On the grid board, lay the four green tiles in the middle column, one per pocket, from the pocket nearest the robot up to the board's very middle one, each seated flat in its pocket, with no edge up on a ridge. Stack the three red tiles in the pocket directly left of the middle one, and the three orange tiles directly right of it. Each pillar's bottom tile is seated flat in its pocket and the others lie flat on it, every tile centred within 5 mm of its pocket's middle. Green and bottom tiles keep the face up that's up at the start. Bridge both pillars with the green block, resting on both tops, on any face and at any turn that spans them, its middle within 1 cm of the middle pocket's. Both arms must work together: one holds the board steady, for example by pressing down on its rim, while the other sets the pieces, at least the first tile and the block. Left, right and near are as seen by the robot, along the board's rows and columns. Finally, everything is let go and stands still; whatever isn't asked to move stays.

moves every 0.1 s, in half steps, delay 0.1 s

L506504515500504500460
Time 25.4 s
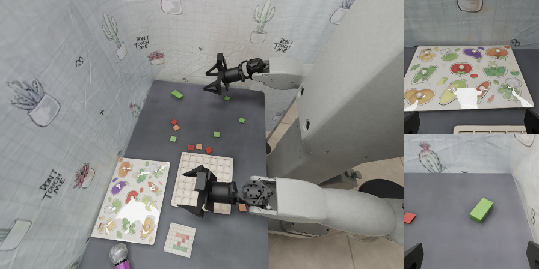C560 R501644404408539511512500599089e657630377 L482640284407535514515500599089e641630266

R501500496 L511504531498508500460
R501500496 L522510551493528497466
L530516564489544496487
L529514558485550496500
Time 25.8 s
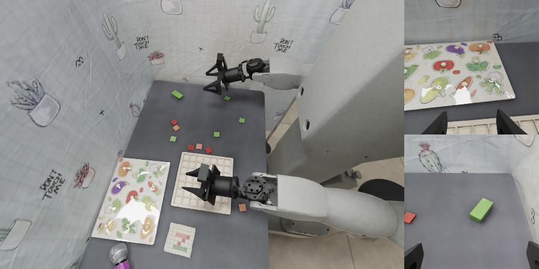C560 R501644404408539511512500599089e657630377 L486642294411537526528500596041e641629262

L517508530488532498500
L515508532488534498500
L510504529492526499500
L516508540492536497500
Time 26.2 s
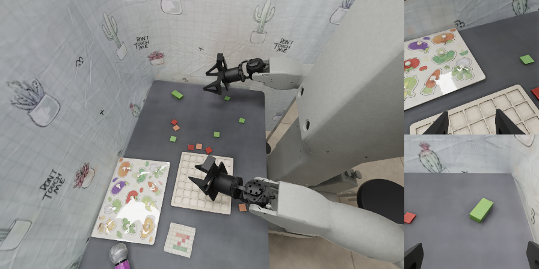C560 R501644404408539511512500599089e657630377 L491646302421543544551506586040e638627246

L505500523494524499500
L511506535490536498500
L522512553487548496500
L530518566483560494500
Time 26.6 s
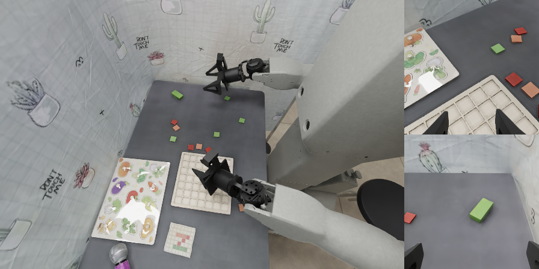C560 R501644404408539511512500599089e657630377 L496649309435548559570508571040e630626234

L521514558482560499500
L516512556482558499500
L512510553486552498500
L503502536490534501500
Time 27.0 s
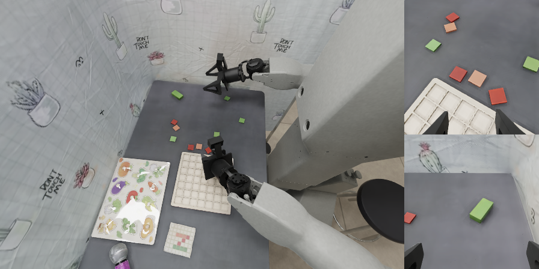C560 R501644404408539511512500599089e657630377 L504654323466558574593509535040e612624220

L503504534492530501500
L504502528494524501500
L518514542492532497500
L508506537494526501500
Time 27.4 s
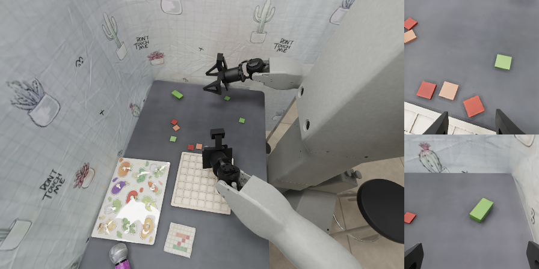C560 R501644404408539511512500599089e657630377 L508657331485563576599507514040e598624218

L507506547492530501500
L504504540494526501500
L514516551496520499500
L516520564498516502500
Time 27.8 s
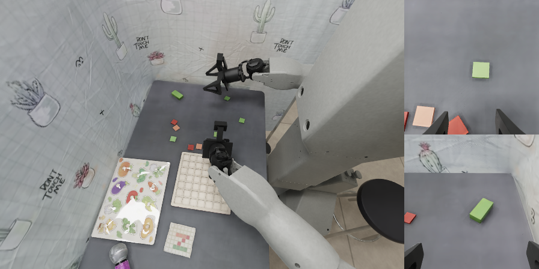C560 R501644404408539511512500599089e657630377 L512661339500567574600506494040e587626220

L516518554500510502500
L514510540
L503506518
L497506507
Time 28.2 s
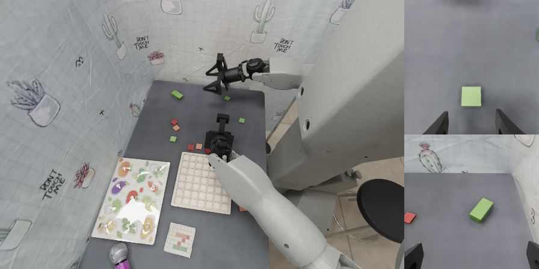C560 R501644404408539511512500599089e657630377 L515664348505567574599506488040e584628226

L497500505
L496496503
L496494503
L499494504
L498496502
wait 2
L502512512
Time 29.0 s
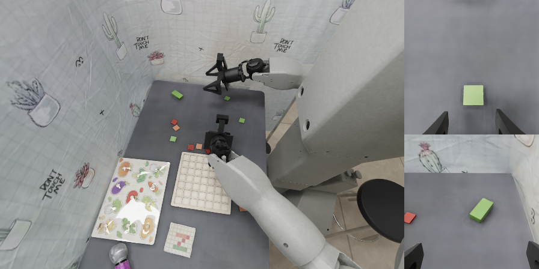C560 R501644404408539511512500599089e657630377 L515665348504567574599506489040e585629227

L503526520
L504540530
L503544534
L500538526
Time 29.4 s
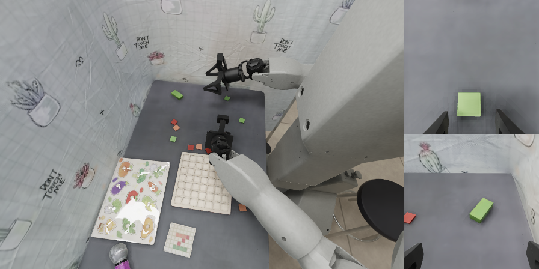C560 R501644404408539511512500599089e657630377 L516671352505567574599506488040e585630230

L497530521
L498520512
L497514505
L498508502498502500475
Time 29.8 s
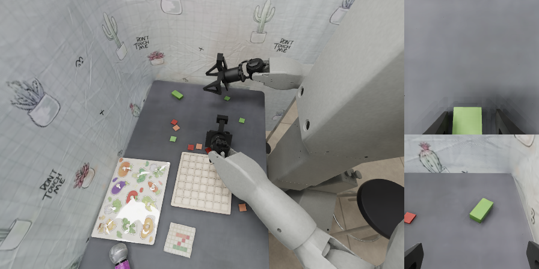C560 R501644404408539511512500599089e657630377 L516676356505567574599506488040e585632234

L500508500498502500474
L498506498498500500487
L500506498500500498493
L500506498500500498492
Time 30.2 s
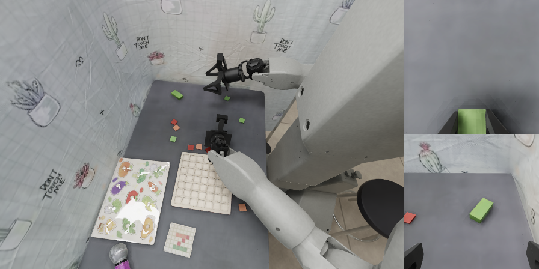C560 R501644404408539511512500599089e657630377 L516676356505567574599507487023e584632234

L500506498498498498492
L502506498
L500504498
L498504498
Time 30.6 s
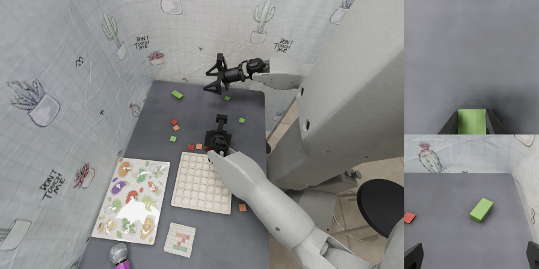C560 R501644404408539511512500599089e657630377 L516676356505567574599507487023e584632235

hold
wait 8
R492510489500500500460 L499488496
R483520480500500500460 L501472492
R467536444500492498460 L504446461
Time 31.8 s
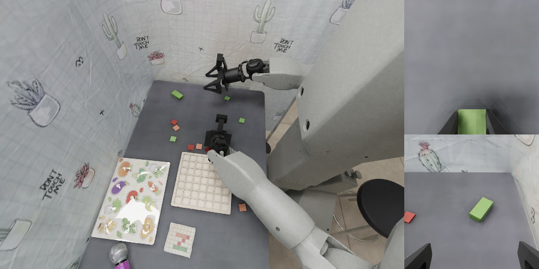C560 R500646403409539511512500599064e656630377 L516676356505567574599506488023e585631233

R453542418501486496460 L510424432
R454538392503476492462 L510434393
R458530383504470489479 L522460375
R469522375504464487500 L531484366500504498490
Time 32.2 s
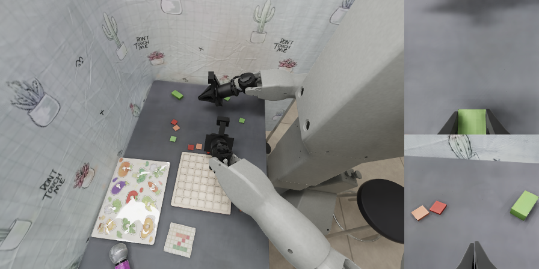C560 R493654384410544500500500600001e650633377 L515663342503567574599508490023e587626222

R476514376506462485500 L535496365500506498490
R484512375508458485500 L533510370500506498490
R487510374506456485500 L532522374500506498490
R493514382506458485500 L528530401
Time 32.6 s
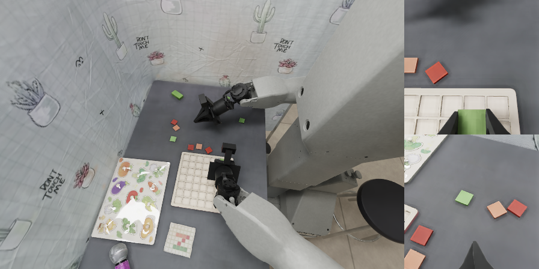C560 R490658355420555476470499595000e641636383 L518664315504567574599508488023e595613203

R494520390508460485500 L523536426
R495534414506470489500 L516526461
R493542440505478493500 L511516480
R493538477504492497500 L503504492
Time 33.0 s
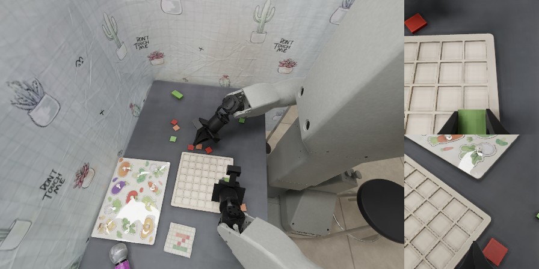C560 R489663332434563458446501584000e628638389 L522671302506568573599506486023e599605195

R499534492 L501500496
R500518498 L500496500
R502506498 L502494502
L503492504
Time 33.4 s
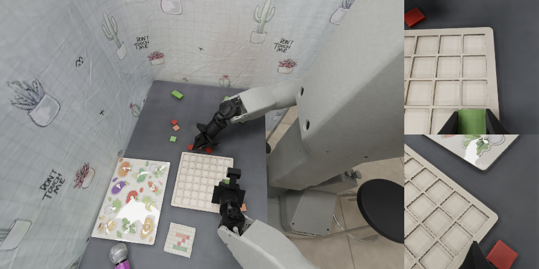C560 R489669331436564458445500583000e626638390 L522672301506568573599506486023e600605195

L503492504
L503492504
L503490504
L500492502
L500496502
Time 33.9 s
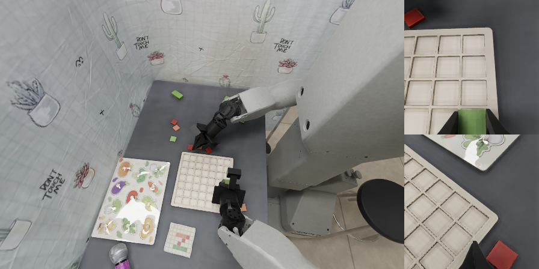C560 R489669331436564458445500583000e626638390 L522672300506567574599506486023e600605194

L500496502
L500496502
hold
hold
hold
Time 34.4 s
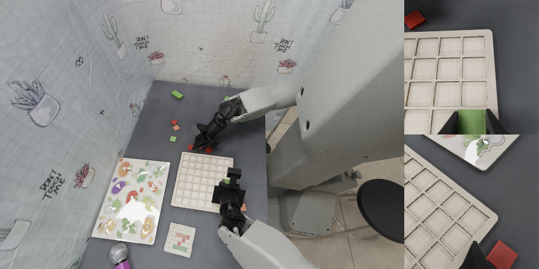C560 R489669331436564458445500583000e626638389 L522671301506567574599506486023e600605194

hold
R499510494 L500506500
R499518490 L500510500
R500528488 L500512500
R500528488 L500512498
R501524494 L500510500
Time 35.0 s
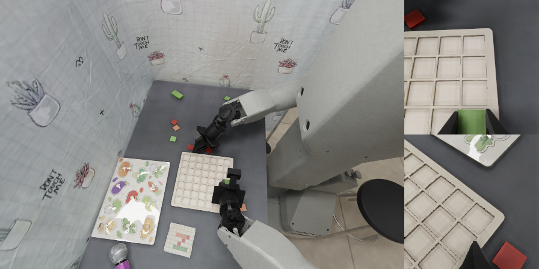C560 R489673330436564458445499583000e626639389 L522672300506567574599506486023e600605194

R502520498 L500508502
R500514500 L500506500
R502514502 L500506500
R504512501 L500506500
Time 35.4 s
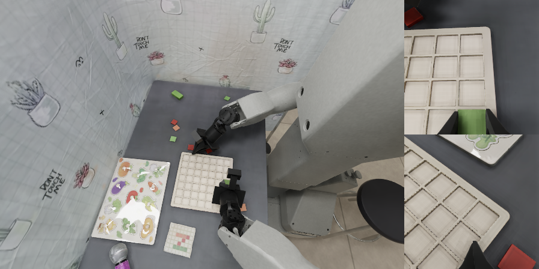C560 R488674329435563457445499583000e626639388 L522673301506567574599506486023e600605195

R505512503 L500506500
R505512503 L502504500
R505512503
R505512503
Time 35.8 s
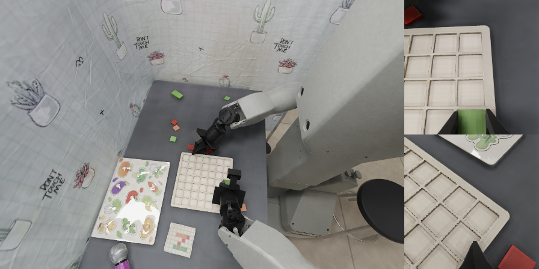C560 R488674329435562457445499583000e626639388 L523673301506567574599506486023e600605195

R504512501
R505510503
R504510501
R504508501
R504508501
R504508501
R504506501
R502506502
R502506502
R504506499
R504506501
R502506502
R502506500
R504506501
R502506502
R504506499 L498502500
R504506501 L496504503
R502506502
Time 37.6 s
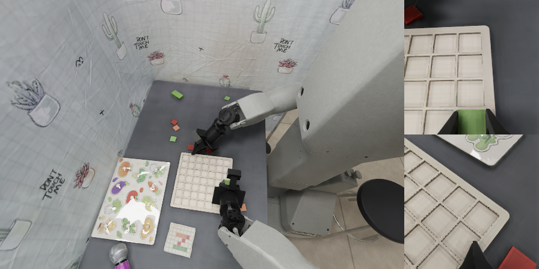C560 R488674328434562457445499584000e626639387 L522674300506567574599506486023e600606195

R502506502
R504506501
R502506502
R502506502
R504506501
R502506502
R502506502
R502506502
R502506502
R504506501
R504506501
R502506502
R502506502
R504506501
R502506502 L500498498
R502506502 L499498496
R504506499 L499498496
R504506501
R502506502
R502506502
R502506502
R502506502
R502506502
R502506502
R504506501
R504506501
R502506502
R502506502
R504506501
R504506501
R502506502
R502506502 L498498500
R502506502 L496496501
R502506502 L496496499
R502506502 L498498498
R504506501
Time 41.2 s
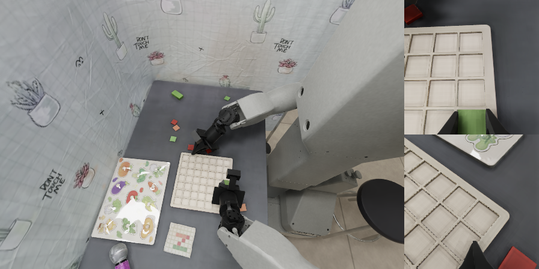C560 R488674328434562457445499584000e626639387 L522674300506567574599506486023e600606195

R504506501
R502506502
R502506502
R502506502
R504506501
R502506502
R502506502
R502506502
R502506502
R504506501
R504506499
R502506502
R502506502 L498500500500500500514
R504506501 L498500500500500500510
R504506501 L498498500500500502506
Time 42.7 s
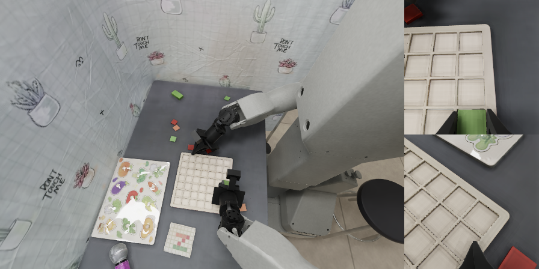C560 R488674328434562457445499584000e626639387 L522674300507567574599506486028e600606195

R502506502
R502506502
R504506501
R504506501 L498488484
R504506501 L497476466
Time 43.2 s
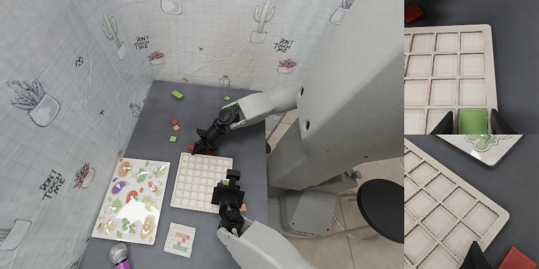C560 R488674328434562457445499584000e626639387 L522673300506567574599506486032e600605195

R502506502 L494480471
R502506502 L504498485
R504506499 L510504502
R502506502 L509504505
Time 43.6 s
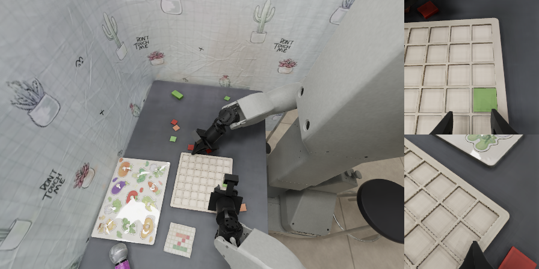C560 R488674328434562457445499584000e626639387 L519670295505568574599508487032e599602192

R502506502 L505502503
R502506502
R504506501
R504506501
R504506501
R502506502
R502506502
R502506502
R504506501
R493492507 L503486510500502498509
R484476515 L505472518500504500509
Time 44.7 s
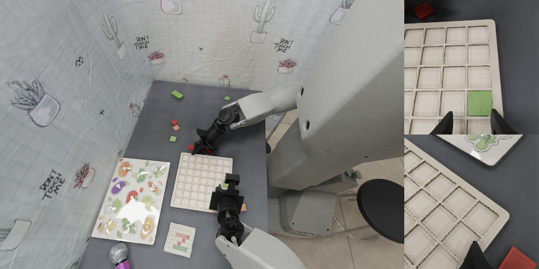C560 R488674328435562457445499583000e626639387 L520670296505567574599507486033e599602192

R471434535499502504500 L519464560500512500505
R460394555498506510500 L530464595500518500500
R460360575496514525500 L531468625502522502500
R472348573493520533500 L526472636503520504500
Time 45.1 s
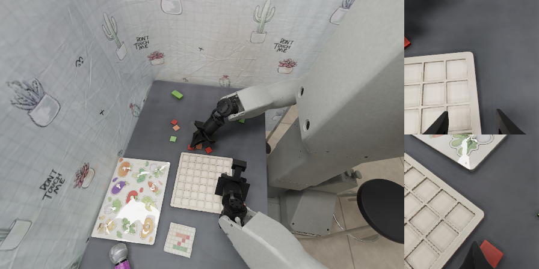C560 R485665337434563460448499585000e626639389 L528666308515568572597504476040e597607196

R490348572491524538500 L524482636503514504500
R512364569489526536500 L525486640505510503500
R522366567489526538500 L529494639503506504500
R523362571488528542500 L533498639
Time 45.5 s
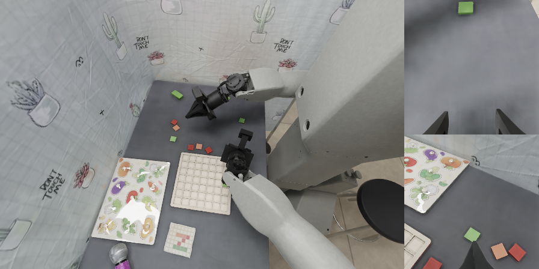C560 R483639354415544473466491593000e634637389 L536665335522567571594506466040e592620212

R528360577488530542500 L528506635
R532364580490530542500 L528512633
R536364578490528542500 L522516610
R538364579490530542500e541484451 L517514590
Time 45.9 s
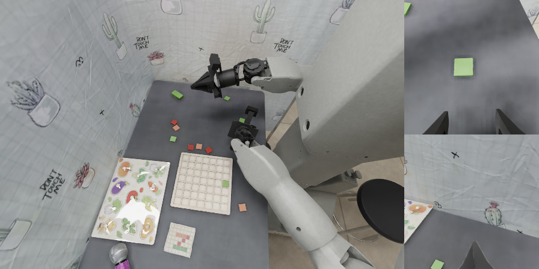C560 R489615371402518491489490599000e646634382 L545667362523567571593506464040e591631231

R541366583490530540500e532486455 L508516555
R544366580489526538500 L496516531
R547368582493522533500 L494512513
R549368584494520529500 L493510507
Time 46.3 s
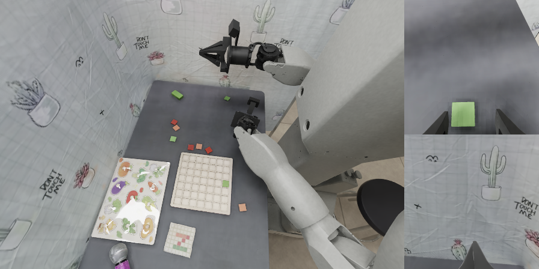C560 R497592388401495510510496599000e653632375 L548670372523567571593506464040e591635240

R542384569497510521500e497502519 L492506503
R538398555498504512500e491506536 L494502503
R527426534501500508500 L494500501
R519444519501498508500 L494502499
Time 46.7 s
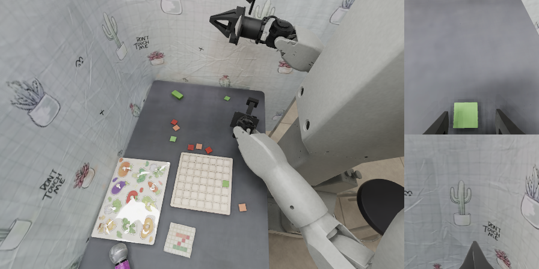C560 R504575402403487518519499598000e653631376 L547671373522567571593506465040e591635241

R509462505501498506500 L494502499
R506472499501498506500 L494502499
R504476499501500506500 L496502499
R504476499501500506500
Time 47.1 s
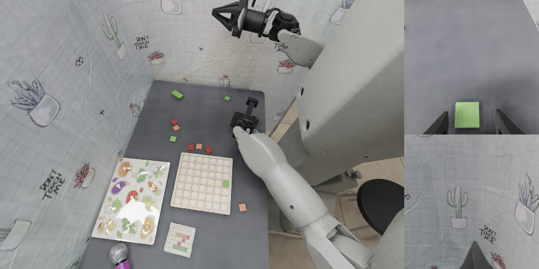C560 R505573404402488518518500598000e653632378 L547671373522567571593506465040e591635241

R506476497499500508500
R506476497499500508500
R504482499
R502490500
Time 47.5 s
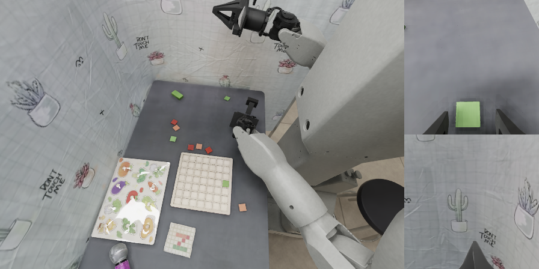C560 R506571403403486517518500598000e653632378 L547671373522567571593507465040e591635241

R500494500
hold
hold
L499510506
L496520513
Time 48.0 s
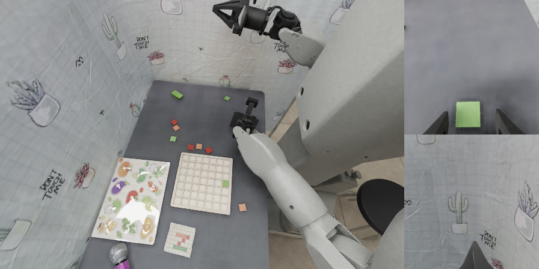C560 R506570403403485517518500598000e652632378 L547671373522567571594506465040e591635242

L498526512
L500524514
L501516508
L501512504
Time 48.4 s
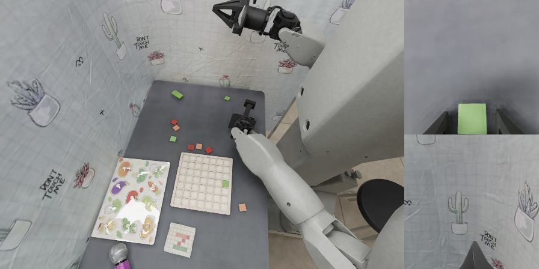C560 R506570403403485517517500598000e652632378 L546676375522567571594506466040e591636243

L500508502500498500475
L500506502500498498475
L502504502500500498487
L504504499500500498492
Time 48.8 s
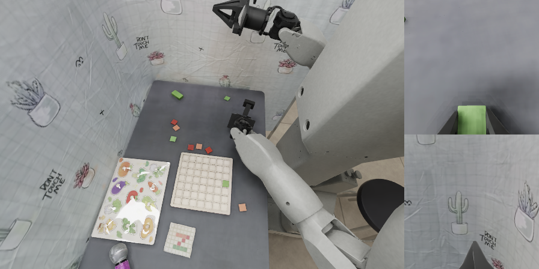C560 R506570403403485517518500598000e652632378 L545676375520567572594508466023e591636244

L504504499500500498492
L504504499500500498492
L502504500
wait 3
L499486494
L496468488
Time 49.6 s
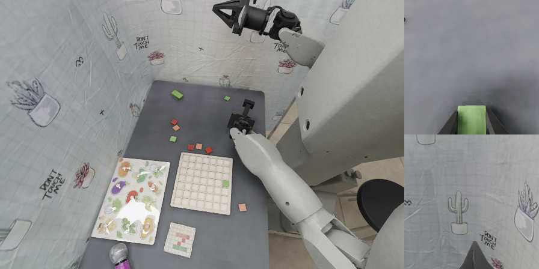C560 R506570403403485517518500598000e652632378 L545676375521567572594507466023e591636243

L479446451500490502490
L465432416502480502490
L454448379500476502490
L462470368498478500490
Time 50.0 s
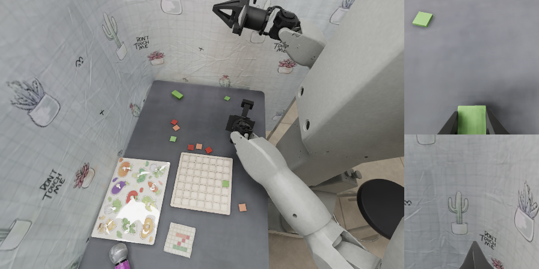C560 R506570403403485517518500598000e652632378 L538666365514566574597508475023e593633236

L464486364498484498490
L464492366500488498490
L458498367
L456502365
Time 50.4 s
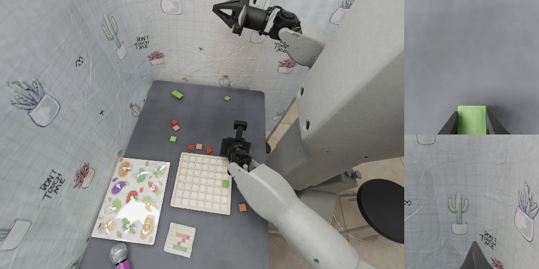C560 R506570403403485517518500598000e652632378 L529664338506567574599506487023e598624217

L458514367
L458526367
L469534389
L477536412
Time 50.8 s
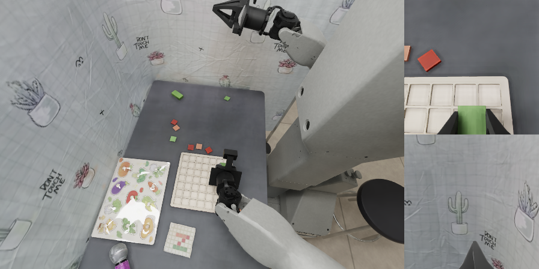C560 R506570403403485517518500598000e652632378 L518667311504567574599507488023e599614204

L486526449
L496520474
L499508490
L499502496
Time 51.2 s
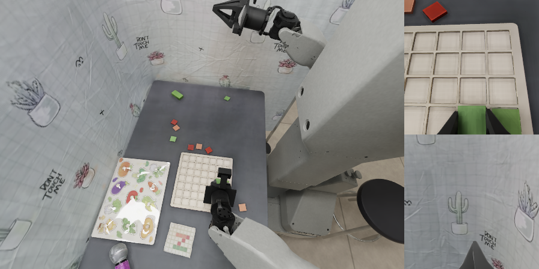C560 R506570403403485517518500598000e652632378 L515674301504568573599507488023e598611200

hold
L500494502
L501490504
L503490504
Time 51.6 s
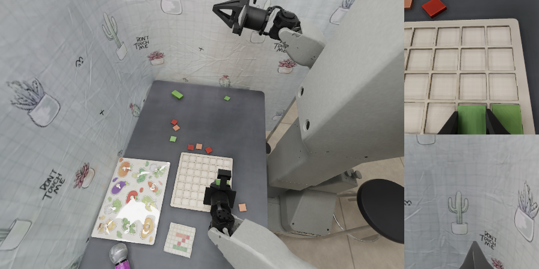C560 R506570403403485517518500598000e652632378 L515674300505568574599506488023e599611200

L503494504
L503496504
hold
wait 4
L500500500500500500514
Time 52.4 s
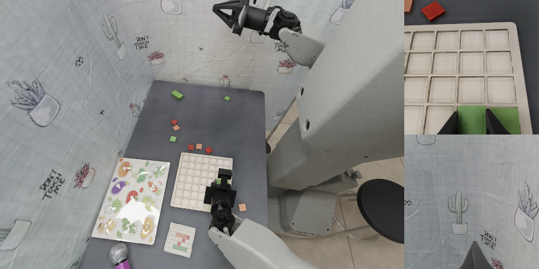C560 R506570403403485517518500598000e652632378 L515674301505567574599506488023e599611200

L500500500500500500510
L500500500500500500506
hold
hold
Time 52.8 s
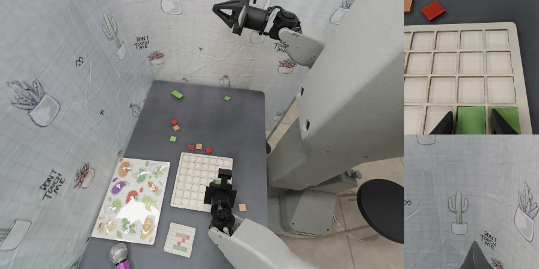C560 R506570403403485517518500598000e652632378 L515674301505567574599506488032e599610200

hold
L498488486
L496476470
L496482474
L498496486
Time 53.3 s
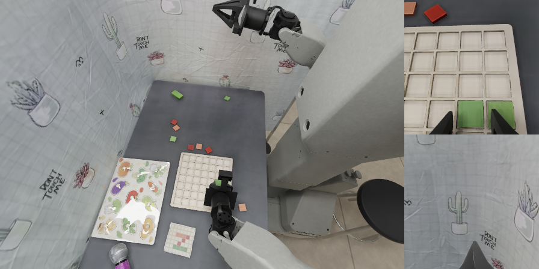C560 R506570403403485517518500598000e652632378 L514671298505567574599506488032e599609198

hold
L505502503
hold
hold
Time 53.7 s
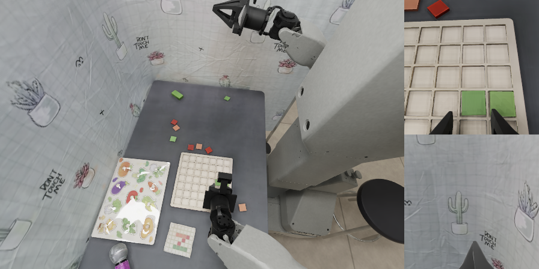C560 R506570403403485517518500598000e652632378 L514671297505567574599507488032e598608197

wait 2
L493486507498500500509
L488472514498502500509
L468468533496504503505
L455474537495502505500
L438472548495502505500
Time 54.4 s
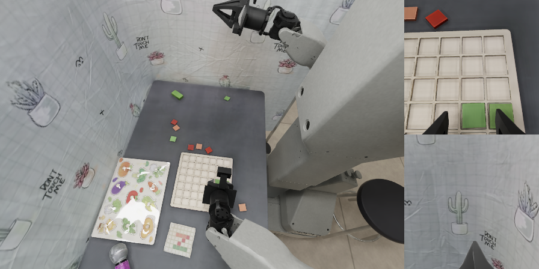C560 R506570403403485517518500598000e652632378 L513668301507569572599505485040e595609199

L448478542494502503500
L441484551494502503500
L440490547494502503500
L431492555494502503500
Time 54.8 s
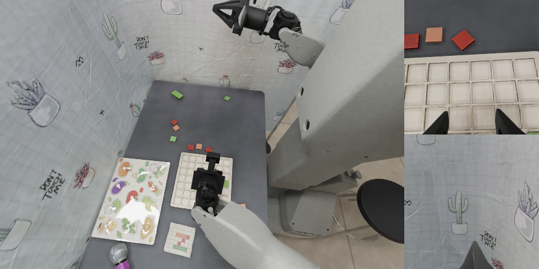C560 R506570403403485517518500598000e652632378 L504664310508572569598506483040e585615206

L439490552494502503500
L426494561
L439494550
L428498561
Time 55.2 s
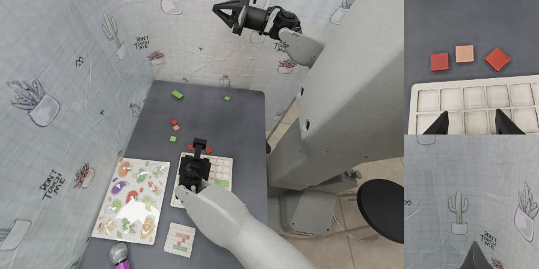C560 R506570403403485517518500598000e652632378 L493664321509574567598506481040e573621217

L448498548
L430510561
L448504548
L427510565
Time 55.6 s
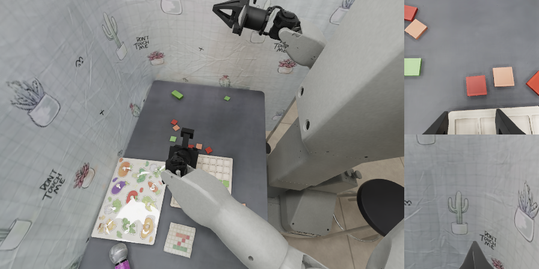C560 R506570403403485517518500598000e652632378 L483666332509574567598506481040e563624228

L426508572
L419522571
L445510555
L465508534
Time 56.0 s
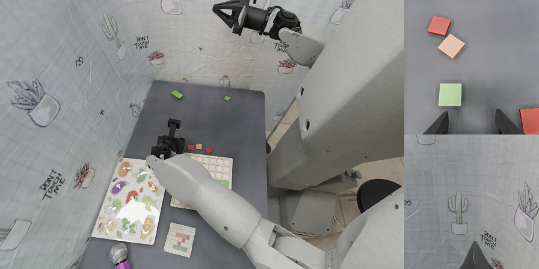C560 R506570403403485517518500598000e652632378 L470669344509574567598505481040e553626242

L479510511
L488514500
L492510497
L493504497
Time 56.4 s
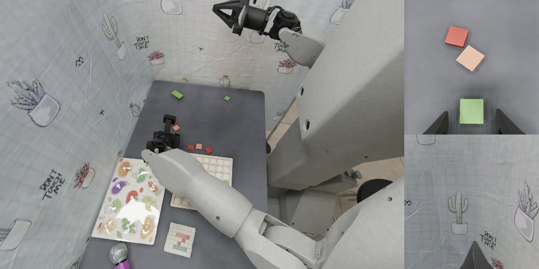C560 R506570403403485517518500598000e652632378 L467670347508574567598506481040e550626247

L496502499
L498502498
L496500499
L495500497
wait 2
L499512504
L499522510498502500500
L502530512
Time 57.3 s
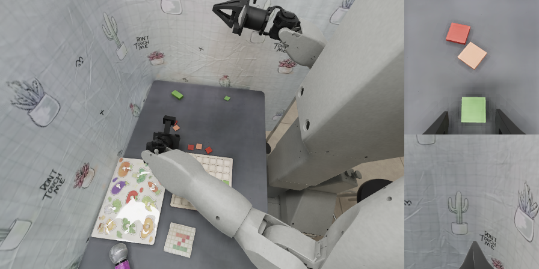C560 R506570403403485517518500598000e652632378 L466672347508574567598506481040e550626247

L504528514
L497516508
L500500500
L500500500
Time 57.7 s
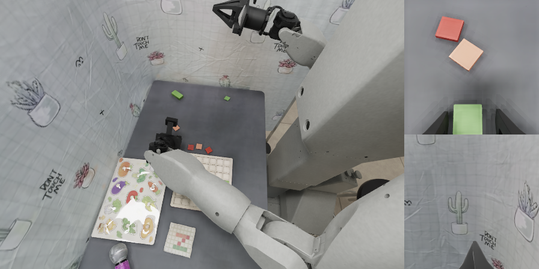C560 R506570403403485517518500598000e652632378 L467677349509574566598506480040e550627249

L502504500
hold
hold
hold
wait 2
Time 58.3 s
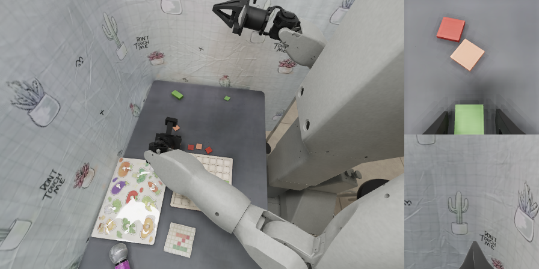C560 R506570403403485517518500598000e652632378 L467677349509574566598506480040e550627250

hold
L498502500
hold
L498502500500500498474
L500504500500500498474
L502504500500500498487
L504502499500502498492
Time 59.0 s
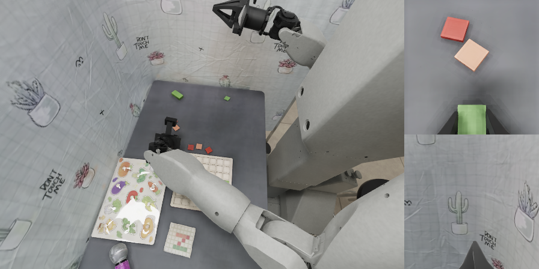C560 R506570403403485517518500598000e652632378 L466677349508574567598507481023e550627250

L504502499500502498492
L504502499500502498492
L504502499
hold
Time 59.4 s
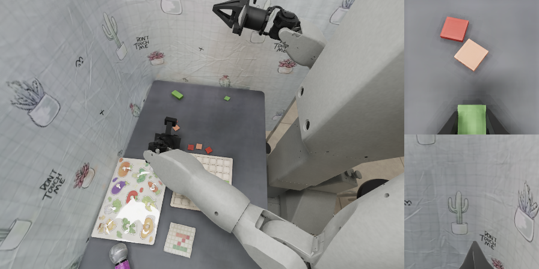C560 R506570403403485517518500598000e652632378 L466677349508574566598506480023e549626250

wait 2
L503484495
L505468493
L529444465500496502490
L551432436500492502490
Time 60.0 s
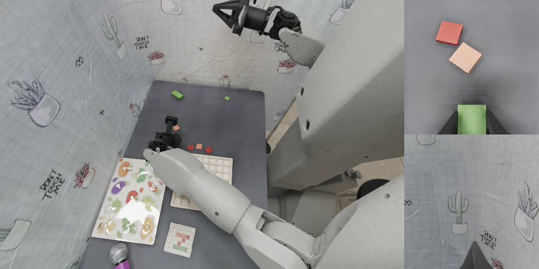C560 R506570403403485517518500598000e652632378 L468673349509575566598506480023e551626247

L575452406500490500490
L554490429498494500490
L562500430500496500490
L546496457
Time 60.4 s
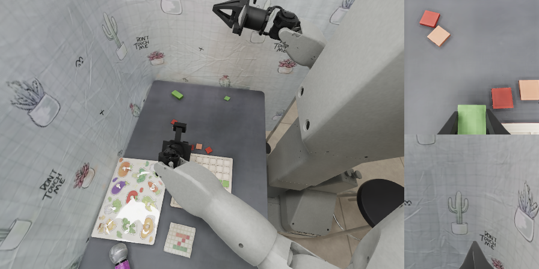C560 R506570403403485517518500598000e652632378 L479665334506575566599506485023e561625231

L558486443
L541502447
L549500434498498500490
L543504451
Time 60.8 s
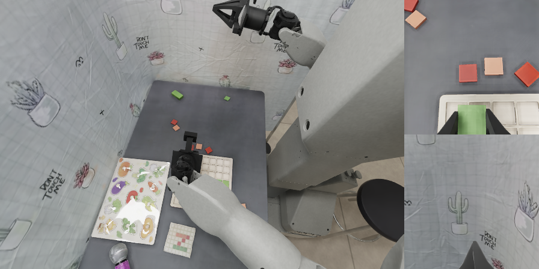C560 R506570403403485517518500598000e652632378 L488664324505575566599506486023e571623221

L561508447
L544512453
L552516440
L541512451
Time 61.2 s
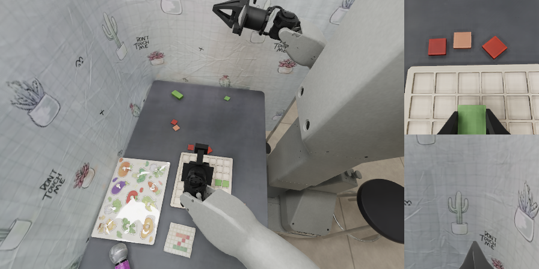C560 R506570403403485517518500598000e652632378 L497666314505575566599506486023e580619212

L546518453
L547532449
L539528462
L530526473
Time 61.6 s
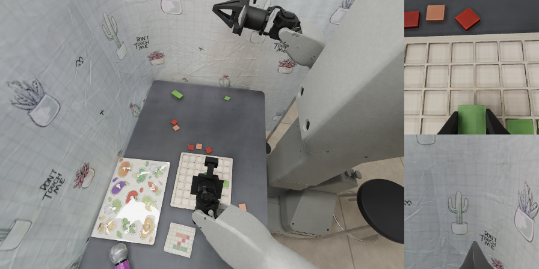C560 R506570403403485517518500598000e652632378 L505671304505575566599506486023e588614205

L510514488
L502506498
hold
L496498499
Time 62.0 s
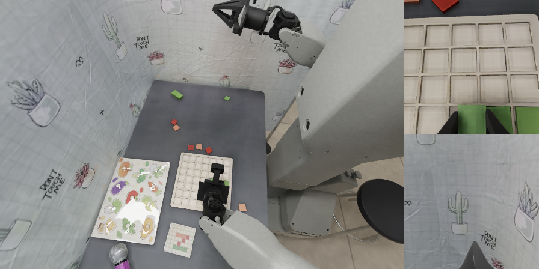C560 R506570403403485517518500598000e652632378 L510674302506575566599505485023e592613202

L494496501
L494496501
L496496501
L496496501
L496496501
L498496500
hold
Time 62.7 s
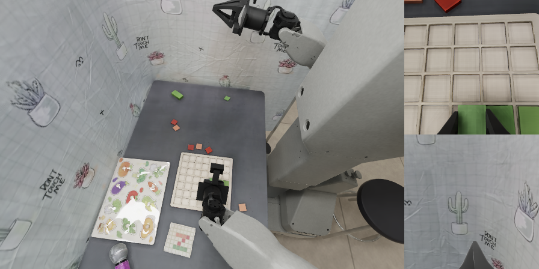C560 R506570403403485517518500598000e652632378 L509674302505575566599505486023e592613202

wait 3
L496502501
L492504501
L494502501
L496502499
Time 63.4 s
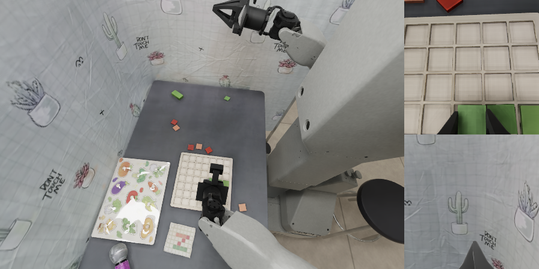C560 R506570403403485517518500598000e652632378 L508674301505575566599506486023e592613202

hold
hold
hold
hold
L500498502
L501496504
L501498504
hold
hold
hold
hold
hold
L502498498
L501498496
L502498498
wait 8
L500502498
hold
hold
hold
hold
hold
hold
L500502498
L499504496
hold
hold
hold
hold
hold
hold
L500500500500498498514
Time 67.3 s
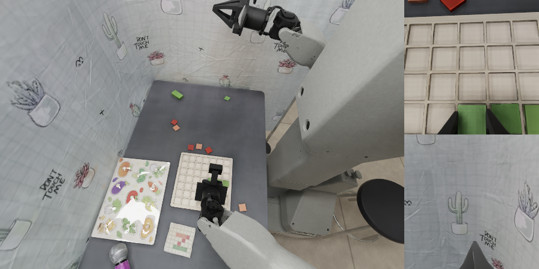C560 R506570403403485517518500598000e652632378 L508674301505575566599506486023e591613203

L500500500500498498510
L500500500500500500506
hold
hold
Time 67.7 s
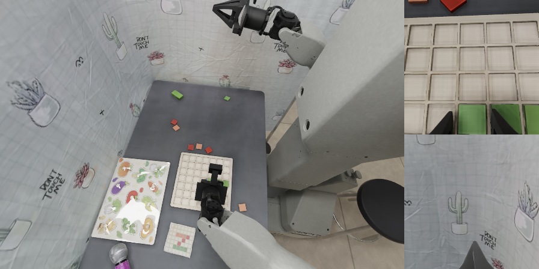C560 R506570403403485517518500598000e652632378 L508674301505574567599506486032e591613202

hold
L498486488
L496476476
L497480478
L505494491
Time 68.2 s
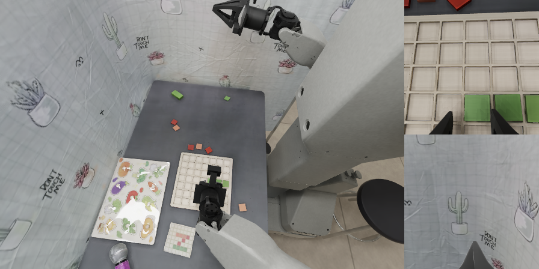C560 R506570403403485517518500598000e652632378 L506671298504575566599506487032e591612201

L507500503
L509500507
L505498505
L503498504
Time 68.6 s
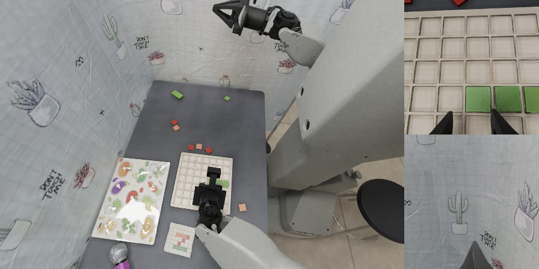C560 R506570403403485517518500598000e652632378 L506671297504575566599506487032e591611200

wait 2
L504486512500500500509
L505474521500500500509
L514466565500500500505
L519468600
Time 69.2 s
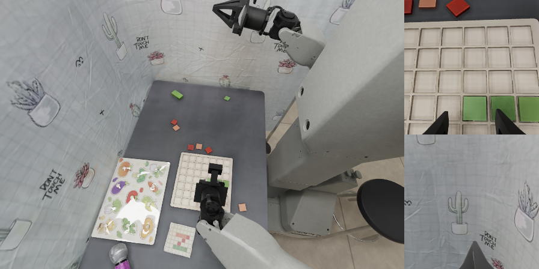C560 R506570403403485517518500598000e652632378 L508668300505575566599505487040e591612201

L524472634
L517470643
L515480641
L517484643
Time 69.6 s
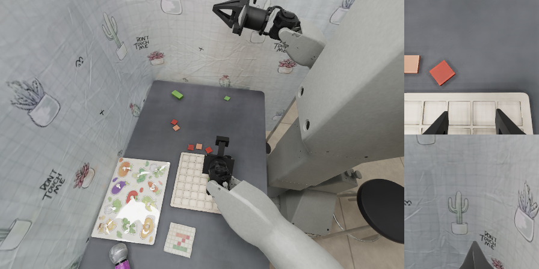C560 R506570403403485517518500598000e652632378 L515665325506576565599503486040e588621213

L517488645505508503500
L517490643506516501500
L511496640506522501500
L511498640508526501500
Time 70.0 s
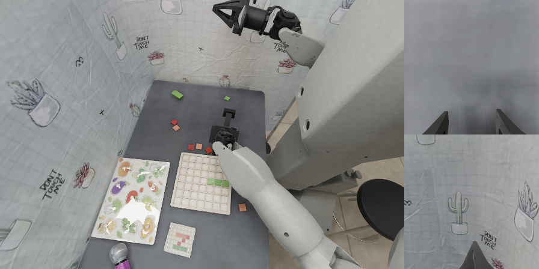C560 R506570403403485517518500598000e652632378 L522665354513574566597504478040e581630232

L511500640510530501500
L513502640510532501500
L515508641508532499500
L515510641508532499500
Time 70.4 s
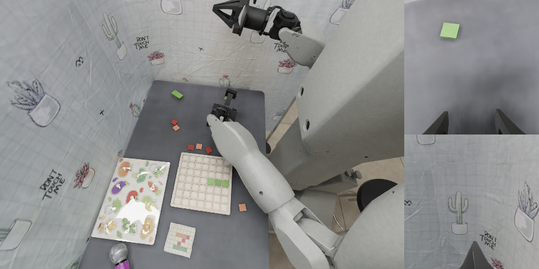C560 R506570403403485517518500598000e652632378 L527666381528569566590504457040e570635253

L510512622506520501500
L507512602504510501500
L506510566
L502514538
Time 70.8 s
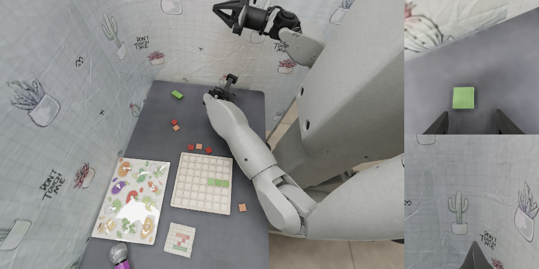C560 R506570403403485517518500598000e652632378 L530668404537566565584506446040e563635273

L498516514
L495514507
L496508503
L494506501
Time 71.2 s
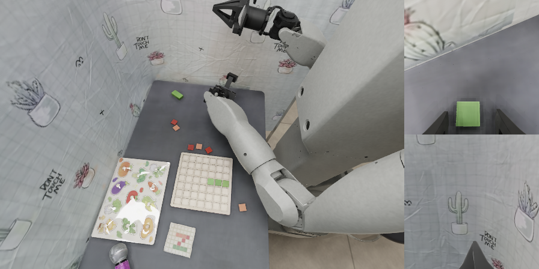C560 R506570403403485517518500598000e652632378 L531670407538566565584505445040e563635277

L496504501
L496502501
L496502501
L494502501
L496502501
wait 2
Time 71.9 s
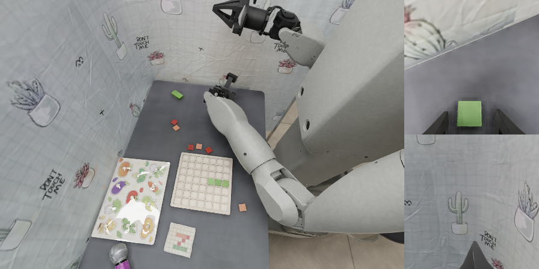C560 R506570403403485517518500598000e652632378 L531671407537567565584506446040e563635277

L501510504
L503518508
L505524509
L505524509
L503520508
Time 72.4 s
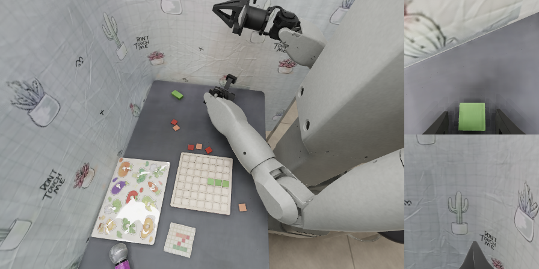C560 R506570403403485517518500598000e652632378 L530674408537567565584506446040e563635278

L505516505
L504512501
L504508501
L504506499500502500475
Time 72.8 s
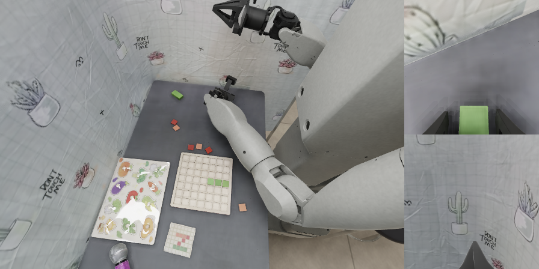C560 R506570403403485517518500598000e652632378 L531676409537567565584507446040e564635280

L502506500500502500475
L502506498498500500487
L502506498498500500492
L502506498498500500492
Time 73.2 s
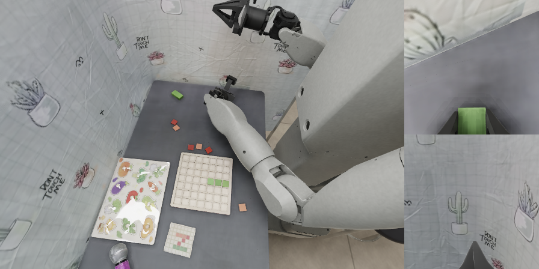C560 R506570403403485517518500598000e652632378 L531676410537566565583507445023e564635279

L502506498498500500492
L502504498
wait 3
L497486492
L496472484500498500490
L481454442500484500490
L470440407502470500490
L461452374502462500490
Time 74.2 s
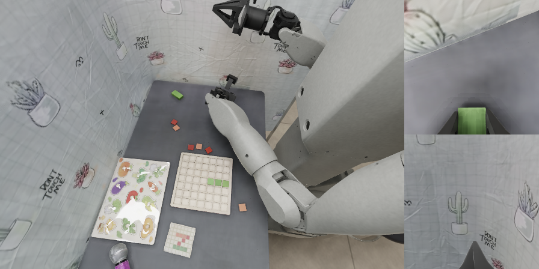C560 R506570403403485517518500598000e652632378 L529670404532567566587506451023e566635273

L465472360500462500490
L473484356500468498490
L475486358502472498490
L471488361502478500490
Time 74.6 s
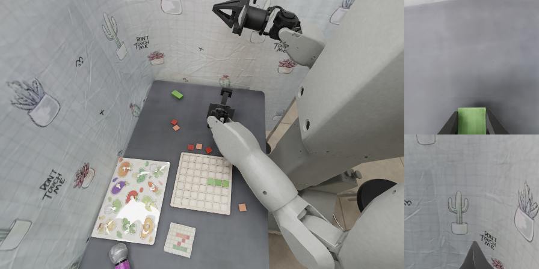C560 R506570403403485517518500598000e652632378 L520665377514568572597506475023e577636251

L469490361502484500490
L467496359500492500490
L465498360
L465502360
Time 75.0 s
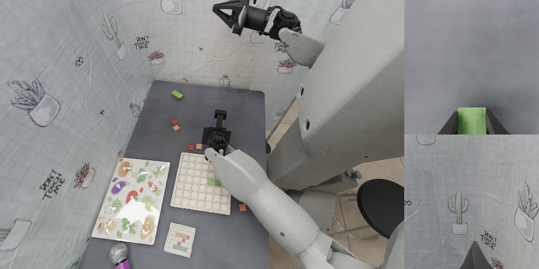C560 R506570403403485517518500598000e652632378 L512664349506568573599506486023e585630231

L465504362
L468514363
L470522363
L475528384
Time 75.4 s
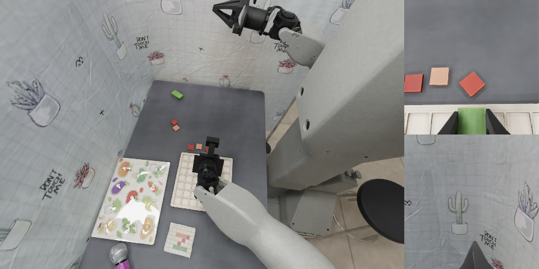C560 R506570403403485517518500598000e652632378 L504666321506567574599507486023e586622215

L480528406
L486520445
L496516472
L499506490
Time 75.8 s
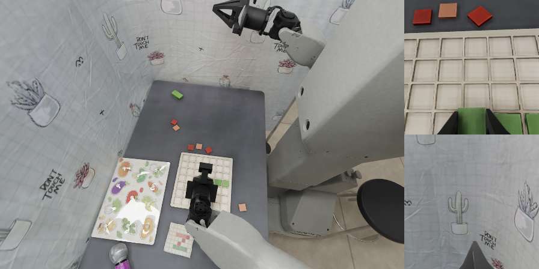C560 R506570403403485517518500598000e652632378 L500672304505569573599506487023e588617207

L497500496
L498496500
L498492502
L499490504
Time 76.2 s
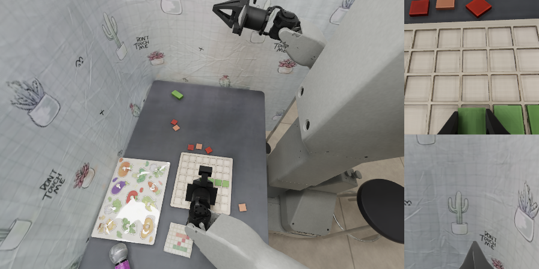C560 R506570403403485517518500598000e652632378 L500674302506568573599506486023e588617207

L499490504
L501494504
L500494502
hold
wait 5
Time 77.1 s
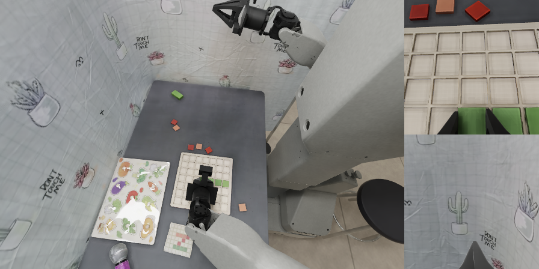C560 R506570403403485517518500598000e652632378 L500673303506567574599506486023e588617207

L502502502
L505504505
L505504503
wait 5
L500500500500500500514
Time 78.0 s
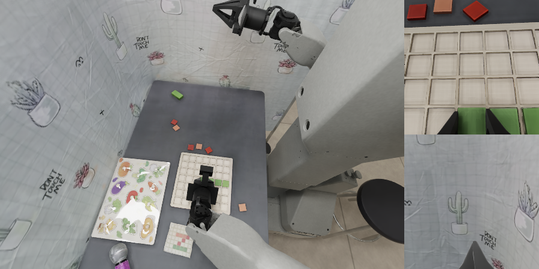C560 R506570403403485517518500598000e652632378 L501674303506567574599506486023e588617207

L498500500500500500510
L500500500500500500506
hold
hold
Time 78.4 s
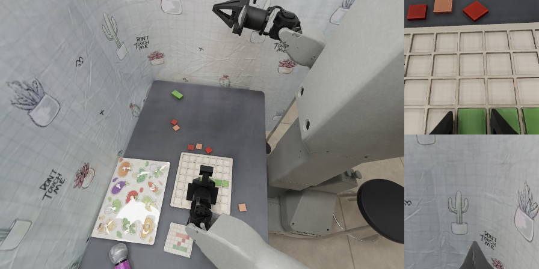C560 R506570403403485517518500598000e652632378 L501674303506567574599506486032e588617207

hold
L498488484
L495476468
L496482474
L498494484
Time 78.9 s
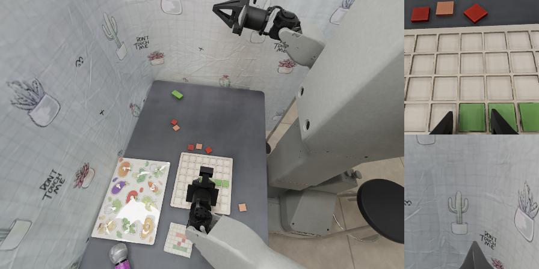C560 R506570403403485517518500598000e652632378 L500671300506567574599506486032e589616206

hold
L505502503
hold
hold
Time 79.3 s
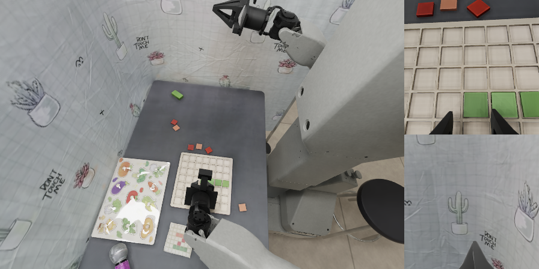C560 R506570403403485517518500598000e652632378 L499670299506568573599507486032e588615205

hold
L499484506
L496466513
L478458558
L462460597
L443474622497500505500
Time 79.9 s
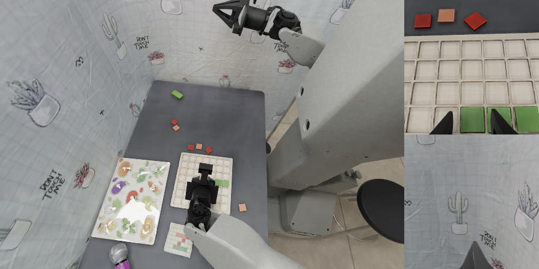C560 R506570403403485517518500598000e652632378 L500667305508568573599504486032e586616207

L456486585497498505500
L455502579492496503500
L467506549492496503500
L473522561492498501500
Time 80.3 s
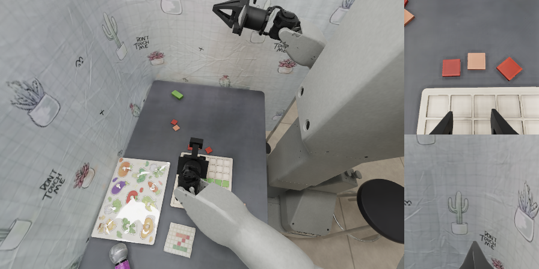C560 R506570403403485517518500598000e652632378 L492665323506571570599505486032e575623220

L466518574492498503500
L464524556492498503500
L474512542
L482508517
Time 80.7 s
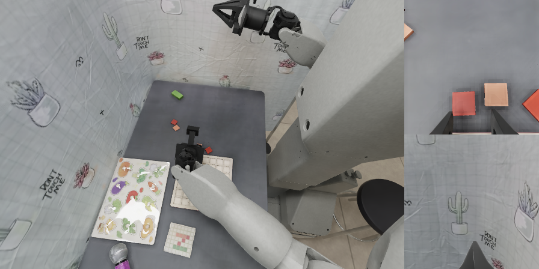C560 R506570403403485517518500598000e652632378 L488670336506574567599505485032e569627230

L486512500
L493508497
L495504497
L496502499
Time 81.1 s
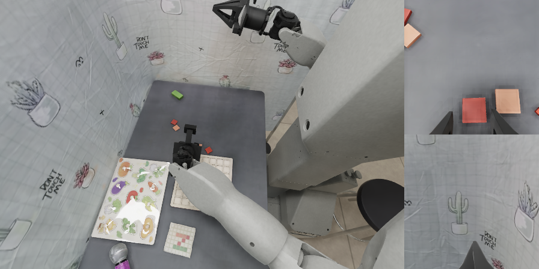C560 R506570403403485517518500598000e652632378 L486670337505574567599506486032e567627232

L496502499
L496502499
hold
L501508506500496500500
L504514512500494500500
L506518513
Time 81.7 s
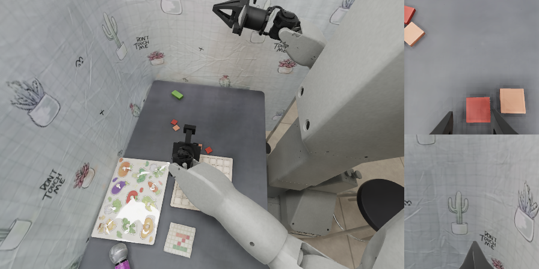C560 R506570403403485517518500598000e652632378 L485671338503574567599507488032e567628233

L507522509
L505516505
L502510502
L500504500
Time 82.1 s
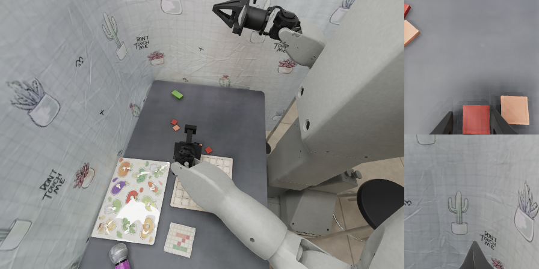C560 R506570403403485517518500598000e652632378 L486674339503574567599506489032e568629234

hold
hold
hold
L502510502
L504518501
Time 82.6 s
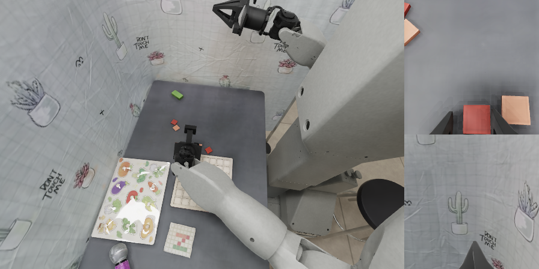C560 R506570403403485517518500598000e652632378 L486675339502574567599506489032e568629234

L504518499
L506514499
L506514499498498498483
L506514497498498498483
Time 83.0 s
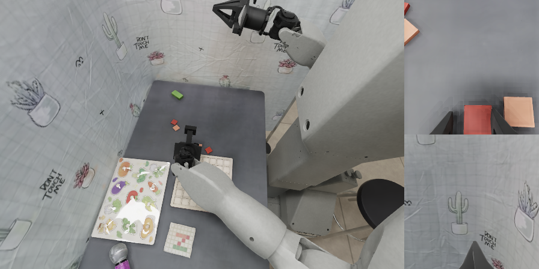C560 R506570403403485517518500598000e652632378 L486676340502574567599507489027e569629235

L503512495498498498492
L507512495
L508512497
L507512495
L507510495
L506510497
L506508497
L506508497
L506508497
L506508499
L506508497
L506508497
L506508497
L506508499
L506508499
L506508497
L506508497
L505490495500502498521
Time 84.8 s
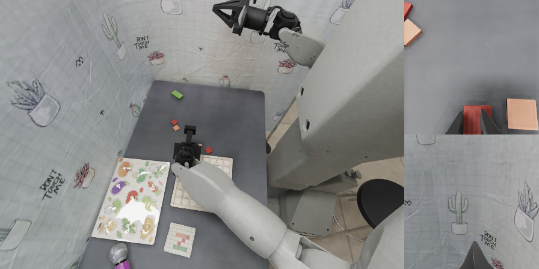C560 R506570403403485517518500598000e652632378 L485676340501574568599508490014e569629235

L503472493500502498521
L502464488500502500512
L489456483
L486466490
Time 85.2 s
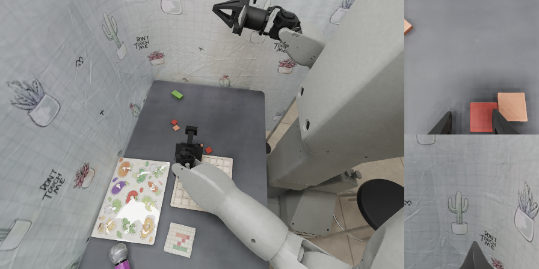C560 R506570403403485517518500598000e652632378 L487675338504575566599505489034e569629234

L483480496
L488484502
L490482503
L491482505
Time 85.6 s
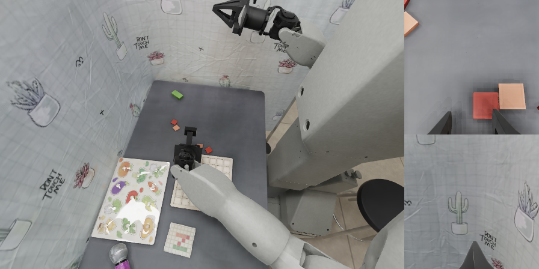C560 R506570403403485517518500598000e652632378 L486673336503575566599505489034e569628232

L491482505
L491482505
L492486503
L494490503
L496494503
L498496500
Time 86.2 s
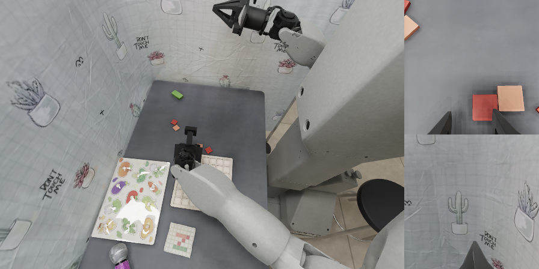C560 R506570403403485517518500598000e652632378 L487672336503575566599506489034e569628232

hold
hold
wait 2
L502484500500498500505
L506468499500498500505
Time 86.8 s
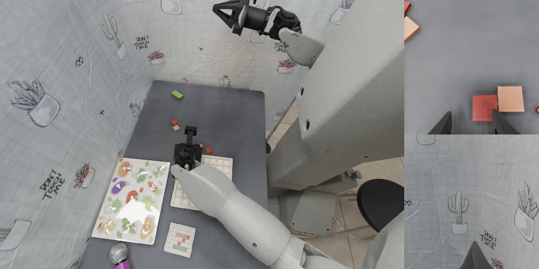C560 R506570403403485517518500598000e652632378 L487672336503574567599506489035e570628232

L520462499502478500500
L530470498504466501500
L542490500506474497500
L557508506507468495500
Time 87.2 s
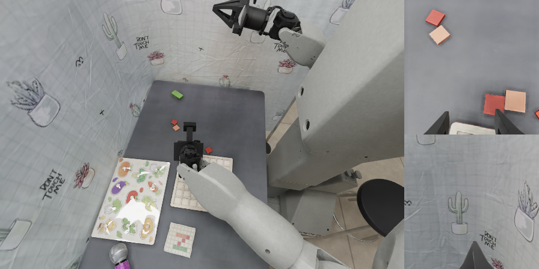C560 R506570403403485517518500598000e652632378 L486663335489573568599510505038e577629230

L549506503508452499500
L557502500510442501500e661528551
L575516501510438499500e689522573
L583530500510442497500e687514577
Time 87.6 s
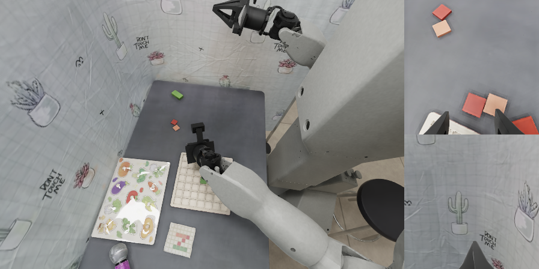C560 R506570403403485517518500598000e652632378 L492663335472570566595510530038e594632234

L587538497510446497500e686502580
L576538497506462497500e647496561
L562538493503476495500e607492541
L544530498501488496500e564492525
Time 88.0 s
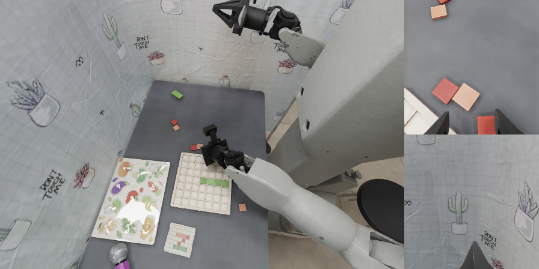C560 R506570403403485517518500598000e652632378 L503668335458567561586508551038e616633242

L522518501
hold
L492498497
hold
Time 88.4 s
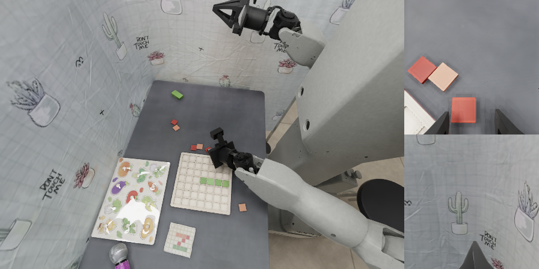C560 R506570403403485517518500598000e652632378 L508672335458568560584506554038e624632245

hold
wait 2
L495508505
L489514508500502500500
L485520508
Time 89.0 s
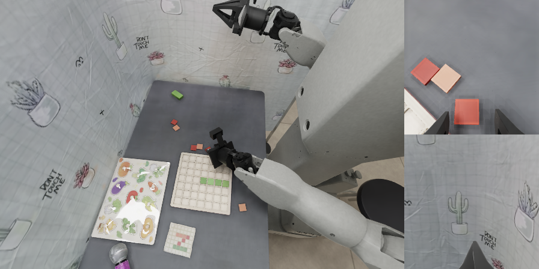C560 R506570403403485517518500598000e652632378 L507672335457568559584506554038e623632245

L487522506
L493520507
L499518506
L500514502
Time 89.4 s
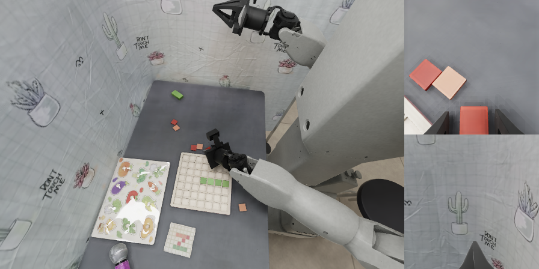C560 R506570403403485517518500598000e652632378 L505676336457568560584506553038e621633247

L500510500
L500508500500500498476
L502508500500500498476
L502506498500500500488
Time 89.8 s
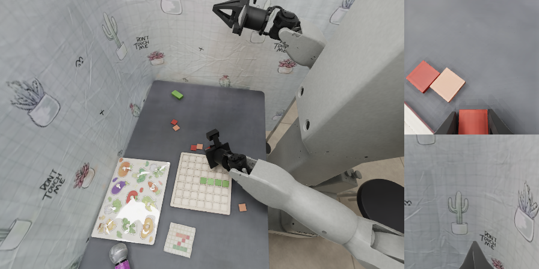C560 R506570403403485517518500598000e652632378 L504676336457567560585507553025e621634247

L504506499500500498492
L504506499500500498492
L500504500500500500493
L502504500
L502504500
L502504500
hold
L499484496
L499466494
L494438456
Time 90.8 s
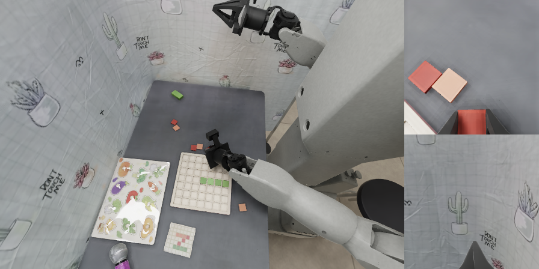C560 R506570403403485517518500598000e652632378 L504676336457568560585506553023e620633246

L487416423
L479436396499520504490
L491472398498542502490
L498494419498556500490e420456372
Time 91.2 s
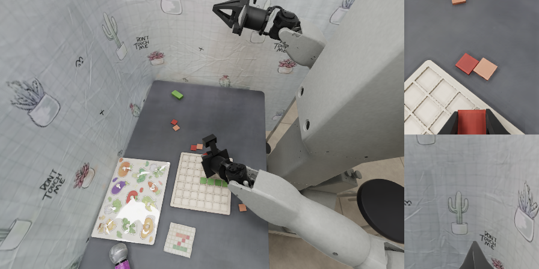C560 R506570403403485517518500598000e652632378 L502664323461567563588506548023e617630235

L490496435496542503490e434464407
L478492434497548505490e418462411
L483500438499556504490
L482508436499558504490
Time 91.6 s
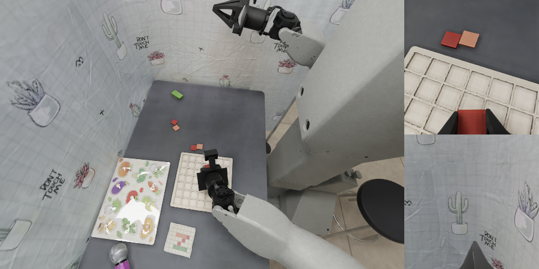C560 R506570403403485517518500598000e652632378 L503666311486567573599504515023e605624218

L482520434499546504490
L480528434499532504490
L485526454498514502490
L496522474
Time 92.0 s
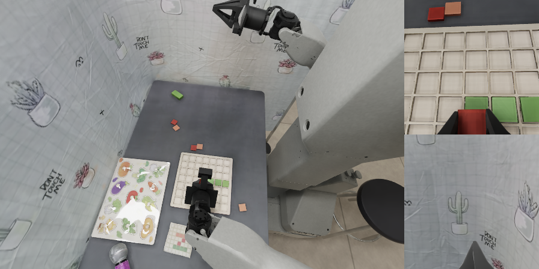C560 R506570403403485517518500598000e652632378 L499670298505567574599507487023e592618209

L503514493
L504506499
hold
L503496504
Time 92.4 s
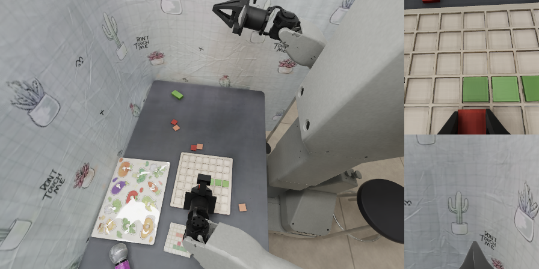C560 R506570403403485517518500598000e652632378 L499673296506568573599506486023e591617208

L503494504
L503494504
L501496504
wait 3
L502502502
L503506504
L503506504
L502504502
hold
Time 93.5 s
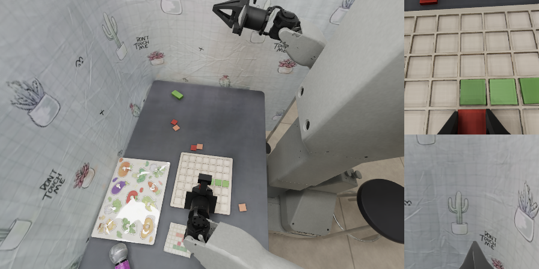C560 R506570403403485517518500598000e652632378 L499674296507567574599506485023e591618208

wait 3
L500504498
L499504496
L499504496
L502504498
hold
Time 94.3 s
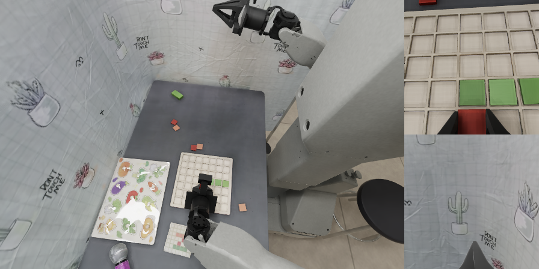C560 R506570403403485517518500598000e652632378 L500674296507567574599506485023e591618208

hold
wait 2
L500500500500500500514
L498500498500500500510
L500500500500500500506
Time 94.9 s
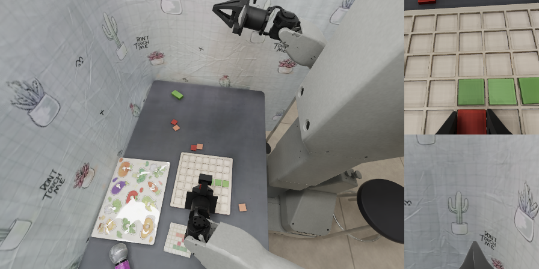C560 R506570403403485517518500598000e652632378 L500674296507567574599506485028e591618208

hold
hold
hold
L497488482
L493476465
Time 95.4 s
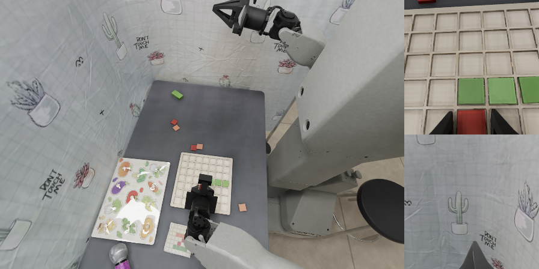C560 R506570403403485517518500598000e652632378 L500674296507567574599506485032e591617208

L496482470
L498492486
L504498501
L507498507
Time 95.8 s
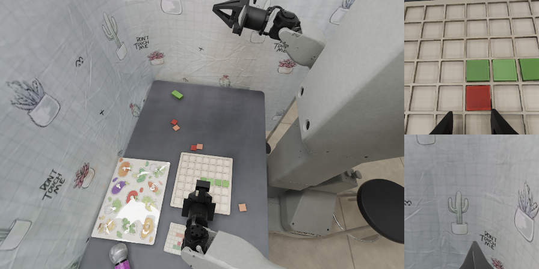C560 R506570403403485517518500598000e652632378 L498672290506568573599507486032e591615205

L503498506
hold
hold
hold
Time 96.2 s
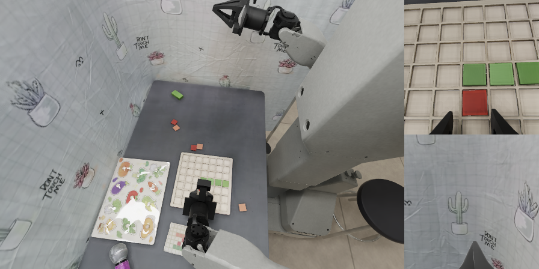C560 R506570403403485517518500598000e652632378 L498672291506568573599506486032e591615205

hold
L497484508500500500509
L492470517500500500509
L477462552500504500505
L475474550498506502500
L460468571499506504500
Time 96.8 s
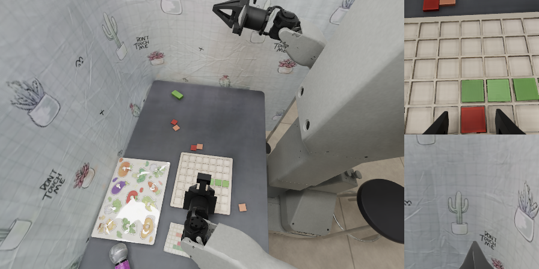C560 R506570403403485517518500598000e652632378 L499668297509567573598505483040e589617207

L467476549
L466486560498508502500
L468492557498508502500
L458494573496508503500
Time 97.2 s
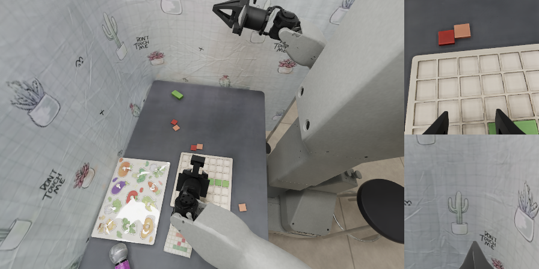C560 R506570403403485517518500598000e652632378 L494665309512568572597506478040e580621214

L461488564496506503500
L451488576497508505500
L465494562498508502500
L456498573496508503500
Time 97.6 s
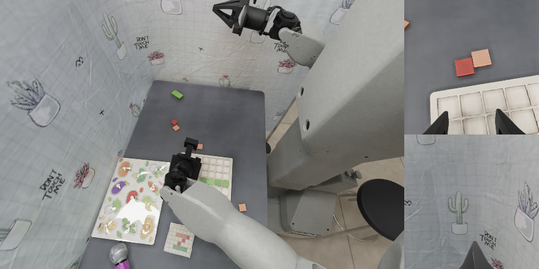C560 R506570403403485517518500598000e652632378 L487664323516570569595506471040e569624225

L465496562498508502500
L457502579496510503500
L466498560498506500500
L453500578496508503500
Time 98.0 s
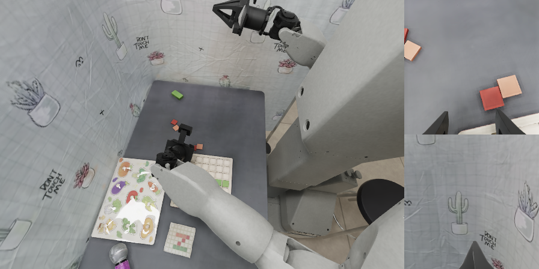C560 R506570403403485517518500598000e652632378 L482665337521572566593505465040e558626237

L465494562498506502500
L456510585496508503500
L450506611498510502500
L457512581496506501500
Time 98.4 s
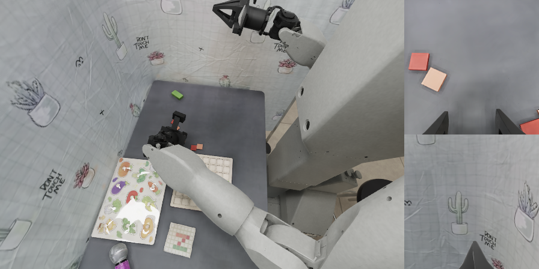C560 R506570403403485517518500598000e652632378 L475667351524573563591505459040e549626250

L465498578
L459506575500502502500
L465524554
L482516541
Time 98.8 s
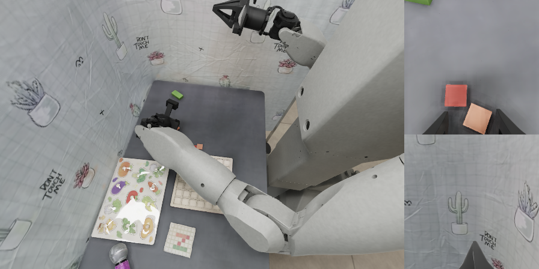C560 R506570403403485517518500598000e652632378 L468670366526574562590505456040e540624265

L490504526
L491510509
L494510499
L493504497
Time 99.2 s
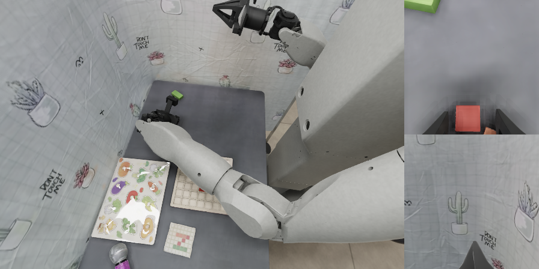C560 R506570403403485517518500598000e652632378 L467671371527574562590505456040e538623271

L493500497
L493500497
L493500497
L495502497
L498502498
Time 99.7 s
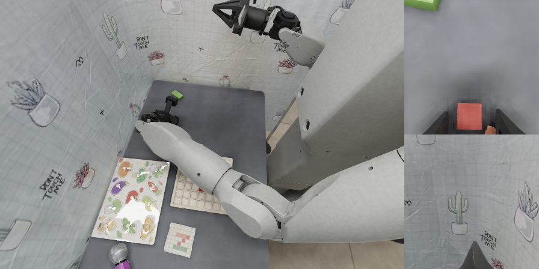C560 R506570403403485517518500598000e652632378 L467672371526574562590505456040e538623271

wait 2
L499504506500500500496
L498508514
L498512514
L502512516
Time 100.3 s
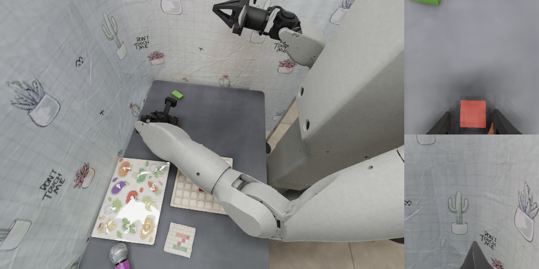C560 R506570403403485517518500598000e652632378 L466673371526574562590505457036e537622272

L501510508
L501508504
hold
hold
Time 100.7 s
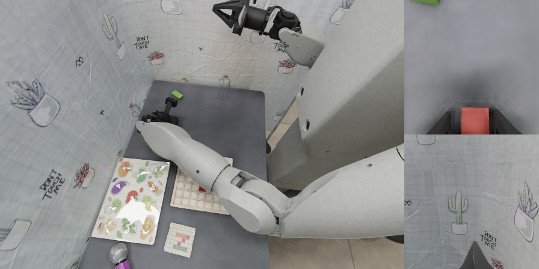C560 R506570403403485517518500598000e652632378 L466675373526574562590505456036e537622273

L501498504
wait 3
L504506499
L506512499
L506516501
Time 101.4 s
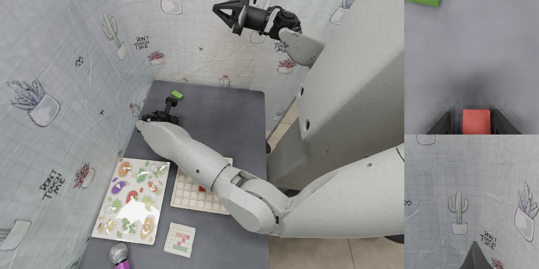C560 R506570403403485517518500598000e652632378 L466675373526574562590506456036e537622274

L504516499
L502512500
L502508502
L502504500500498500479
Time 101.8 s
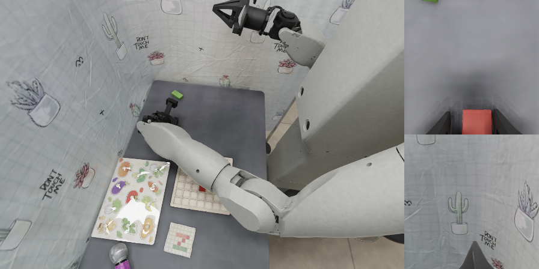C560 R506570403403485517518500598000e652632378 L466677373526574562590506456036e537622274

L502504500500498500479
L504504499500500500490
L504504497500500500492
L504504497500500498492
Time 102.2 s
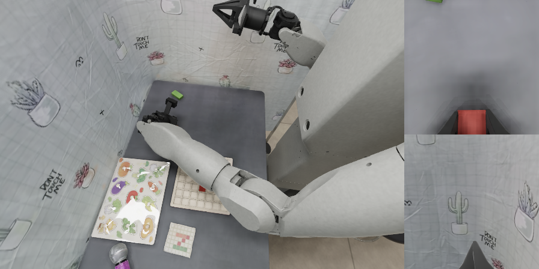C560 R506570403403485517518500598000e652632378 L465677374524574563590507457023e537623274

L504504497500500498492
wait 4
L505484493
L506468487500498500490
L519450451500484502490
L513462452500484502490
L525464422500478502490
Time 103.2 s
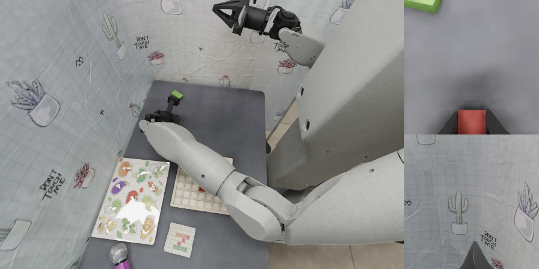C560 R506570403403485517518500598000e652632378 L469670370522574564592506460023e542625268

L532476402498472500490
L539478421500482500490
L536492414498480500490
L523494436498482500490
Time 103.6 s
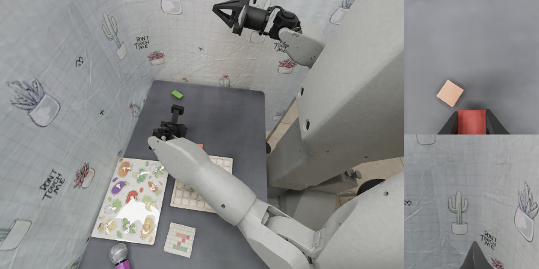C560 R506570403403485517518500598000e652632378 L475666354513575565597505475023e553628251

L535480422503488504490
L525494438500492502490
L532494416500490500490
L523500436498492500490
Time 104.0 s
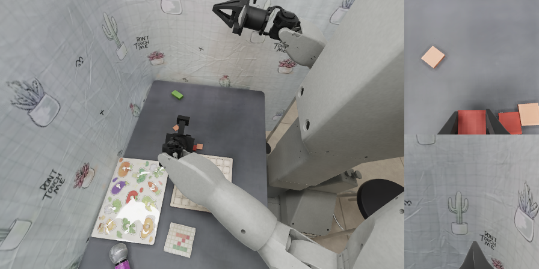C560 R506570403403485517518500598000e652632378 L480664340507574567598506483023e564629238

L540496417
L549506384
L553508367
L537520406
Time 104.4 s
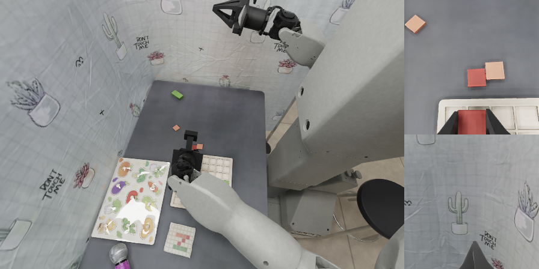C560 R506570403403485517518500598000e652632378 L488663322505574567599507486023e574626225

L538522418
L532508455
L523512440
L525528424
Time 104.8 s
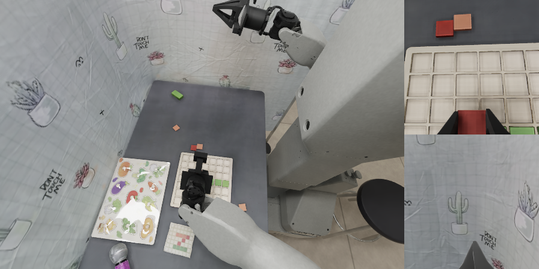C560 R506570403403485517518500598000e652632378 L496667307506574567599506485023e584620213

L523528440
L520530461
L508518487
L497504494
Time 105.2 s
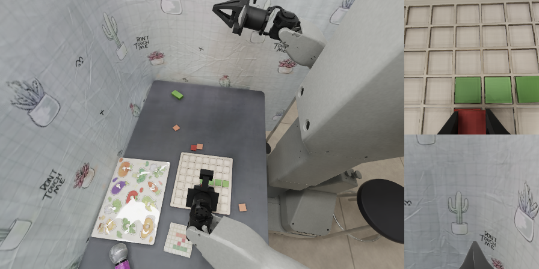C560 R506570403403485517518500598000e652632378 L501674296506575565599505486023e591617207

L494498499
L492496501
L490494501
L490494501
L494496501
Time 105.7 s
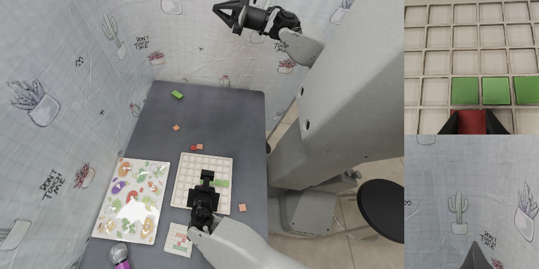C560 R506570403403485517518500598000e652632378 L501674296506575566599505485023e591617207

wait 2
L496498501500498500490
L494500501
L494500501
L496500501
hold
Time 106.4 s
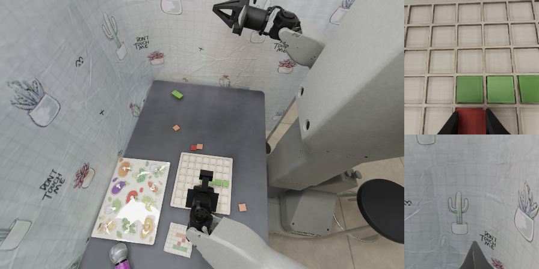C560 R506570403403485517518500598000e652632378 L500674296505575566599506486023e591617207

L498500502
hold
hold
hold
hold
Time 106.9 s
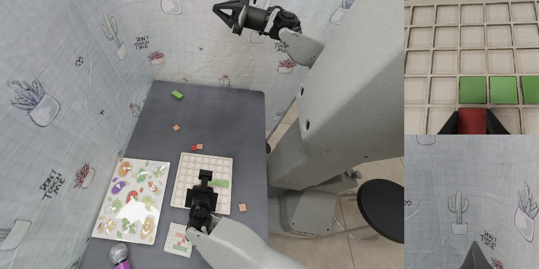C560 R506570403403485517518500598000e652632378 L499674296505575566599506486023e590617207

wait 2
L500500500500498498514
L500500500500498500510
L500500500500500500506
hold
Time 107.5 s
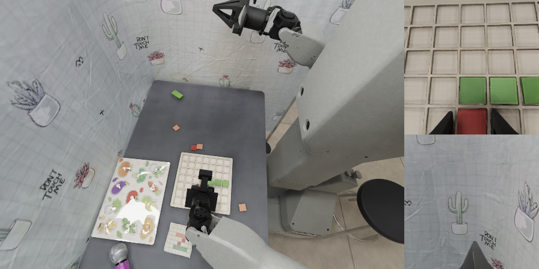C560 R506570403403485517518500598000e652632378 L499674296505575566599505487032e590617207

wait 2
L497488482
L495476466
L496482470
L500494486
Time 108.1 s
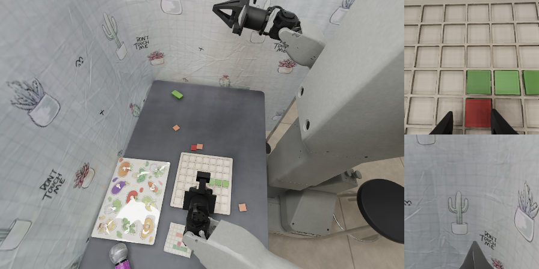C560 R506570403403485517518500598000e652632378 L497671292503575566599506488032e590616206

L510502502
L511504506
hold
hold
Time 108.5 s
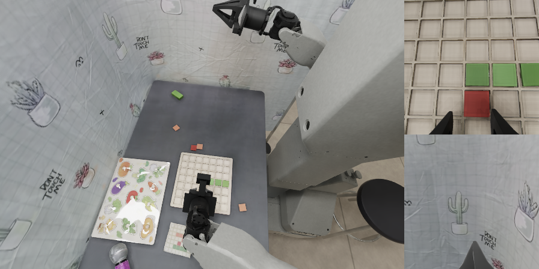C560 R506570403403485517518500598000e652632378 L498671292504575566599506487032e590615205

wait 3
L499484496
L499470492
L496444470
L494430448
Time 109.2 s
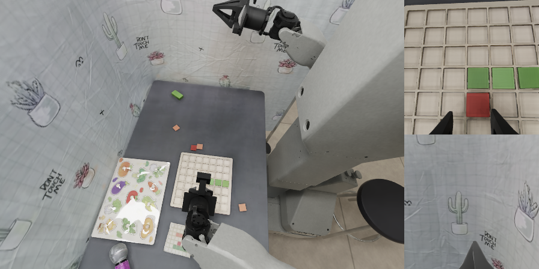C560 R506570403403485517518500598000e652632378 L498666291504574567599506487032e590613203

L493434438
L495448442
L500470462
L505486477
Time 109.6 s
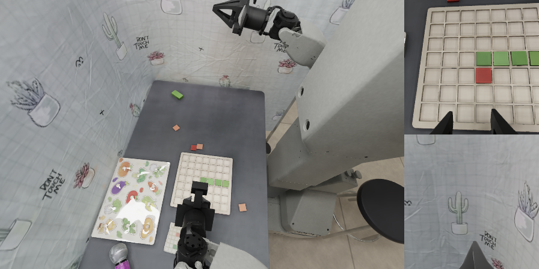C560 R506570403403485517518500598000e652632378 L494652280503575567599507488032e590606196

L507496491
L506500497
hold
hold
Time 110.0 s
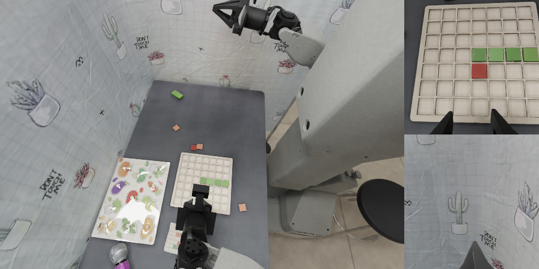C560 R506570403403485517518500598000e652632378 L496652278504575566599506487032e591605194

hold
L498504516500500500511
L497508535500500500511
L489520578500498500506
L480522614
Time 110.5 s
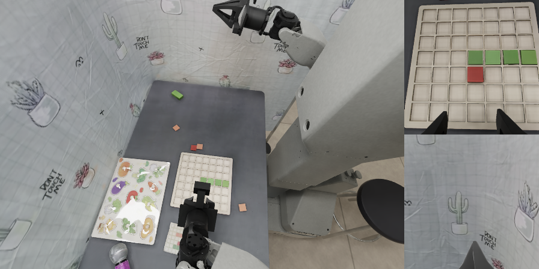C560 R506570403403485517518500598000e652632378 L497654282505575565599504487041e589607197

L474524637505496503500
L470524642505494503500
L468532638503494504500
L470534640
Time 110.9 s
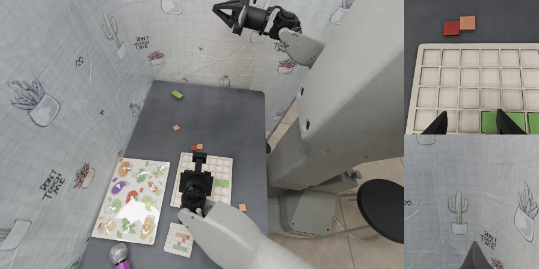C560 R506570403403485517518500598000e652632378 L495661309504575566599505489042e582619212

L473532619
L476530599
L483524561
L485520535
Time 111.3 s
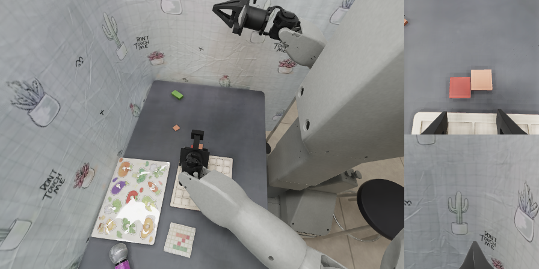C560 R506570403403485517518500598000e652632378 L492669331504574567599506489042e576628227

L490512516
L491510509
L495506505
L494502503
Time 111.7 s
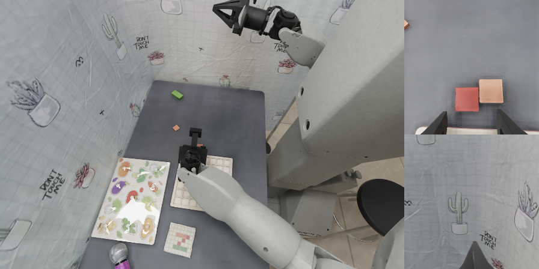C560 R506570403403485517518500598000e652632378 L491671334503574567599506490042e575629231

L496502501
L496502501
hold
hold
hold
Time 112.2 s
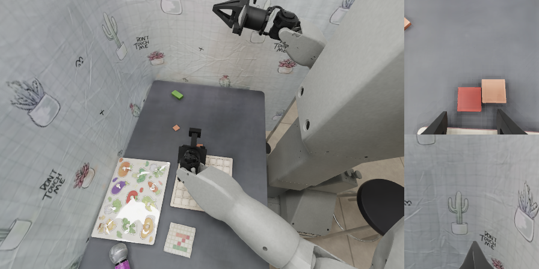C560 R506570403403485517518500598000e652632378 L490671334502575567599506490042e575629231

hold
L498510502
L497520505500504500500
L497524507
L497522505
L499514504
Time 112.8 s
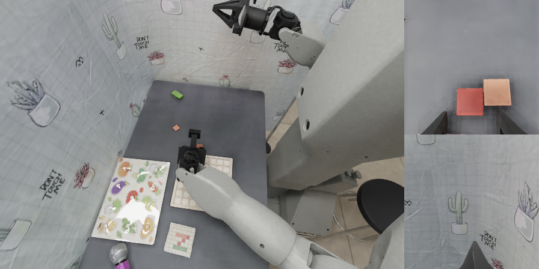C560 R506570403403485517518500598000e652632378 L490675335503575566599506489042e574630233

L500510502
L501504508
L502504514
L504502516
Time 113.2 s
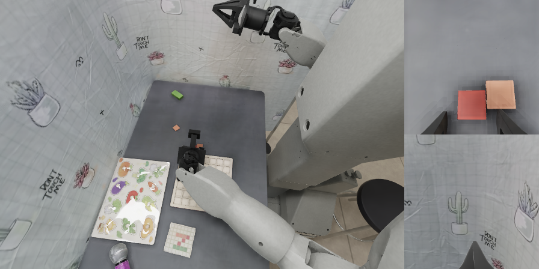C560 R506570403403485517518500598000e652632378 L489676336503575567599506489042e574630234

L507502519
L506502513
L501502508
L500502498
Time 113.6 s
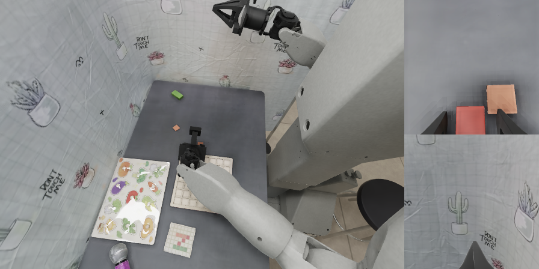C560 R506570403403485517518500598000e652632378 L490676339503574567599506488042e574631236

L499502492
L499502492
L501502496
L501502496
L501502496
hold
L499502496
L499504494
L501504494500500500473
L499504496500500498473
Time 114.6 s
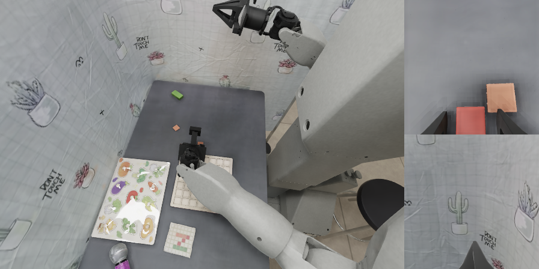C560 R506570403403485517518500598000e652632378 L490677339504574567599506488035e574631236

L498502498500498500486
L500500500500500500492
L502500502500500500492
L500500500500500500492
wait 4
L500484498
L501468496
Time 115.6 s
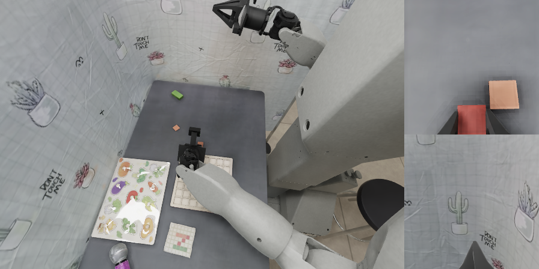C560 R506570403403485517518500598000e652632378 L490676338503574567599506488023e574630235

L507442465
L512424433
L521442394
L532472372498502500490
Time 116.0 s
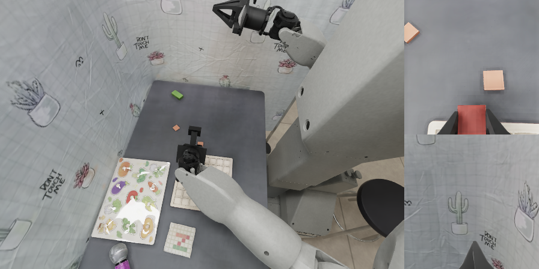C560 R506570403403485517518500598000e652632378 L490664330502573568599508489023e575627227

L541508367497506496490
L543530368497508496490
L535540398497504496490
L529546423
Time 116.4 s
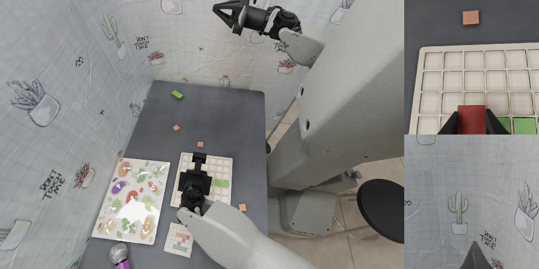C560 R506570403403485517518500598000e652632378 L495664304503574567599508486023e584618210

L520538459
L513526478
L506514489
L501508494
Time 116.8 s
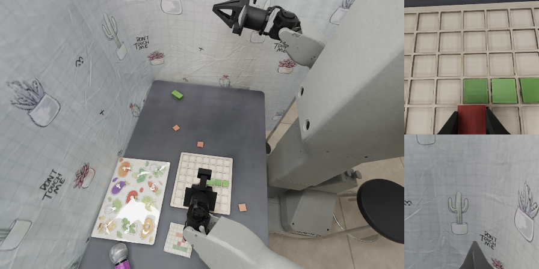C560 R506570403403485517518500598000e652632378 L499671296506575566599505485023e588615206

hold
hold
hold
hold
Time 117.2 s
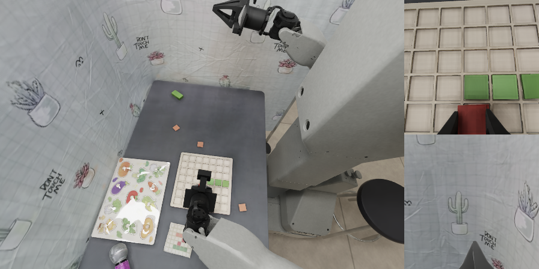C560 R506570403403485517518500598000e652632378 L498672295505575566599506486023e589615206

hold
hold
L504504499
L508508499
L508506499
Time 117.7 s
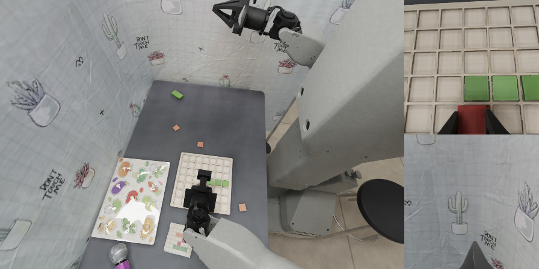C560 R506570403403485517518500598000e652632378 L499672295505574567599506486023e589615206

L504504499
hold
hold
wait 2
L500500500500502502514
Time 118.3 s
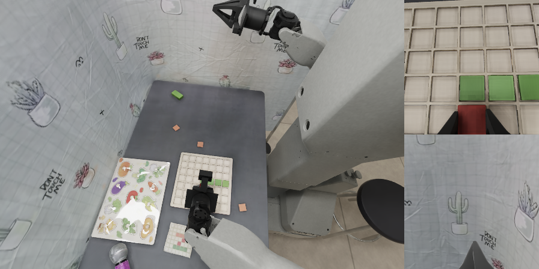C560 R506570403403485517518500598000e652632378 L500673295505574567599506486023e589615205

L500500500500502502510
L500500498500500500506
hold
hold
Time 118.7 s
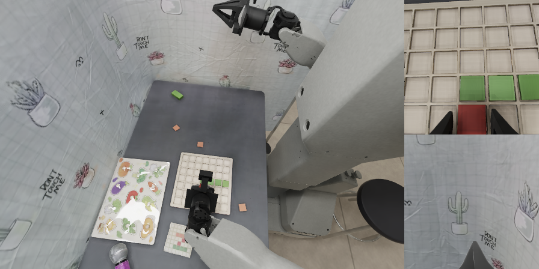C560 R506570403403485517518500598000e652632378 L499672295505574567599506485032e589615205

hold
L498488488
L496476474
L497480478
L501492494
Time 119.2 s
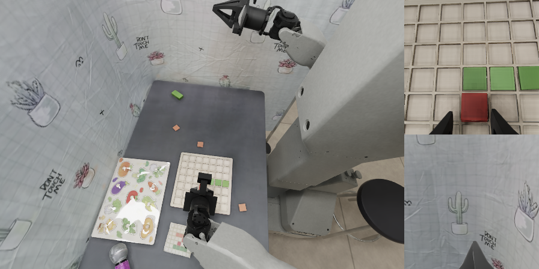C560 R506570403403485517518500598000e652632378 L498670292504574567599506486032e590614204

L505498503
L507500507
L503498506
L503496506
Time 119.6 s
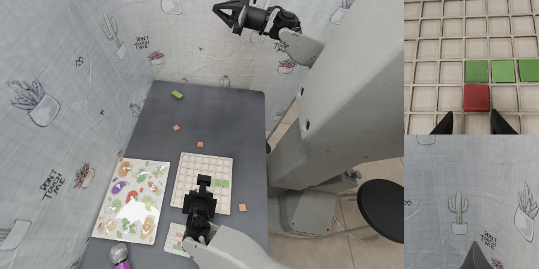C560 R506570403403485517518500598000e652632378 L498670291504575566599507486032e589613203

L503496504
hold
hold
hold
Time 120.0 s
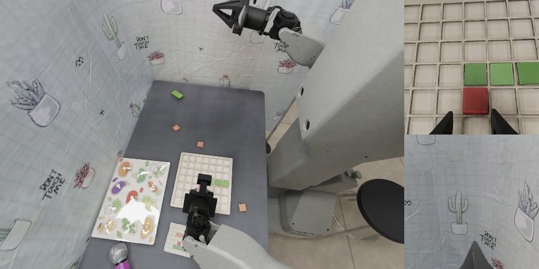C560 R506570403403485517518500598000e652632378 L498670291505575567599507486032e589613203

hold
L499486506500500500509
L498472514500500500509
L496464555500498500505
L493464592
L488474627503496504500
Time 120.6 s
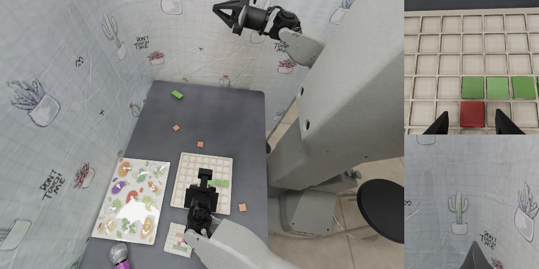C560 R506570403403485517518500598000e652632378 L500666297505575566599504487040e588615205

L484484640503494504500
L484504636502494502500
L483512634
L481520604501496504500
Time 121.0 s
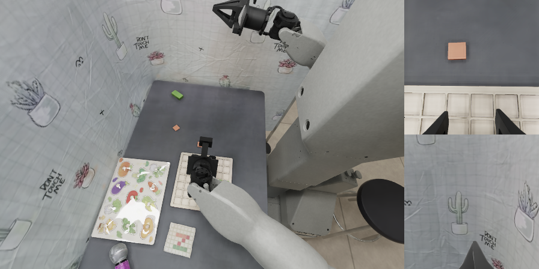C560 R506570403403485517518500598000e652632378 L500666324504574567599504488040e583625220

L481520580
L489518548
L485518524
L489514510
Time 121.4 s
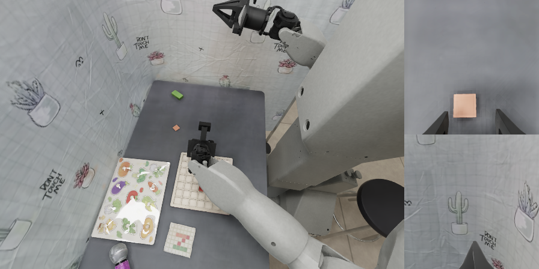C560 R506570403403485517518500598000e652632378 L499670340503574567599506489040e579630232

L491510505
L492504503
L494502499
L493502497
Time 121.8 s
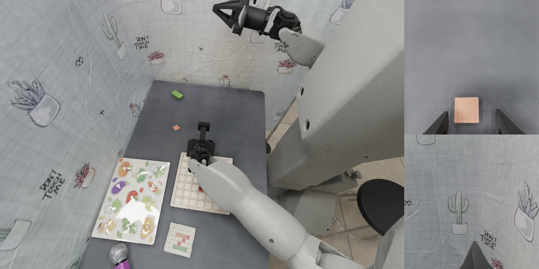C560 R506570403403485517518500598000e652632378 L498671341503574567599506490040e579631233

L493502497
L493502497
L493502497
L496502499
L496500499
hold
L497510507
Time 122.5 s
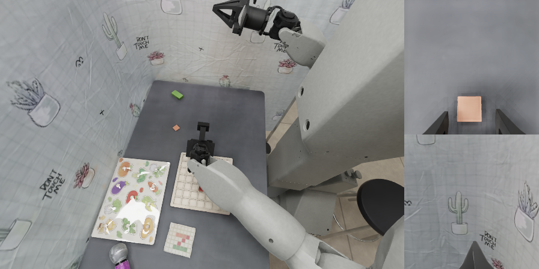C560 R506570403403485517518500598000e652632378 L497671340502574567599506490040e578631233

L496522513
L496528515
L500524514
L499516508
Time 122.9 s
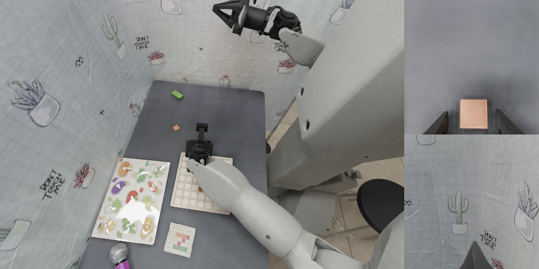C560 R506570403403485517518500598000e652632378 L496676342502575566599506491040e578631235

L501510504
L500508502500498500475
L500506502500498500475
L500506500500498498487
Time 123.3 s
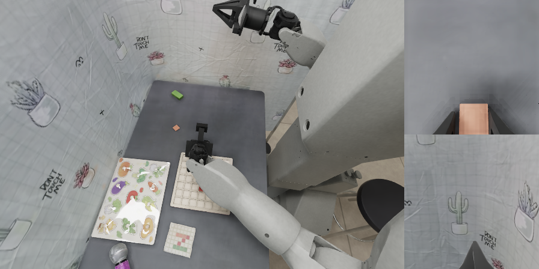C560 R506570403403485517518500598000e652632378 L496676343501574567599507491025e578632236

L502504500500500498493
L502504500500500498492
L502504500500500500492
L502504500
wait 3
L499482496
L501466494
L506436459500504500490
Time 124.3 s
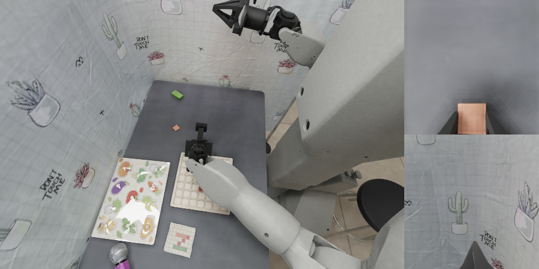C560 R506570403403485517518500598000e652632378 L496676343501574567599506491023e578631235

L512414428502510500490
L511446381500508502490
L518490360
L532536378
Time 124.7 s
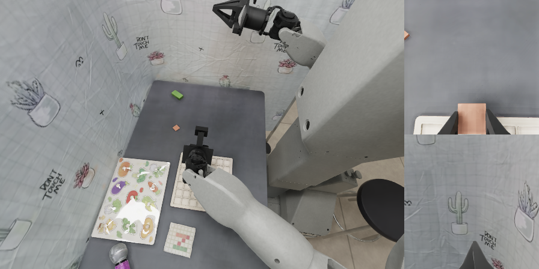C560 R506570403403485517518500598000e652632378 L495663327502574568599508488023e579626224

L537554408
L526540454
L512526472
L504510487
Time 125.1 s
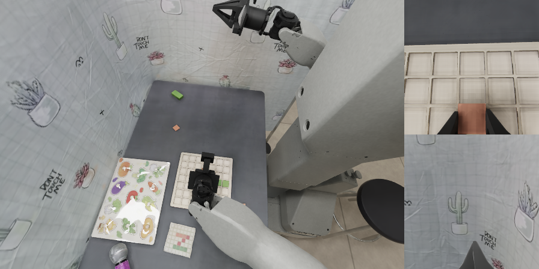C560 R506570403403485517518500598000e652632378 L502673310506575566599505486023e587621213

L497500494
L498496498
L500496500
L500494502
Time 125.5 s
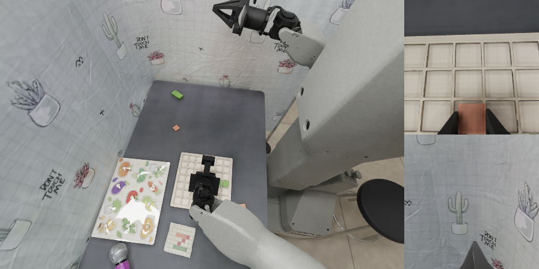C560 R506570403403485517518500598000e652632378 L502675309505575566599505486023e588620212

L498494502
L498494502
L500496500
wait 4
L499500504
L497502507
L499502504
hold
hold
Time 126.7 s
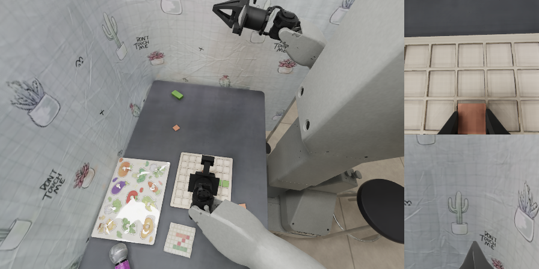C560 R506570403403485517518500598000e652632378 L501674309505574567599506486023e588620212

hold
hold
hold
hold
hold
L498498502
L499496504
hold
hold
hold
hold
hold
hold
L502500500
L504500497
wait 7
L500504498
L499508496
L499506496
L500504498
L500504498
hold
hold
hold
hold
hold
L502500498
hold
L502498500
hold
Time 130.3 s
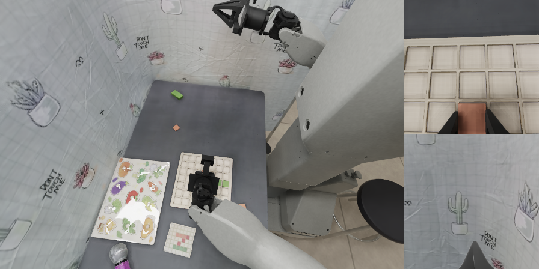C560 R506570403403485517518500598000e652632378 L501674309505574567599506486023e588620212

hold
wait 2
L500500500500500500514
L500500500500500500510
L500500500500500500506
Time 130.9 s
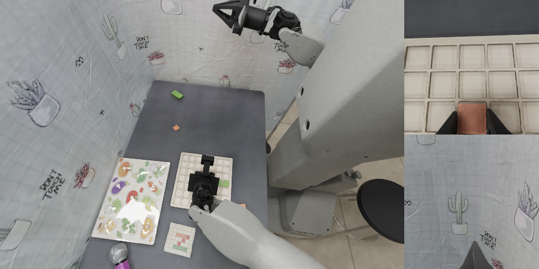C560 R506570403403485517518500598000e652632378 L501674309505574567599506486028e588620212

hold
hold
hold
L499488490
L497476478
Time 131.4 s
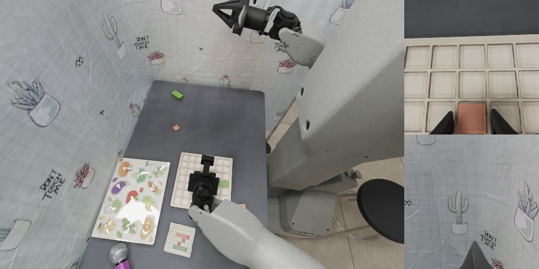C560 R506570403403485517518500598000e652632378 L501674309505574567599506486032e588620212

L497480482
L501494492
L502500500
L505502505
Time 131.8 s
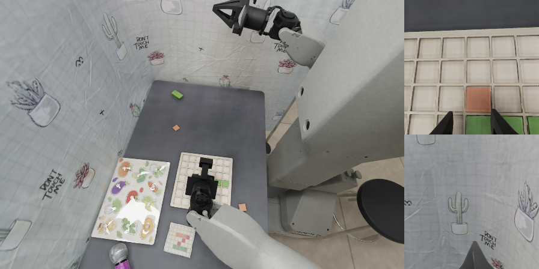C560 R506570403403485517518500598000e652632378 L499671305503575567599507487032e588618210

L503500504
hold
L506484499500500500509
L509470495502498500509
L528468482506494499505
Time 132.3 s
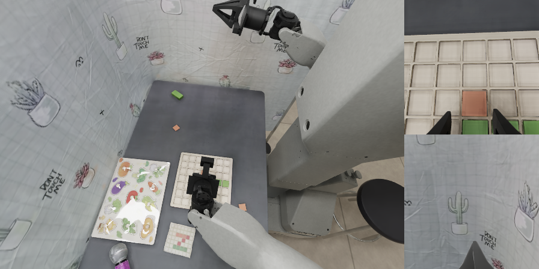C560 R506570403403485517518500598000e652632378 L501670306504574567599507487037e589618209

L529476465506490499500
L544486459506488497500
L548488467506490497500
L556496465506492497500
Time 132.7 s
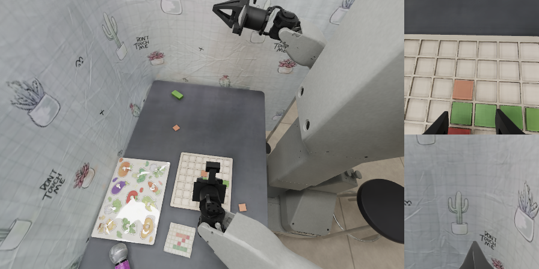C560 R506570403403485517518500598000e652632378 L506663300499570571600507494039e598614204

L556502457504492497500
L558506453504494497500
L560506453504494497500
L562512452
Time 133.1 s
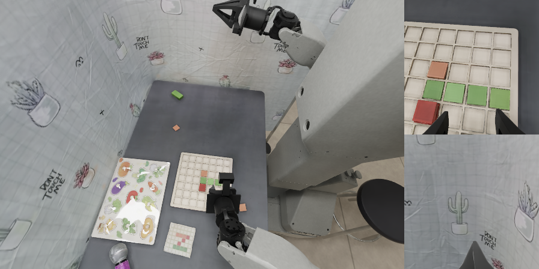C560 R506570403403485517518500598000e652632378 L515663292495568573600507500039e610607198

L560516457
L576524442
L572526443
L570530443e560450481
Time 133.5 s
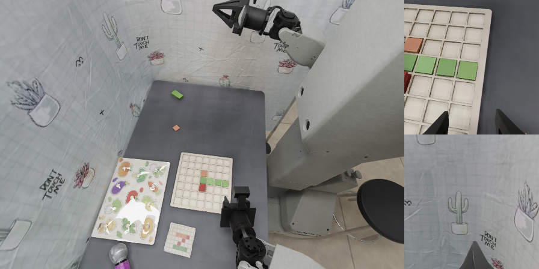C560 R506570403403485517518500598000e652632378 L526665283494567574600507502039e621599193

L557532459e543466490
L537526476
L516518487
L501508492
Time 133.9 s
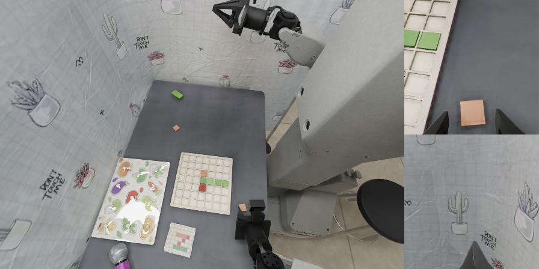C560 R506570403403485517518500598000e652632378 L536670276496567574600504501039e629593191

L497504494
L497504496
L495502497
L495500497
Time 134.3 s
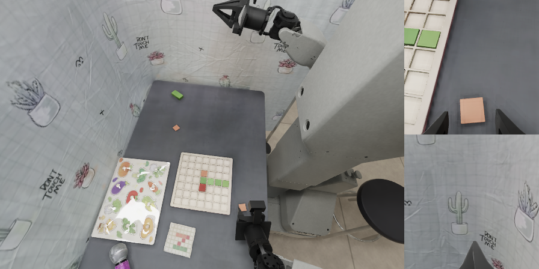C560 R506570403403485517518500598000e652632378 L536671276496567574600505501039e629593191

L498500498
L498502498
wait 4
L499508504500492500500
L497516508500486500500
L500522512502488500500
L504524514502492500500
L501522510
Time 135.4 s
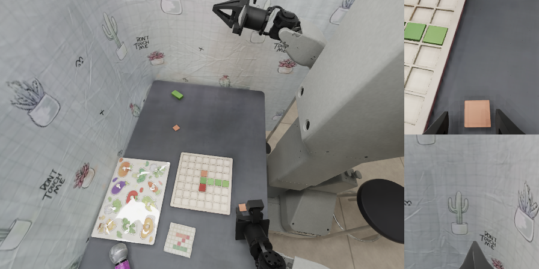C560 R506570403403485517518500598000e652632378 L536674277490567573599506508039e631595194

L497514508
L495508505
L494506501
L496504499498500500475
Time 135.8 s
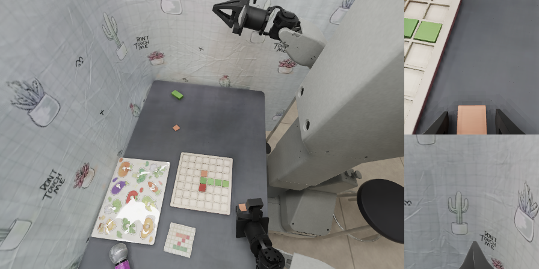C560 R506570403403485517518500598000e652632378 L536676278489567574599506509040e632597196

L498504498498500500475
L500504498500500498487
L504504499500500498492
L504504499500500498492
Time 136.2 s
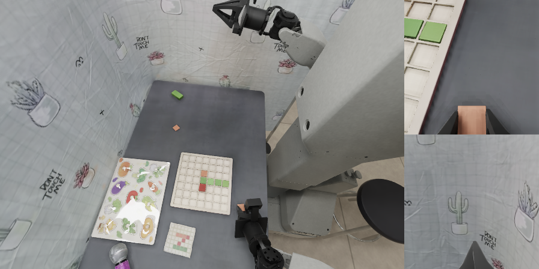C560 R506570403403485517518500598000e652632378 L535676278488567574599507509023e632597196

L502504500500500498492
hold
hold
hold
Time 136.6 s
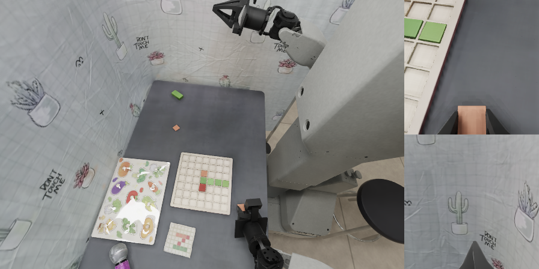C560 R506570403403485517518500598000e652632378 L535676278489567574599507509023e631597196

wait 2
L500486502
L497468505
L470440529500518502490
L443418555503534504490
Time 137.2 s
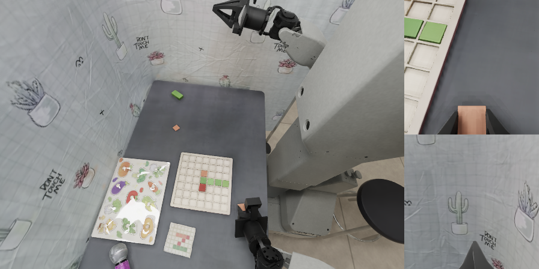C560 R506570403403485517518500598000e652632378 L535675279491568573600504508023e630597195

L424432560501530506490e392534492
L415442557501522508490e400542507
L436462544501514506490e425534509
L442472547503514504490e430536516
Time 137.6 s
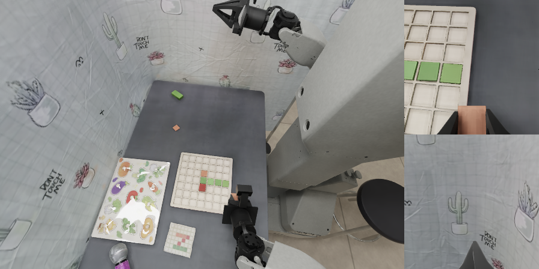C560 R506570403403485517518500598000e652632378 L527667287502568574600504494023e617601194

L440476543503512506490
L450480530503508506490
L443486537503502506490
L445496540
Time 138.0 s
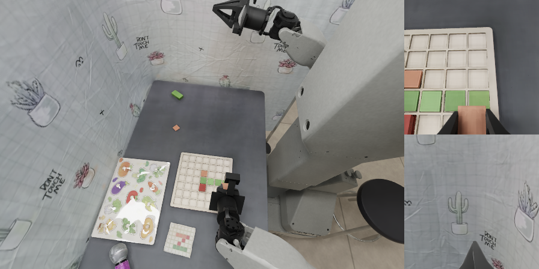C560 R506570403403485517518500598000e652632378 L518665295506567574599505487023e605608198

L443506555
L441496551
L434504548503500506490
L438518546
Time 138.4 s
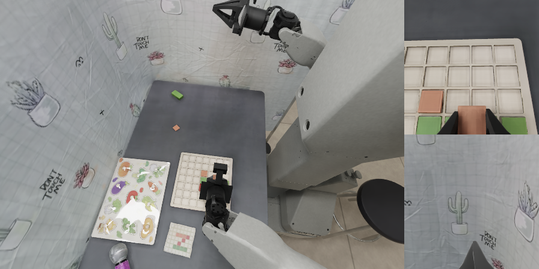C560 R506570403403485517518500598000e652632378 L510669304507567574599504486023e597616206

L453520535
L470510527
L482500515
L487500506
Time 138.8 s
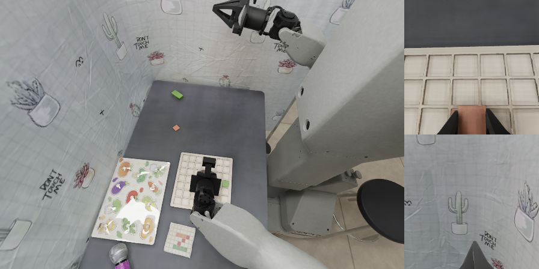C560 R506570403403485517518500598000e652632378 L503673310506568574599505487023e591621213

L490496503
L494492503
L498492502
L496492503
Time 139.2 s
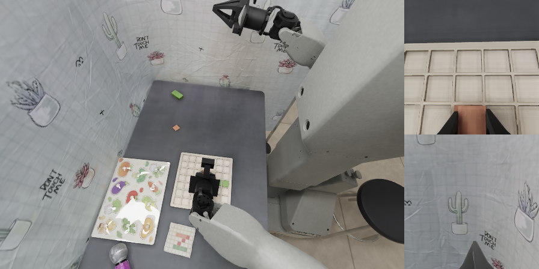C560 R506570403403485517518500598000e652632378 L502674310506568573599505487023e590621214

L496492503
L496492503
L496494503
L498494500
L498496500
hold
L498496500
L496494499
L497496496
L498496498
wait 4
L498498500
L496500501
hold
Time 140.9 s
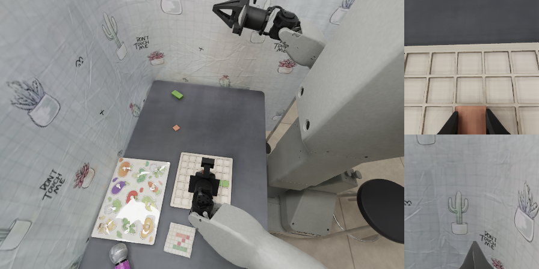C560 R506570403403485517518500598000e652632378 L502674310506567574599506487023e590622214

hold
hold
hold
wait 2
L500500500500500500514
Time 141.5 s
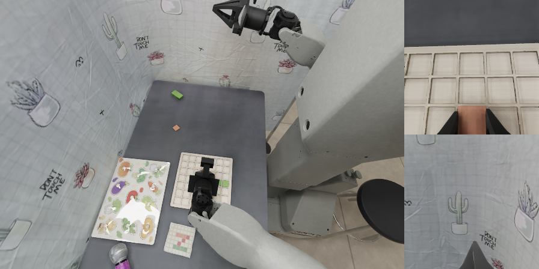C560 R506570403403485517518500598000e652632378 L501673310506567574599506487023e590622214

L500502500500500500510
L500502500500500500506
hold
hold
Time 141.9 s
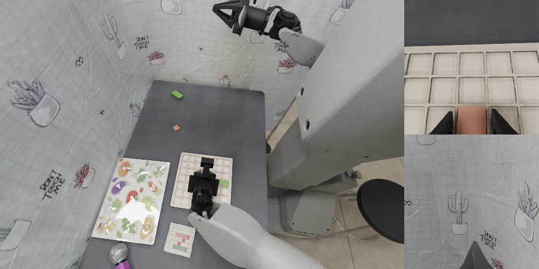C560 R506570403403485517518500598000e652632378 L501673310506567574599506487032e590621214

hold
L498488484
L496476470
L496482474
L498490488
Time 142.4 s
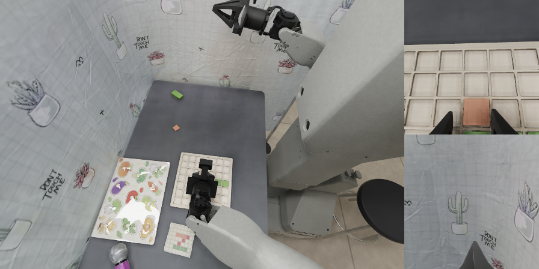C560 R506570403403485517518500598000e652632378 L499670307505567574599506487032e589621212

L508502501
L509502507
L505500503
L502498502
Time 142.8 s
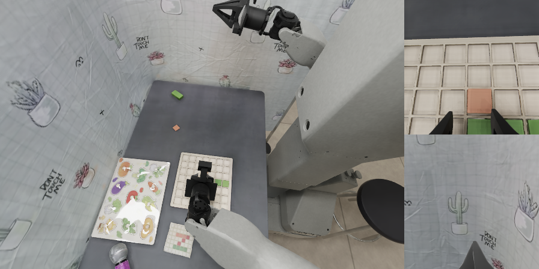C560 R506570403403485517518500598000e652632378 L499670305505568574599507487032e589620211

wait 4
L497486507500500500509
L492474515500500500509
L469464551500500500505
L447464581
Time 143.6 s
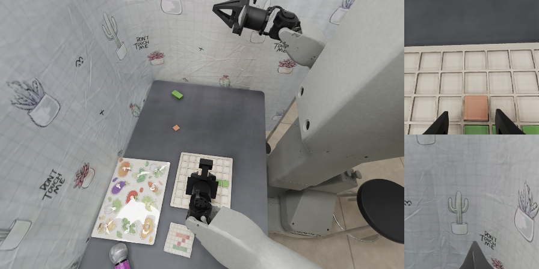C560 R506570403403485517518500598000e652632378 L500668308507568573599505486040e588620213

L428468602
L444478571503500504500
L445492569500502502500
L462500546
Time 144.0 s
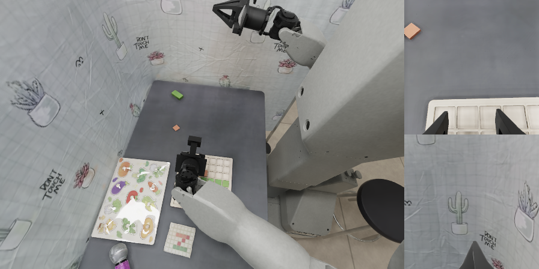C560 R506570403403485517518500598000e652632378 L490662325507566575599507485040e576626224

L462506546496512501500
L467496547496522503500
L449498552495526505500
L449492550499524506500
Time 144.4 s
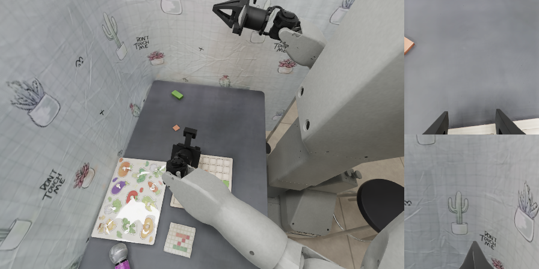C560 R506570403403485517518500598000e652632378 L487665334517568571596504473040e566627232

L451494550497528507500
L463498540497524505500
L459504551494534503500
L451506566493548505500
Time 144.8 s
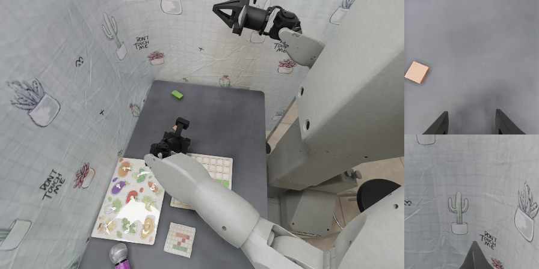C560 R506570403403485517518500598000e652632378 L480665344528570566589506455040e551625243

L439512578491556507500e372448616
L434506587495548507500e380444619
L434512585495540507500e391440621
L443512569497526505500e417450597
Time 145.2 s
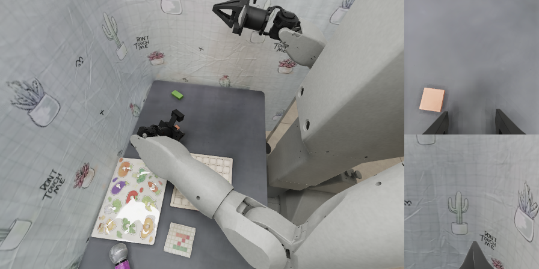C560 R506570403403485517518500598000e652632378 L474669354543573554574506433040e536620258

L457510551498512502500e443462569
L474502528
L483498509
L493512493
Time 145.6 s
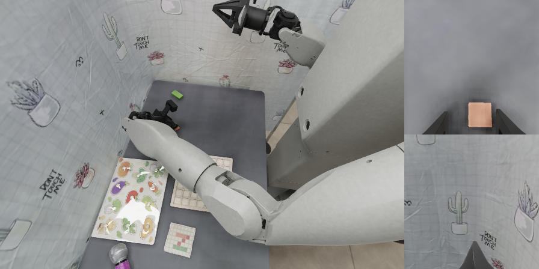C560 R506570403403485517518500598000e652632378 L467669364546573550567508426040e526614270

L495508493
L497502496
L497502496
L497502496
hold
L504510499498502500500
L510518501
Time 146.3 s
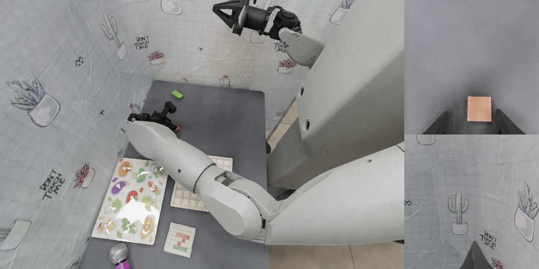C560 R506570403403485517518500598000e652632378 L467670363546574549568507427040e526614270

L512524500
L512524502
L510524502e495496495
L507520503e491492495
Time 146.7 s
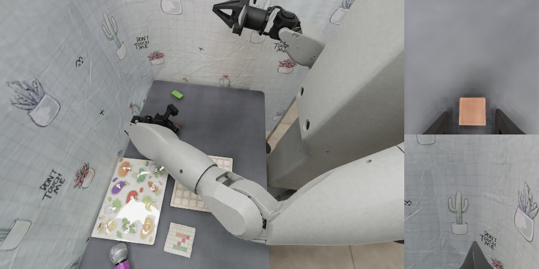C560 R506570403403485517518500598000e652632378 L469675363546574548567506426040e526614270

L500510498
L497508496
L495508497500500500474
L495506497500500502474
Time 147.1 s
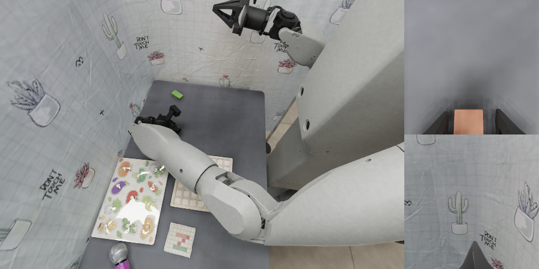C560 R506570403403485517518500598000e652632378 L470677364548573549567506426034e526614270

L495506497498500500487
L499504494498500500493
L499506494498500500493
L499504496498500500492
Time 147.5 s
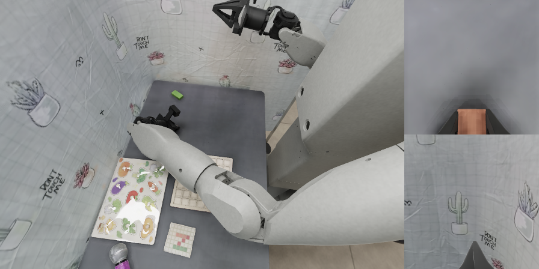C560 R506570403403485517518500598000e652632378 L470677364547573549566507425023e526614269

L497502496
L497504496
L497504496
L499502496
hold
L500502498
L498502498
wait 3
L501484494500496500490
L505468491500494500490
L515452476502476500490
L528442470506458499490
L542452455506448499490
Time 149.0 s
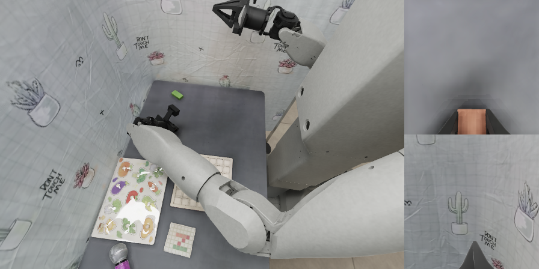C560 R506570403403485517518500598000e652632378 L469671360539576552576506435023e529615261

L551472448504450497490
L545486465504470497490
L550486468506474497490
L540480482506478497490
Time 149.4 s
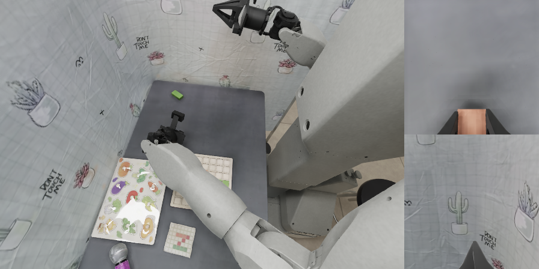C560 R506570403403485517518500598000e652632378 L475669349520577561592506462023e543620241

L540466472508474499490
L534482469504474497490
L551482446506480499490
L556492457506492497490
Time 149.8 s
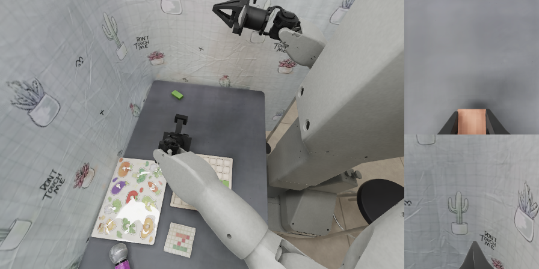C560 R506570403403485517518500598000e652632378 L478664341506576565598508481023e553621231

L566496442505494495490
L548494455504494497490
L557494437
L569506417
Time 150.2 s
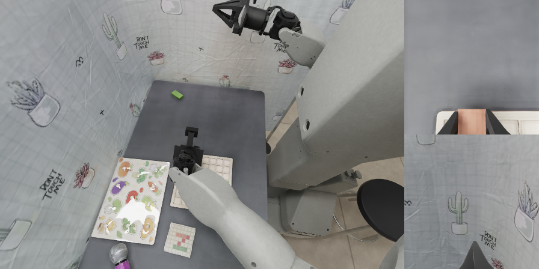C560 R506570403403485517518500598000e652632378 L488666329504576565599507487023e565620219

L558502439506502497490
L553520450503502495490
L551524462506502497490
L541514474506502497490
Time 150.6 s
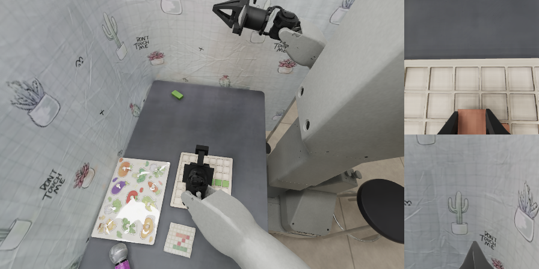C560 R506570403403485517518500598000e652632378 L497670314504576565599506487023e575614207

L527512480
L516502500506502499490
L512496510508502499490
L508494511506502499490
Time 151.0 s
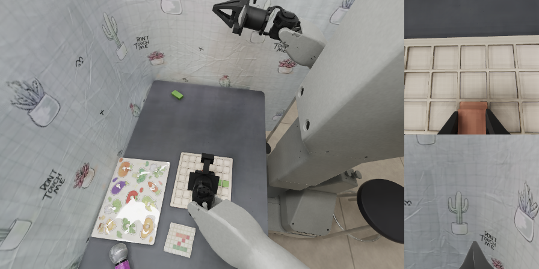C560 R506570403403485517518500598000e652632378 L501673309504576565599506486023e579612203

L504490514
L502488514
L504490514
L504490514
L504492512
L501492508
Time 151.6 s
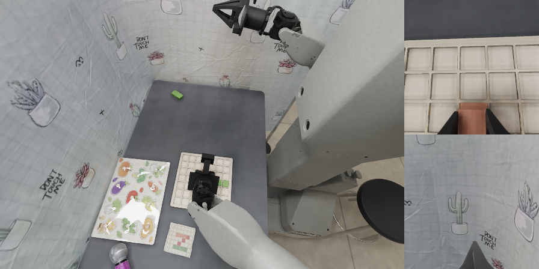C560 R506570403403485517518500598000e652632378 L501673309504576565599506486023e579612203

L501494506
L501496504
L500498502
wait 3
L501500504
L501500506
L501500506
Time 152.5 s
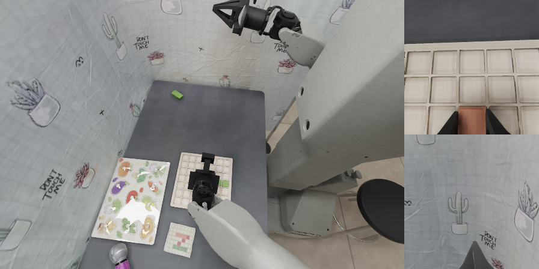C560 R506570403403485517518500598000e652632378 L501673310505575566599506486023e579612204

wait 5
L500500498
L499500496
L497500494
L497500494
L499500494
L499500494
L499500494
L499500496
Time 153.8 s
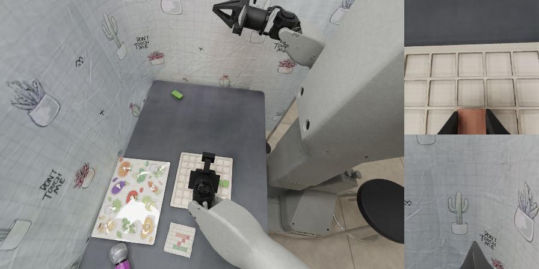C560 R506570403403485517518500598000e652632378 L502673311505575566599506486023e579612204

hold
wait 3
L500500498500500500514
L498500498500498500510
L498500500500498500506
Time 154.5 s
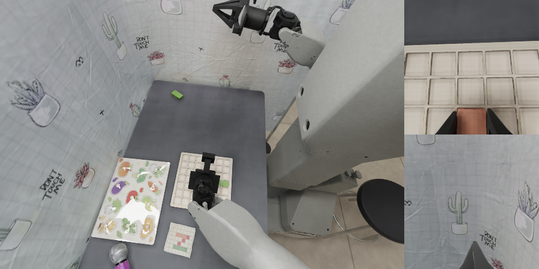C560 R506570403403485517518500598000e652632378 L502673310505575566599506486028e579612203

hold
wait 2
L498488484
L497476468
L498484472
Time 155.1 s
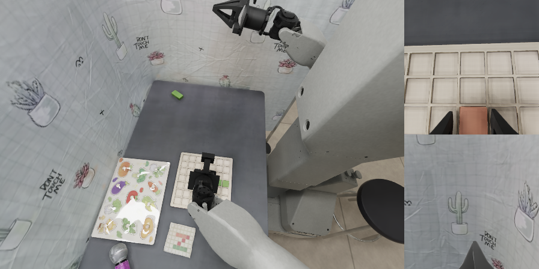C560 R506570403403485517518500598000e652632378 L501671309504574567599506487032e579612203

L500498486
hold
L507502503
hold
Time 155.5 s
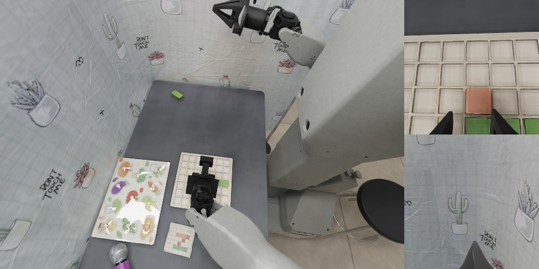C560 R506570403403485517518500598000e652632378 L500669306503575566599507487032e579609200

hold
hold
L498488510500502500540
L493476521500502500540
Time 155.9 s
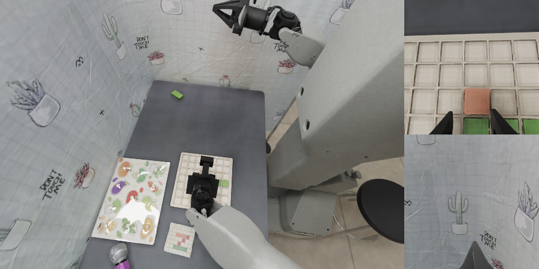C560 R506570403403485517518500598000e652632378 L500669306504575566599507487039e579610201

L477468564502500500528
L460464601502498502509
L447464631
L447470635
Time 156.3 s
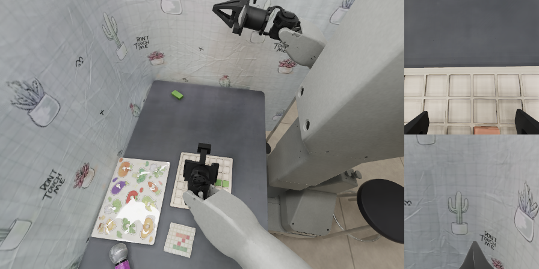C560 R506570403403485517518500598000e652632378 L498666319505575566599505486073e574615208

L460482587
L460486587
L452492600498500500500
L465500580
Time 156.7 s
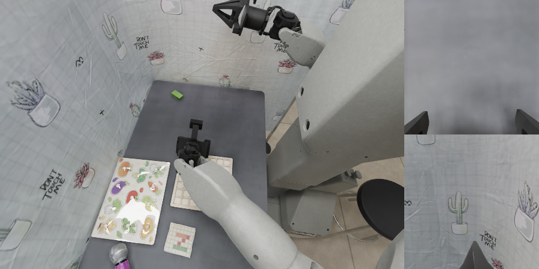C560 R506570403403485517518500598000e652632378 L490663339505575566599506486074e563622224

L468484596504510501500
L470488555500508502500
L457500575498512502500
L459492605502522502500
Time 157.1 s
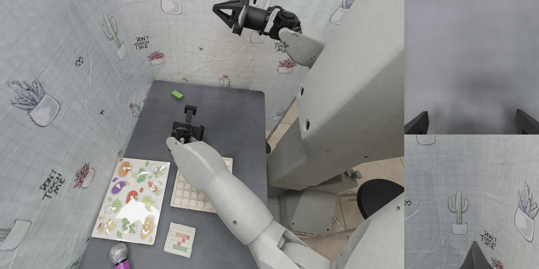C560 R506570403403485517518500598000e652632378 L486663355509575566598505480074e553625239

L462496586500518502500
L461484593503522504500
L468488559500518502500
L464508568498520500500
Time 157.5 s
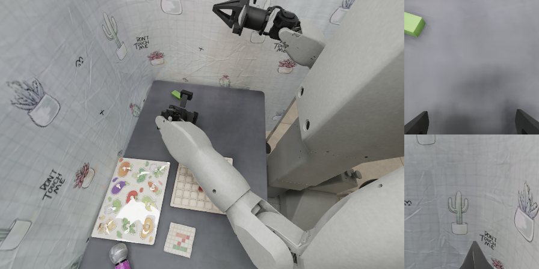C560 R506570403403485517518500598000e652632378 L481663372519574564594506465074e542623255

L475494562502520502500
L469500575500520500500
L475492566500520502500
L464498574500520502500
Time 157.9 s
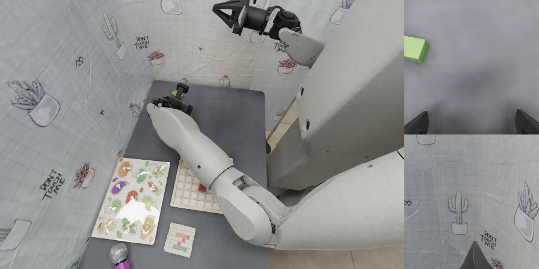C560 R506570403403485517518500598000e652632378 L477665384529574560587505452074e533619270

L474494569502518502500
L463504592500524500500
L466504600500522502500
L463512605498518500500e469422660
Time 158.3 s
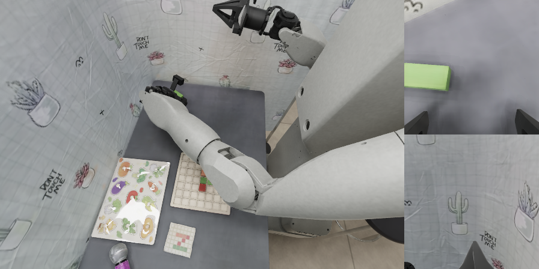C560 R506570403403485517518500598000e652632378 L472667396537574557580506440074e526612287

L473504589500510502500e479432630
L480504570e487444601
L487504538e493464560
L492502515
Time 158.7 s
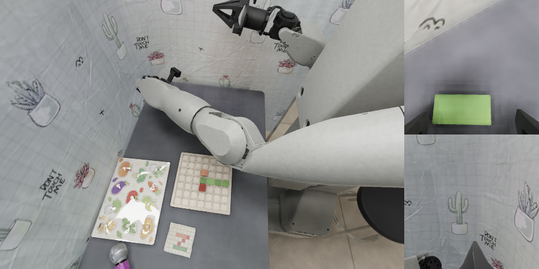C560 R506570403403485517518500598000e652632378 L468668411540574554576506435074e522602308

L490504498
L493506493
L495502497
L496500499
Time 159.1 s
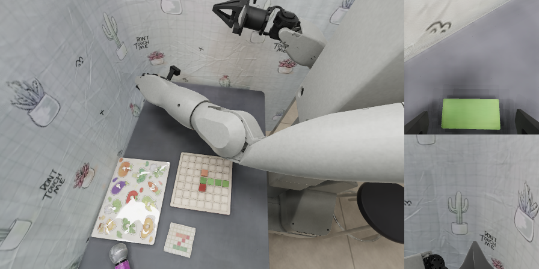C560 R506570403403485517518500598000e652632378 L467668412540574554576506435074e522600311

L496502499
L496500499
L496500499
L498500498
hold
L500510502
L499520504500502500500
L501528504
L504522512
L504514514
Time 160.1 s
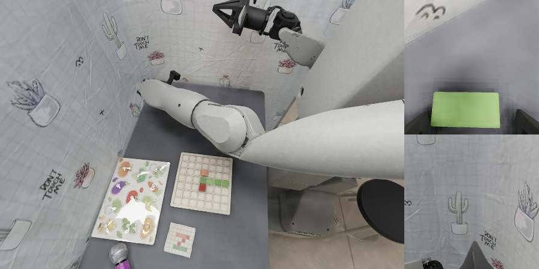C560 R506570403403485517518500598000e652632378 L467674411541574554576505435074e522599314

L502510512
L501510506
L500508502
L500502500500500500475
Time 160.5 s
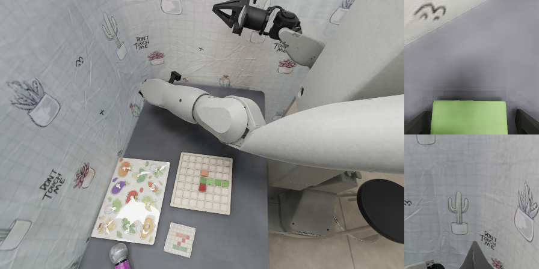C560 R506570403403485517518500598000e652632378 L467676413541574554576506435074e523597319

L500500500500500500474
L500500500498502500487
L500500502498502500491
L500500500498500500491
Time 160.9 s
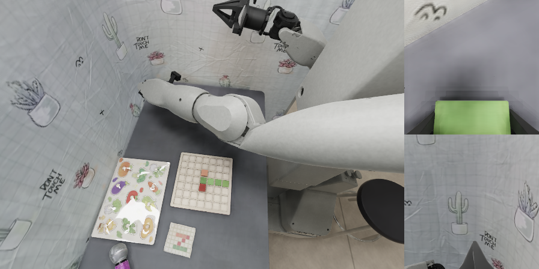C560 R506570403403485517518500598000e652632378 L467676413541574554576506435058e523596319

L502500500500500500491e495500493
hold
L493500497
L497500496
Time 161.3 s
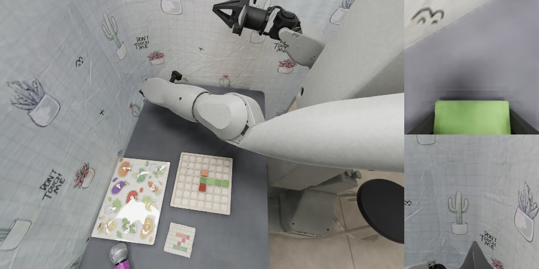C560 R506570403403485517518500598000e652632378 L468676413541574554575506434058e523596319

hold
hold
hold
hold
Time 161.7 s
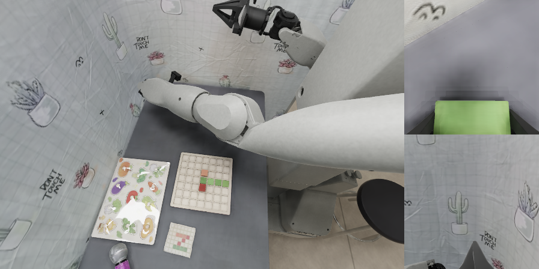C560 R506570403403485517518500598000e652632378 L467676413541574553575506434058e523596319

hold
hold
L501484494
L504468485
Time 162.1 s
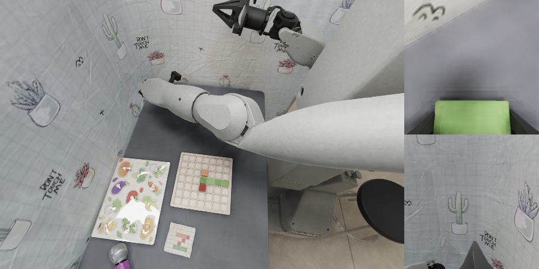C560 R506570403403485517518500598000e652632378 L467676413540574553575506435058e522597317

L516456441500484500490
L523454397500466500490
L532468378500454498490e533602271
L538474373500452498490e546592281
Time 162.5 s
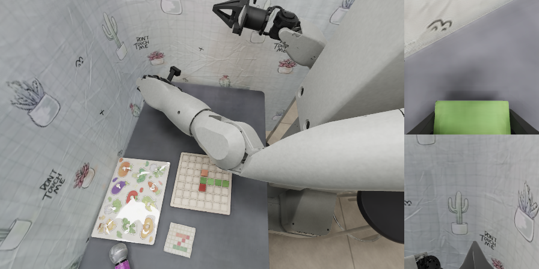C560 R506570403403485517518500598000e652632378 L468667409536574557580507440058e521604301

L544470362498446500490e566590278
L544468372500450500490e568576306
L547470364500442500490e587572309
L542480376498450500490e584558342
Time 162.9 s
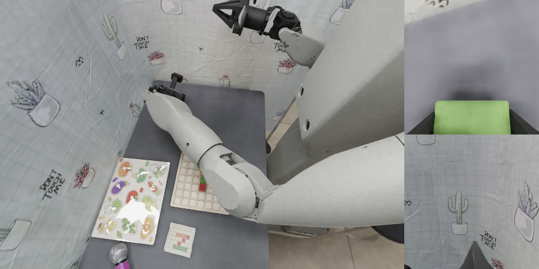C560 R506570403403485517518500598000e652632378 L471664395523574563591507459058e527615277

L546486374498448498490e596554354
L541494397498460498490e585542388
L544496388498452498490e605542391
L547496378500444498490
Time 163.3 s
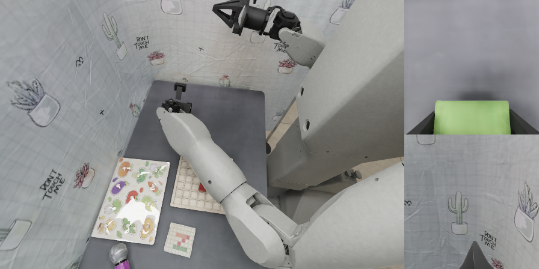C560 R506570403403485517518500598000e652632378 L475660376502575567599507488058e541623255

L551496369500442498490e647540403
L557496354500438498490e666538407
L553498369500452498490e644524418
L549500382498462498490e621514428
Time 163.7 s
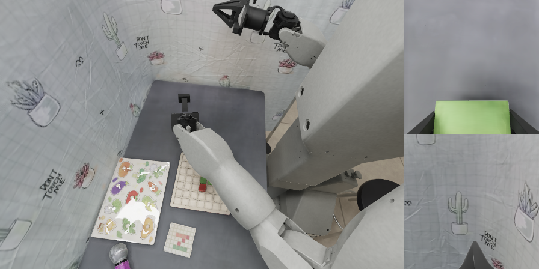C560 R506570403403485517518500598000e652632378 L480658361485574566599507515058e558628243

L538502414498476498490e585506447
L527504450498488498490e550502468
L516506485
L505502503
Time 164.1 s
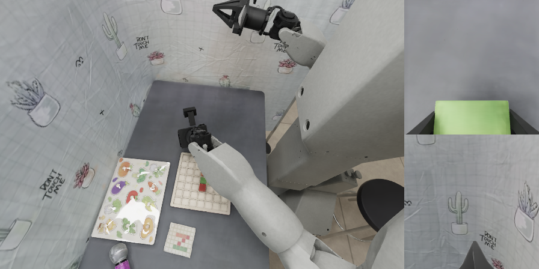C560 R506570403403485517518500598000e652632378 L486660346477575562596506528058e572630234

L497496505
L497494505
L498496502
hold
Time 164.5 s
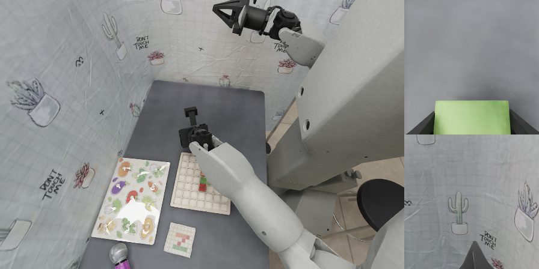C560 R506570403403485517518500598000e652632378 L487660347477575562596506528058e572630234

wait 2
Le481488483
Le462474463
L497500494e448462451
L488498488e446458451
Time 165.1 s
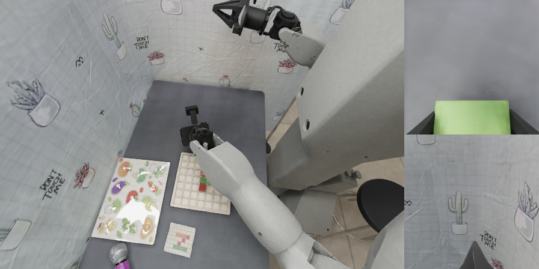C560 R506570403403485517518500598000e652632378 L488660349478575563596505527058e568627231

L491500491e442454452
L497502496e438450453
L504506497e445454458
L499504492
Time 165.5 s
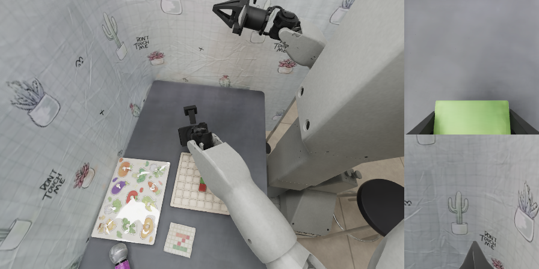C560 R506570403403485517518500598000e652632378 L487659348477575562596506527058e560621225

L497504492
L504506497
L508506501
L504504499
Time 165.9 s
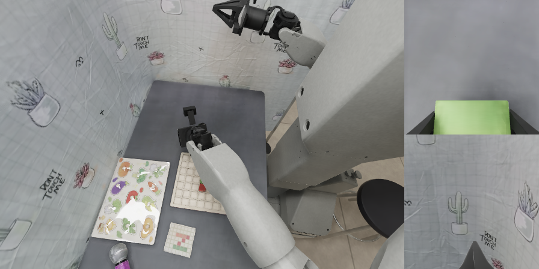C560 R506570403403485517518500598000e652632378 L486659347477575562596507528058e557619222

hold
hold
hold
hold
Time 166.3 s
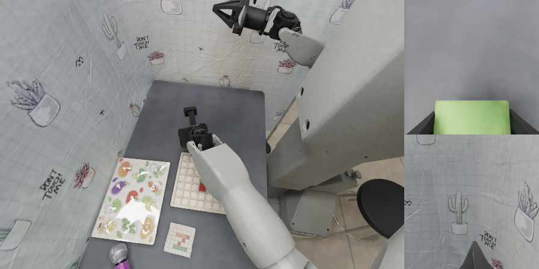C560 R506570403403485517518500598000e652632378 L486659347477575562596506528058e556618221

hold
hold
R487508492 L506496485
R473518484 L510490472
R449544459501496496500 L526494429500498500490
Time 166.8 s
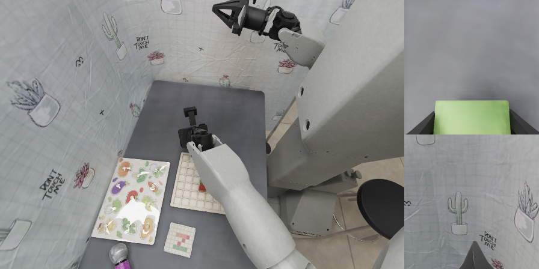C560 R505570403403485517518500598000e651632378 L486658346477575562596506528058e557616219

R433564443503492492500 L535500396500496500490
R433584427504486485500 L541518395497472496490e577470422
R440590422505484481500 L534524412495450497490e599500457
R453600414504480475500 L538522446499444494490
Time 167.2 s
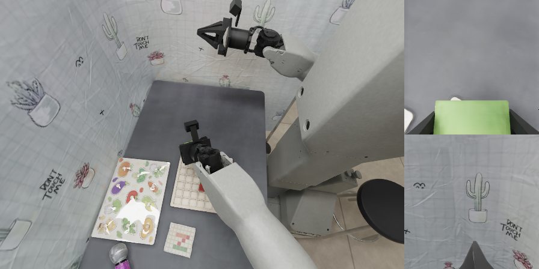C560 R492584390401491511511498599000e645634378 L487656328466574558591510541058e566611207

R461606413506478473500 L545516461503440493490e625550524
R471608415508476471500 L538522456501430496490e636560545
R477610414509474468500 L535522450501422496490e645566563
R483608416509474468500 L539526450501418494490e652568583
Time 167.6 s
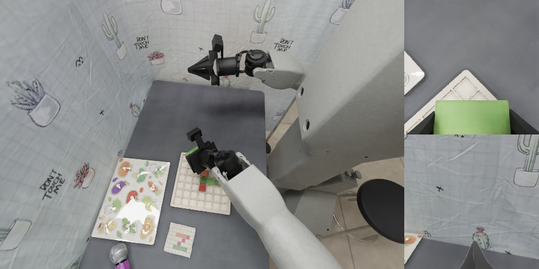C560 R486606371401512494493494600000e642636381 L490658321450573546574509567058e582617210

R487610415507474467500 L543528449501416494490e654568599
R494612418507472465500 L545530447501416494490e654562615
R496612420509472466500 L545534449503418493490e653556629
R499612423509474468500 L544542445503434493490e632534602
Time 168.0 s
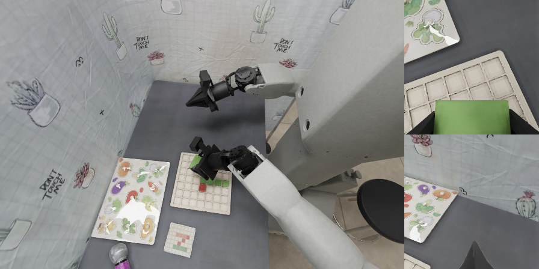C560 R484629353410536476472494596000e636637386 L493661313436574521541510591058e601626221

R501616425509474468500 L541548437503446495490e616516574
R504616431508474471500 L538548454503470495490e582502538
R505616437508476473500 L531542479501492494490
R503602455507484479500 L514526488
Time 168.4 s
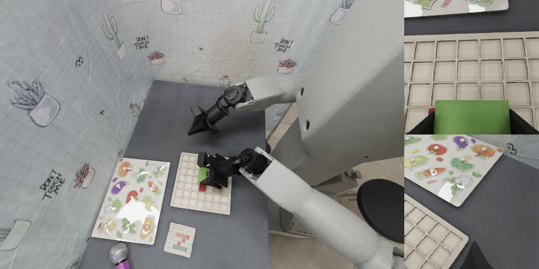C560 R485652336426556462453498588000e628638389 L500668304434575504514507599058e619629233

R501588467504490485500 L499510490
R500558486501496494500 L499504494
R499538494 Le514502514
R502518498 Le514502514
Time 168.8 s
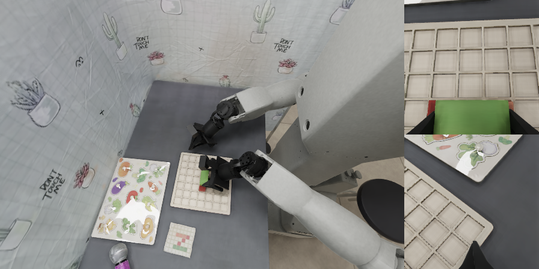C560 R485667331434563459447500585000e623639390 L500670302434575504514507599058e620629232

R502506500
L509506505
L507506503
L502502502
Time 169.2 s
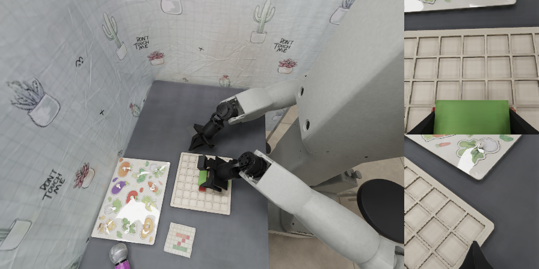C560 R485669330434563458447500585000e623639390 L499669302433574503513507599058e621629234

L500500500
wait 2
R499510496 L500504500
R499518492 L502506500
R499526492 L500506500
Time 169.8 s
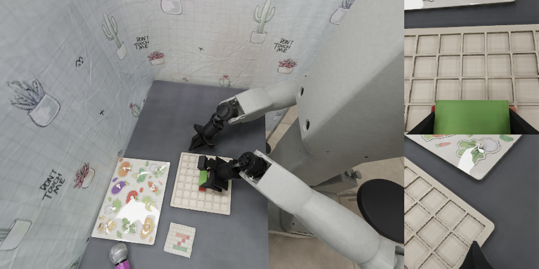C560 R485670330434562459447500585000e623639390 L499670302434575503513508599058e621629234

R499528492 L500506500
R501524494 L500504500
R501520496 L500502500e510502511
R500514500 Le512502512
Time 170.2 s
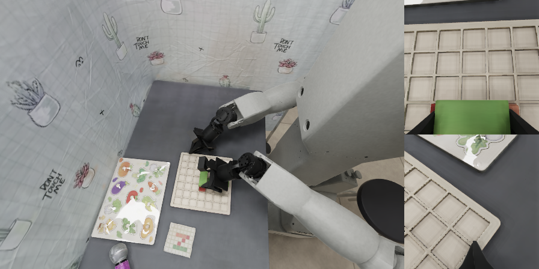C560 R485674329434562459447500585000e623639389 L499671302434575503514508599058e621629234

R502512500 L502502502
R504510499
R504510501
R504510501
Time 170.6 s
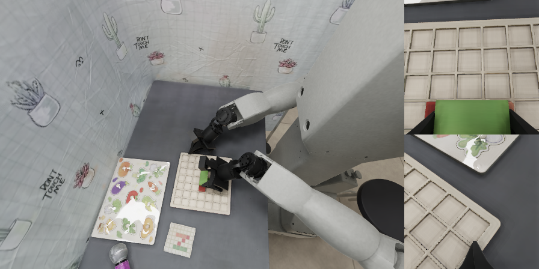C560 R485674329433561458447500585000e623639388 L500671302434575504513507599058e623629235

R504510501
R504510501
R504510501
R504508501
R504508501
R502506500
R502504500
R502504500
R504504499
R502504500
R502504500
R502504500
R502504500
R504504499
R504504499
R502504500
R504504499 L500502500500500500516
R502504500 L500502500500500500516
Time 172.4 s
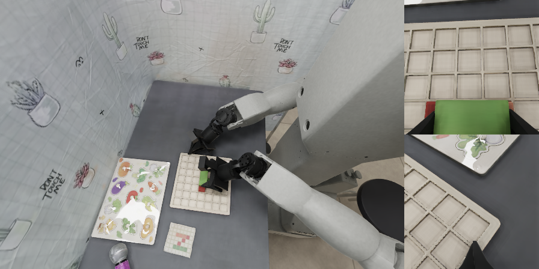C560 R484674329433561459447500585000e623639388 L500671302434575503513507599059e623629235

R502504502 L500500500500500500511
R502504500
R504504499
R504504501
R502504500 L500490500
R502504500 L500480500
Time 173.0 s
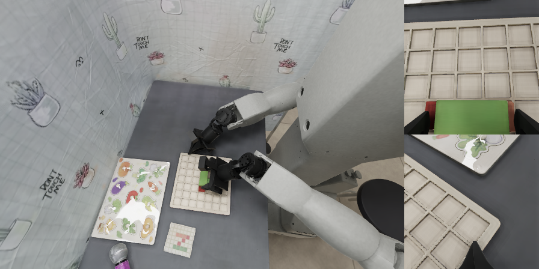C560 R484674329433561459447500585000e623639388 L500671302434575503514507599071e623629235

R502490500 L510456499
R502476500 L518436499
R502446500 L531432502
R498416498 L538438500
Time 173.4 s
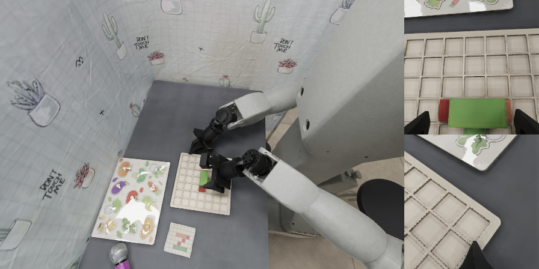C560 R486674329435564460448500585000e623639388 L501662301433575503514508599071e625629236

R492414497499498506500 L532456499e538492513
R488430498499500508500 L524474500e533494515
R488456502499500506500 L512490502
R490470501497500507500 L507498503
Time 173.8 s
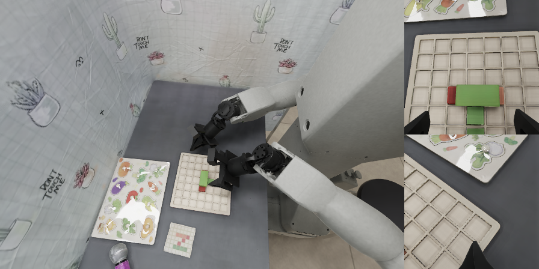C560 R487665328436565459447501585000e623639388 L506654301433575503513508599071e630628237

R490476501497500507500
R490478499499500506500
R490478499499500506500
R490478499497500507500
R492482499
R496490499
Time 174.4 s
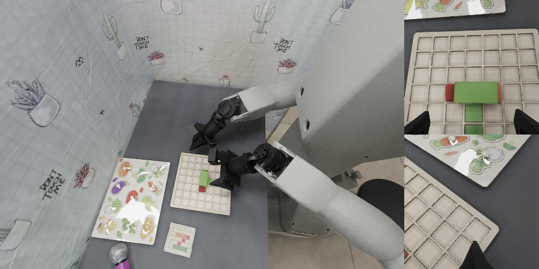C560 R487663328435564459447500585000e623639388 L507654301434575503513507599071e631627238

R498494500
R498496500
hold
hold
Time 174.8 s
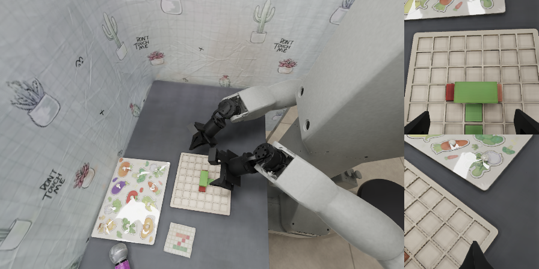C560 R486662328434563459447500585000e623639388 L507654301434575503513507599071e631627238

hold
hold
hold
hold
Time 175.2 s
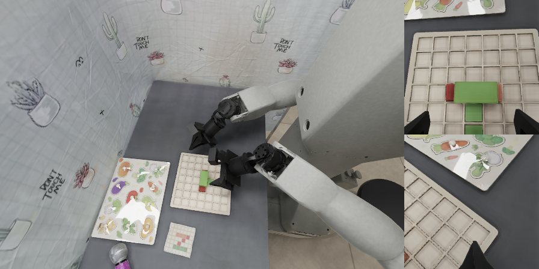C560 R486662328434563459447500585000e623639388 L507654301434575503513508599071e631627238

hold
hold
hold
hold
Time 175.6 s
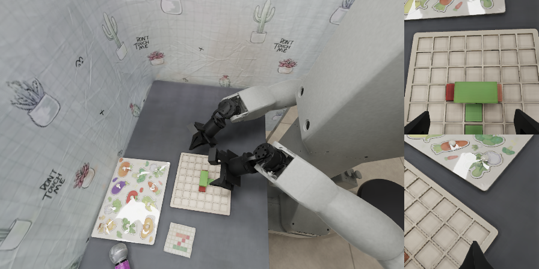C560 R486662328434563459447500585000e623639388 L507654301434575503513507599071e631627238

hold
hold
hold
hold
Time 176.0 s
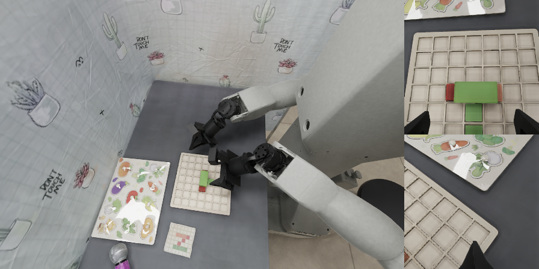C560 R486662328434563459447500585000e623639388 L507654301434575503513507599071e631627238

done
